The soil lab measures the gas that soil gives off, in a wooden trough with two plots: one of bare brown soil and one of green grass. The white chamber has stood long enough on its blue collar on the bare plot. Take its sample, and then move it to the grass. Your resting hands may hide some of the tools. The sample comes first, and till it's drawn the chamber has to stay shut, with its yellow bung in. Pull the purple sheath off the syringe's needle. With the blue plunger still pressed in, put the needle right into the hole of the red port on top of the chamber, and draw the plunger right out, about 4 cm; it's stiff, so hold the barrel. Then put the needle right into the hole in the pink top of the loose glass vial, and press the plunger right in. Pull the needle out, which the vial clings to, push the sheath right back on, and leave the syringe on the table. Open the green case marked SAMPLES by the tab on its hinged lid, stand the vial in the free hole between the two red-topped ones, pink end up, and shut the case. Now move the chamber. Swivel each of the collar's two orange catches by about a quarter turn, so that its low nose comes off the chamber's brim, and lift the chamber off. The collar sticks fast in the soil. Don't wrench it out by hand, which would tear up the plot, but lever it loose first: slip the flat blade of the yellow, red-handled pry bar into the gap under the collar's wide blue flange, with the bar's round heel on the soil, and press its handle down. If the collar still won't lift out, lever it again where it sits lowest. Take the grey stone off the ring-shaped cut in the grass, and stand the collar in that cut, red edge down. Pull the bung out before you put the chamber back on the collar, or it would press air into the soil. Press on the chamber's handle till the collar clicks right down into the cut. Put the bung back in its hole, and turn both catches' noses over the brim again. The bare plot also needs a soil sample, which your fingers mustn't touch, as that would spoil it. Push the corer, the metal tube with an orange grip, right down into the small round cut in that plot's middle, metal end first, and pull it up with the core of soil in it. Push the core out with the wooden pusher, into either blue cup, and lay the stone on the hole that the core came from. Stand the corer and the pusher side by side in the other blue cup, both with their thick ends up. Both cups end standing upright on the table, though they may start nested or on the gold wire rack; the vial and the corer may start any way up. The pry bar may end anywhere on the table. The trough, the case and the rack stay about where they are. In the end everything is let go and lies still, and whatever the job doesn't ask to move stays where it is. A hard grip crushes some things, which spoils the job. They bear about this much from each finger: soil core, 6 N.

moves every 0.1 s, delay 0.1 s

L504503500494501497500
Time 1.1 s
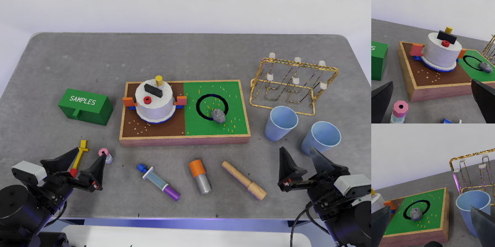C560 R564626307474509596592532522088 L450639309541518589588467466088

L508507499489501494500
L514515499478501489492
L518520499469501485492
L521523498464499485490
L523524497463497485494
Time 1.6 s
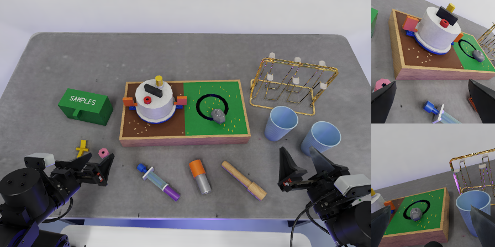C560 R564626307474509596592532522088 L456643308548539579581447478080

L523524497462495488491
L522523497461493490493
L522523496461491493490
L523524495460490495493
L523524495460489499491
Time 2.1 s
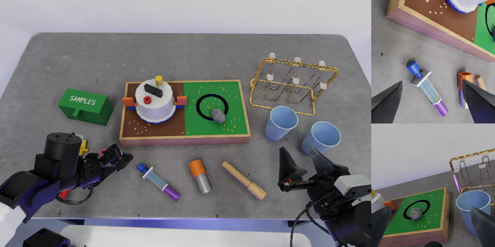C560 R564626307474509596592532522088 L468652306550573546573436524065

L523524494460488502493
L522523493461487506490
L522523492462486508493
L518521492467487511492
L515519491470488512495
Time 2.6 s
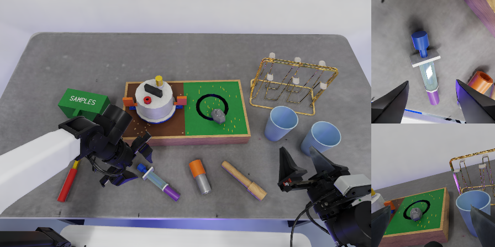C560 R564626307474509596592532522088 L481662306538593503568470567051

L509514492479491510500
L504510492485494508500
L501504494492497505500
L498503495495498503500
L497502495497499502500
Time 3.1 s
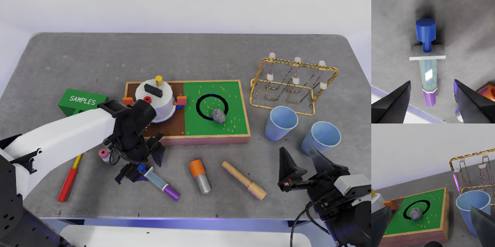C560 R564626307474509596592532522088 L486666305527595485563494578048

L497502496497500501500
L497502496
L498502496
L498502497
L499501498
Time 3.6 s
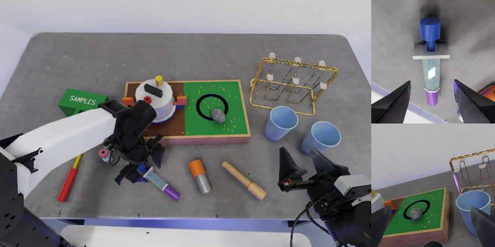C560 R564626307474509596592532522088 L485666304527595483562497578048

hold
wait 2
L503507499
L505513497
L508520497
L510522497
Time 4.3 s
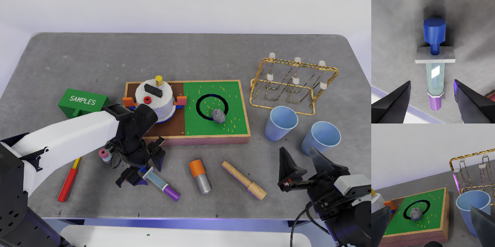C560 R564626307474509596592532522088 L486670303526595481563498578048

L508518498
L506513500
L504508501
L504505501
L502502501501499501460
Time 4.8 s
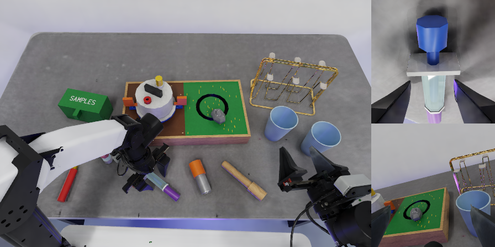C560 R564626307474509596592532522088 L488676301527595482563497578048

L500499502501498501460
L498499501500499501467
L498500501500499501480
L498501500500499501479
L498501499500499501479
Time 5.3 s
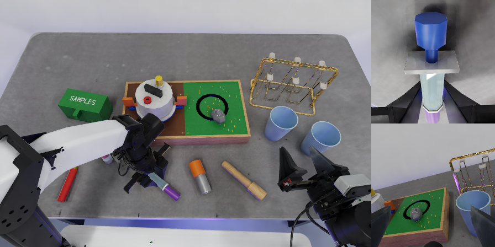C560 R564626307474509596592532522088 L489676302527595482562497578022

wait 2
L499489501
L499478501
L499468501506509492490
L498465500511518485490
L499474500516526480490
L501484501519529477490
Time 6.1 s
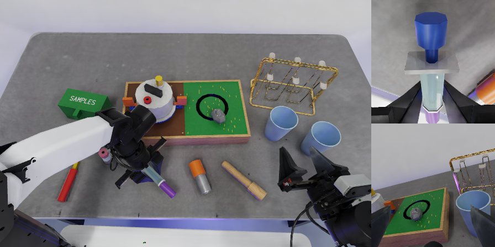C560 R564626307474509596592532522088 L487665302535593487570483569022

R489505499499497498500 L502490503523530477490
R479510498498494497500 L503489505527530477490
R459520497497489493490 L503489506530529479490
R445527496496485490490 L504489506531529480490
R437528495497482489487 L504489506533528481490
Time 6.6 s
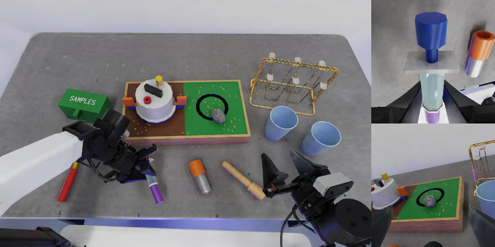C560 R551632305461515591589529534081 L484662301559580496579443523022

R437526496499482489491 L504488506535527482490
R434524496500481489488 L503487506537526484490
R432522495502480490492 L503487506538525485490
R431520495503479491488 L503487506539524486490
R429519495504477491491 L504487506540524487490
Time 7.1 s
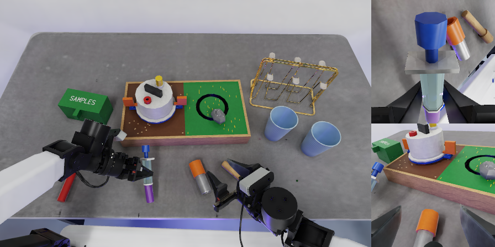C560 R520650302439534572578514561062 L481662302577564506561430463022

R429521494504476491488 L503486506541523489490
R430525493504475490492 L503485505542522490490
R440525493504478491491 L502485504543520491490
R449526493505481492494 L502485504543519491490
R471522495504489495500 L502486504540517493490
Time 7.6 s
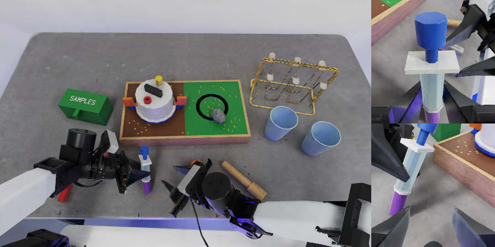C560 R490664300424544547553500585045 L480661304588547512534459415022

R488519497502495498500 L503486503537515494490
R496510499 L503488502527511496490
R498503499 L503488501520509497490
L502491500512506497490
L503492499506504497490
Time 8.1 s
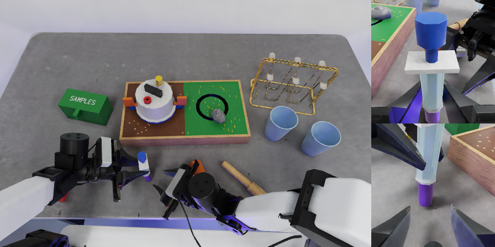C560 R485670300422545543547497588043 L479660306592537515518495402022

L503493499504503497490
L503493499503503497490
L503493499503503497490
L503493499503503497490
L502495499502502498490
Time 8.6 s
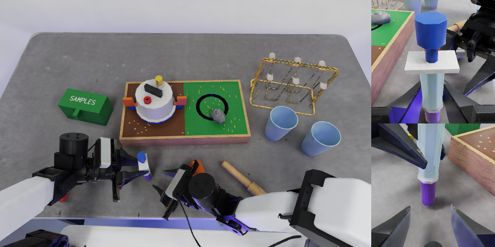C560 R485670299422545543547497588043 L480659306593535514516498401022

L501497500
hold
hold
hold
hold
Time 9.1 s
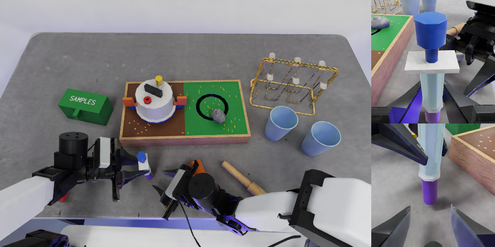C560 R485670299422545543547497588043 L480658306593534514515499401022

R494504503 L500505500
R487507505 L500510500
R481509508 L500512500
R478510510 L500511500
R483509509 L500506501
R488506507 L500502501
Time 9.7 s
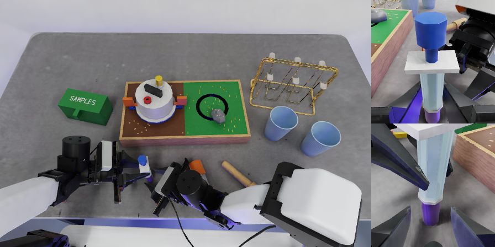C560 R478674303422546542546497589043 L480662306593534513515498401022

R492503505
R495502503
R499500501500500500460
R502499500500500500460
R502499500500500500473
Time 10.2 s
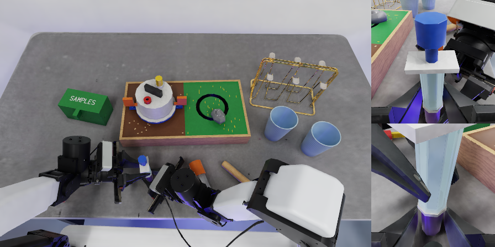C560 R475676304422546542546497589024 L480662306593533513514499401022

R502499500500500500481
R501499501500500500481
R501499501500500500481
L499501502
L499501501
L499502501
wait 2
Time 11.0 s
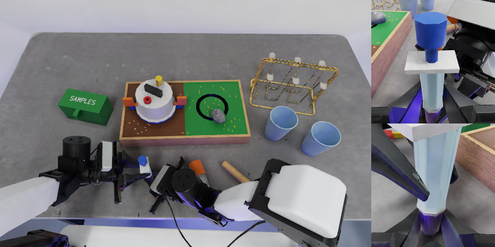C560 R475676304422546542545497589020 L481662306594533513514499401022

hold
L499492501
L499484501
L500474500
R502506499 L501467499
R502507498 L502471498
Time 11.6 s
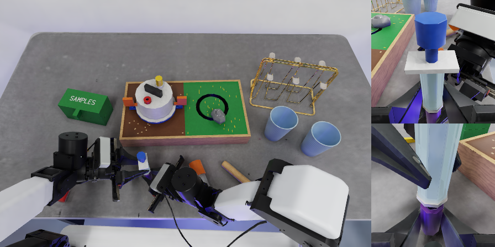C560 R475674304421544543546496589020 L480656307593535515516499401022

R500502498 L502479497
R498498499 L502489495
R498498500 L503494495
R498498500 L503496496
R498498500 L503495496
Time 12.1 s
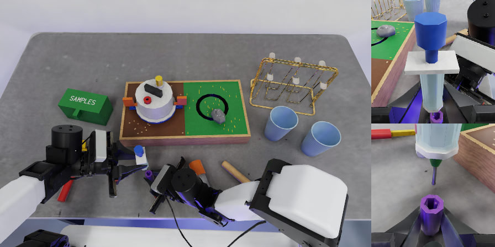C560 R476676304422546542546496589020 L480650307592536516517500401021

R499498500 L503495496
L503495496
L503496496
L502497497
L501498498
hold
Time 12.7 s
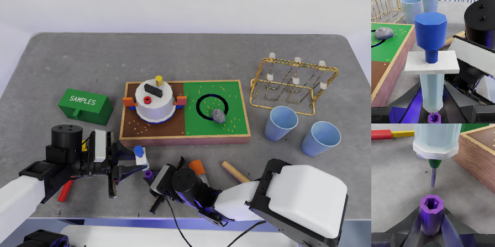C560 R476676304422546542546496589020 L480649307593534514516499401021

hold
hold
hold
R500500500500500500522 L500494509500498501490
R500500500500500500522 L499488517500497501490
R507494496500500500517 L497476536500493502490
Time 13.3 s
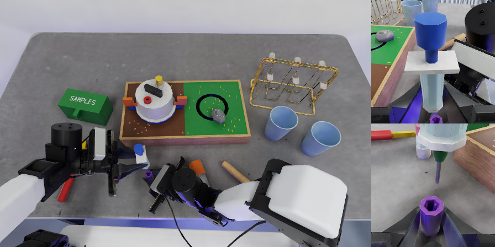C560 R476676304422546542546496589031 L481647308593533514515499401021

R514489492 L496469549499490502490
R519473490 L495464558499488502490
R522460488 L494464559498488502490
R514454511498504497500 L494466560498487501490
R506459533496507494500 L494469560498487501490
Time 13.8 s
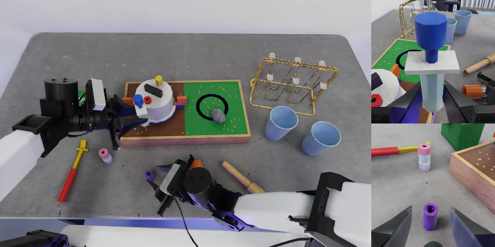C560 R482661301421543543546497589040 L480629333590534528529501404021

R504468551495510492500 L494484553498488501490
R503474555494511491500 L494498546498489500490
R502478556494511491500 L496510530498492500490
R502479556494511492500 L496513519500495501490
R503483549494510493500 L498508509501497501490
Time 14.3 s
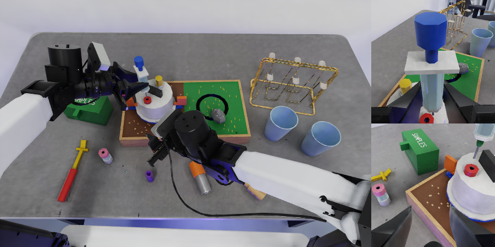C560 R482641328433551553561497579040 L480625353585534539542498409021

R503486540494508494500 L498504506
R503493526495506495500 L498501504
R503498517497504496500 L498501504
R502503507498503497500 L498501504
R503503503499502498500 L498501504
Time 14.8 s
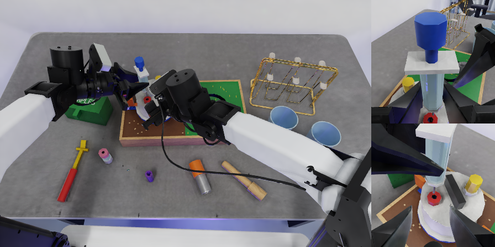C560 R482634343441558556568498574040 L480626354585534540543498410021

R502503501 L499502503
R501502501 L499502501
R501502501
R501502501
R501502501
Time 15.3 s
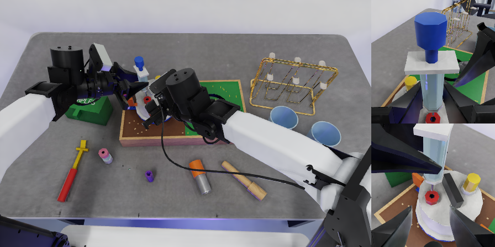C560 R482635343442558557568497573040 L479626354584535541544499410021

hold
hold
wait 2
L500504500
L501509500501500500490
L501507501
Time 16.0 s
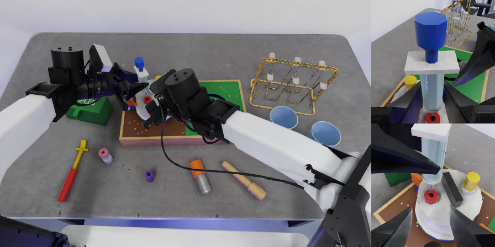C560 R483635344442559557569497573040 L479627354584535541544499410021

L500502501
L500503500
L500506500
L500509500
L500511500
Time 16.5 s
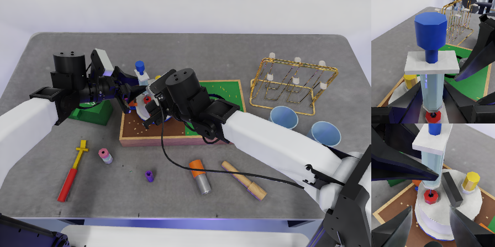C560 R483635344442559557569497573040 L479630354584535542545500410022

L500514500
L500515500
L500514499499500500490
L500512499498500500490
L500508499
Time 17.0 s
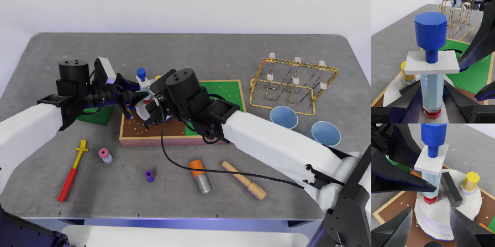C560 R483635344442559557569497573040 L479636354584534542545500410022

L499508499
L499508499497499501490
L499508499497499501490
L499508499497499501490
L499508499497499501490
L499507499497499501490
L499506500
L498505500
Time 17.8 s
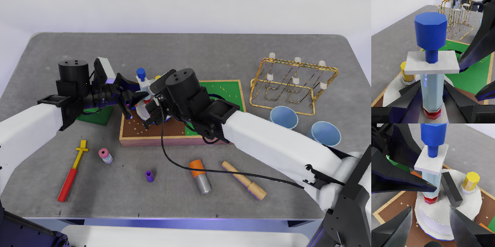C560 R483635344442559557569497573040 L479636354585534541544499410022

L498504500
R499492500 L499504500
R499483501 L499504500
R498465502501500502500 L499504500
R498453502501500502500 L499504500
R493458506501500502500 L498504500
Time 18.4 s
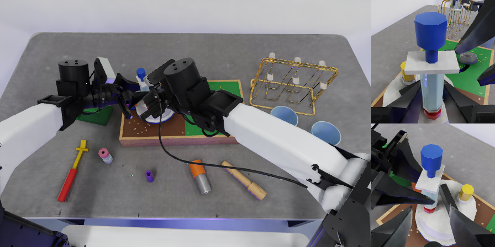C560 R482626345442557558569497572040 L479636354585534541544499410022

R489471509500499501500 L498504500
R486499511 L499504500
R484515513 L499504500
R487516511 L499504500
R490510508 L498504500
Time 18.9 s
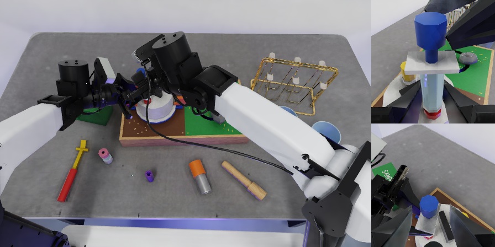C560 R476618351441556558569497572040 L479636354585534541544499410022

R493502504 L498504500
R494501502 L499504500
R497500500500499501460 L499504500
R499498498500499501460 L499504500
R500498498500499501475 L499504500
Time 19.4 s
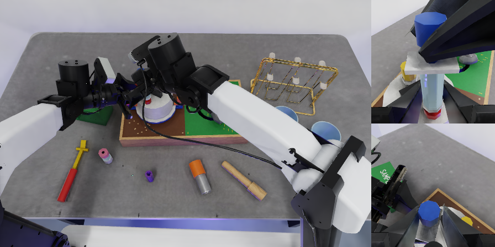C560 R474620353441556558569498572025 L479636354585534541544499410022

R501499499500500501480 L498504500
R501499499500500500480 L498504500
R501498499500500500480 L499504500
L499504500
L499504500
L499504500
L499504500
R500495499 L498506500
R500490499 L498508499497499501490
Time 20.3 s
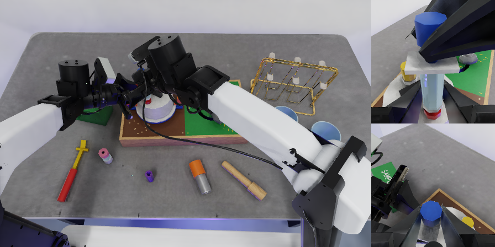C560 R474620353441556558569498573021 L479636354585534541544500410022

R499485500 L498509499497499501490
R499485500 L498511498496498501490
R499486500 L498510499496498501490
R499487500 L498510499496498502490
R499487500 L498511499496499502490
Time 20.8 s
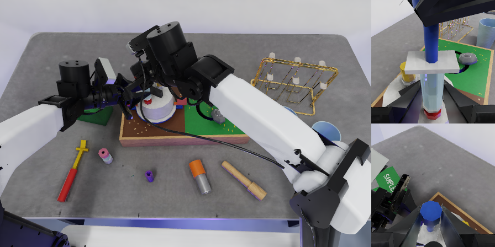C560 R474613352441556558569498573021 L480636354585533541544500410022

R499486500 L497511499496498502490
R499487500 L497510499496498501490
R498489500 L498511499496498501490
R498494500 L498511499496498502490
R498494500 L497511499496498502490
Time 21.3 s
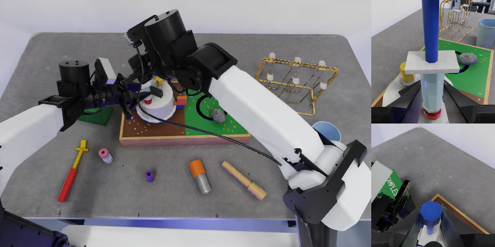C560 R474609352442557557569498572021 L480636354585533541543500410022

R498493501 L497511499495498502490
R498494501 L497511499495498502490
R498494500 L498511499496498502490
R498494500 L497511499496498502490
R498494501 L497510499496498502490
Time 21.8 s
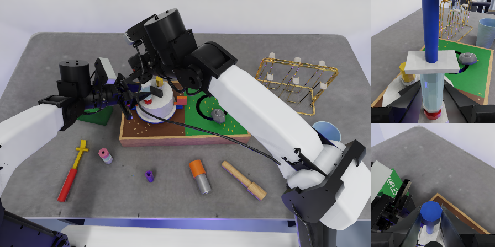C560 R475609352442558557569498572021 L480636354585533541543500410022

R498494501 L497511499496498501490
R498495501 L497511499495498501490
R498495501 L498510499496498502490
R498495501502500502522 L499503500498499501490
R498495501502500502522 L499495502501499500490
R503494496501500501517 L499496502
R510507490496500496500 L499497502
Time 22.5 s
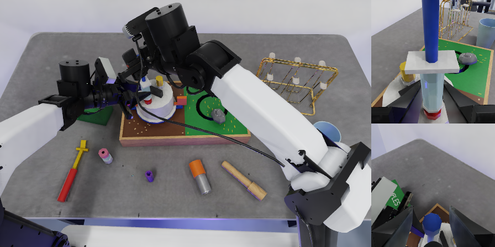C560 R474603353439551560569498572041 L480636354585533541544499410022

R515507485495500495500 L499498501
R519501482496500496500 L499498501
R516503485497500496500 L499489501
R511507490497500496500 L499481501
R506514495496500496500 L500471500
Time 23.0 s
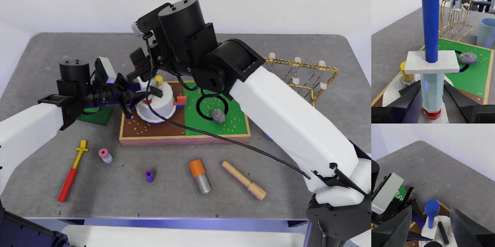C560 R479597347438551560569498572042 L479636354584535541545498411022

R504516497496500496500 L502461499503502499490
R503515498496500496500 L503462498504503498490
R502514498496500496500 L503470498504503498490
R502514498497500496500 L503482497503503498490
R502516499497500496500 L503485497503503498490
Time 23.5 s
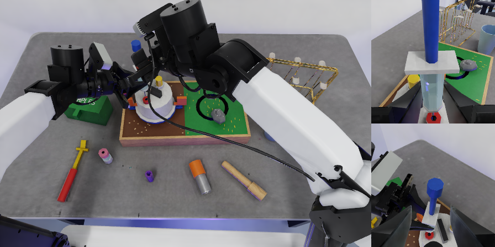C560 R480597346439552560569498573042 L478626355583537543547498412022

R502513499497500497500 L504486498504503498490
R501506500 L504486499505503498490
R501504500 L504487499505503498490
R500502500 L504487499505503498490
L503489498504503498490
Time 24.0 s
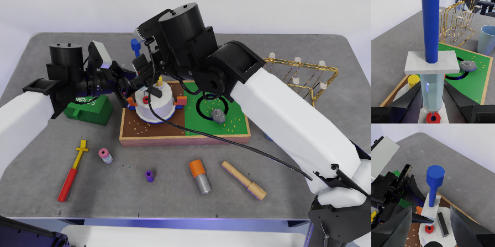C560 R481601346440555558569498573042 L478625355583537543546498411022

L502493498503502498490
L502496499
L501498500
hold
hold
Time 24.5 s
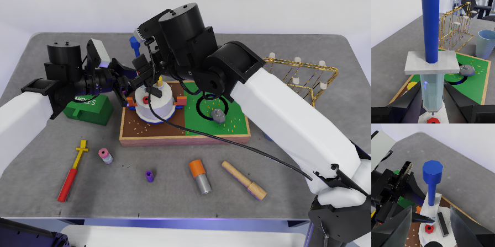C560 R481601346440555558569498573042 L479623355584534542545500410022

hold
R496508495 L493498492499500502490
R492516490 L487495485498501503490
R483530479500499500500 L472493468498502505490
R477538473500499500500 L462493455497503506490
R473544468500498500500 L458511449497504504490
R472546468501498501500 L461531449497504502490
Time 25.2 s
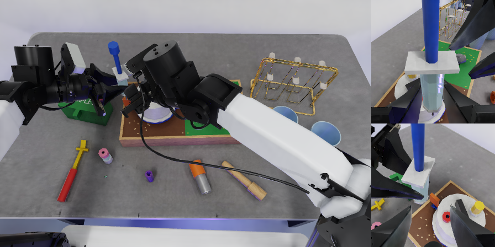C560 R474617336440559554566498575042 L466619343583539541544501410022

R472545469 L466547456498503500490
R471544469502499502500 L471550461501502498490
R471545470 L478545469503501496490
R472547470501499501500 L482538474505500495490
R476540474 L489523483505500496490
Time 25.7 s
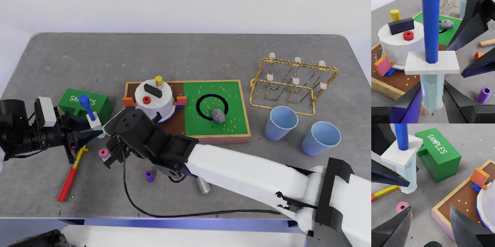C560 R460642319439560551562497578042 L450641325583538540544497410022

R480533478501500502500 L493514489504501498490
R486519487 L498504495503501499490
R491512493 L500501496
R496503499 L502499498
L502499498
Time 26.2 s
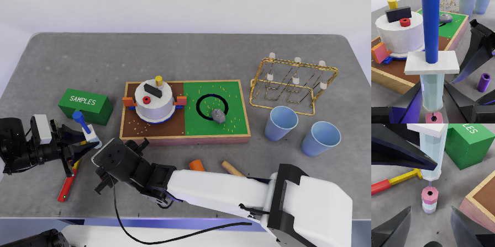C560 R452656311437560550561497580042 L447647321584535542545500411022

L502499498
L502499498
L501499498
hold
hold
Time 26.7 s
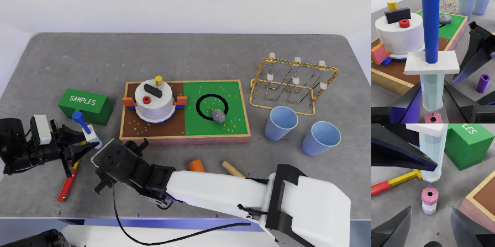C560 R452656311437559551561497579042 L447646321584534542544500410022

hold
hold
L500503500
L500506501
L500507502
L499507502
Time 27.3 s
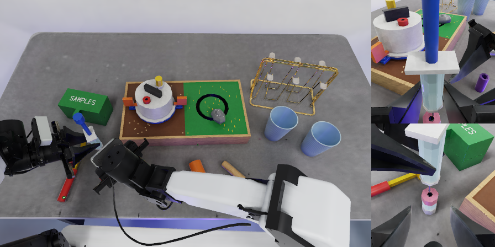C560 R452655311437559551562497579042 L447648321584534541544499410022

L499504501
hold
L500504501
L500507501
L500509501
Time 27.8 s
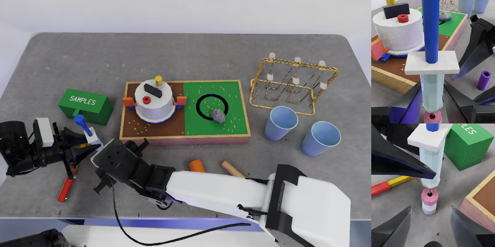C560 R452655311437559551562497579042 L447650321584534541544500410022

L499510501
L499512501
L499514500
L499513500
L499512499499499501490
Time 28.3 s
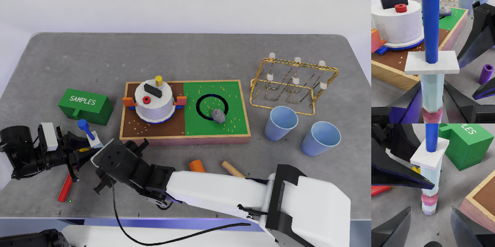C560 R452655311437559551562497579042 L447655321585534541544499410022

L499507500
L499506500
L499505500
L498505500
L498505500498499502490
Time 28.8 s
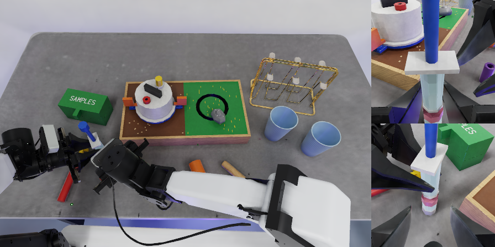C560 R452655311437559551562497579042 L447656321585533542544500410022

L499505500
L498505500
L498504500
L499504500
L499503500
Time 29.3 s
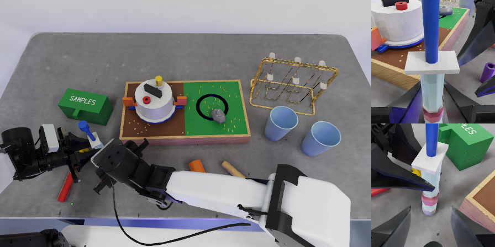C560 R452655311437559551562497579042 L447656321585533542545499410022

L498503500
L499503500
L499503500
L499503500
R500492500500499499500 L499503500
R500483500 L499503500
R500463499498499498484 L499503500
R500447499498499497484 L499503500
R502439497497499496476 L499503500
R504441496496499495483 L498503500
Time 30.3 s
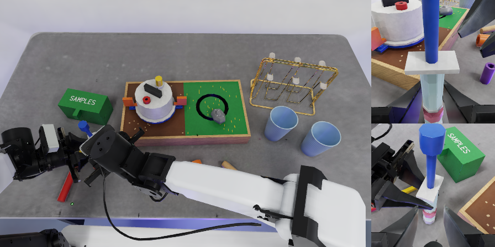C560 R451639312438560551562497579023 L447656321585533542545499410022

R500453499496499494487 L498503500
R495463503496499494494 L499503500
R488487509496499494494 L499503500
R485501514497500495500 L499503500
R487508512498500497500 L499503500
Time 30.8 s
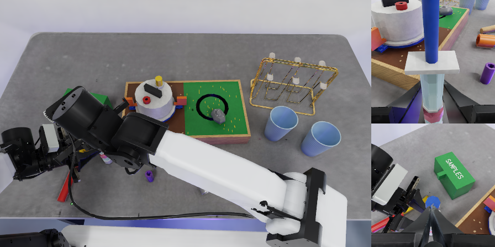C560 R446618315440564548561498579000 L447656321585533542545499410022

R492506508 L499503500
R496506504 L499503500
R499511501 L499503500
R500515500 L499503499
R500511500 L499503499
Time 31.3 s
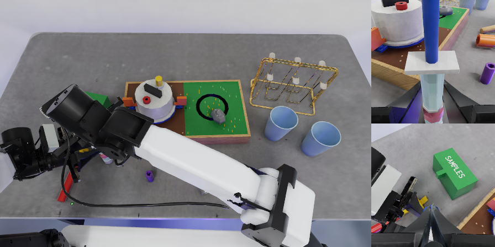C560 R443623318442566548562497579000 L447656321585533542544499410022

R500513500 L499503500
R500518500 L499503500
R501521500 L499503500
R501520500 L499503500
R501518499 L499503500
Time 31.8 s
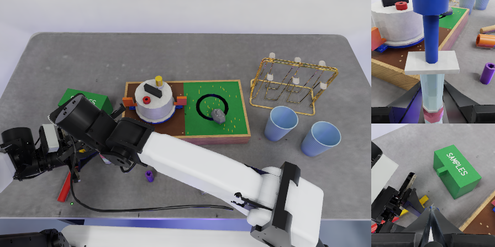C560 R443629318441565548562498578000 L447656321585533542544499410022

R501518499 L499503500
R501517499 L499503499
R501515499 L499503499
R501510499 L499503500
R502509499499499497500 L499503500
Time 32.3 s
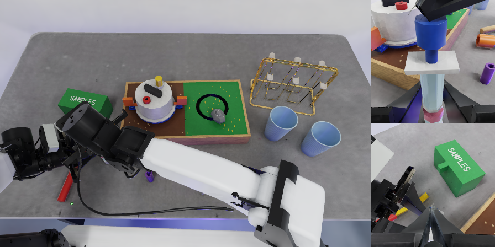C560 R443634318440564549562498578000 L447656321585533542545499410022

R503509499499499497500 L499503500
R503509499499499497500 L499503500
R503509499498499497500 L499503500
R503509498498499497500 L500503499
R503509499499499497500 L499503499
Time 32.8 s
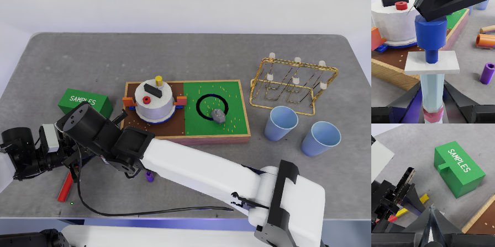C560 R442634318440563549562498579000 L447656321585533542545499410022

R503508499499499497500 L499503500
R503507499499500497500 L499503500
R503507499 L499503500
R502507499 L499503500
R502506499 L499503500
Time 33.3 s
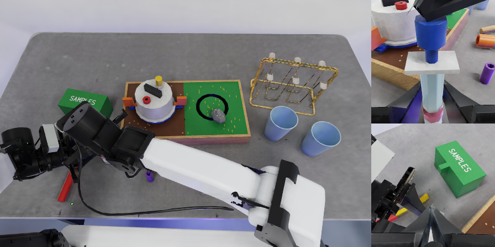C560 R442634318440564548561498579000 L447656321585533542545499410022

R503497499 L499503500
R503489499 L499503500
R520492485 L499503500
R535493472 L499503500
R527516476504499506515 L499503500
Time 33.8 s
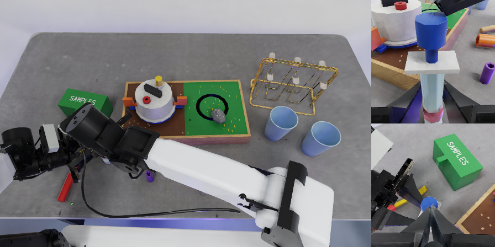C560 R449636314444569546561496579000 L447656321585533542544500410022

R506529490509500516515 L499503500
R488534506513501521528 L499503500
R479531512514501523518 L499503500
R476521513513501522520 L499503500
R480515513512501520512 L499503500
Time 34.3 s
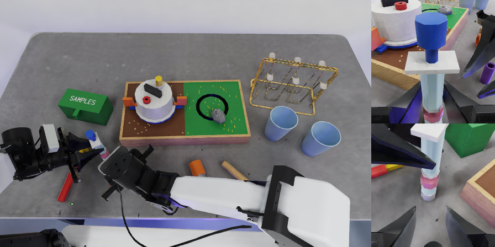C560 R455665309438560551560495580034 L447656321585533542544500410022

R483499511510501517510 L499503500
R485489509508501514505 L499503500
R487479507506501512500 L499503500
R490477505505501509500 L499503500
R492477504504501508500 L499503500
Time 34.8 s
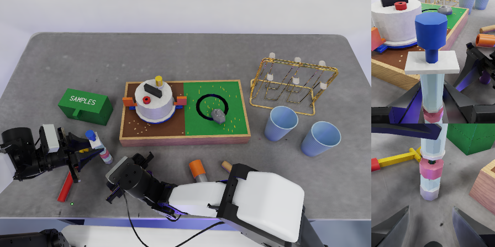C560 R452674311432549555561495579046 L447656321585533542544500410022

R492478504503501507500 L499503500
R492478504503501507500 L499503500
R492478504503501507500 L499503500
R494482503503501506500 L499503500
R496488502502501504500 L499503500
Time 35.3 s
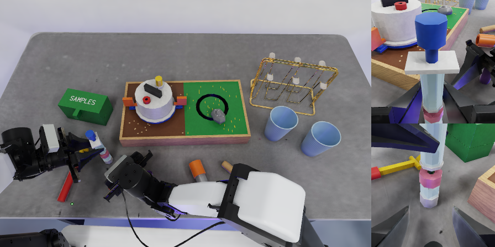C560 R451671312431545556561495579046 L447656321585533542544500410022

R498494500 L499503500
R499497500 L499503500
L499503500
L499503500
L499503500
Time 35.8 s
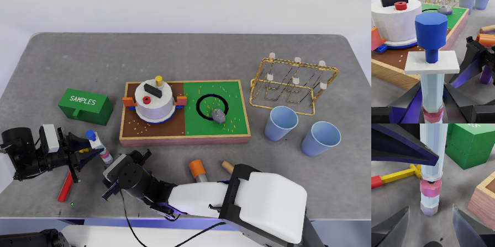C560 R450669313430543557562496578047 L447656321585533542544500410022

L499503500
R494503504 L499503500
R489505508 L499503500
R485511512 L499503500
R483516515 L499503500
R487515511 L499503500
R491513507 L498503500
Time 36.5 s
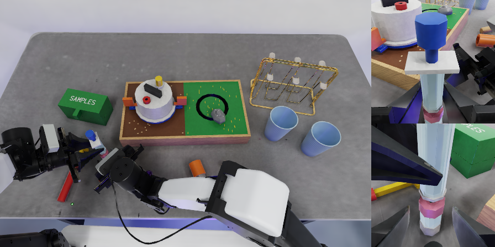C560 R443670318430541558563496578047 L447656321585533542544500410022

R494509504 L498503500
R497508503 L499503500
R500506500499499499460 L499503500
R503505498499499499460 L499503500
R503505498499499499469 L499503500
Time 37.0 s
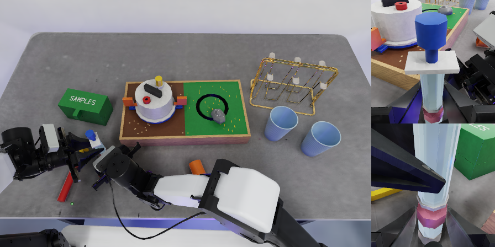C560 R441672320430541558563496578032 L447656321585533542544500410022

R502505498499499498475 L499503500
R501505498499499498475 L499503500
R501505498499499498475 L499503500
R501505498 L498503500
R502505498 L498503500
R502505498 L499503500
R501505498 L499503500
R501504499 L498503500
R501504499 L498503500
R501504499 L499503500
R501504499 L498503500
R501503499 L498503500
R501503499 L498503500
R501503499 L498503500
R501503499 L498503500
R501503499 L498503500
R501503499 L498503500
R501502499 L498503500
R500502499 L498503500
R500502499 L498503500
R500502500 L498503500
L498503500
L498503500
L498503500
L499494501
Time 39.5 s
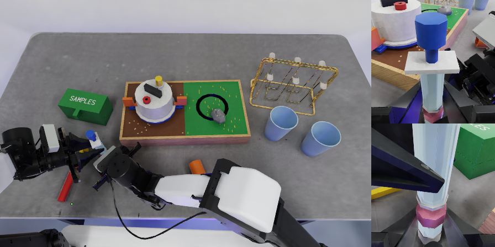C560 R442672320430542558562496578026 L448656321585533541544499410022

L499485502501500501490
L500475501
R502501502 L501464501503501497490
R503501504 L502462502504501496490
R503501504 L502467502505501496490
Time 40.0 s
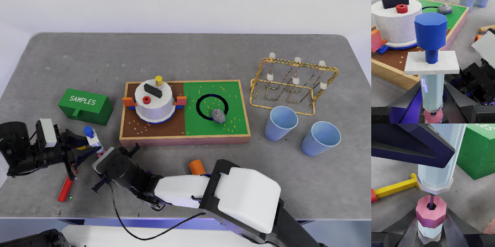C560 R441672318428542556560496580026 L446650321582539541545498411022

R503501504 L505478500503502495490
R503501503 L505485499502502494490
R502501503 L505488499503502494490
R502501502 L505488499504502494490
R502501502 L505488500504502494490
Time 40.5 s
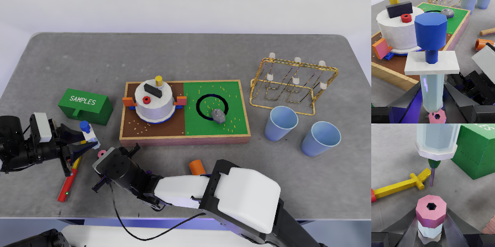C560 R441672318429542557561496579026 L446646321582540542546499411022

R501501501 L505487500504502494490
L505488500504502494490
L504492500503501496490
L502495500
L501497500
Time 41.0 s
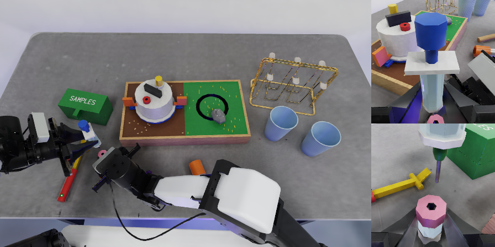C560 R441672319429541557561496579026 L447644321584535542545500410022

hold
hold
hold
hold
R501501501500500500522
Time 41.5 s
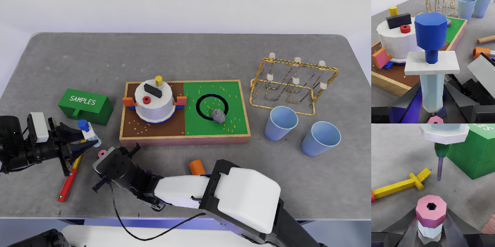C560 R441672319429542557561496579026 L447643321584534542545500410022

R501501501500500500522
R499499501500500501517
R490480500502498507500
R489478498502498507500
R492486497501498505500
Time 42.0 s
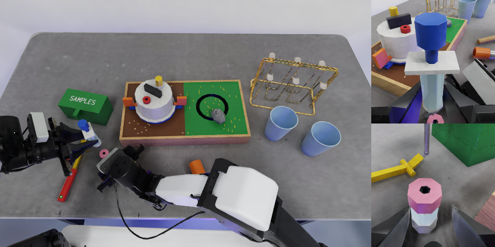C560 R444676320432545558562495578046 L447643321584534542545500411022

R495492498500499503500
R504492495
R511488491
R522476483500499500500 L507502497499503500490
R531468479500499499500 L515503494499505501490
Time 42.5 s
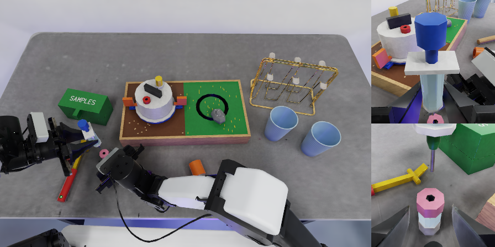C560 R445671317430543556561496579046 L447643321584534542544500410022

R545472478498496496500 L533507486498509502490
R557484479497493492500 L545510481498512503490
R562495479495491490500 L550512480499513502490
R561498478495491491500 L550512482499512502490
R552500480495492492500 L542509486500509501490
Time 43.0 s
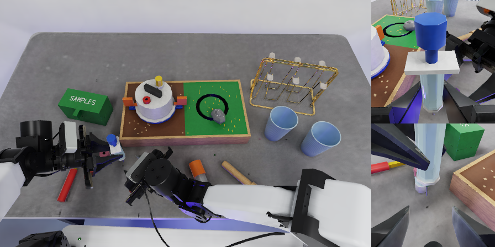C560 R470659305429551548554496584046 L467647311591535523525499403021

R544501483496493493500 L534507491501506500490
R530502488497494495500 L523505496501503500490
R519502491498496497500 L515503499501501500490
R509502495499498498500 L506502502
R504501498 L501501504
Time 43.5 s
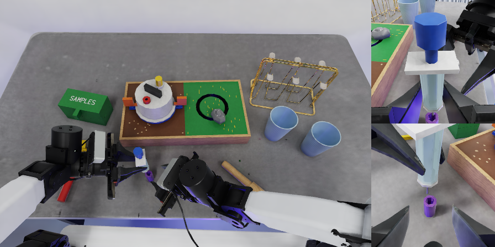C560 R486658298429558539547497588046 L480649305593534512514498401021

R502501500 L499501504
L499501504
L499501504
L499501504
L499501502
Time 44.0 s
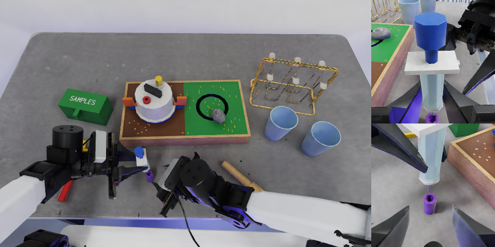C560 R486658298429559539546497589046 L480649306593534513515498401021

hold
hold
hold
hold
L501503500
L502506499
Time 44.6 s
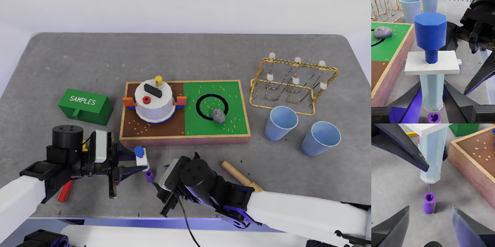C560 R487659298429559539546497589046 L480650306593535514515499401021

L502507499500500499490
L502506500
L502503500
hold
L500503500
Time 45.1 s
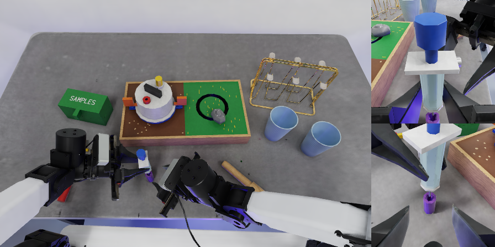C560 R487659298429559539546497589046 L481652306593534514515499401021

L500506500
L500509500
L500510501
L499511501
L499512501
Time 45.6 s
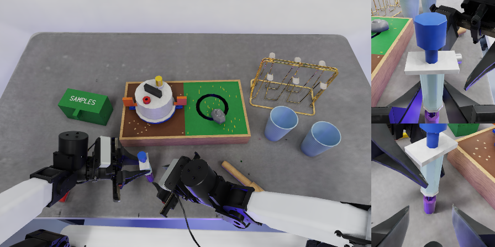C560 R487659298429559539546497589046 L481656306593534514515498401021

L500513500
L500514500
L499513500
L499511499500500500490
L499507498
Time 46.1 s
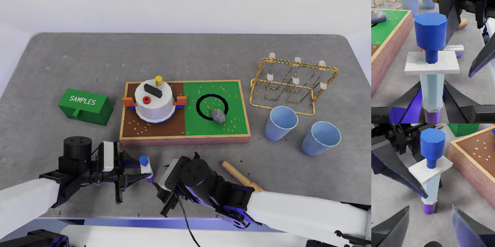C560 R487659298429559539546497589046 L481662306593534514515499401021

L499504499
L499504499
L499504499
L499504499
L498504499
L499504499
L499504499
L499503499
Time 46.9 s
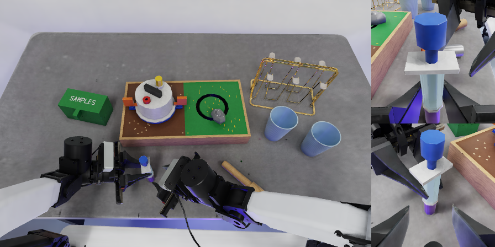C560 R487659298429559539546497589046 L481662306594533513514499401021

L499503499
L499503500
L499503500
L499493500
L500483500
L487473502496493504490
L474466505493488507490
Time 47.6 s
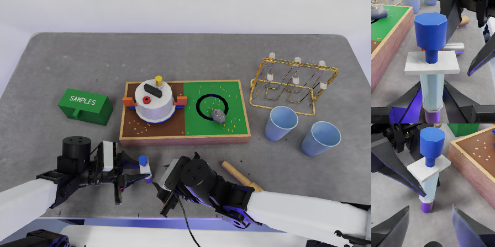C560 R487659298429559539546497589046 L479661306591537516518496402021

L460472506486481513490
L452481504481478517490
L448486503478478519490
L448487504478478518490
L447492505477480518490
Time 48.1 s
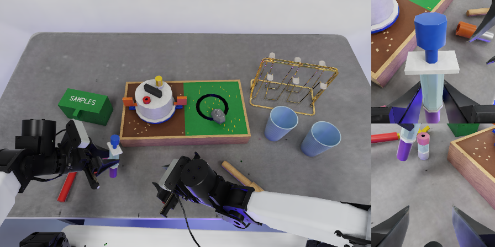C560 R487659298429559539546497589046 L457650309568567531554483418021

L447496506476481518490
L446505507475482518490
L445511507475482518490
L444521508474483518490
L443528510474485519490
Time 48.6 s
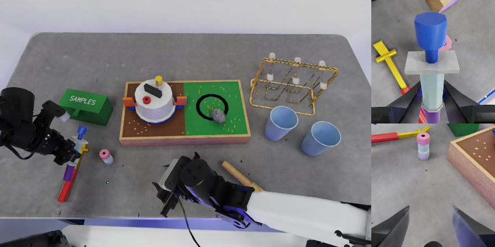C560 R487659298429559539546497589046 L430652312531595510583479448021

L443534510475487519490
L443536510476488519490
L450533510479490517490
L457530510482492515490
L474524507490495509490
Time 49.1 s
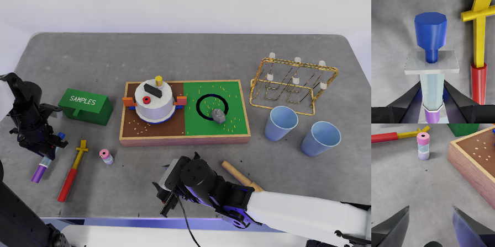C560 R487659298429559539546497589046 L404668316499596471595492470021

L488521505496497504490
L498516506
L500515507503498500490
L501508507504498499490
L501505508504498499490
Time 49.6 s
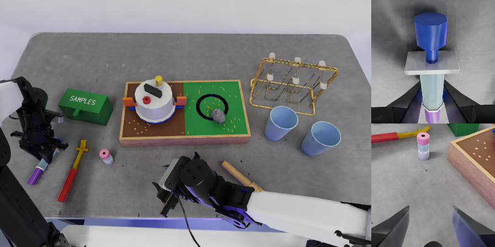C560 R487659298429559539546497589046 L399675316493592462596496473022

L501505508504498499490
L501505508504498499490
L501505508504498499520
L501505508504498499520
L501504508504498499515
L503503506503499498500
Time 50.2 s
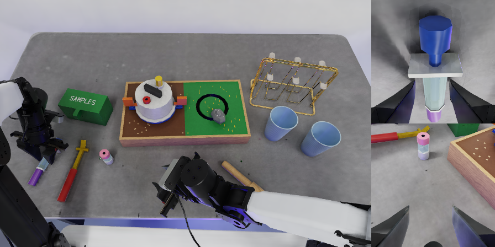C560 R487659298429559539546497589046 L398676316493593463596497474038

L504503506503499498500
L503503506503499498500
L502503505
L502503505
L502503504
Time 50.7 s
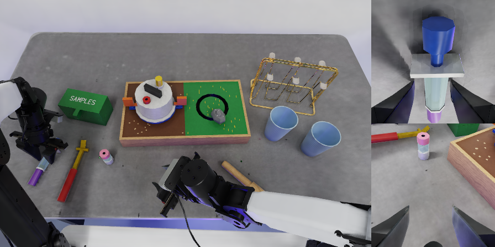C560 R487659298429559539546497589046 L398676317494593463597497475039

L502503504
L502503504
L502503504
L502503504
L502503504
L502503504
L503494508
L504485511
L507470513508498499500
L508458510513495499500
L511467510523492498491
L512483509529491497491
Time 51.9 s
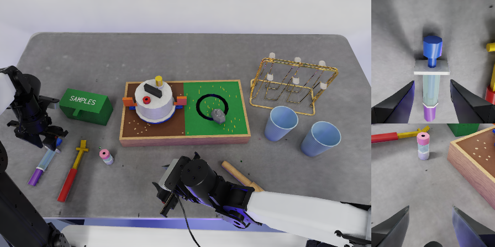C560 R487659298429559539546497589046 L402667325499598482598497479038

L511494512533491497489
L510495517536492497493
L510495520537494497490
L510495521538496497493
L510495522538499497490
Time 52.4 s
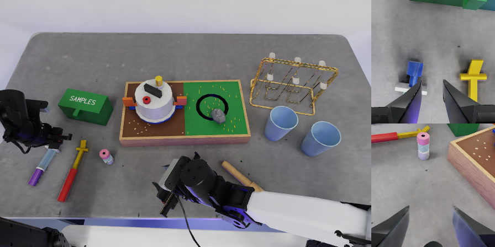C560 R487659298429559539546497589046 L410668329509593536599495489021

L509493523539500497493
L509492523539503497492
L509491523539504498494
L508489521535505500495
L506487519531505502500
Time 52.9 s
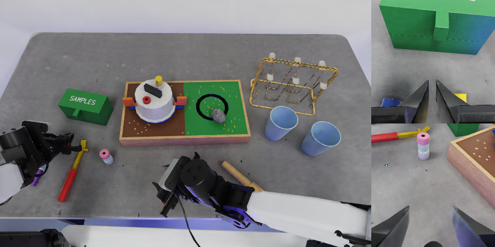C560 R487659298429559539546497589046 L417672338521556580598491481006

L502487515523504503496
L499489511516502503500
L497492506508499502500
L496495502503498501500
L495498501
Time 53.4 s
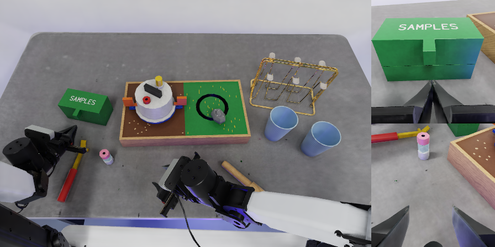C560 R487659298429559539546497589046 L420669344527532591596498472000

L496500500
L496501500
L496501500499497501500
L496501500499497501500
L497501500
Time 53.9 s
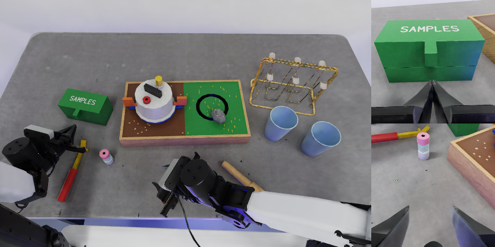C560 R487659298429559539546497589046 L419668344526532591596499473000

hold
hold
hold
hold
hold
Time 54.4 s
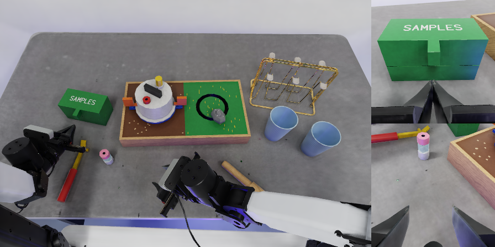C560 R487659298429559539546497589046 L419669344524532591597499475000

L501501505
L502503510
L504505515
L505505518
L504504515
L502503511
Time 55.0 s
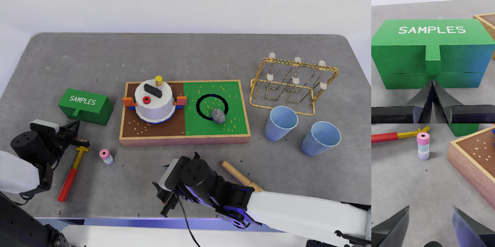C560 R487659298429559539546497589046 L420671350524533591597499475000

L501493507
L501483504499500501500
L501475507497500501500
L502472510496500501500
L504473515495500501500
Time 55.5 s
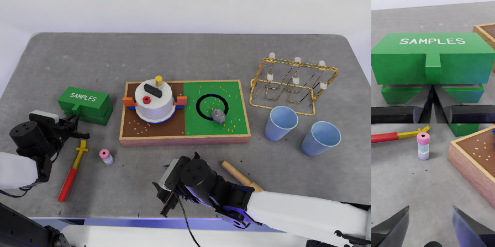C560 R487659298429559539546497589046 L421664353524534591597499475000

L504476518495500501500
L505481523495501501500
L506483526495501501500
L506487530495500501500
L506492531495500501500
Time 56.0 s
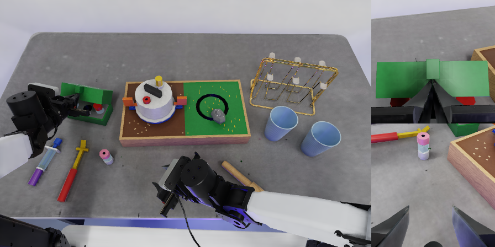C560 R487659298429559539546497589046 L424652364523541588597499475000

L506499532495500501500
L506503532495500501500
L505506524496500500500
L503506516497499500500
L501504508
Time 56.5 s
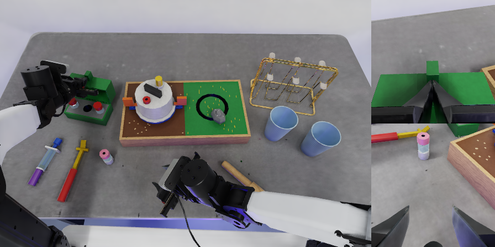C560 R487659298429559539546497589046 L427652378523547585597499475000

L500502503
hold
hold
hold
hold
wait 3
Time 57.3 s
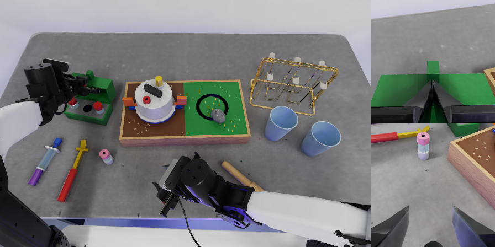C560 R487659298429559539546497589046 L427652379522548585597499475000

hold
L499491494
L498482488
L506484467497500499514
L514493448493499498509
L521505435489498498516
L523512432489497499510
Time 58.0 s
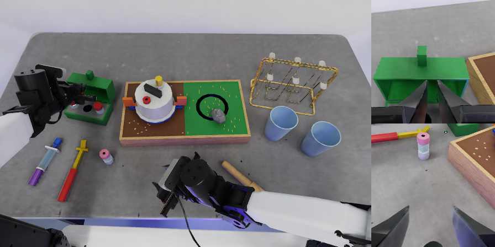C560 R487659298429559539546497589046 L430648364522553582597496477011

L524516430489496500517
L523516430490495501512
L522516431491495502517
L521517432491495503512
L517518441493495503513
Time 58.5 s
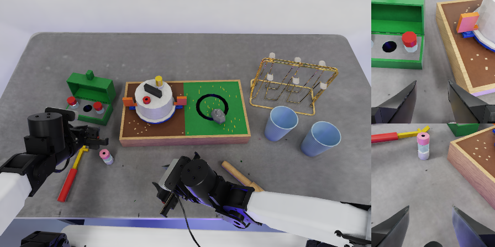C560 R487659298429559539546497589046 L440653333518564575598495481034

L513519449495495503508
L505518470497496502505
L499516488499497501500
L498508499
L500499502
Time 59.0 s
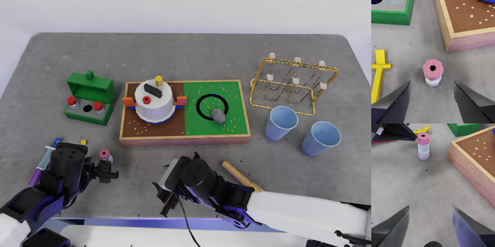C560 R487659298429559539546497589046 L446662312512570570599498485047

L500496502
L499497501
L499497501
L500498501
hold
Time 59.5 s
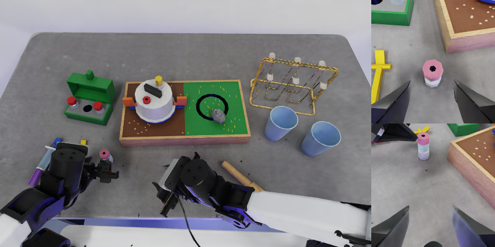C560 R487659298429559539546497589046 L446662313512570571599498485048

hold
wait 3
L501505505500497500500
L502511509500494500500
L502515515500494500500
L501516519501496500500
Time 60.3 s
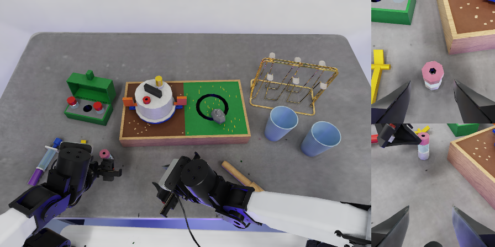C560 R487659298429559539546497589046 L446665315508570571599499489048

L501512517
L501507513
L501504508
L502503505
L502501501500501500460
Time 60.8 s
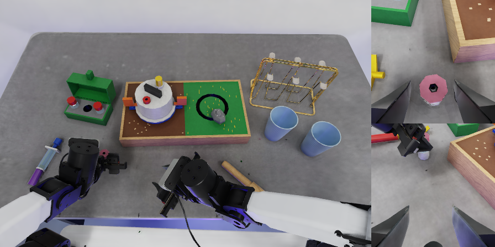C560 R487659298429559539546497589046 L447670320506569572600499493048

L502499498500501500460
L500499498500501500466
L500501498499500500475
L500501499499500500475
L500501499499500500475
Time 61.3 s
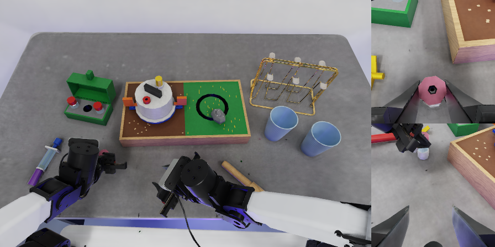C560 R487659298429559539546497589046 L447670320506569572600499492026

hold
L500492499
L500482500
L492467512499502500490
L484460522496503501490
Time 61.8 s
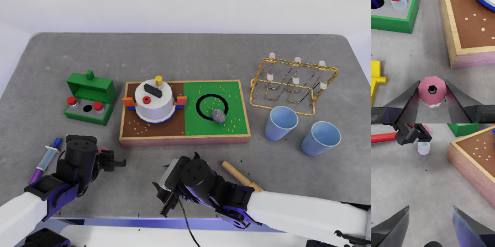C560 R487659298429559539546497589046 L447664322507569572600498493026

L479457532496506501490
L478460536495509501490
L477460538496510500490
L478459538498510500490
L478460539499509500490
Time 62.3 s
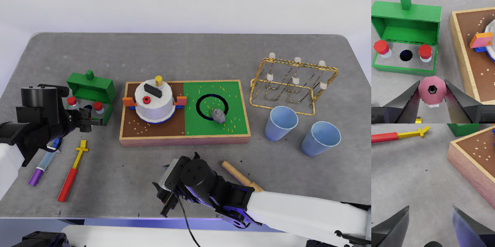C560 R487659298429559539546497589046 L435642340510571570599498487026

L477462540500509500490
L477487539501509500490
L478511538501509499490
L488540524500507499490
L497554512502505500490
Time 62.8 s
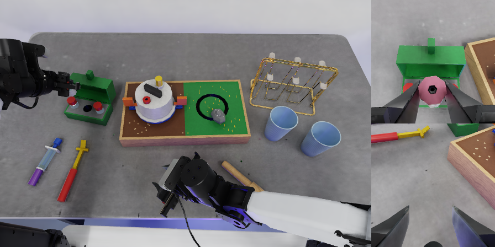C560 R487659298429559539546497589046 L423636360517571568598498478026

L503551505502503500490
L503542505503502500490
L502525506504502500490
L502516505503502500490
L502506504
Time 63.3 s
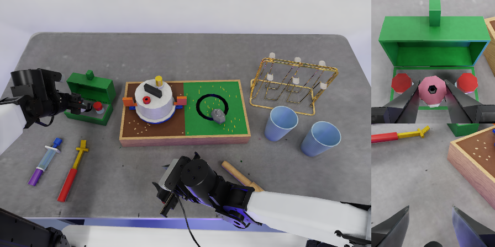C560 R487659298429559539546497589046 L422657361518571569597498477026

L502502502
L502500501
L502501501
L503501501
L503501501
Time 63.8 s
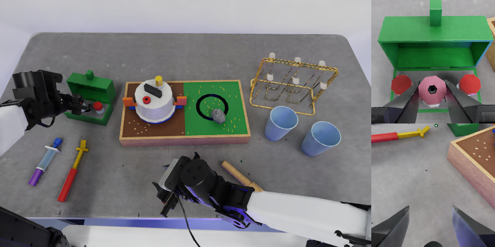C560 R487659298429559539546497589046 L422658361518570569597499476026

L502501501
hold
hold
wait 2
L501502503
L502504506
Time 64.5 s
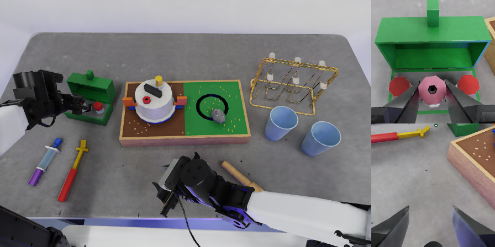C560 R487659298429559539546497589046 L423658362519569569597498475026

L503505507501500501490
L502504507
L500502504
L498501501
L498504500
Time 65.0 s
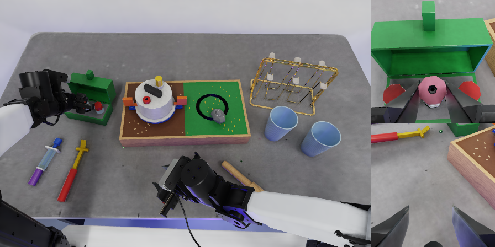C560 R487659298429559539546497589046 L424660364520569570596499473026

L498507500
L498510500
L498510500
L498511499
L498515498
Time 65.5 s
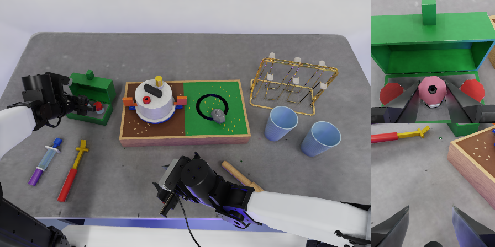C560 R487659298429559539546497589046 L424663364520568570596499473026

L498515498
L499514498
L499509498
L499506498
L499504497
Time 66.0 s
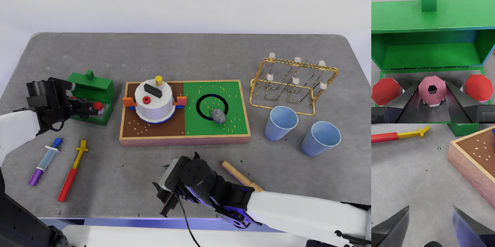C560 R487659298429559539546497589046 L424667364520568571596500473026

L498503497
L499503497
L499503497
L499503498
L499503498
L499503498
L499503498
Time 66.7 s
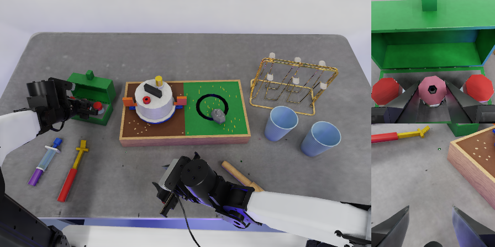C560 R487659298429559539546497589046 L424667364519568571597500474026

L500502498
L500502499
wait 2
L500501499500500500514
L500500499501500500510
L500499500501500500507
L500494506503500500500
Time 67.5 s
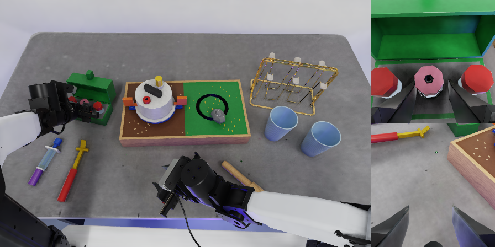C560 R487659298429559539546497589046 L424670362519570568597499474035

L499494505
L500497502
L499490494
L498481486
L499465493498500500494
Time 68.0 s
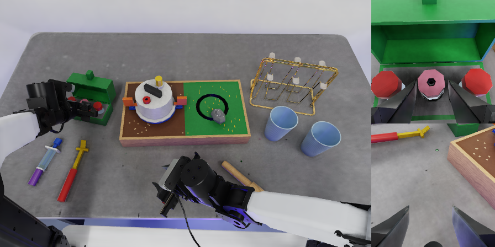C560 R487659298429559539546497589046 L423666362518569570597499475035

L503457502494501500495
L508457526489501500486
L511463544484500500488
L513472552481499501483
L513476551480499502489
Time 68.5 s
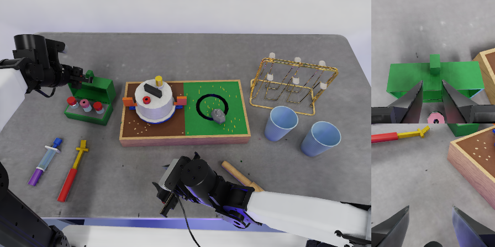C560 R487659298429559539546497589046 L426643377518575564597498475017

L511503538483499502492
L508530524485499502500
L504534512489500501495
L501526504494500501500
L500511500
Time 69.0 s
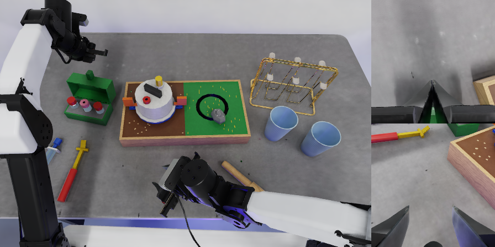C560 R487659298429559539546497589046 L431646393516586548597497475000

L500504501
L500502501
L500502500
L500502500
L500502500
L500502500
L500503500
L500502500
hold
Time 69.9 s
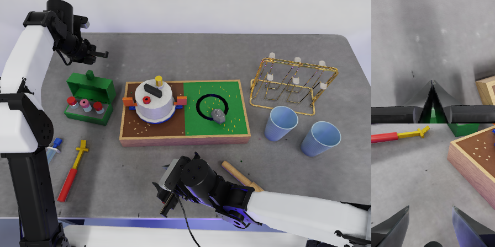C560 R487659298429559539546497589046 L431648393515587547597497475000

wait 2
L500508500
L499516500
L499516502
L500510504
L498497496503499500500
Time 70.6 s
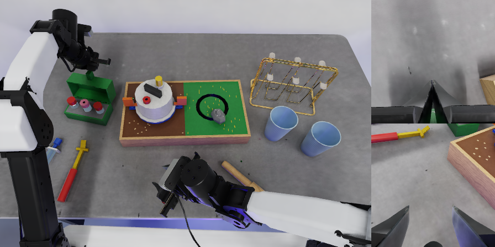C560 R487659298429559539546497589046 L431655393515588545597496475000

L496489486
L495484475502500499500
L493482469503500499500
L493484466503500499500
L493487466504501500500
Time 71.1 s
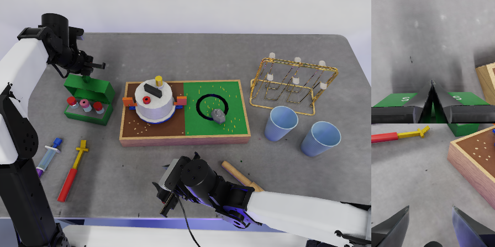C560 R487659298429559539546497589046 L429650384515586549597496476000

L493491466505501499500
L494493466506501499500
L494498468506501499500
L494502469506502499500
L494507470507502499500
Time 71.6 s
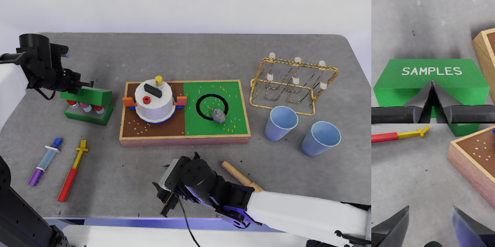C560 R487659298429559539546497589046 L424649366516583554597496477000

L495510471507501500500
L496514475507501500500
L497517478507502499500
L498513487507502499500
L499508493506502500500
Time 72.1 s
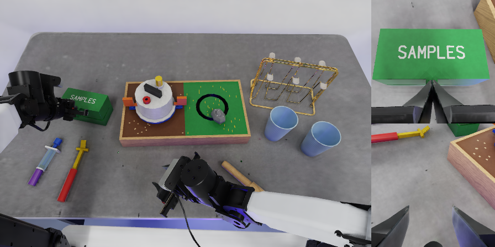C560 R487659298429559539546497589046 L421658352517579559597496477000

L500502498504502501500
hold
L500501498
L500502498
L500501498
L500501498
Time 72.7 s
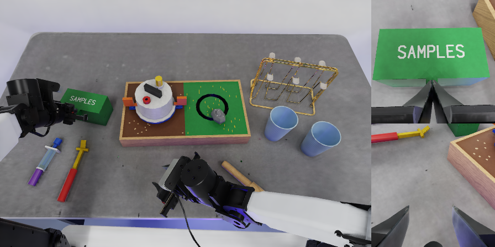C560 R487659298429559539546497589046 L421659352518575563597498475000

L500501498
L500501498
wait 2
R503497509500497497500 L499492496
R506495518500494494500 L498484493
R513489537500487489494 L506477495498509501514
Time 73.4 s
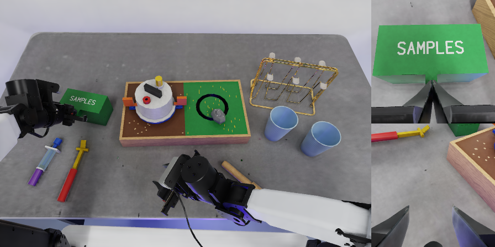C560 R487658299429560538545497589046 L421659350518576562597497475000

R518487550499481485494 L514472500498518502507
R522486556497478486493 L525483505496529501505
R523488553495476489500 L531495508495535501500
R523488552494476495495 L535500509496539500507
R523487552494477500500 L535497510499539498507
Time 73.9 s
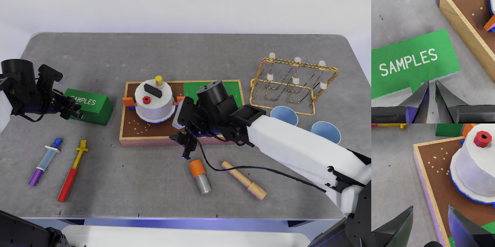C560 R498648329433572518520493598037 L427652351535582546582497443008

R522490552495479507495 L536497511501539496509
R521493551495482511500 L537497510502539494506
R516509539496487512500 L537497510504539491509
R511522527497490511500 L537496510505537489506
R503522514498493508500 L533496508506532489507
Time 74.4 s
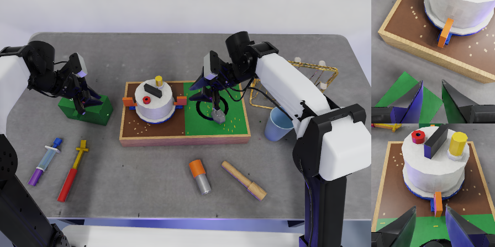C560 R510647357423563499497498600032 L441652357559579516535493407022

R501516506499496505500 L530496506506527489505
R499506500499498504500 L522496504505519491500
R498502500499499503500 L516497502503512492500
R499502499 L510496501502506495500
R499502498 L506497501501503496500
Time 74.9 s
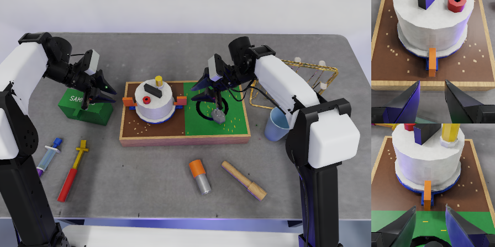C560 R511652360419559496493497600032 L451652360570571499503496400027

R499502498 L504497502501501497500
R499502498 L504498501
R499502498 L504498501
L504497502
L503497502
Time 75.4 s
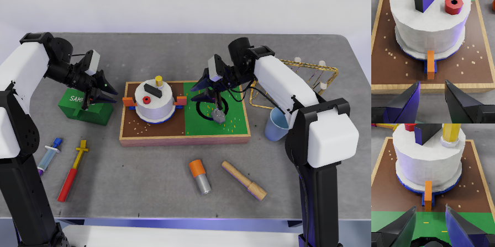C560 R511652360419558495492498600032 L451652360572570498501496400027

L502499502
hold
hold
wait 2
R492506498 L509507500
R483512496 L517513500
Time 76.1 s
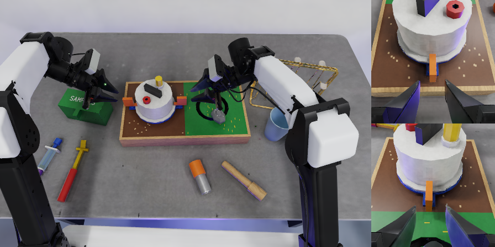C560 R511653359419558495492499600032 L452652361573569498501496400027

R479512497 L519513501
R481511500 L515510503
R490508503 L509506503
R495505504 L504502503
R500501504501502499469 L500498502501499501473
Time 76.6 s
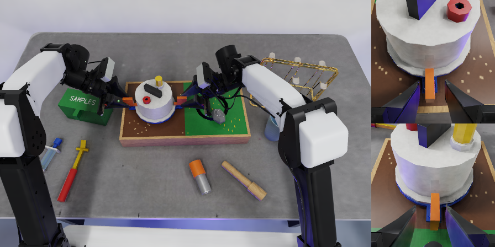C560 R503658358418557493491499600032 L460659360573569497500496400027

R503499503501502499469 L497496501501499501473
R503499503501501499484 L497496500500499501486
R502499500500501498492 L498496498499499500492
R502498500500501498492 L498496498499499500492
R502499500500501498492 L498496498499499500492
R502499500 L498496498
R502498500 L498496498
R502499500 L498497498
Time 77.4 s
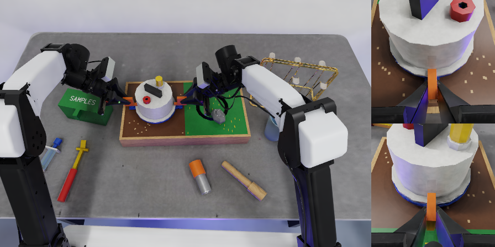C560 R503658359419558495492498600009 L460659361573569498500497400008

R502499500 L498497498
R502499500 L498497498
R502499500 L498497498
L498498498
L498498498
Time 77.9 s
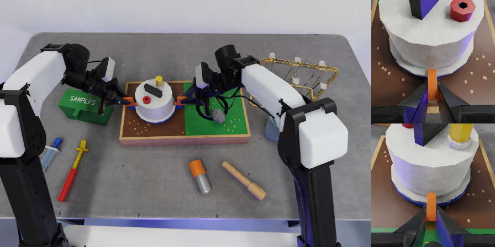C560 R503658359419559495492497600009 L460659361573569498500497400008

L498497498
R500499499499507500492 L499498498499493501492
R500499499499513500492 L499498497499486501492
R500499499499528500492 L499498497498471501492
R500499498499539501492 L499498496497460500492
R499499499499545502492 L500498496497454499492
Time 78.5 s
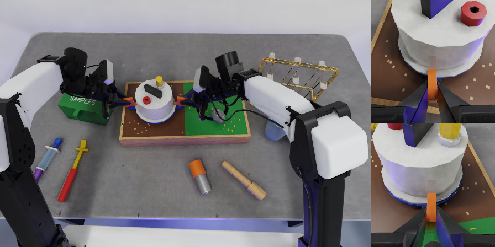C560 R502658358422560516517496598009 L460658360570570517524499403009

R498498499499546503492 L500497497497452498492
R498498500499546503492 L501497499498452498492
R499498501500547503492 L502497499499452498492
R499498501500542503492 L502497499500458497492
R499498501501536502492 L501496500501463498492
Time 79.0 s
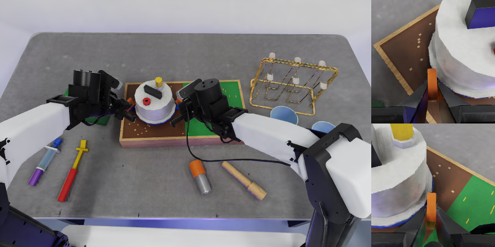C560 R499658358453561564579496562009 L462658357539571558584499445009

R500499500501525502492 L501496501501474498492
R500499500502517501492 L500496501502482499492
R499499501502509501492 L500496501502491499492
R500499501502505501492 L500496501502496499492
R500499501501503501492 L500496501
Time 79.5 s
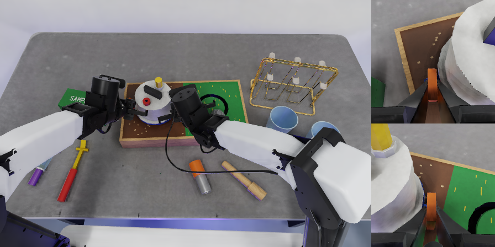C560 R498658358473560575593497536009 L462658357520571568596498473008

L501496501
R500499501502502500514 L501496501502499500514
R499499501502502500510 L501496501502499500510
R499498501502501501506 L501496502502499500506
R497497502 L502497506503499500500
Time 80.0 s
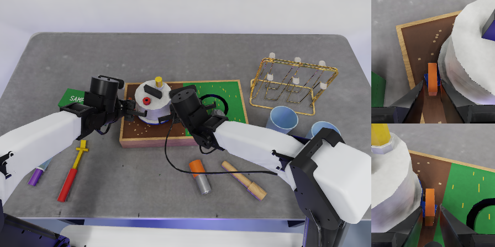C560 R499658358475561575594496534019 L462658355520572567597497474018

R497497502 L501498505503499501500
R498497502 L501499504
L500499502
hold
hold
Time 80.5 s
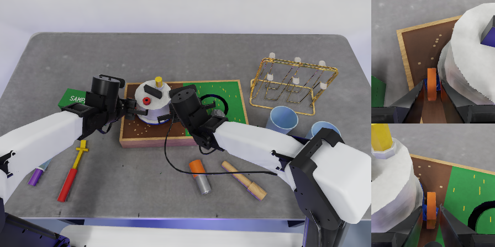C560 R498657358474559577594497534019 L463657357519570569597498475018

hold
hold
R501494495 L500493496
R502487489 L500485492
R499469486498494498500 L487474489500497500500
R495454486496488496500 L475468487499493500500
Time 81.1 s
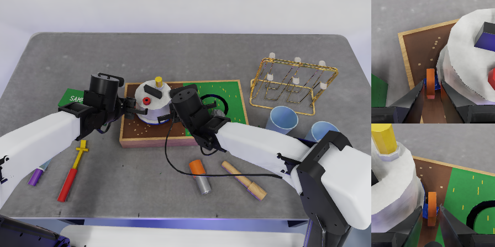C560 R498654356473559576594497535019 L462653355519569569597498475018

R489447491495478494500 L466485489499491500500
R485448495494471493500 L464505492498490501500
R483474496493466493506 L473513495498493501500
R483496495494464495506 L484508499500495500500
R483519493495467497505 L493502501
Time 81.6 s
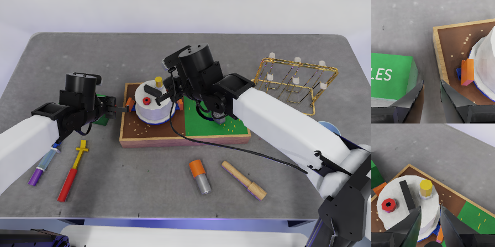C560 R492630355450564558573496568022 L449650352509571570599499488018

R484523494498472499500 L498499501
R487517496500480501500 L499499500
R491509498501487502500
R494502499501493502500
R497500499501497501500
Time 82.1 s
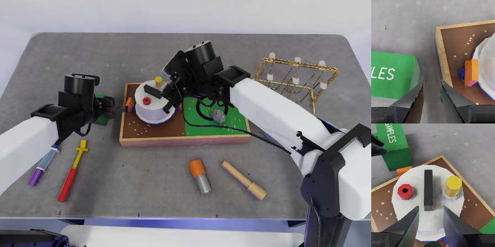C560 R489638353434566536547499588025 L448650352509570571599499489018

hold
hold
hold
hold
R492504502
R485507506
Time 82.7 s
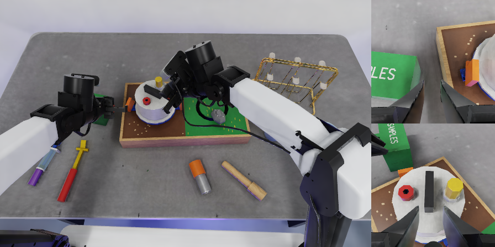C560 R488638353434566536546498589025 L448650352509570571599499489018

R479514508
R478517510
R483515510
R488511508
R493506506
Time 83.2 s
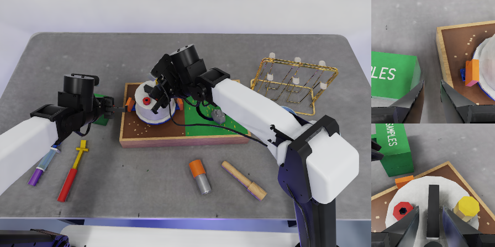C560 R479645357433566535544498590025 L448650352509570571599499489018

R495504503
R499501501500500500475
R501499500500500500475
R501499500499500500489
R500499499499500500489
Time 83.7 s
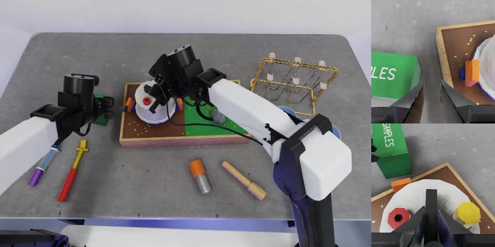C560 R478646358433566535545498589012 L448650352509570571599499489018

R500499499499500500489
hold
hold
R500490499 L494493507500498500500
R500482499 L487486515500497500500
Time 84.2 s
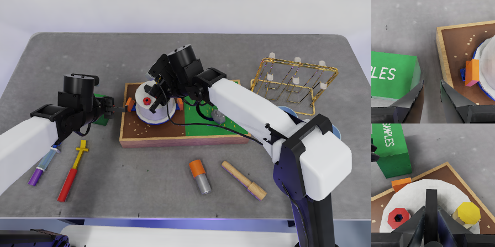C560 R479645358434566535545498589012 L448649353508570571599499490018

R500472499 L475474528499493500500
R499467499 L466466536498491501500
R493465486500496500490 L466467535498490501500
R486466473500492500490 L470473530497492501500
R476471452500486500490 L479485519497494501500
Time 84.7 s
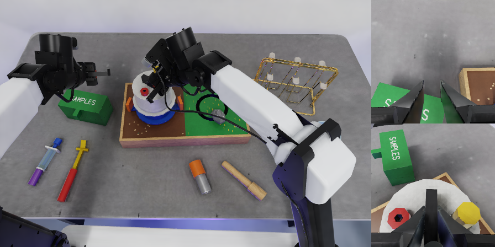C560 R478633356434567533543498590012 L435633370499568573600498503018

R470472439501482502490 L486492511497496500500
R468472433501480502490 L493499504497498500500
R468474434501480502490 L498503501
R470482435501480502490 L500505499
R470487434501480502490 L500504499
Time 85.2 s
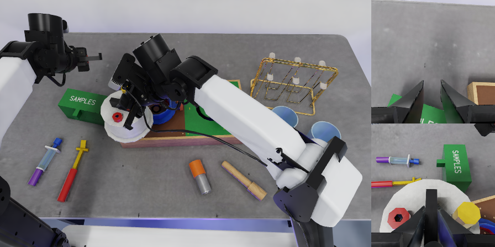C560 R464623327427568512516499599012 L431629374495569572600499508018

R475513445501484502490 L501504500
R480538457501487502490 L501503500
R488556481501493503490 L500502500
R493560496502498504490
R494550503503500505490
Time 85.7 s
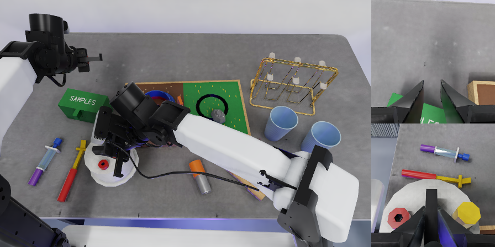C560 R456641306428569495495502600012 L431630374495570571600499508018

R493542504504500506490
R493530504503500505490
R494521504502500504490
R495511504502500504490
R496507504502500504490
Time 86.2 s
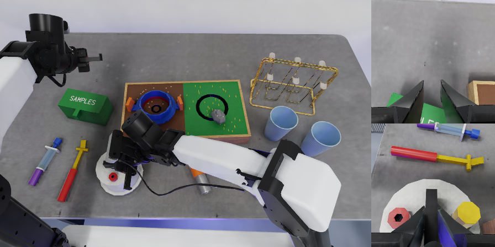C560 R456661306426568496495500600012 L431630374495570571600499508018

R497504502
R499503501
R500502500
R500502500
R500503500500500500514
R500503500500500500513
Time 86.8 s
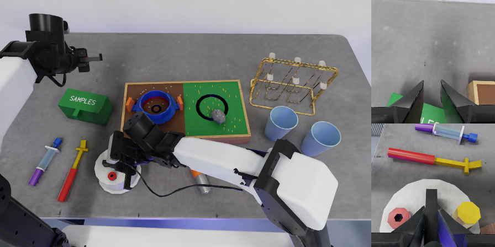C560 R455662307424565497495498600013 L431630374495570571600499508018

R500502500500500499510
hold
hold
hold
hold
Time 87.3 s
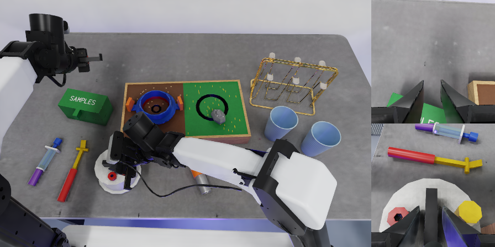C560 R455662307425566497495498600024 L431630374495570571600499508018

hold
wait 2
R504495500 L499506490499501501500
R509489500 L498511480497502501500
R515481500 L497518461496504501506
R518475500 L495524448495506502506
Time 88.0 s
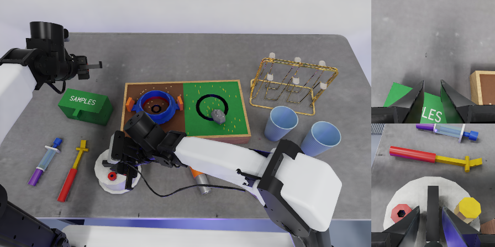C560 R457660307425566497495499600024 L430634368495573568600500507019

R515481499 L495528440495508501508
R510488498 L496529439497509500505
R506495498 L496529439499509499507
R503497499 L496529439500508499505
R501497499 L497529440503508499508
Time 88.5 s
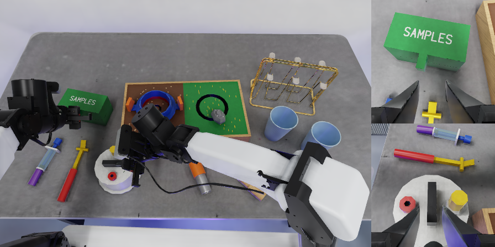C560 R461654307425566498496498600024 L425650337502578562600500497030

R501498499 L497530440504508498506
R501498499 L497529441506508498507
R501498499 L498529441507508499505
R500498500 L500525448507507500506
L502523455507507500500
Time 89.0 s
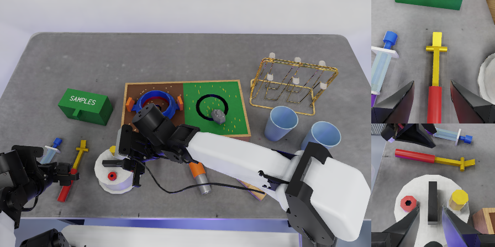C560 R462654306425566497495498600024 L421665307508574567600497491041

L504515469506507501500
L506509481505507501500
L505502492503506501500
L505499498502504501500
L504498501502503501500
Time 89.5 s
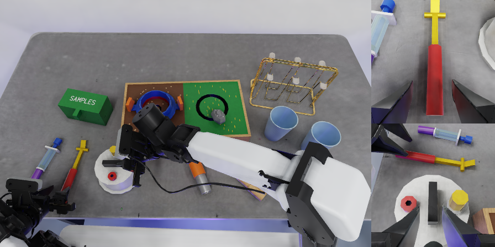C560 R462654306425566497495499600024 L420671295511570570599497488043

L503499501
L502499501
L502498501
L502498501
hold
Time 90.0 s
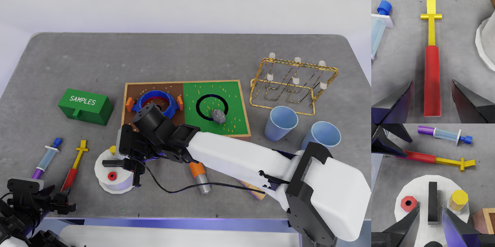C560 R462654306425566497495499600024 L420671295512570571599498486043

hold
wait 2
L500504506
L500508512
L497513517
L495516520
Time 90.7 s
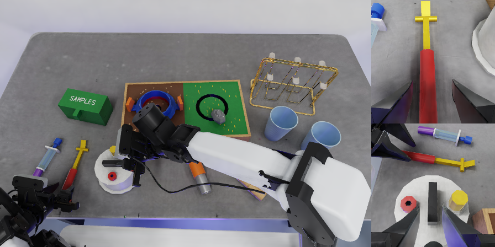C560 R462653306425566497495498600024 L422672297514569571598497483043

L495512517500497501500
L494507514501497501500
L494504509501497502500
L495503506
L496500502501498501460
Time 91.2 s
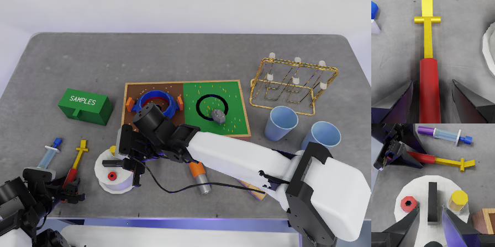C560 R462653306425566497495498600024 L422678303514569571599497483043

L496498499500499501460
L498498499500499501471
L499499500500500501481
L498500501500500501481
L498499501500500501481
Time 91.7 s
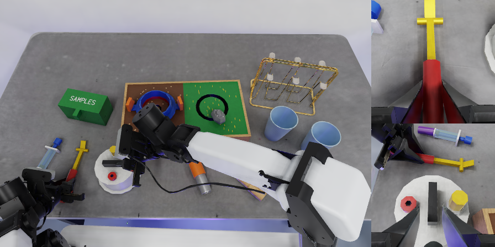C560 R462653306425566497495498600024 L422678303513569571599497484019

hold
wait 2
R509499503500501500500 L499489501
R519499506500503500500 L499477501
R538498512500506500500 L515460502494500494490
R553498518500508500500 L531450502487500487490
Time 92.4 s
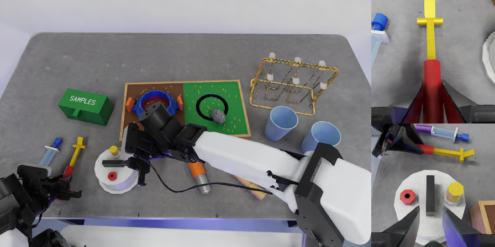C560 R467653308425566499498499600024 L422671304513570571599498484019

R561497521500509500500 L541445502482498485490
R563497521500510499500 L542448501478495486490
R563498519500509499500 L544450502477493490490
R563499518500509499500 L545451502477492494490
R554500515499507499500 L553466504477491500490
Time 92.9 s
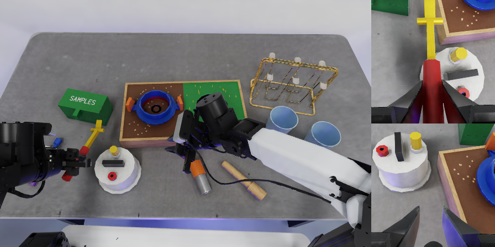C560 R497650317426566513515498599024 L443642307527583549596477485019

R545500511499506500500 L559480506477491504490
R530501505499503500500 L560507507480490509490
R519501502499502500500 L557525509485490513490
R509502499 L547531509490491513490
R504502498 L539529509495493512490
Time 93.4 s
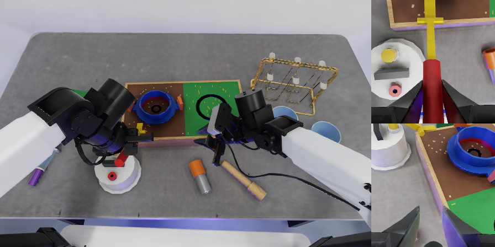C560 R513649322427565519524498597024 L474640309515597521599485498019

R501502498 L524519508499495509490
R500502498 L514513506501496507490
R500502498 L504505505501497505490
R500502498 L499503504501498504490
R500501498 L496501502501498503490
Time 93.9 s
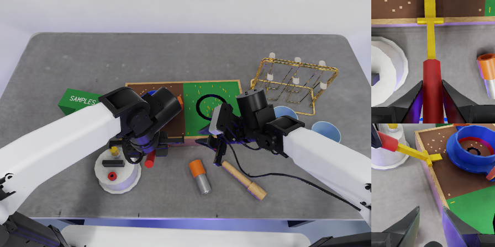C560 R514650322427565519524498597024 L485647311505598518600494502019

R500501498 L495501501501499503490
L495502501501499503490
L496501502501499503490
L497501501
hold
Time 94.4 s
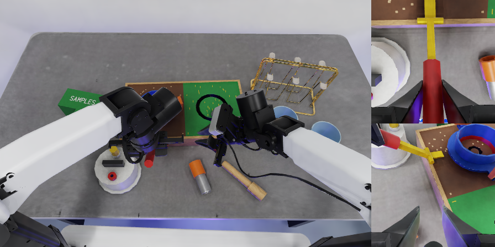C560 R514650322427566519523498597024 L484647311503598519600496503019

hold
hold
hold
L501506503500500499490
L502511507500500497490
L502509512500500497490
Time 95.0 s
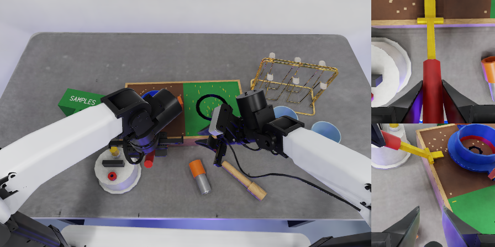C560 R514650322427566518523499597024 L484649312503598519600497504019

L502505515
L502502515
L502501513
L502500507
L502500502
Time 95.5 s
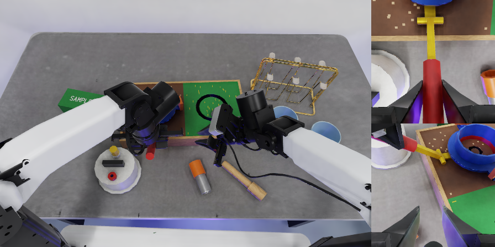C560 R514650322427566518523498597024 L484650318504598520600495504019

L502504498504502499490
L502507496509502500490
L502512494516501501490
L503515494520500500490
L504517495522499500490
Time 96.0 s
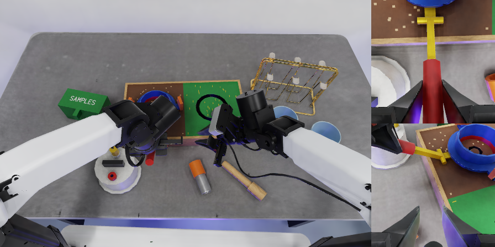C560 R514650321427566518523498597024 L484654317503594535600496501020

L505518495522500499490
L505523494520500499490
L505525495518500499490
L506523497516501498490
L505519498516501499490
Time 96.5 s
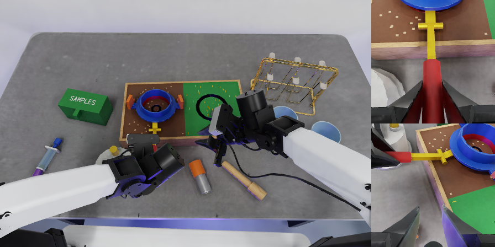C560 R514650321427566518523498597024 L484662315501573568600498500020

L504514499512501498490
L504511499508501498490
L503507499
L503505499
L503500498492502499490
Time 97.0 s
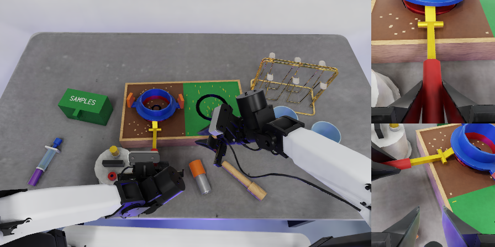C560 R514650321427566518523498597024 L484667315501560580600498500020

L503495498486502498490
L502489496479502498490
L500485495474502498490
L500489486479501498490
L499494478487501500490
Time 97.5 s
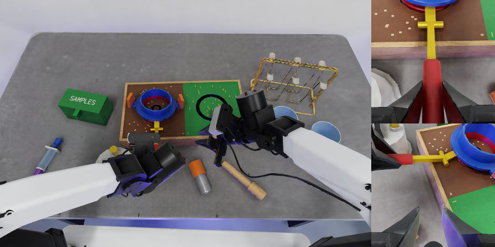C560 R514650321427566518523498597024 L485660315503578563600495501020

L500498478493501500490
L501499482495501499490
L501500489497500499490
L501500495
L501500498
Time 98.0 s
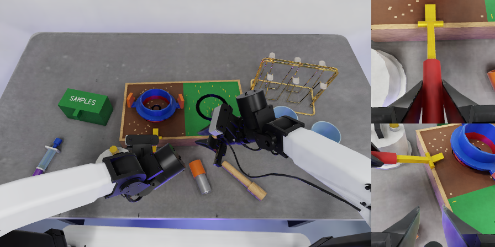C560 R514650321427566518523498597024 L484658308503583556600496501020

L501501498
hold
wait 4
R505502506498505497506 L501491493
R510503512496509495506 L500481488
R521506526493520491519 L477467490494502500490
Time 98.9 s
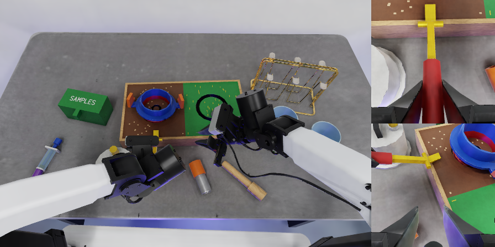C560 R514650322428567519526499597028 L485657306504584554600495500020

R529509535491528487516 L454458496489503501490
R534511540490533485524 L438458499488506500490
R536512540490535485517 L435464498488510498490
R533511535492532487520 L433485498494514494490
R529509530494528489512 L432504499500517492490
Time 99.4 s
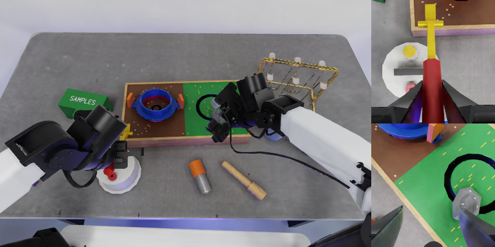C560 R526653338455582535564503577063 L461639305511591540599489498020

R521506521497520493510 L441528500508517493490
R515505515498514495505 L452541505516517494490
R509502508499507497500 L458548508522515498490
R505501504500504498500 L459548511527513502490
R503501502 L463542512528512507490
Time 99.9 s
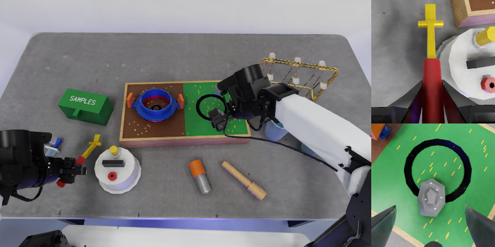C560 R532655346470587539580501560076 L432659304527584547596479483020

R503500503 L465536513527510511490
R502500503 L477525513521508509490
R502500502 L488517511514506507490
R502500502 L494511508508504505490
L497512504504501503490
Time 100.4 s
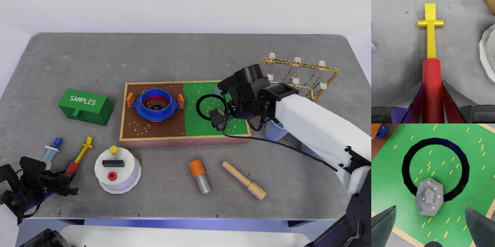C560 R532655346472588539581500559076 L421676308527570566595492470020

L498508501
L497504499
L498503497
L498503497
L498503497498499501520
L498503497498499501520
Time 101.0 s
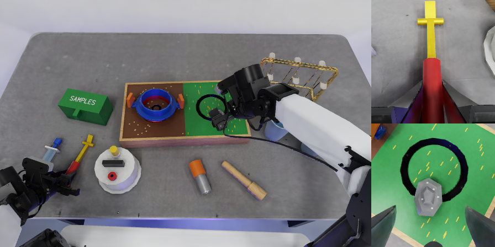C560 R532655346472587540581500558076 L421678309526568569595495469021

L499502499499500500516
hold
hold
hold
hold
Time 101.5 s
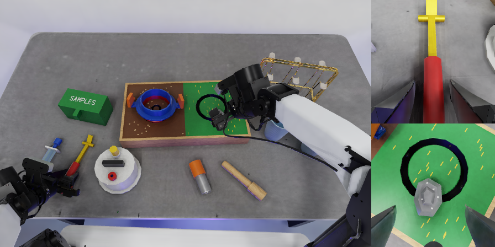C560 R532655346472587540581500558076 L421679309526569568595495469038

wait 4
R497506502500503500500
R494513504500505500500
R491519506500505500500
R491522508500504500500
R493518508
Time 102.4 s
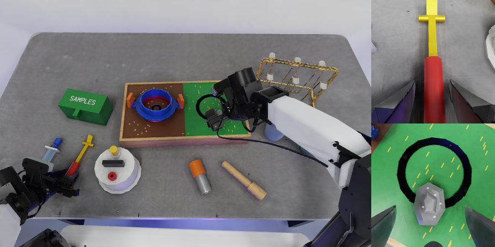C560 R530660348474588541584499554076 L420679309526569568595495469038

R496513506
R497507504
R498505502
R499502500499500500460
R500498498500500500460
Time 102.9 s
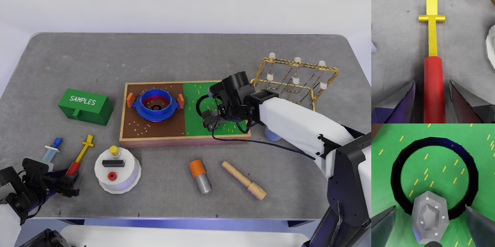C560 R529665351475587541585499553069 L420679309526569568595495469038

R500499498500500500460
R500500498499500500460
R500500498499500500461
R500500498500500500461
R500500499500500500461
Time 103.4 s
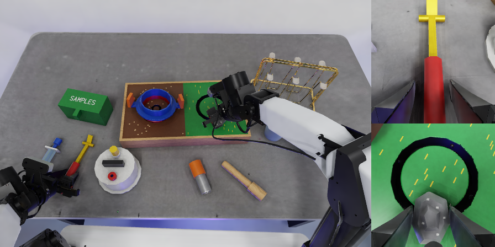C560 R529665351475588541585500552040 L420679309526569568595495469038

hold
R500489499 L499495496
R500479499 L498491492499500501500
R515480493499514500490 L498486486
R530489485498528499490 L498482484
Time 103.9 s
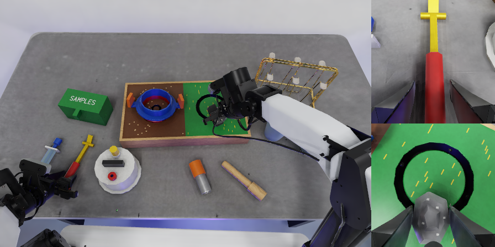C560 R529660350476587542586500550040 L419677306524570567595496471038

R537500483499534499490 L502486487501502498500
R535504485500534500490 L504489492502503497500
R524510491501524500490 L504493497502503498500
R514514496502515500490 L503495500502502499500
R506515499502507500490 L503496502
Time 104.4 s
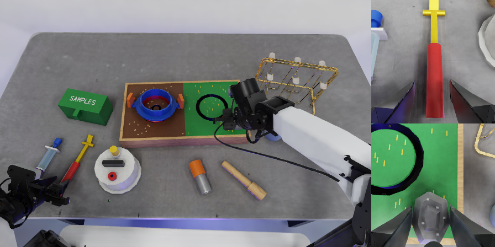C560 R542662345496588547600499510040 L418673301524571566595495471038

R502512502502503500490 L502496503
R501506503 L502496502
R501502502 L502497502
R501502500 L502497502
R501502500 L500498502
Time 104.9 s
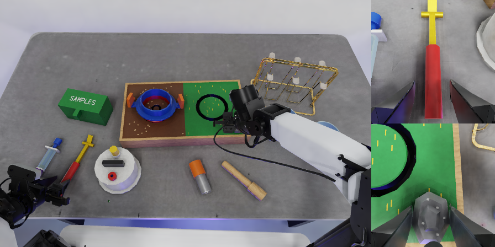C560 R542665345498587548600500505040 L418672301525570567595495470038

R501502500500500500516
R501502500500500500516
R501502500500500500513
hold
hold
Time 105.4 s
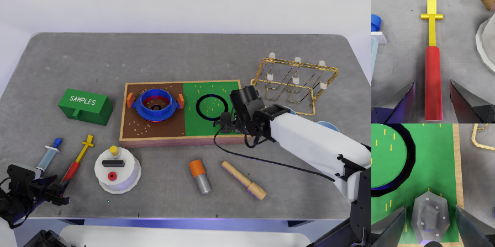C560 R542666345498587549600500505054 L418672302525569567595495470038

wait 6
R500494496 L506496507499502500500
R500487493 L512492515498504500500
R500478490 L521484530495506501500
R499472488 L528478541493508501500
R500477490 L532474548493508501495
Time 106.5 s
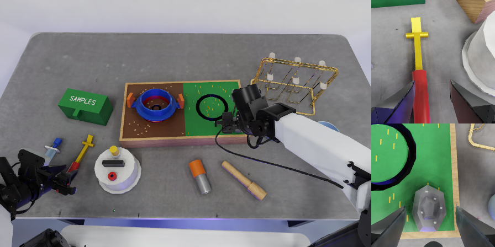C560 R543660342497588548600500506054 L426667310533571562591493459038

R500485493 L533474550493507501495
R500493497 L534474550493508502494
R500495499 L534475550493508503500
R500496500 L534475549493509504500
R500497501 L534476548494509504500
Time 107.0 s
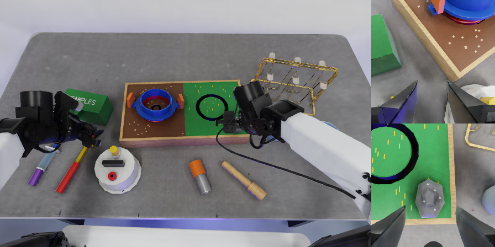C560 R543656340497588548600500506054 L445652335542577548582490444031

R499497501 L534477547494509505495
R499497501 L535478547494509505495
R499497501 L535485547495510505495
L535493547496510506500
L521518530497507505500
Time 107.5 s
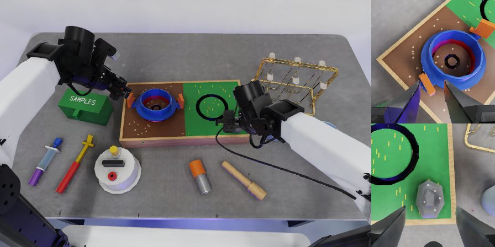C560 R542655340498588548600500505054 L464640361546581536572490431026

L508539512497504504500
L499536504498501503500
L498523505
L497510505
L497505504
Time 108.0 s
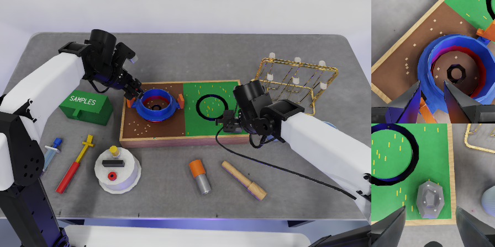C560 R542655340498587548600500505054 L469651365546584530568489427025

L497503503
L497504502
L497504502
L497504502
L498503502
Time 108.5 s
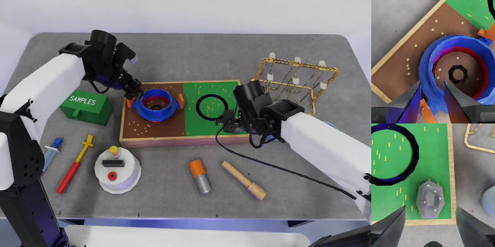C560 R542655340498587548600500505054 L469651365545584531568490427025

L499502501
hold
hold
hold
L504506503502500499500
L508511506504500499500
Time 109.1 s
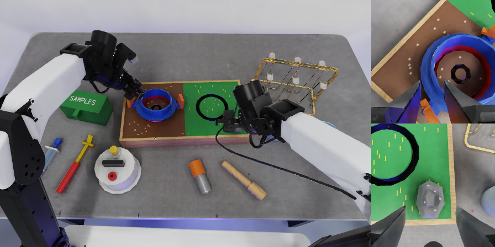C560 R542655340498587548600500505054 L469652366544584531568491427025

L511516510504500499500
L513518512503500498500
L510516509
L507511507
L504506505
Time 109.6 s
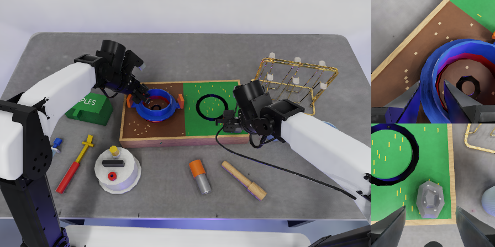C560 R542655340498587548600500505054 L473660370546582534567493426025

L503505503
L500501500500499500475
L499499499500499500475
L498499499500499501488
L497500499499499501494
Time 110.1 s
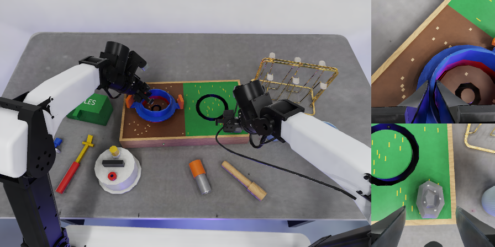C560 R542655340498587548600500505054 L475661370547581535567493426007

L497500498499499501494
L497500498499499501494
L497500498
L497500498
L497500499
L498499499
L498500499
L498495499500499500494
L498489499
L499483498502500499494
L499478498
L499472498503501498494
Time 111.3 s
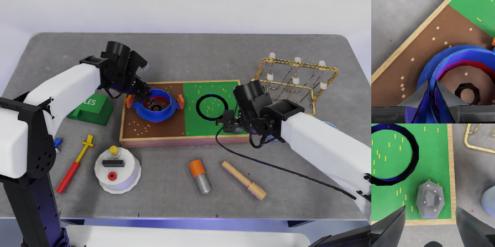C560 R542655340498587548600500505054 L475661370546582535567494426007

L499467498504501497494
L499464498504501496494
L499461498504501496494
L499464499504501496493
L505487503503502497494
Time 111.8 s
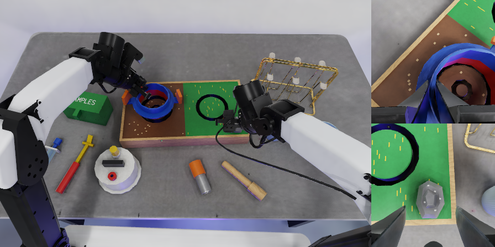C560 R542655340498587548600500505054 L473651370545581539569496428007

L510502499500503497494
L510499502502503497494
L510496504503503497494
L510495505503503496494
L508496504503503497494
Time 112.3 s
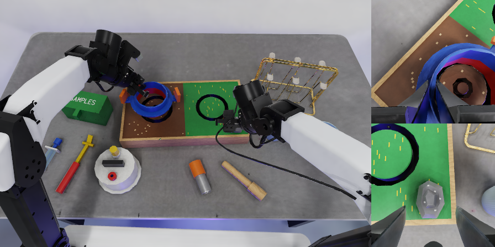C560 R542655340498587548600500505054 L473650369545581538569496427007

L505498502501502498494
L503499501
L502500500
hold
hold
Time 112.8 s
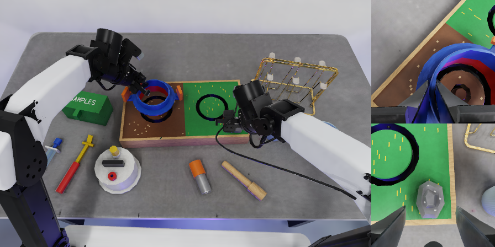C560 R542655340498587548600500505054 L474649370548579538567495426007

hold
L511501500
L523502501500502500494
L546503503499503500494
L560504506499503500494
L569505505498504499494
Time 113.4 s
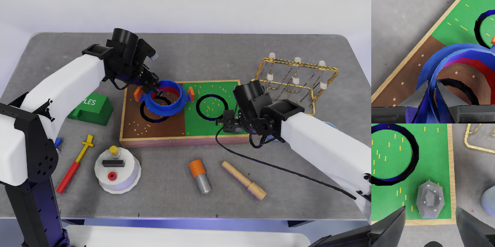C560 R542655340498587548600500505054 L487650371550579536563495422007

L569506505497504500494
L558506506497502501494
L550506504497501501494
L532505502
L518505502499499501494
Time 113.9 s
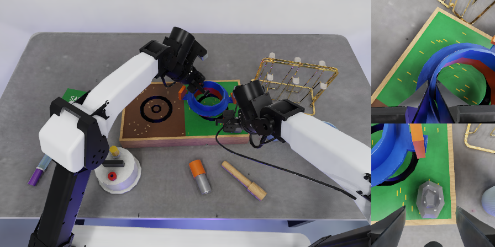C560 R542655340498587548600500505054 L519652372555578528555491417007

L504503503
L498502504
L497502503
L497502503
L497502502
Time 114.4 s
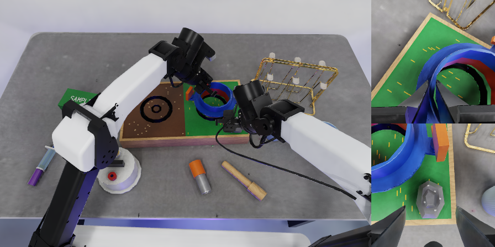C560 R542655340498587548600500505054 L523652371555579528555491417007

L496502502
L498501502
L499499502
hold
hold
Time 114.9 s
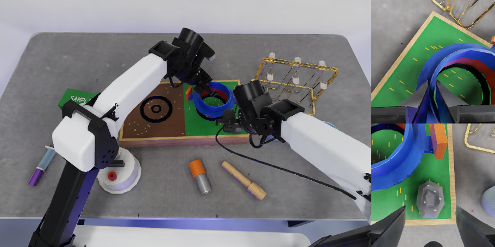C560 R542655340498587548600500505054 L522653372554579529556492418007

hold
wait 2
L500504501499500501494
L500509501
L499514500
L499516500
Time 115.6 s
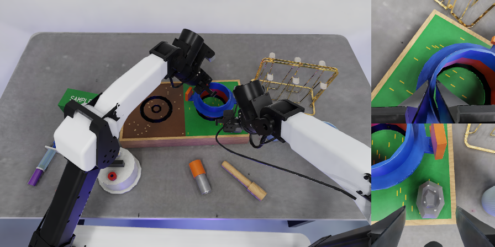C560 R542655340498587548600500505054 L522655372553580528556491418007

L500512501
L500509501
L501503500
hold
hold
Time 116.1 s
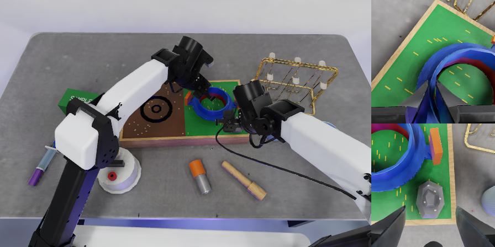C560 R542655340498587548600500505054 L522660372553580528557491418007

hold
L499500500501500500517
L499500500501500500517
L499500500500500501512
hold
L498503498
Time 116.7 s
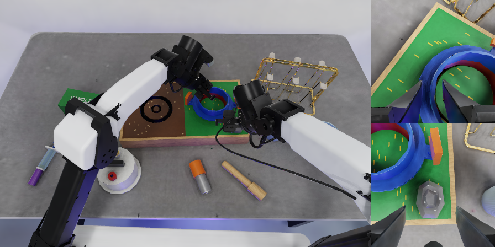C560 R542655340498587548600500505054 L522659373554579529557492418022

L498505498
L499502500
hold
L500502500
L500503499
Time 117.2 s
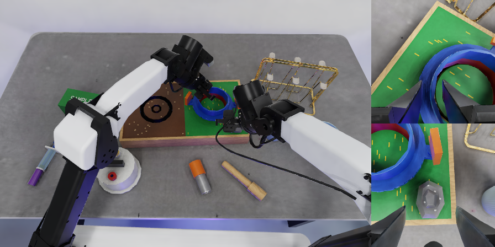C560 R542655340498587548600500505054 L522659373553580529557492418022

hold
hold
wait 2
L498490499
L496482497
L487468488500499500500
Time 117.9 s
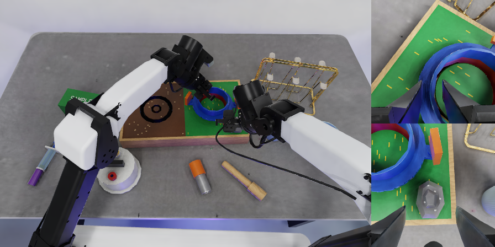C560 R542655340498587548600500505054 L521658372553580528557492418022

L480456481501497500500
L469455470502491500500
L460464462502487501500
L456468460503484500505
L456468461504483499505
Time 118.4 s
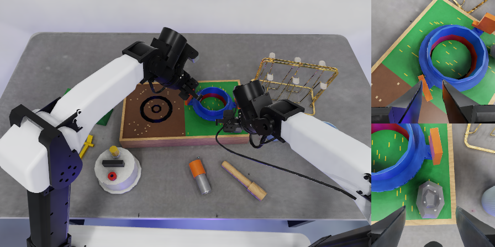C560 R542655340498587548600500505054 L507642359547581535565494425023

L455474459505483499505
L453480458505482499500
L453492457505482499500
L453500456505482498500
L454512457505482497500
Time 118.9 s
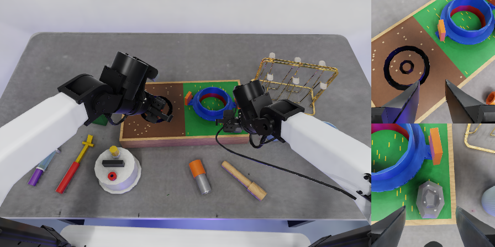C560 R542655340498587548600500505054 L484635337535579551583499444028

L456519460506482497500
L458524462507483497506
L459524463507484496506
L465520470507486496505
L471516475506488496500
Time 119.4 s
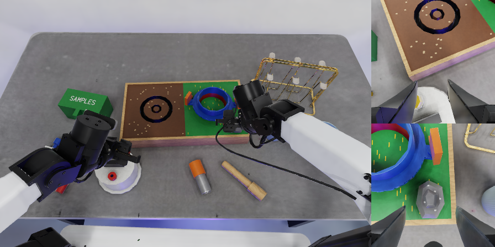C560 R542655340498587548600500505054 L462647317523574564594500466034

L480509484505491497500
L487505490503494498500
L494501496502497498500
L497499498
L499497500
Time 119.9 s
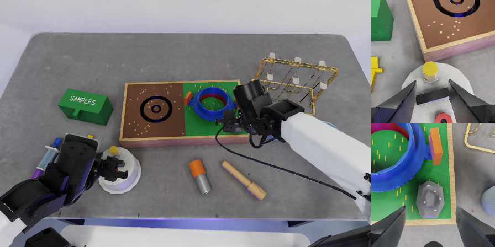C560 R542655340498587548600500505054 L455652311519570569597499475035

L500497500
L501497500
L501497500
L500497500
hold
hold
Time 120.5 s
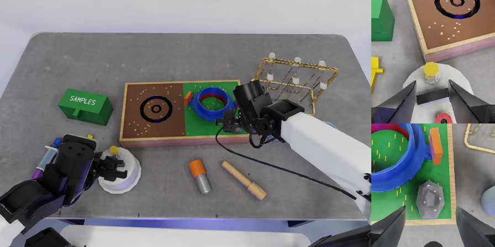C560 R542655340498587548600500505054 L455651311519569570597498476035

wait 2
L500505505
L501510511
L503515516
L505516519
L505512516
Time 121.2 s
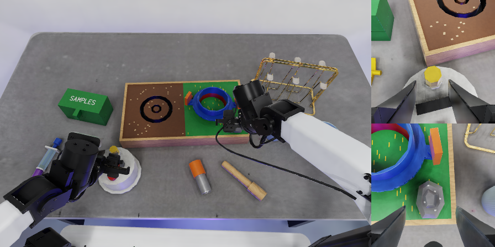C560 R542655340498587548600500505054 L455656315518570569597498477035

L504507513
L503504508
L502503506
L501500502501501500465
L501498499501501500465
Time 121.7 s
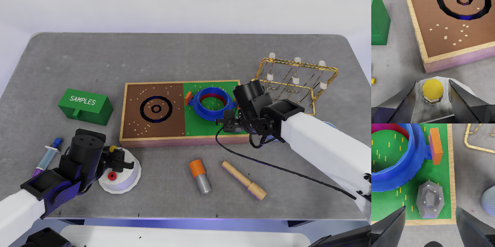C560 R542655340498587548600500505054 L456659319518569570597498477028

L501498498500501501479
L500500499499501501481
L500501499500501501481
L500501499500501501481
hold
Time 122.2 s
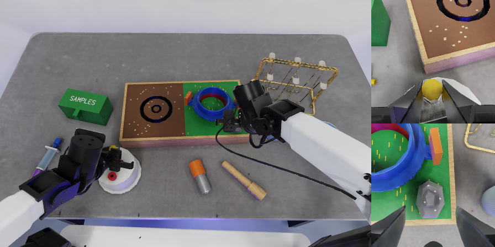C560 R542655340498587548600500505054 L457659319519569570597498476020

hold
hold
R490499496499495500500 L500490500
R480498492499489500500 L500478500
R458496483498477501495 L486473511500497500490
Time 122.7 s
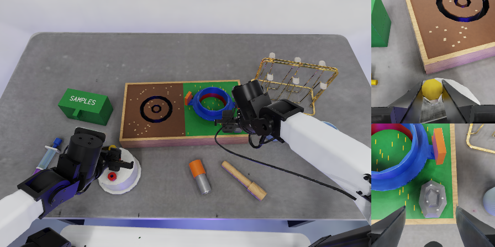C560 R540654339496587548600499509054 L457656319519569570597498476020

R442494476498468502495 L471475522499494500490
R432493473499462503492 L457488535498491500490
R431495472499461502494 L451499542499490500490
R430496472500460503493 L454504540500492500490
R430497471501459503495 L461500537502494500490
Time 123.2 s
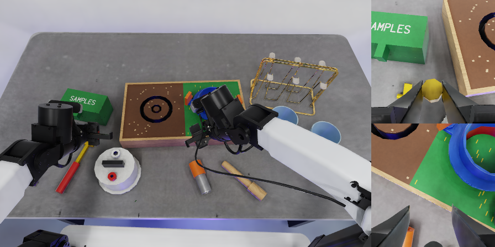C560 R513651328470587538582503558044 L439650334507571570600498491020

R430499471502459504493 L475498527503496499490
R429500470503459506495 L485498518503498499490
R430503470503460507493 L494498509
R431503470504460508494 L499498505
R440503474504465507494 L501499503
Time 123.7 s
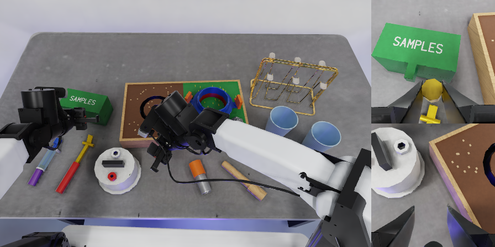C560 R481652315447583515531503595033 L430650343503570571600498497020

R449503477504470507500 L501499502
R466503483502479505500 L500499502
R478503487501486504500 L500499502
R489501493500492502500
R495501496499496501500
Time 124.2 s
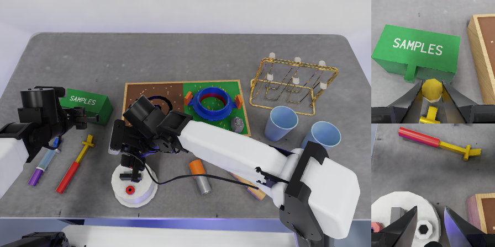C560 R464653308438579499496499600029 L430650343504570572600498497020

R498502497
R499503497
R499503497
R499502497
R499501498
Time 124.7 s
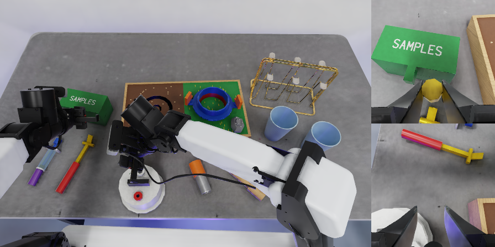C560 R464653308438578497494499600029 L430650344504569572600498497020

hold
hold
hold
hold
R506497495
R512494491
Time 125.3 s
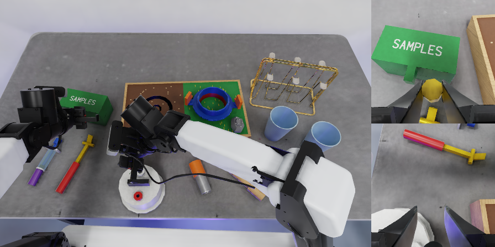C560 R464653307438578496493500600029 L430650344504569572600498497020

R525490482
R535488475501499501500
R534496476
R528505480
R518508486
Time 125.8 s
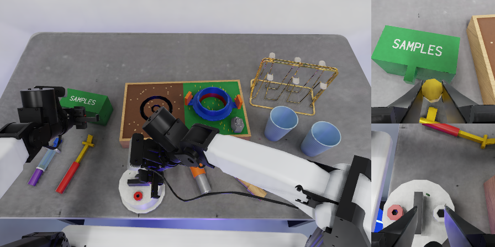C560 R478651297438579495493500600029 L430650344504569572600498497020

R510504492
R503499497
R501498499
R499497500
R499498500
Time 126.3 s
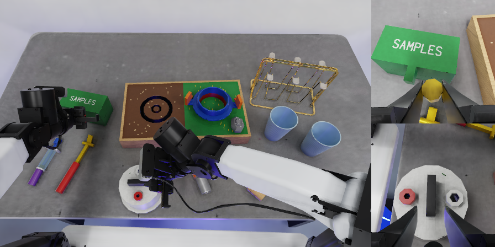C560 R482654294438578495492500600029 L430650344504569572600498497020

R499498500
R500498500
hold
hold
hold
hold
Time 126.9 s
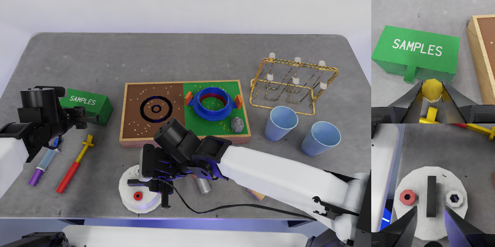C560 R481653294437578496492499600029 L430650344504569572600498497020

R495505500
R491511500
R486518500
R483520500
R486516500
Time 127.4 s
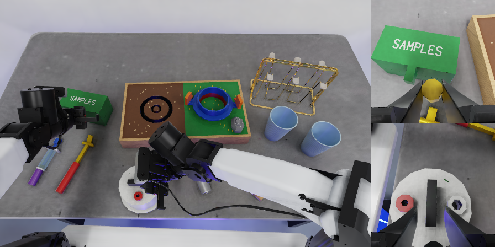C560 R478658294438578496492499600029 L430650344504569572600498497020

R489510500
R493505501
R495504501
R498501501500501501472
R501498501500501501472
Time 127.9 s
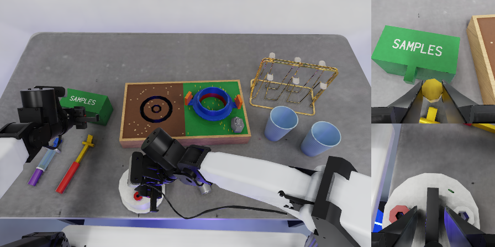C560 R474662293437578496492499600022 L430650344504569572600498497020

R502499500500500500486
R501499500499500500489
R500499501499500500489
R500499500499500500489
R500490500
R500480500
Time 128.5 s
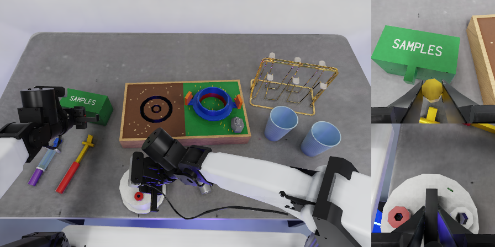C560 R475662293437578496492499600012 L430650344504569572600498497020

R507466511500505501490
R514456523500510501490
R525458539500518500490
R534466548500523499490
R538470551500525498490
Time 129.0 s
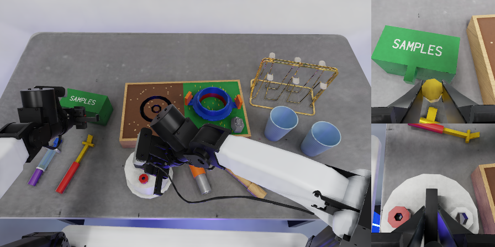C560 R480648301438578503504499600012 L430650344504569572600498497020

R537469551500525499490
R537468551500525500490
R538468551500526501490
R538468551500526501490
R537467551500526501490
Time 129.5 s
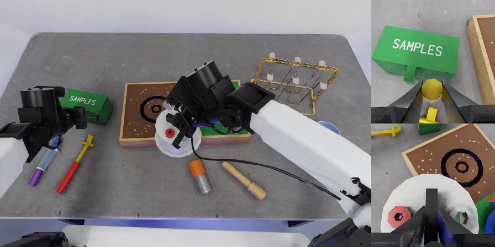C560 R499632328447580530548498588012 L430650344504569572600498497020

R538471552500526501490
R539475552500526500490
R540489551501526501490
R539501551501526501490
R528518539501520501490
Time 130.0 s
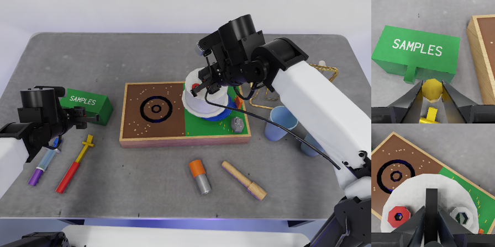C560 R517623352464579549579498561012 L430650344504569572600498497020

R518528527502514501490
R507522516502507502490
R504512513503505502490
R501501510504503502490
R500497507504502501490
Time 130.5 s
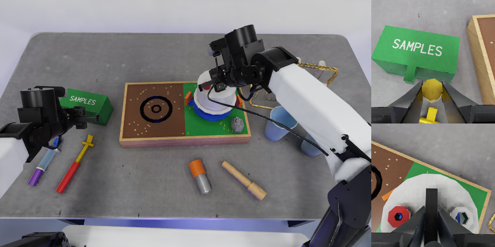C560 R524634361472580553588499547012 L430650344504569572600498497020

R500495505503501501490
R500495504
R500494504
R500494504
R500495503
R500497502
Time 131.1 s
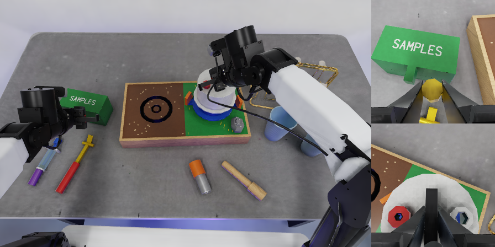C560 R524634362472579555588498547012 L430650344504569572600498497020

R500498501
hold
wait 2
R500505500
R499511500
R499516499
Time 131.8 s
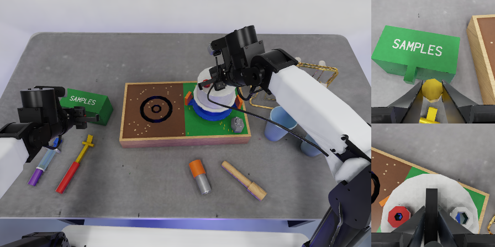C560 R524634363472578556589498546012 L430650344504569572600498496020

R499518499
R499517500
R499516500
R499516500
R499514500
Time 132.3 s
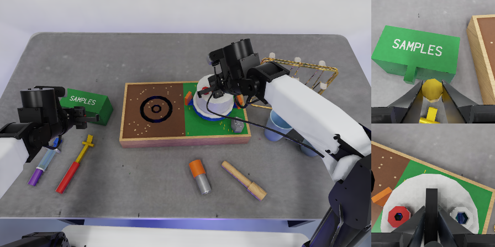C560 R524642362472578556589498546012 L430650344504569572600498496020

R501514498498500499490
R502516496497500498490
R502520493495499497490
R504525491493499496490
R505530488491500495490
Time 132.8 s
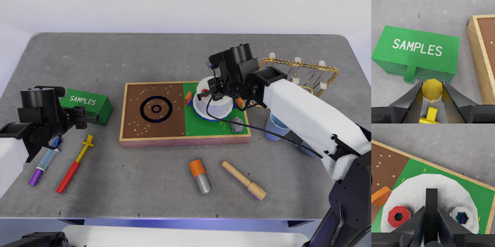C560 R524644362472578557589498546012 L430650344504569572600498496020

R506535486490500495490
R508540483488499494490
R509543481486499493490
R509544479485499493490
R511548477484500492490
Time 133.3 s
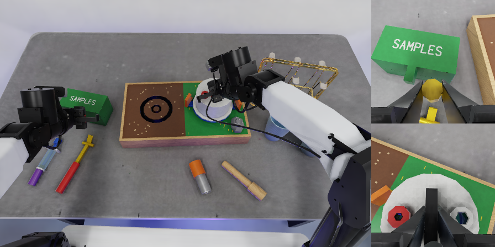C560 R524646362472578556589498546012 L430650344504569572600498496020

R512552475483499491490
R512557473481499491490
R509559468480498491490
R507561463478497491490
R508565457476496490490
R510568452473496489490
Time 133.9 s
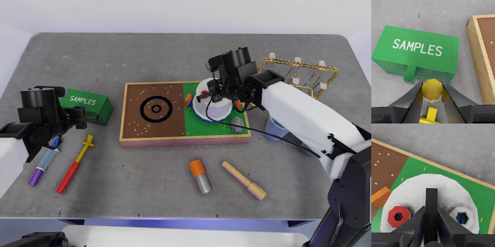C560 R524646363472577557589498546012 L430650344504569572600498496020

R516570451472497488490
R521572449470498486490
R526571453471500485490
R531570456472502484490
R531567462475502484490
R529564466477502485490
R523561468478502487490
R518559470479501489490
R514554472481500490490
R510548474483499491490
R509541478485499493490
R509534482487499494490
R507528485490499495490
R505521488492500496490
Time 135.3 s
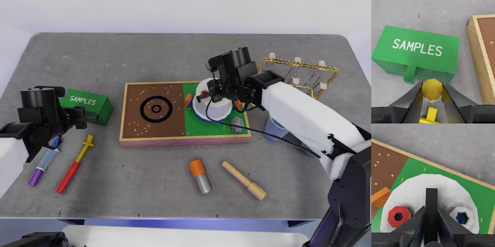C560 R524646363472577557589498546012 L430650344504569572600498496020

R504515491494500497490
R502510495496500498490
R501507497497500499490
R500503498498500499490
R500504498
R501504498
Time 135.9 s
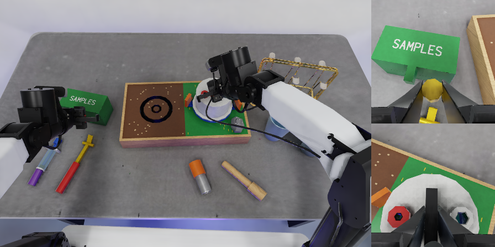C560 R524646363472577557589498546012 L430650344504569572600498496020

R500504498
R500505498
R500505498
R500505499
R500504499
R500504498
R501504498
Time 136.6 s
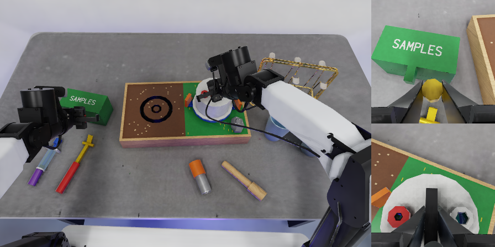C560 R524646363472578557589498546012 L430650344504569572600498496020

R500504498
R500503498
R501503498
R501503498
R500503498
R500503498
R501503498
R500502499
R500502499
R501502499
R501502499
R501502499
R501502499
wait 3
R500501499500500500514 L501490500
R500501499500500500513 L501481500
R502492497500500500509 L522474504499504500490
R506483495 L543473508498509500490
R512469484 L558479510498513500490
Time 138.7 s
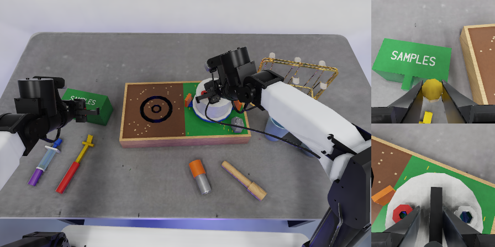C560 R524646361472579555588499547023 L435641346507569572600498492020

R516455478503502501500 L561486511498513501490
R525458465505504502500 L564489512499514500490
R533474455504506502500 L564488513499514500490
R537482451504507501500 L563488514499514500490
R536481452505507502500 L563488513499514501490
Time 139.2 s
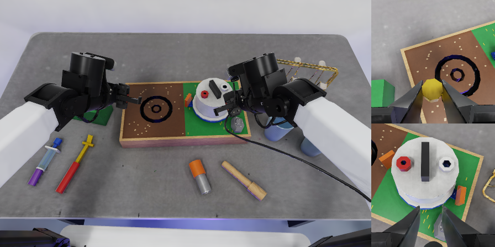C560 R536636342477581554591498542023 L467633352526569568594498467020

R531481460505506502500 L564489513499514501490
R526483468505505502500 L564489513499514501490
R517485480505504502500 L564490513499515501490
R510487489505503503500 L564490512499516501490
R503488498505502503500 L566491512499516501490
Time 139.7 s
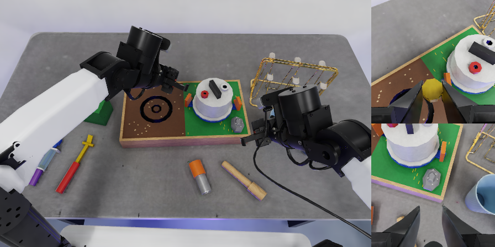C560 R548633323481581556593497536023 L499626359541569560584498445020

R500488503505501503500 L566493511498516501490
R498487506505500503500 L564502510498516502490
R498487506506500503500 L562510509498516502490
R497487505506500503500 L540528505498511503490
R496486506506500503500 L518544499497506503490
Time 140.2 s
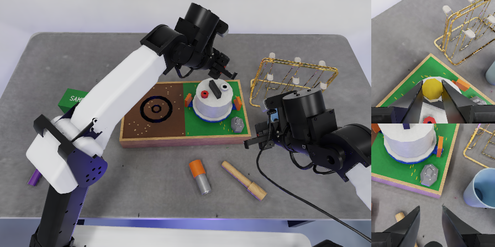C560 R550633321482581556594497534023 L530624365555568548568498426020

R496489505504500502500 L506533501
R498493503 L503515503
R499497501 L503501502502501498490
L502498501
hold
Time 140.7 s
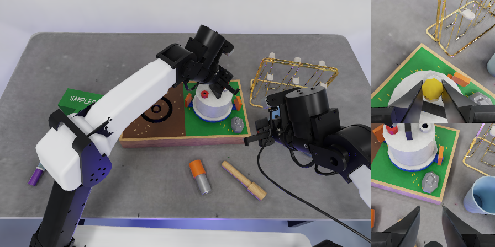C560 R549630323480578559594498534023 L532636364555571545565497424020

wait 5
L504503503
L508505505
L510510506
L510514504
L505511502
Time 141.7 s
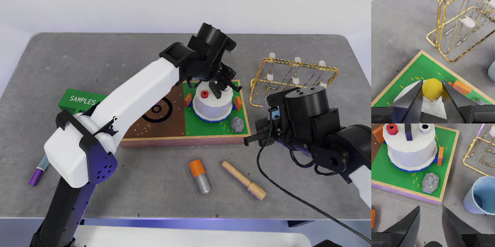C560 R549630323480578559594498534023 L535636367556569545564498424020

L501507500
L500508500
L500513500
L500516500
L500515500
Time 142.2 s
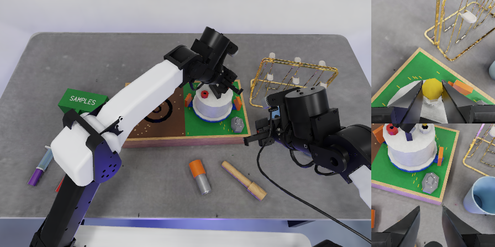C560 R549630323480578559594498534023 L536639367556570544564497423020

L499512500500499500490
L499511499499499501490
L499507499
L499506499
L499506499
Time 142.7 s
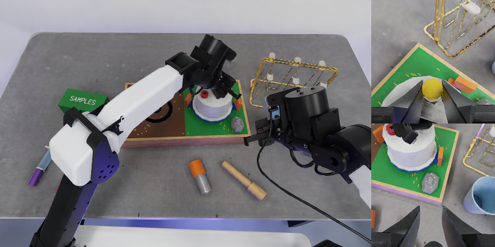C560 R549630323480578559594498534023 L536643367556570544564497423020

L499506499
L499506499
L499506499
L499505499
L499505499
L499505499
L499505499
L499504499
L499503499
L499502500
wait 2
L500501500500500500514
L500501500500500500512
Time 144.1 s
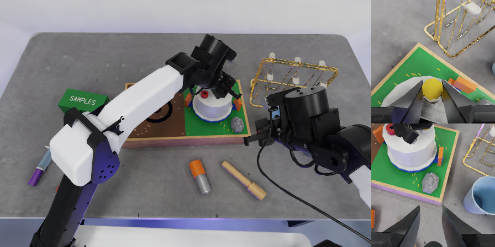C560 R549630323480578559594498534023 L536644367555570544565497424020

L500501500500500500509
hold
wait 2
R499505507499500500500 L497490497
R498509514497501499500 L494480495
R495519530494502498500 L479469487499493501500
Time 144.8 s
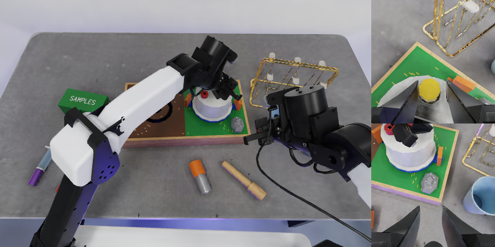C560 R549630323481578559594498534023 L536644366555571544564497423030

R492526542491502498500 L466459483501487500500
R491531548489503498500 L449461482503476499494
R490532548489503498500 L440469482505468497494
R492526540491502499500 L446497487506469496493
R494524532492502499500 L457519491507474495500
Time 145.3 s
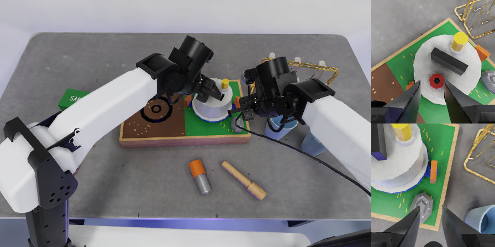C560 R546644345488588546596498529023 L514636356535575556585500447024

R496516521494502499500 L479531499507485495500
R497512513495501500500 L496529505507494495500
R499506505497501500500 L505514508507499494500
R499504501 L506504508506500495500
R499503499 L506494507505500496500
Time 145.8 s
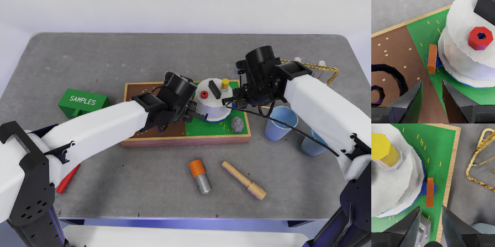C560 R545650354490591540597499526023 L504654352525573563593500463022

R499503499 L505489506504500496500
R500503499 L504488505504500497500
R500503499 L505488505504500497500
R500503499 L504488505504500497500
R500502500 L504488505504500497500
L503490504503500498500
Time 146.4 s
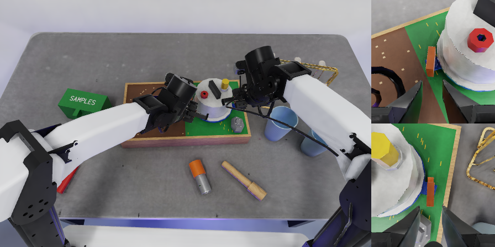C560 R545650353490591540597499526023 L505654353526572564593500463022

L502492502
L500496501
hold
hold
hold
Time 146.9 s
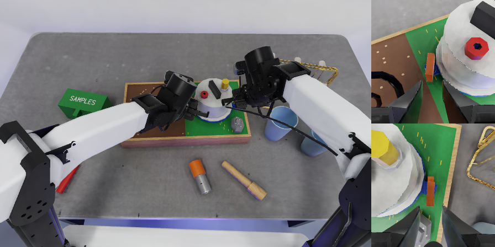C560 R545650353490591539597499526023 L506652354527570566593499463022

R498508504 L502505507500502500500
R496516508 L504511515500504500500
R496519510 L506516515499505500500
R497517509 L506517512499503500500
R498510506 L506511507
R499506504 L505507504
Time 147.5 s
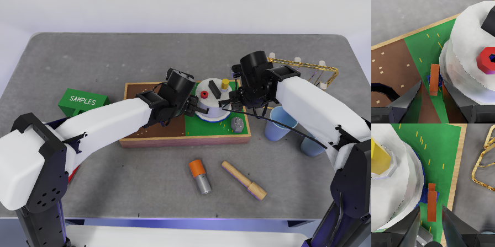C560 R544657356490592539597499526023 L507657360529570566592499461022

R500501502500499501477 L503503500499502500478
R500499500500500501477 L502501498499502500478
R500499499500500500491 L501502497499501500492
R500498499500500500492 L500502498499501501492
R500498499500500500492 L500502498499501501492
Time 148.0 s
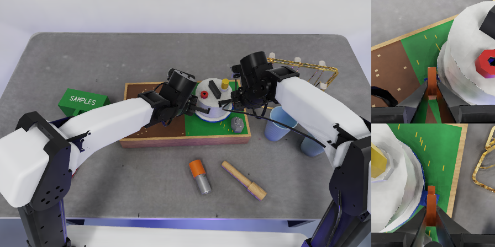C560 R544658357489592539596500526009 L508657361530569566592498460008

R500499499500500500492 L500502498
L500502498
L500502498
L500502498
L500502498
L500502498
L500502498
L500502498
L500502499
hold
R500499500500495500492 L500501499500507500492
R500499500500490500492 L499501499499513500492
R501499501500478500492 L498501500499527501492
R502499501500468500492 L498501501499537501492
R502499502500460500492 L500501500500545500492
R501499502500457501492 L500501500500547500492
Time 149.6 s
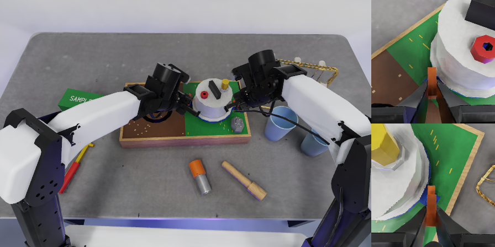C560 R545658356479592534585500553009 L506657361551570549571498429009

R501499502500457501492 L500502500500547500492
R500499503501457501492 L500502499500547499492
R500500503501458501492 L501502499500541499492
R500499503501459502492 L501502498500535499492
R499499502501465502492 L501503498500524498492
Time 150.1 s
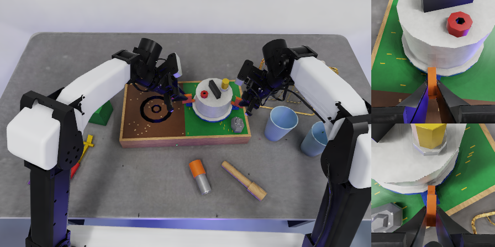C560 R549658357463592513534501594009 L505657364570571504508497400008

R499499502501471502492 L500503497499515498492
R499500502500480503492 L500502498499507498492
R499500501500487503492 L500502498499503498492
R499500500500494503492 L501502499
R499500500499497503492 L501502499
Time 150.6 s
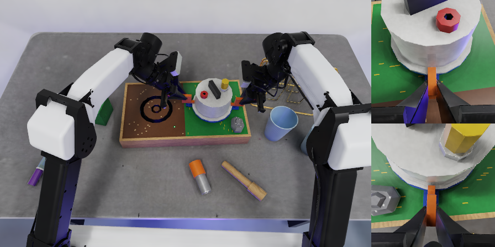C560 R550658358461592500500500600009 L505657365571570492491498400009

R499500501499499503492 L501502499
R499500500499500503492 L501502499
R499500500499500503518 L502502498498501499518
R499500501499500503518 L502501499498500499518
R499500500499500502513 L500501500499500500513
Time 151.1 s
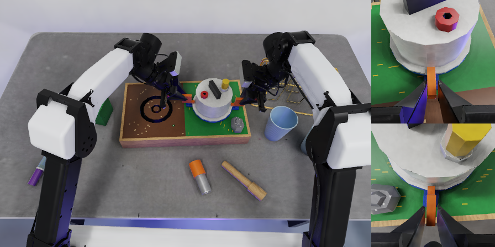C560 R551657358460591500499500600019 L505658364571569490489496401017

R499504499 L500498502
R498505499 L500498502
R499503499 L500499502
L500499502
hold
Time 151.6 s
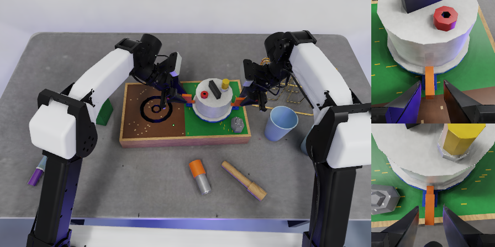C560 R551657358459591499499501600026 L505658364571569489489496401025

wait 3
R503490499 L496491501
R506480498 L492482501
R520469489503512501507 L489474484490493504506
R532465480506524501508 L487470469481486507506
R539462479510534503514 L492477462474479511508
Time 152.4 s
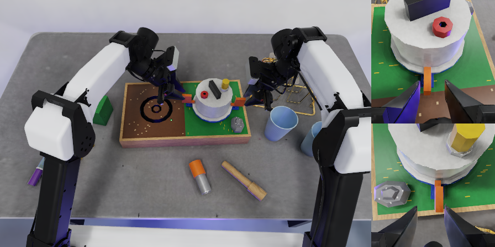C560 R554650354458591502506501600031 L502651361570571489495490401028

R542466481512539503510 L500489462472477512505
R542471480512541504514 L504504466471475514506
R543470481513541505510 L504508470472473516500
R544468481514540507514 L505509473474472517506
R545468479514540508510 L505510474475471517500
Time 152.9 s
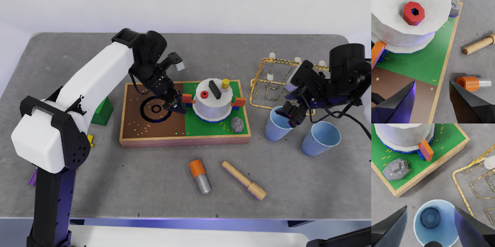C560 R571636340466585541562487578053 L503647344559579481536454419038

R545467478515539510515 L506513475477470518506
R545467477517539511511 L506514476479470519500
R546471476518538511515 L507514476481470520505
R547474475519537512510 L506515477483469521500
R544499477519533511513 L506517477485468522506
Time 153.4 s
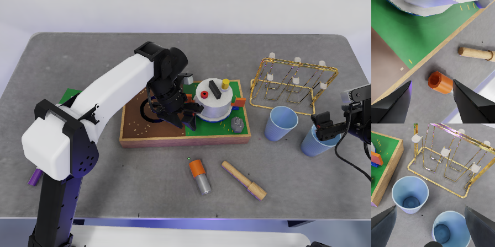C560 R590623327490567573596488524077 L508653331543587477579451462046

R539521479519528510509 L506518477486467523500
R524543489514517506505 L506519478488467523506
R511552499510508502500 L506519478490467524500
R505548504507503499500 L504517480493470522500
R505537505506502497500 L503515482495473520500
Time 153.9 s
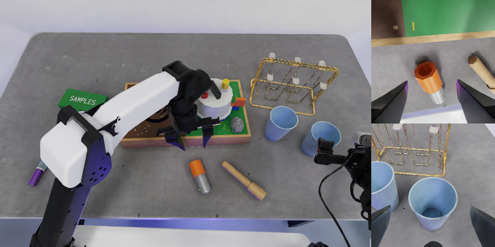C560 R600645320507555583600499492087 L514660319523594475597480513054

R505520505506501496500 L500510489498480515500
R505510505505502497500 L498507494499487511500
R505498505505502497500 L496503498500493506500
R505494504504502497500 L496502500500497504500
R505492503504502498500 L496501501501499503500
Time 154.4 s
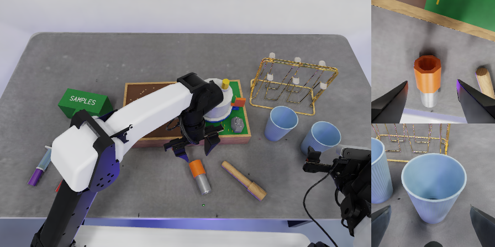C560 R600657320507554584600499492087 L516664315514596476593496536054

R505493502503502498500 L496500501
R504493502503501498500 L496501500
R504494502502501498500 L496501500
R503495501 L497501500
R502496501
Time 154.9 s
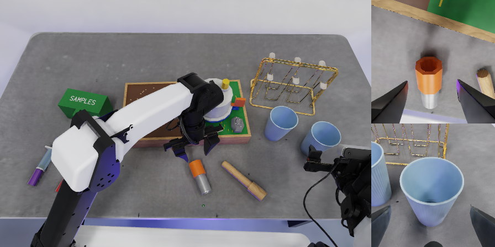C560 R601656321508552585600498492087 L515664315512597477593497536054

R502497501
hold
hold
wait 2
R501505508 L500507497
R501511517 L500514495
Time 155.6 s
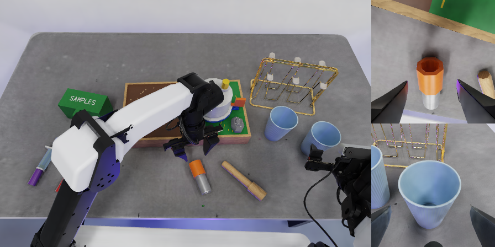C560 R601655321509551585600497491087 L515665315511597477593498536054

R502514525 L503521495
R503513530 L505522496
R503509526 L505518497
R502505519 L505512499
R502503511 L504506501
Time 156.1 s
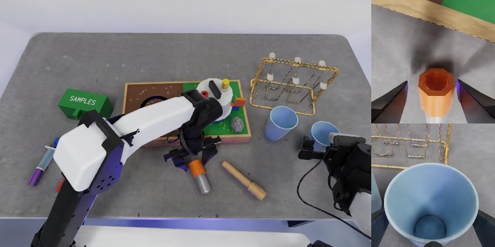C560 R602662332509552585600497492087 L515675311510597476593500536054

R501502507 L503504501
R500500502501500500460 L502500502501500498460
R499499498501500501460 L502496502501500499460
R499500497500500501460 L502495502501500499460
R499500498500500501460 L501496501500500499465
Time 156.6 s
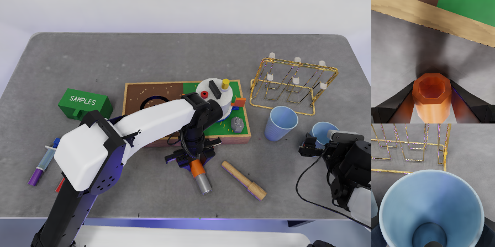C560 R603663334509551586600496491074 L515676312511597477593498536036

R498501499500500501460 L500498500500500499465
R498501500 L500498500500500499465
L501497501
L502496501
L501497501
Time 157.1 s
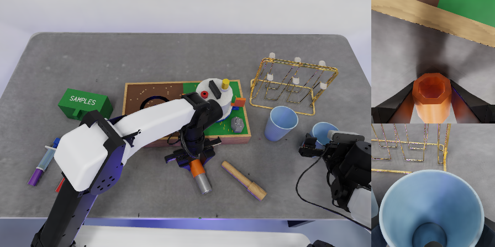C560 R603663334509551586600497491074 L515676312510597477593498536036

hold
hold
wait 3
R500489499 L501489499
R500478500 L502479498
R495457499499498500490 L495465507502506490490
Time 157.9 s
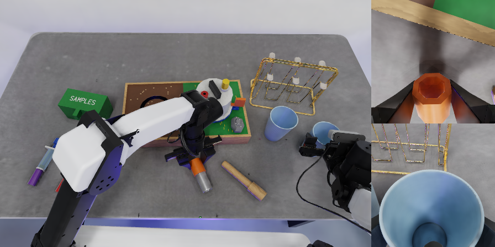C560 R603660334509550586600497491074 L516673312511597478593497536036

R489444496498496500490 L488457516504512480490
R483438493497495501490 L483455527509517473490
R480439491496494502490 L482459530514521470490
R464450486495490501490 L484464529519523471490
R450461483496486501490 L487465529523523471490
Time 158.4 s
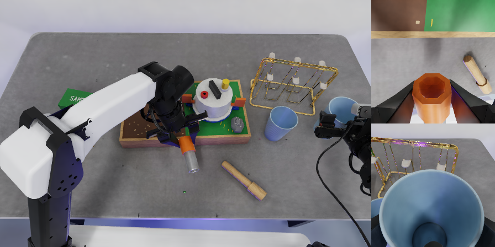C560 R596629333504548588600497498074 L507654322540590483591462515036

R439492480495482500490 L488469530527522473490
R436514480496481500490 L488473530530521475490
R435529480497482500490 L488478530533520478490
R438531482499483500490 L488481530535520480490
R439530484501483500490 L488485530537519482490
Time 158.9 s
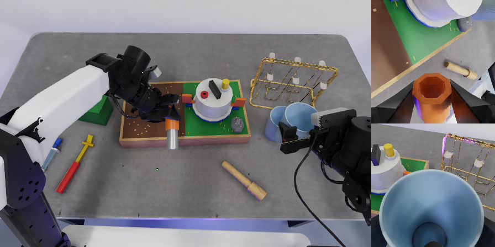C560 R565630324475552582595498530074 L498643335570572499567434467036

R439528485502483500490 L488488529538518484490
R438527486503483501490 L488491529540517486490
R438527487502484501490 L488493529541516487490
R438526487502484501490 L488495528542515490490
R438525487503484501490 L488495528543515492490
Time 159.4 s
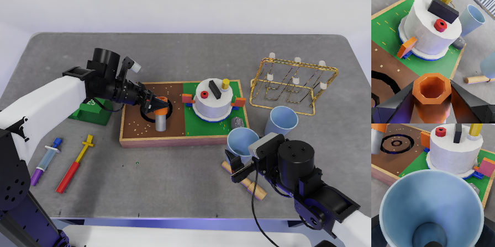C560 R534647315451553569581498559074 L490643349585550515540454421036

R444522488503485502490 L490496524539513494490
R449519490503486503490 L491497520534511495490
R467516495503492503490 L495496514525508496490
R482516498503496502490 L498496509518506498490
R493513501 L500496504510504498490
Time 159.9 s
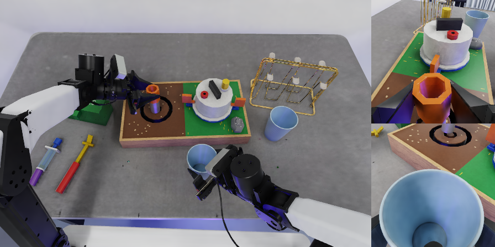C560 R512660310437552557566498575074 L485644360591534522526495403036

R498510503 L502497501504503498490
R500504503 L502498500
R501502501 L502498500
R502503500 L502499499
R502503500
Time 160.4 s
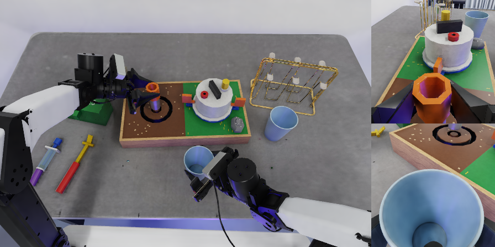C560 R510663310435550558566498576074 L485644361592532522523500403036

R502503500499500499514
R502503500499500499513
R502503500499500499510
R501502500
hold
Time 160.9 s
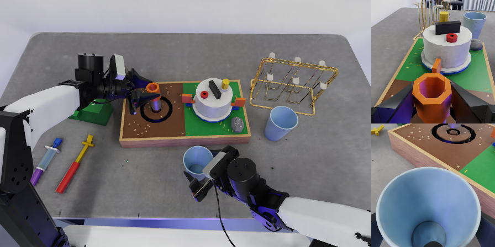C560 R510663310436550558566498575085 L485644361593531521522500403036

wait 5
R506493494 L500503501501500501490
R513487488 L499506501
R522476481498502500500 L499508502501500502490
R528469476496503500500 L499507502
R527464481485511504500 L499505501
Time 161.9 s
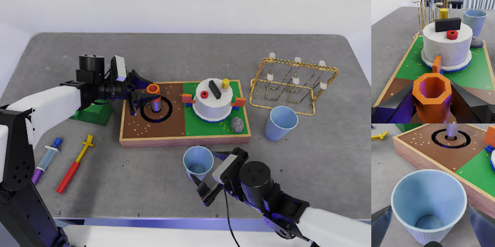C560 R515657306435549558566498575085 L485645361593531521522501402036

R523463489475518507500 L499503501
R522480493470524510494 L499505501
R522498494469526511494 L499507501
R522509494469528512493 L499510501
R520507495471529513500 L499511501
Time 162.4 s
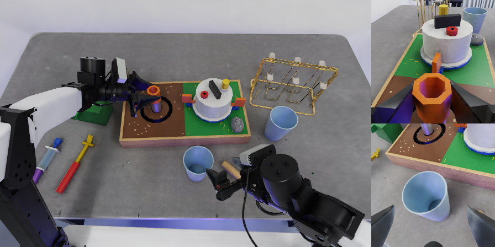C560 R524641300443561556582534546079 L485647361593531521521501402036

R520509496473530513495 L499512501
R519510496474531513500 L498515501
R519511496475532513495 L498514502499497503490
R519511496476532513500 L498512503499497504490
R519512496476533513495 L497512503498497504490
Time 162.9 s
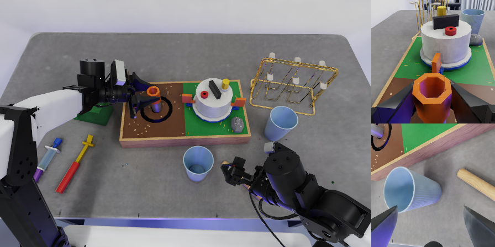C560 R532645300454573551579560486071 L485648361594528520520504402036

R518512496477533513500 L497513503498496504490
R517513496478534512495 L497513503498496504490
R517514495478534511500 L497512503498496504490
R518515495478535511495 L497512503498496505490
R518516494479535511500 L497512503498496505490
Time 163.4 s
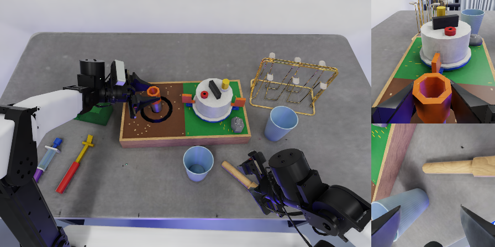C560 R541650301464581545543558431064 L485648361594528520519504402036

R518516494479535510495 L497512504498496504490
R518516494480535509500 L497512504498496504490
R518515494480536509500 L497512503498496504490
R518515494480537508500 L497512503498496504490
R517515493481537507494 L497512503498496504490
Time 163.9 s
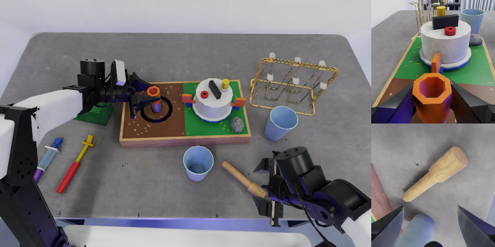C560 R551658300472589536488534407059 L485648361594528520519504402036

R517515493482536507494 L497512504498496504490
R516514494484533506495 L497512504498496504490
R514512494485529505500 L497512503498496504490
R509508494489521503500 L497512504498496504490
R506506495492514502500 L497512504498496504490
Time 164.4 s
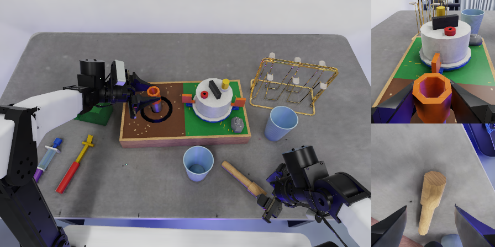C560 R560665299477594527440508420052 L485648361594528520519504402036

R504503496496507501500 L497512503498496504490
R503502496498503500500 L497512503498496504490
R502501497 L497512504498496505490
R502501497 L497512504497496505490
R502501497 L497512503498496504490
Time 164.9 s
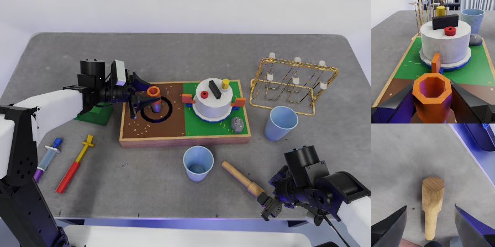C560 R561666298478594525434504425052 L485648361594528519519504402036

R501501497 L496512503498496504490
R501501498 L496511503498496504490
L496511504498496504490
L497511504498496504490
L497511504498496504490
L496511504498496504490
L496511504498496504490
L497504504498496504490
L497497504498496504490
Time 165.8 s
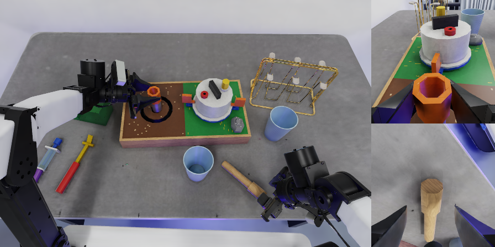C560 R561666298478594524433503426052 L485648361594528520519504402036

L497492504498496504490
L498487501499498502490
L499487499
L500488499
L501491499
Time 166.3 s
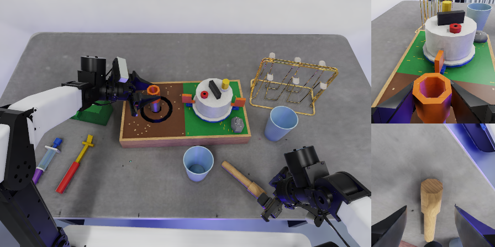C560 R561666298478594524433503426052 L485647362591534523524502403036

L501491499501502498490
L501490499501502498490
L501491498502502498490
L502493497501502498490
L502494498
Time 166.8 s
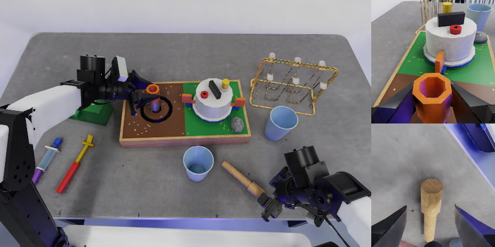C560 R561666298478594524433503426052 L485646362591534522523502403036

L501496499
L501498499
L500499500
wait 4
L500502500
L500505500500500498490
L500504500
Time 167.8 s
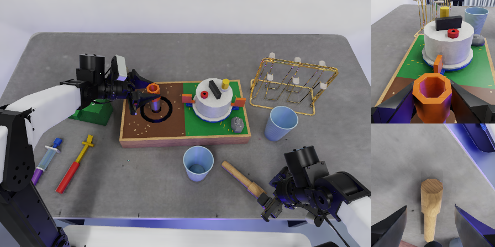C560 R561666298478595524433503426052 L485645361592532522522502402036

L500502501
L500504501
L500508501
L499511500
L499512500
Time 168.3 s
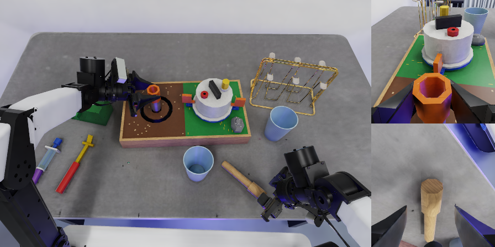C560 R561666298478595524433503426052 L485647362593531522522503402036

L499512500
L500513501
L500509501
L500505500
L500505500
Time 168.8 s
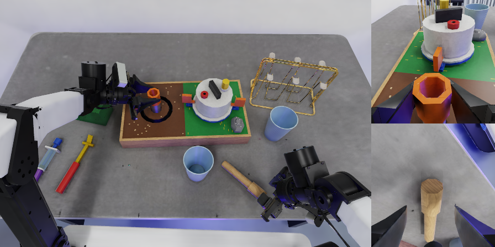C560 R561666298478595524433503426052 L485650362593530522522503402036

L500505500
L499505500
L499505500
L499505500
L499505501
L499504501
L499503500
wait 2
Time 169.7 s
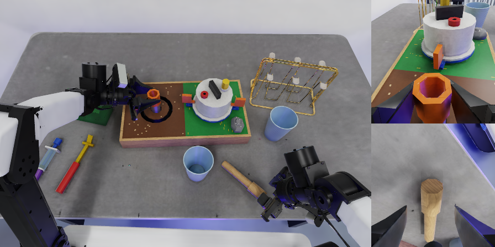C560 R561666298478595524433503426052 L485652362593531522522502402036

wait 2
R498507501 L500504499499500501490
R497514502 L500508499
R495520505500501500500 L499512499498499501490
R494522507 L499514498497499501490
R494517507 L499514498497499501490
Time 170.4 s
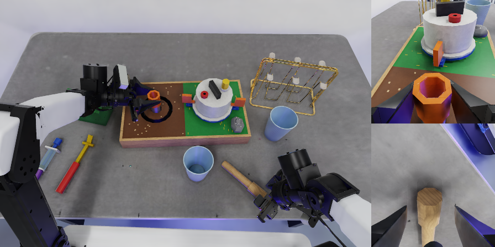C560 R560673298479595522433502426052 L485654361592532522523502403036

R495511507 L500514498497499501490
R497507506 L500514498497500501490
R498505504 L499516498496499501490
R499500502501500500460 L498516498496499502490
R501499499500500499460 L498515498496498502490
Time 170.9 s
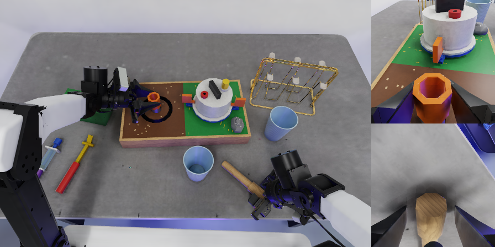C560 R558677300478595524433503426044 L484655361593531521522501403036

R502499499500500499464 L498516498496498503490
R502499499499500500473 L498515499496498503490
R501500500500500500473 L498516499495498503490
R500500500500500500473 L498516498495498503490
L498516498496498503490
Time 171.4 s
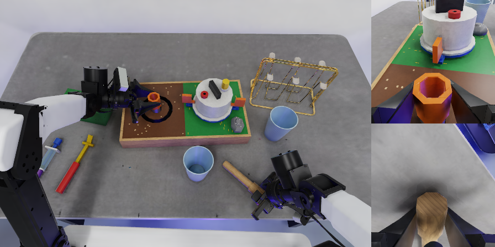C560 R559677300479595524433503426028 L485655361593531521522501402036

L498516498496498503490
L498515498496498503490
L498516498496498503490
R500489500 L498509499496498503490
R500477500 L499502500497498503490
R500455500 L499494500498498502490
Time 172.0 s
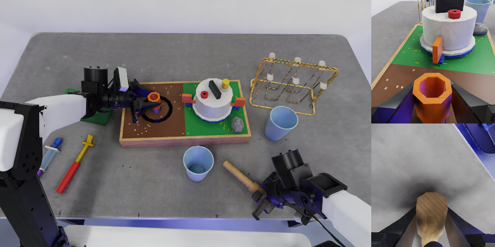C560 R559674300479595524433503426028 L485655361593531521522501402036

R500439498 L499486500500499501490
R498434497502492499490 L500479500501501499490
R496437495505483499490 L501474500502502498490
R493450497511473498490 L502468500503502497490
R489461498515466498490 L502463500503502497490
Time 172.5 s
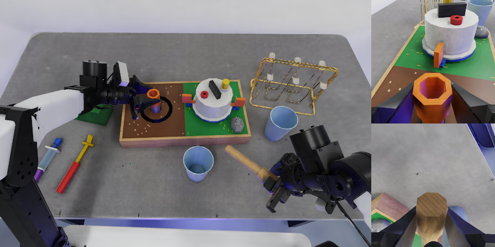C560 R557645301476593528443510418028 L485650361591534523524499403036

R486471500518463497490 L502458500503503498490
R485474502520462497490 L502457498502503498490
R485476504522462496490 L509462487501502499490
R485476505523463496490 L516468477501502501490
R484477505525464496490 L528480462501500503490
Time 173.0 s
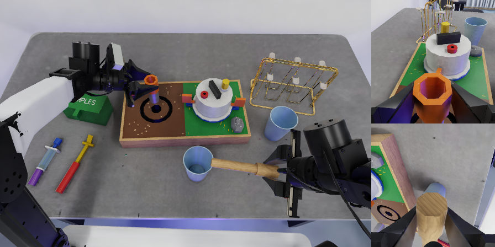C560 R549631301463586536496537407028 L486634360591534523524501403036

R484478506526464495490 L537490449501499504490
R484478506527465494490 L542492445503497503490
R484478506528466494490 L542490448504495501490
R484478506529466494490 L540489451504494497490
R484479507530467494490 L540489451504493495490
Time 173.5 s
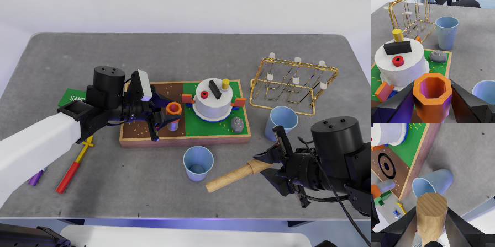C560 R541622301450575543546565439028 L503632332588541525526502403036

R484479506532468493490 L535488459504494493490
R484479506533469493490 L530486466504494491490
R484478506533470492490 L520486480503495492490
R484478506534471492490 L514485488503496493490
R484478505535472492490 L507486497503497494490
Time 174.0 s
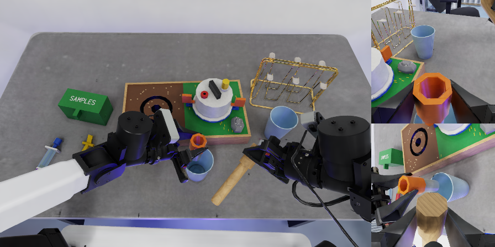C560 R534615300438563547571570500028 L516632313588537531533502405036

R484477505536472492490 L504487500503499496490
R484477505537473492490 L503487501503500496490
R484476505537474492490 L503488501503501496490
R484476504538476492490 L503488501503501496490
R484476504539477492490 L503488501503501496490
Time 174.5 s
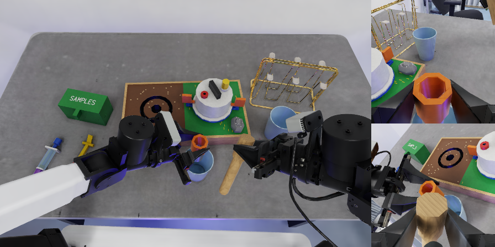C560 R529610300428550548569542560028 L517632312587535533535502406036

R486478504536480493490 L502490500502501497490
R487479503532482494490 L501494500
R490483502524487496490 L501497500
R492487501517491498490
R495490500510495500490
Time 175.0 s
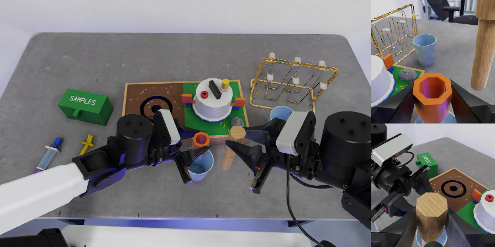C560 R525606301421539548552501585028 L517629312589532533534503406036

R497492500506497501490
R498494500503498501490
R498494500502499502490
R498494500502499502490
R498493500502499502490
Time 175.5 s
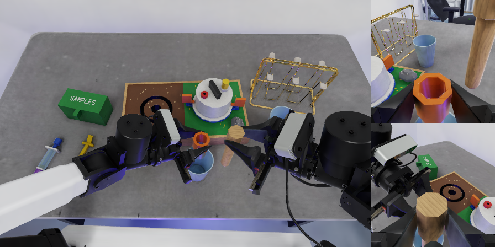C560 R525605301421538548550496586028 L518629312589532533534503406036

R498494500
R499496500
R500498500
hold
hold
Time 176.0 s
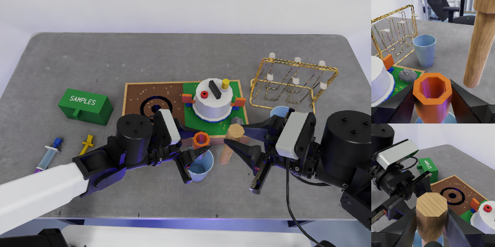C560 R524604301420536548549495587028 L518629312589532533534503406036

hold
L500507499497500501490
L500514498494500502490
L500526498495500502490
L499535498
R493501504 L499535500
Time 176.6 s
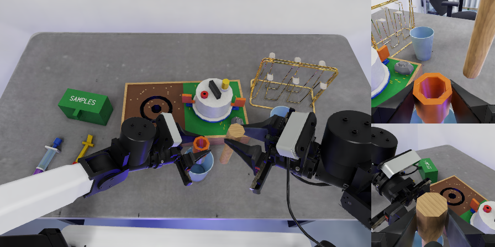C560 R524604301420536548550495587028 L518636312588536531534499406036

R487501507 L501529501
R480502513 L501519501
R476502517499501499490 L501512501
R474502518 L501504501
R474503517
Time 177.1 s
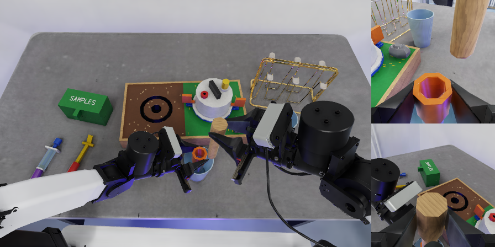C560 R516605306419537546548496588028 L517648312588536531534498406036

R484506511
R494508506
R499505503
R499502502
hold
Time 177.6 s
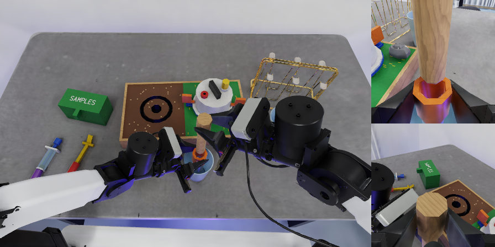C560 R510608309419537546548496587028 L518648312588535531534499406036

hold
hold
hold
hold
hold
hold
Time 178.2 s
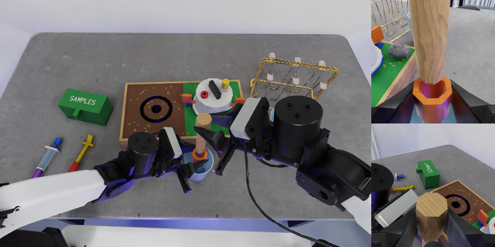C560 R510608309420537547549496587028 L518648312588535531534499406036

R501503500
R503506500
R503508499
R503506499501499501490
R501503500
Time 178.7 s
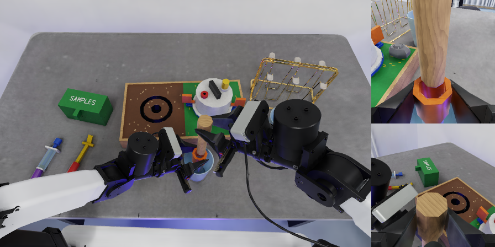C560 R511611309420537547550496587028 L518648312588535531534499406036

hold
R500501499
R500505499
R500509499
R500509499
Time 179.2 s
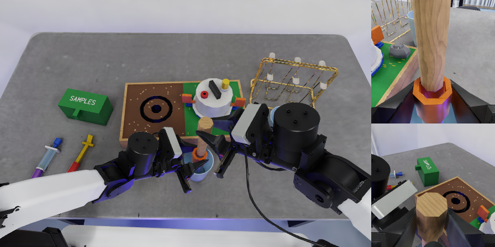C560 R511613310420536547549496587028 L518648312588535531534499406036

R501510499
R501510499
R501506500
R501502500
hold
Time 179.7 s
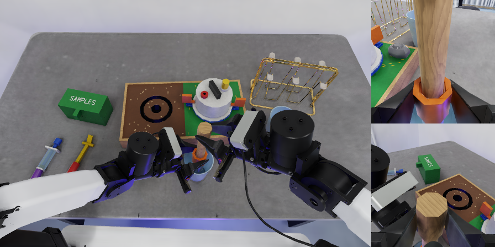C560 R511616309419536547549496587028 L518648311588535531534498406036

hold
R500508500
R500516500
R500523501
R500527501
R500524501
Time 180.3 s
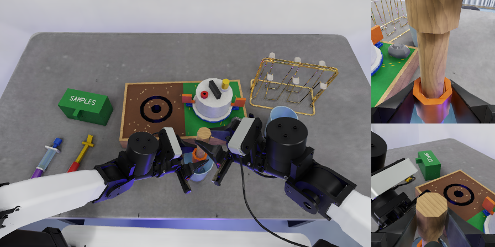C560 R511623309419536547549496587028 L518648311588535531534498406036

R500519501
R500515501
R500515501
R501518501 L501497499
R502521501 L502496499
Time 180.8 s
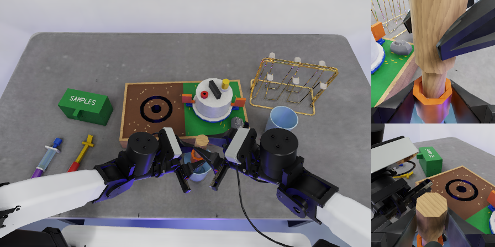C560 R511630309418534546548496588028 L517649312587537532535499406036

R503522501499501497490 L503493500
R503524501499502496490 L504491499501501496490
R504522501498502495490 L504491499501501496490
R506521501497502494490 L505490499501502496490
R506520501496502494490 L504491499501502497490
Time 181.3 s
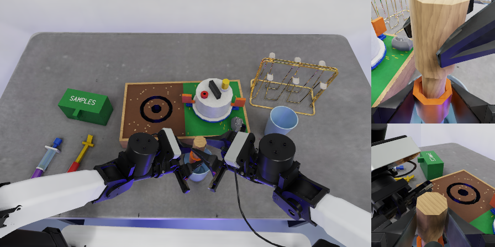C560 R510634309417530547548495588028 L517649312587537532535498406036

R503512499497501496490 L499503499
R502508499498500497490 L497509499499499503490
R502508499498500497490 L497508499500499503490
R502506500 L497506501
R502504501 L497504502
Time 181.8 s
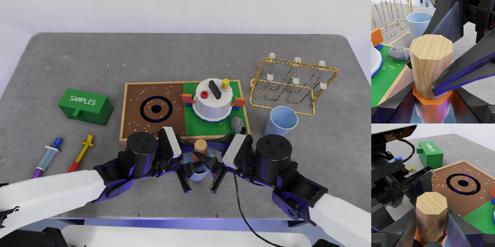C560 R511637309418534546548496588028 L518647311589534531534498406036

R502504500 L497504502
R501503501 L498504502
R501503501 L498503502
R502502501 L498503502
R502502501 L499502501
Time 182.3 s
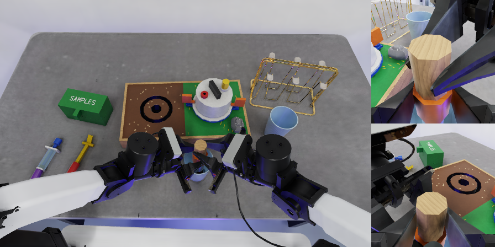C560 R511637309418535546547496588028 L518648311589534531534498406036

hold
hold
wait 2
R501491501
R501481501
R500467500
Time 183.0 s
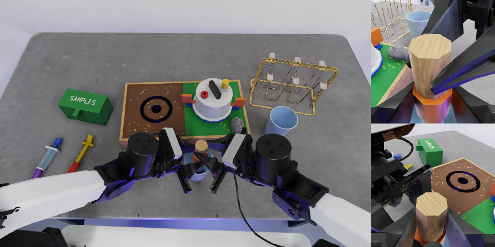C560 R511637309420537546548496587028 L518647311589534531533499406036

R498456499 L497505500
R497449499501499504490 L496507500498499502490
R497447499502499504490 L497507500498500502490
R496446499502499505490 L498507499498500502490
R496445499503498505490 L499506498
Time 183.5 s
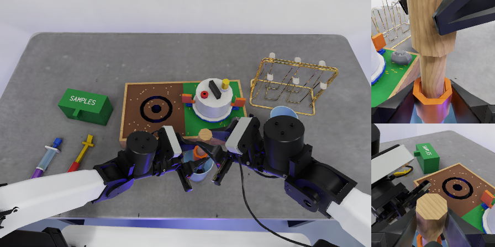C560 R512622309422541547550496587028 L518646312589533533534500406036

R496454499503498505490 L501504496
R496468499502498504490 L504497496499503499490
R495481496501497504490 L504494497500502498490
R494486495501496504490 L503496498
R493487495502495505490 L502497499
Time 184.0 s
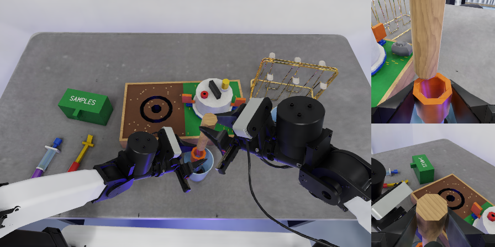C560 R513610311423540549552495585028 L517649312587537532535499406036

R493485495502495505490 L502497500
R493485495502496505490 L501498500
R492486495502495506490
R494489496502496505490
R496492497501498503490
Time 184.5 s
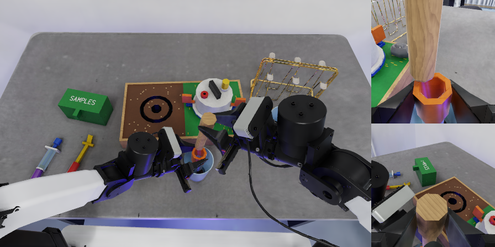C560 R512608310421538548550495586028 L517648312588536532535499406036

R499497499
hold
hold
hold
R508498495
R517496490
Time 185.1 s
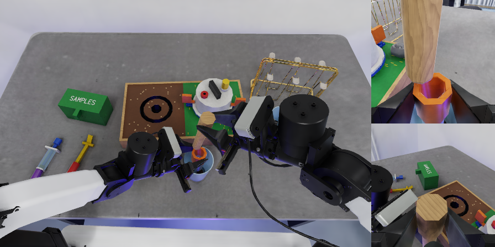C560 R512606309420536547549496587028 L517648312588536532535499406036

R537496485500503499490 L500489500
R553498483498507498490 L501479499
R563503499497518497490 L501466499
R565509514495527496490 L500460499
R567512524494533496490 L510465506
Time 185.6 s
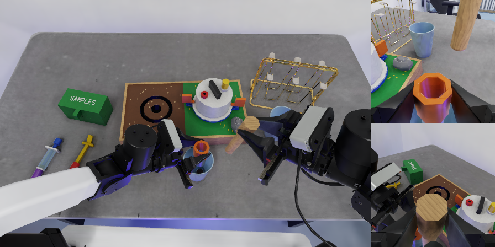C560 R533603306429536560563496577028 L518637312589533532534500406036

R568509526494535497490 L520474512498498502490
R569507526495535498490 L538492523498496503490
R569506526496535498490 L552502532499494502490
R568506525496535499490 L558508537499494502490
R567506525496535499490 L558505539500493501490
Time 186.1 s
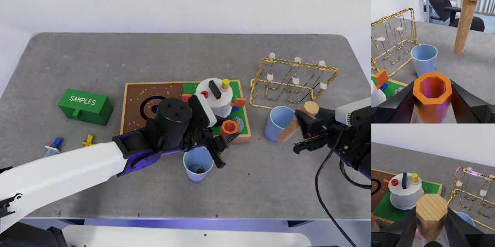C560 R562605318468542585593497536028 L534627319588534533536499407036

R559503522498530499490 L558503538500493500490
R551501519499526499490 L558506537499494501490
R535500513500518499490 L556508537499494502490
R524500508500513499490 L555509537499494502490
R512499504500507500490 L547511532499494502490
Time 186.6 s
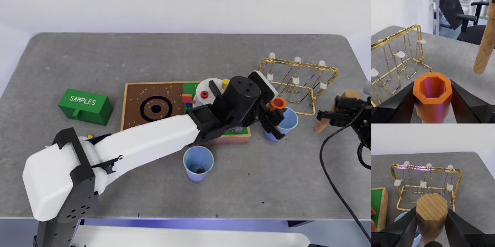C560 R588608329509547588600497491028 L568627338585532541544499410036

R506499501500503500490 L540513527499495503490
R502500500 L526513518498496503490
L515513511498497503490
L506511507498498503490
L500510504499498503490
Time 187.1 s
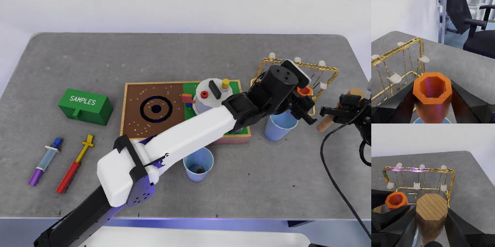C560 R590607329513547587599497487028 L584628347583532545548499412036

L498511502499499503490
L499509502
L499505502
L499506503
L499507502
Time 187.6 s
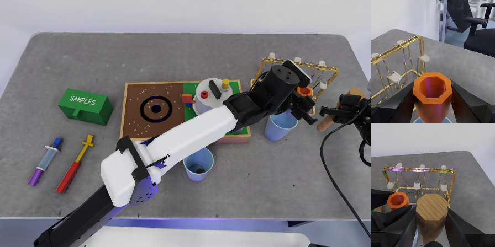C560 R590607329513547587599497487028 L584629347583533545548499412036

L499506502
L499503502
hold
hold
hold
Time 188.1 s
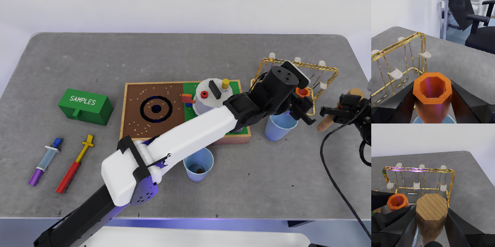C560 R590607329513547587599497487028 L584630348582535546549499413036

hold
L500507501
L500515502498500500490
L500523502
L501526501
L501529500
L502523500501500496490
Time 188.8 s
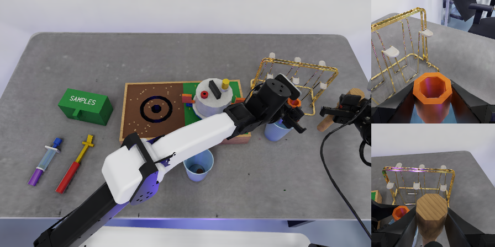C560 R590607329513547587599497487028 L583645348580539545549499413036

L502513500502500496490
L502508500501500496490
L502505500
L502506500
L501504500
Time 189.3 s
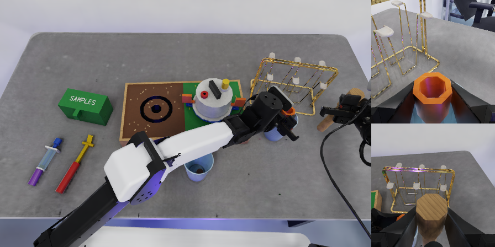C560 R590607329513547587599497487028 L583653348581536546550499413036

hold
hold
hold
L501500499500501500514
L501500499500501500509
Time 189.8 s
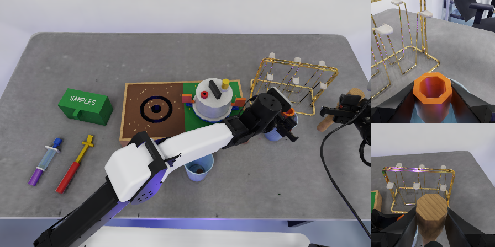C560 R590607329513547587599497487028 L583654348581535546550498413036

L500500499500501500506
hold
hold
hold
hold
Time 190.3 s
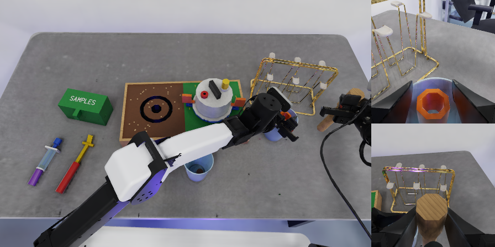C560 R590607329513547587599497487028 L584653348582535545549498413044

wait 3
L496493497
L492485494
L479475490495494501500
L469468488490489502500
L460479489484479504510
L455496490480472507510
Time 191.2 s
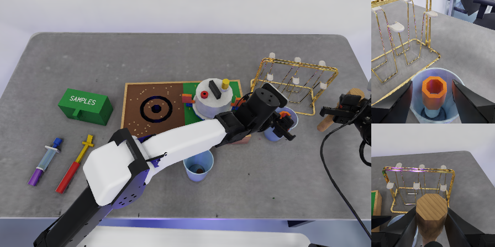C560 R590607329513547587599497487028 L574646344576544548556493418046

L450510490480467509512
L448512489482465510508
L451511491488463509512
L454513491491462510509
L469518494497466509511
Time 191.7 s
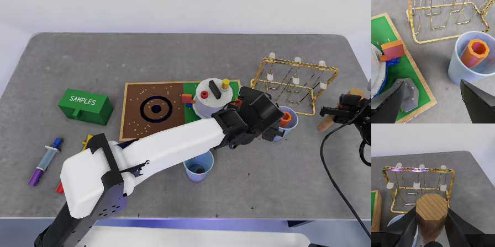C560 R590607329513547587599497487028 L552649338538568563590488459065

L481525496501470509507
L490523498503478507506
L493514499504485505500
L495503503504491502500
L497499503503495500500
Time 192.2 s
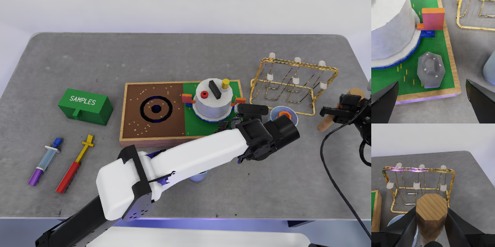C560 R590607329513547587599497487028 L547658336506571570600500492075

L498498502502498500500
L499498503
L500497503
L500497503
L499499502
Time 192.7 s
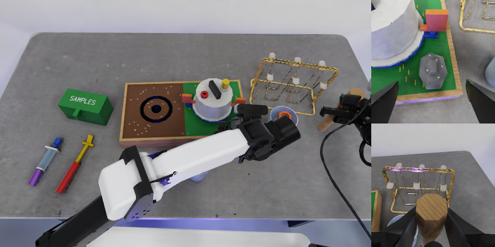C560 R590607329513547587599497487028 L546657336505570571600500494076

hold
hold
hold
L501505505501499500495
L502511510501498499495
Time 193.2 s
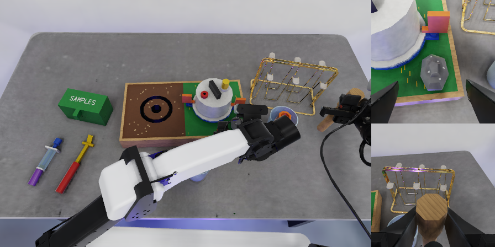C560 R590607329513547587599497487028 L546657337504569572600500495075

L501517516500498500491
L501519519500498500494
L500515516500499500495
L500511510
L502505505
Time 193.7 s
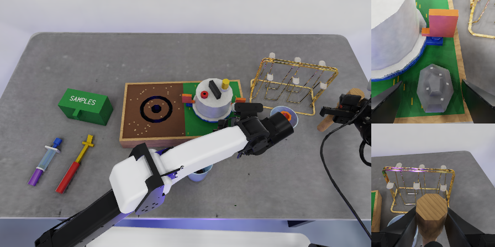C560 R590607329513547587599497487028 L546665344501569573600500499065

L503503502
L502502500499501500460
L501500498499501500460
L501500497499501500460
L500501497498501500462
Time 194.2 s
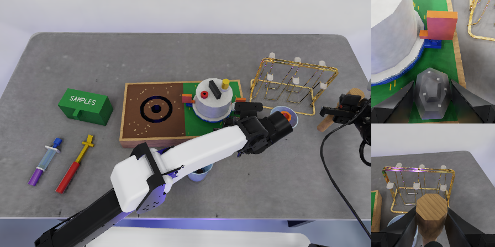C560 R590607329513547587599497487028 L547666345501568573600500499039

L500501497498501500462
L500501497498501500462
L500501497
L501501497
L501500498
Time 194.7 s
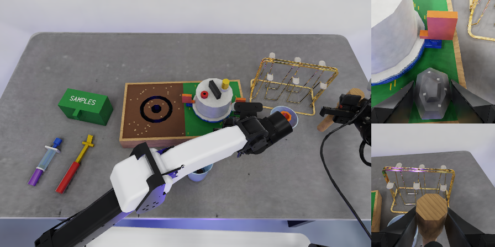C560 R590607329513547587599497487028 L547666345501568573600500498039

hold
hold
hold
L501492497
L501483494
L490470483
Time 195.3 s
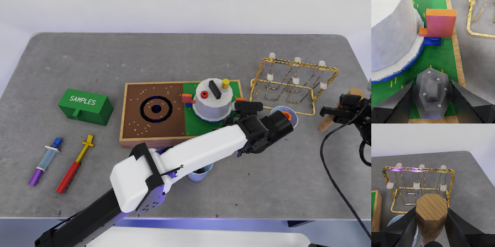C560 R590607329513547587599497487028 L547664344502570571600499497039

L478463472501497501490
L467457467502495499490
L459460465504493498490
L446473482504491499490
L439482499504489499490
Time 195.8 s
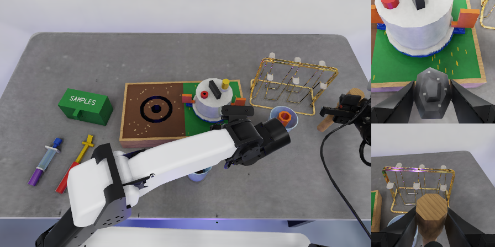C560 R590607329513547587599497487028 L532650328499572570600501501039

L439495522504488499490
L442503536504488499490
R492504505500498499490 L448510543504489499490
R484507510501497498490 L451511544504491499490
R468515520502493496490 L453511543504492499490
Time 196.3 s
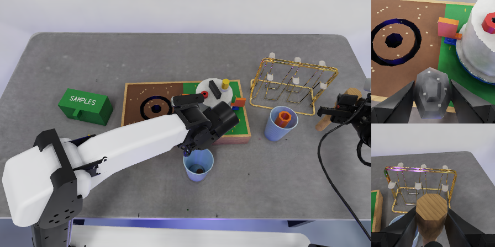C560 R589608330512547588599497488028 L506652338486571569598502518039

R457519527503491495490 L455510543504493499490
R457518527503491495490 L462508538504494499490
R463514524504493496490 L468505532504495499490
R475507517504495497490 L480502522503497500490
R484504512503497498490 L487501516502498500490
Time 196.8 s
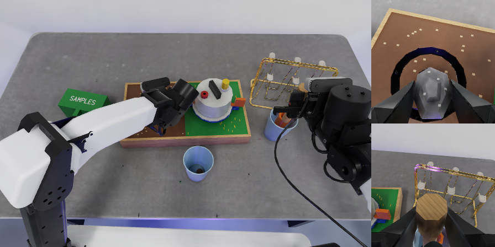C560 R569618341502545589599490503028 L485660357478570568595500531039

R494500506 L495499509
R499499502 L498497505
R501499501 L499496504
L500496503
L500496503
L500496503
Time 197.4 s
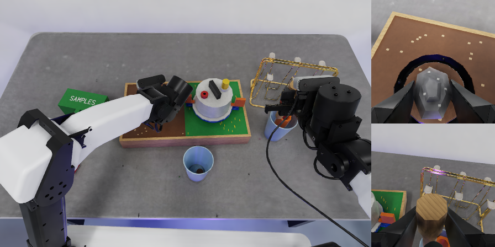C560 R567619344501543590599488505028 L483661360478571567595499532039

L500496503
L499497502
L499498501
hold
hold
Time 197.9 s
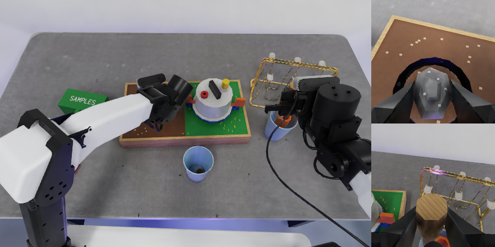C560 R567619344501543590599488505028 L483660361478569568595499532039

hold
R502503495501500500490 L500504500
R504506491502500501490 L500508500
R504511493 L500511501
R502514497 L500512501
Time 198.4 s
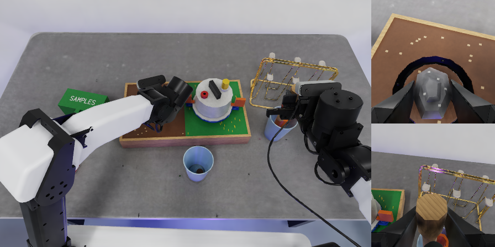C560 R568621342502541591599488504028 L482661360477569568595499532039

R500516499 L500511501
R499516500 L500510502
R499518501 L500506502
R500520502 L499503501
R500525502
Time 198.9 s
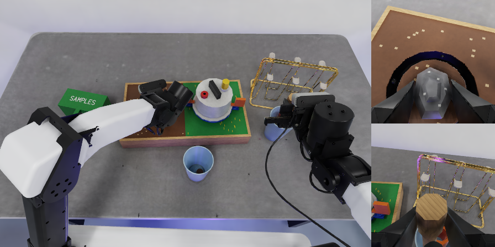C560 R569629341502541591599488503028 L483665361477569569595499532039

R500527502
R500529503
R500527503
R500524503 L500502499500500500522
R500522502 L501501499500500500522
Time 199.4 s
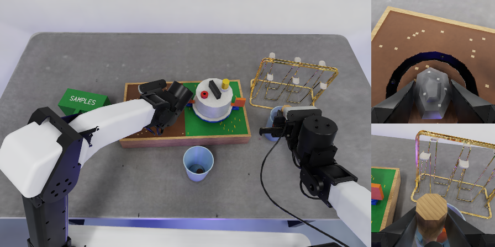C560 R570644342502542591599488504028 L483665361477569569595499532040

R499516502 L500501499499500500518
R499511502
R499506501
R499506499
R499506497
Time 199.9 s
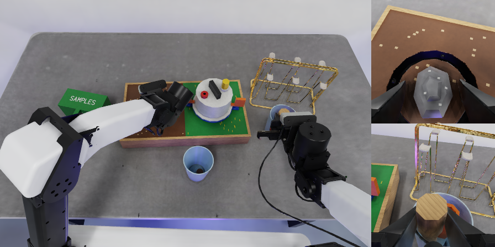C560 R571648344501539592599489503028 L483666361477569569595499532059

R499506497
R498506497
R498506497
R499506498
R499505498
R499505498
R499505498
R499504498
R499504498
R499504498
R500504498
R500504499
R500504499
R500503499
R500503499
R500503499
R500503499
R500503499
R500501499 L503493494
R500499499 L506487487
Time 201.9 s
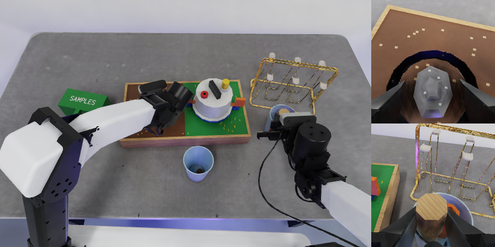C560 R571648344501539592599488504028 L483666360477569568595500532059

R500499499499500500520 L509472479
R500499499500500500520 L510461474
R500494494501500500516 L508457475
R501472495508501501500 L505460477
R502466484508502500500 L501471484
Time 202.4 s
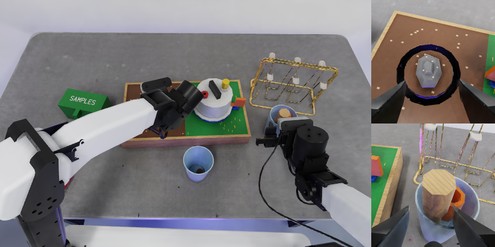C560 R570654340499548588599488507046 L487653352479570569595498531059

R502460477509502501500 L499480489
R503459477508503501500 L498490494
R504460480507503501500 L498495497
R504465488507503500500 L498496500
R504469495508504501500 L498496500
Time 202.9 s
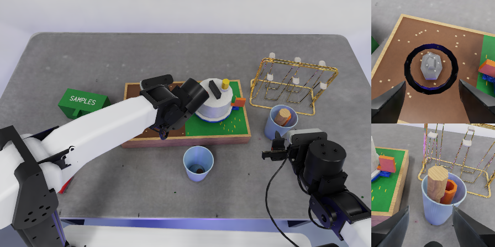C560 R569644326498547588599488508047 L488646347478570568595499532059

R503474501508503501500 L498496500
R503475506509503501500 L498496500
R503476508510503501500 L499496500
R503475508510503502500 L500498500
R503475508510503502500
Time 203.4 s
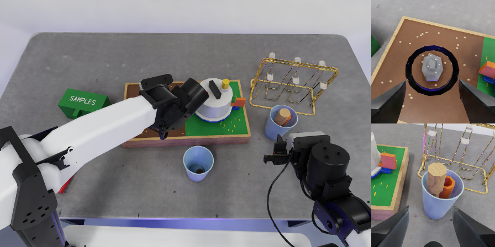C560 R569643323499549587599488508047 L488645347477569568595500532059

R503475508510503502500
R502480507508502501500
R501488504505501501500
R501493502
R500496501
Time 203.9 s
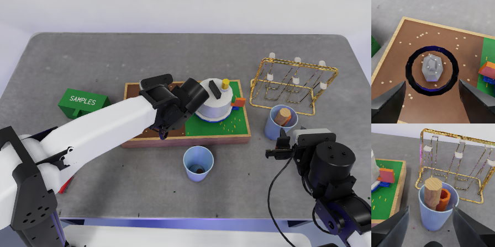C560 R570637325500542591599488505047 L488645347477569569595500532059

R500498501
hold
hold
hold
hold
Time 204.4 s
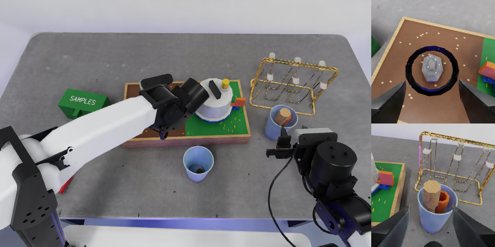C560 R570637326501541591599488504047 L488645347477569569595500532059

hold
hold
hold
hold
hold
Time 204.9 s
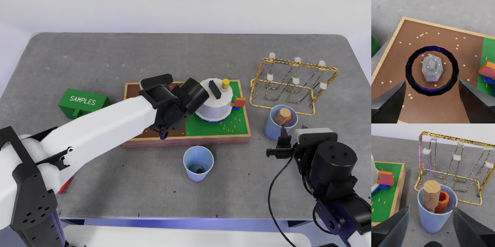C560 R570637326501541591599488504047 L488645347477569569595500532059

hold
hold
hold
hold
hold
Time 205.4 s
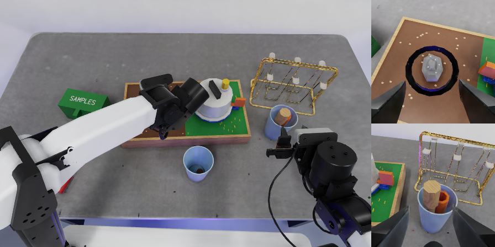C560 R570637326501541591599488504047 L488645347477569569595500532059

done
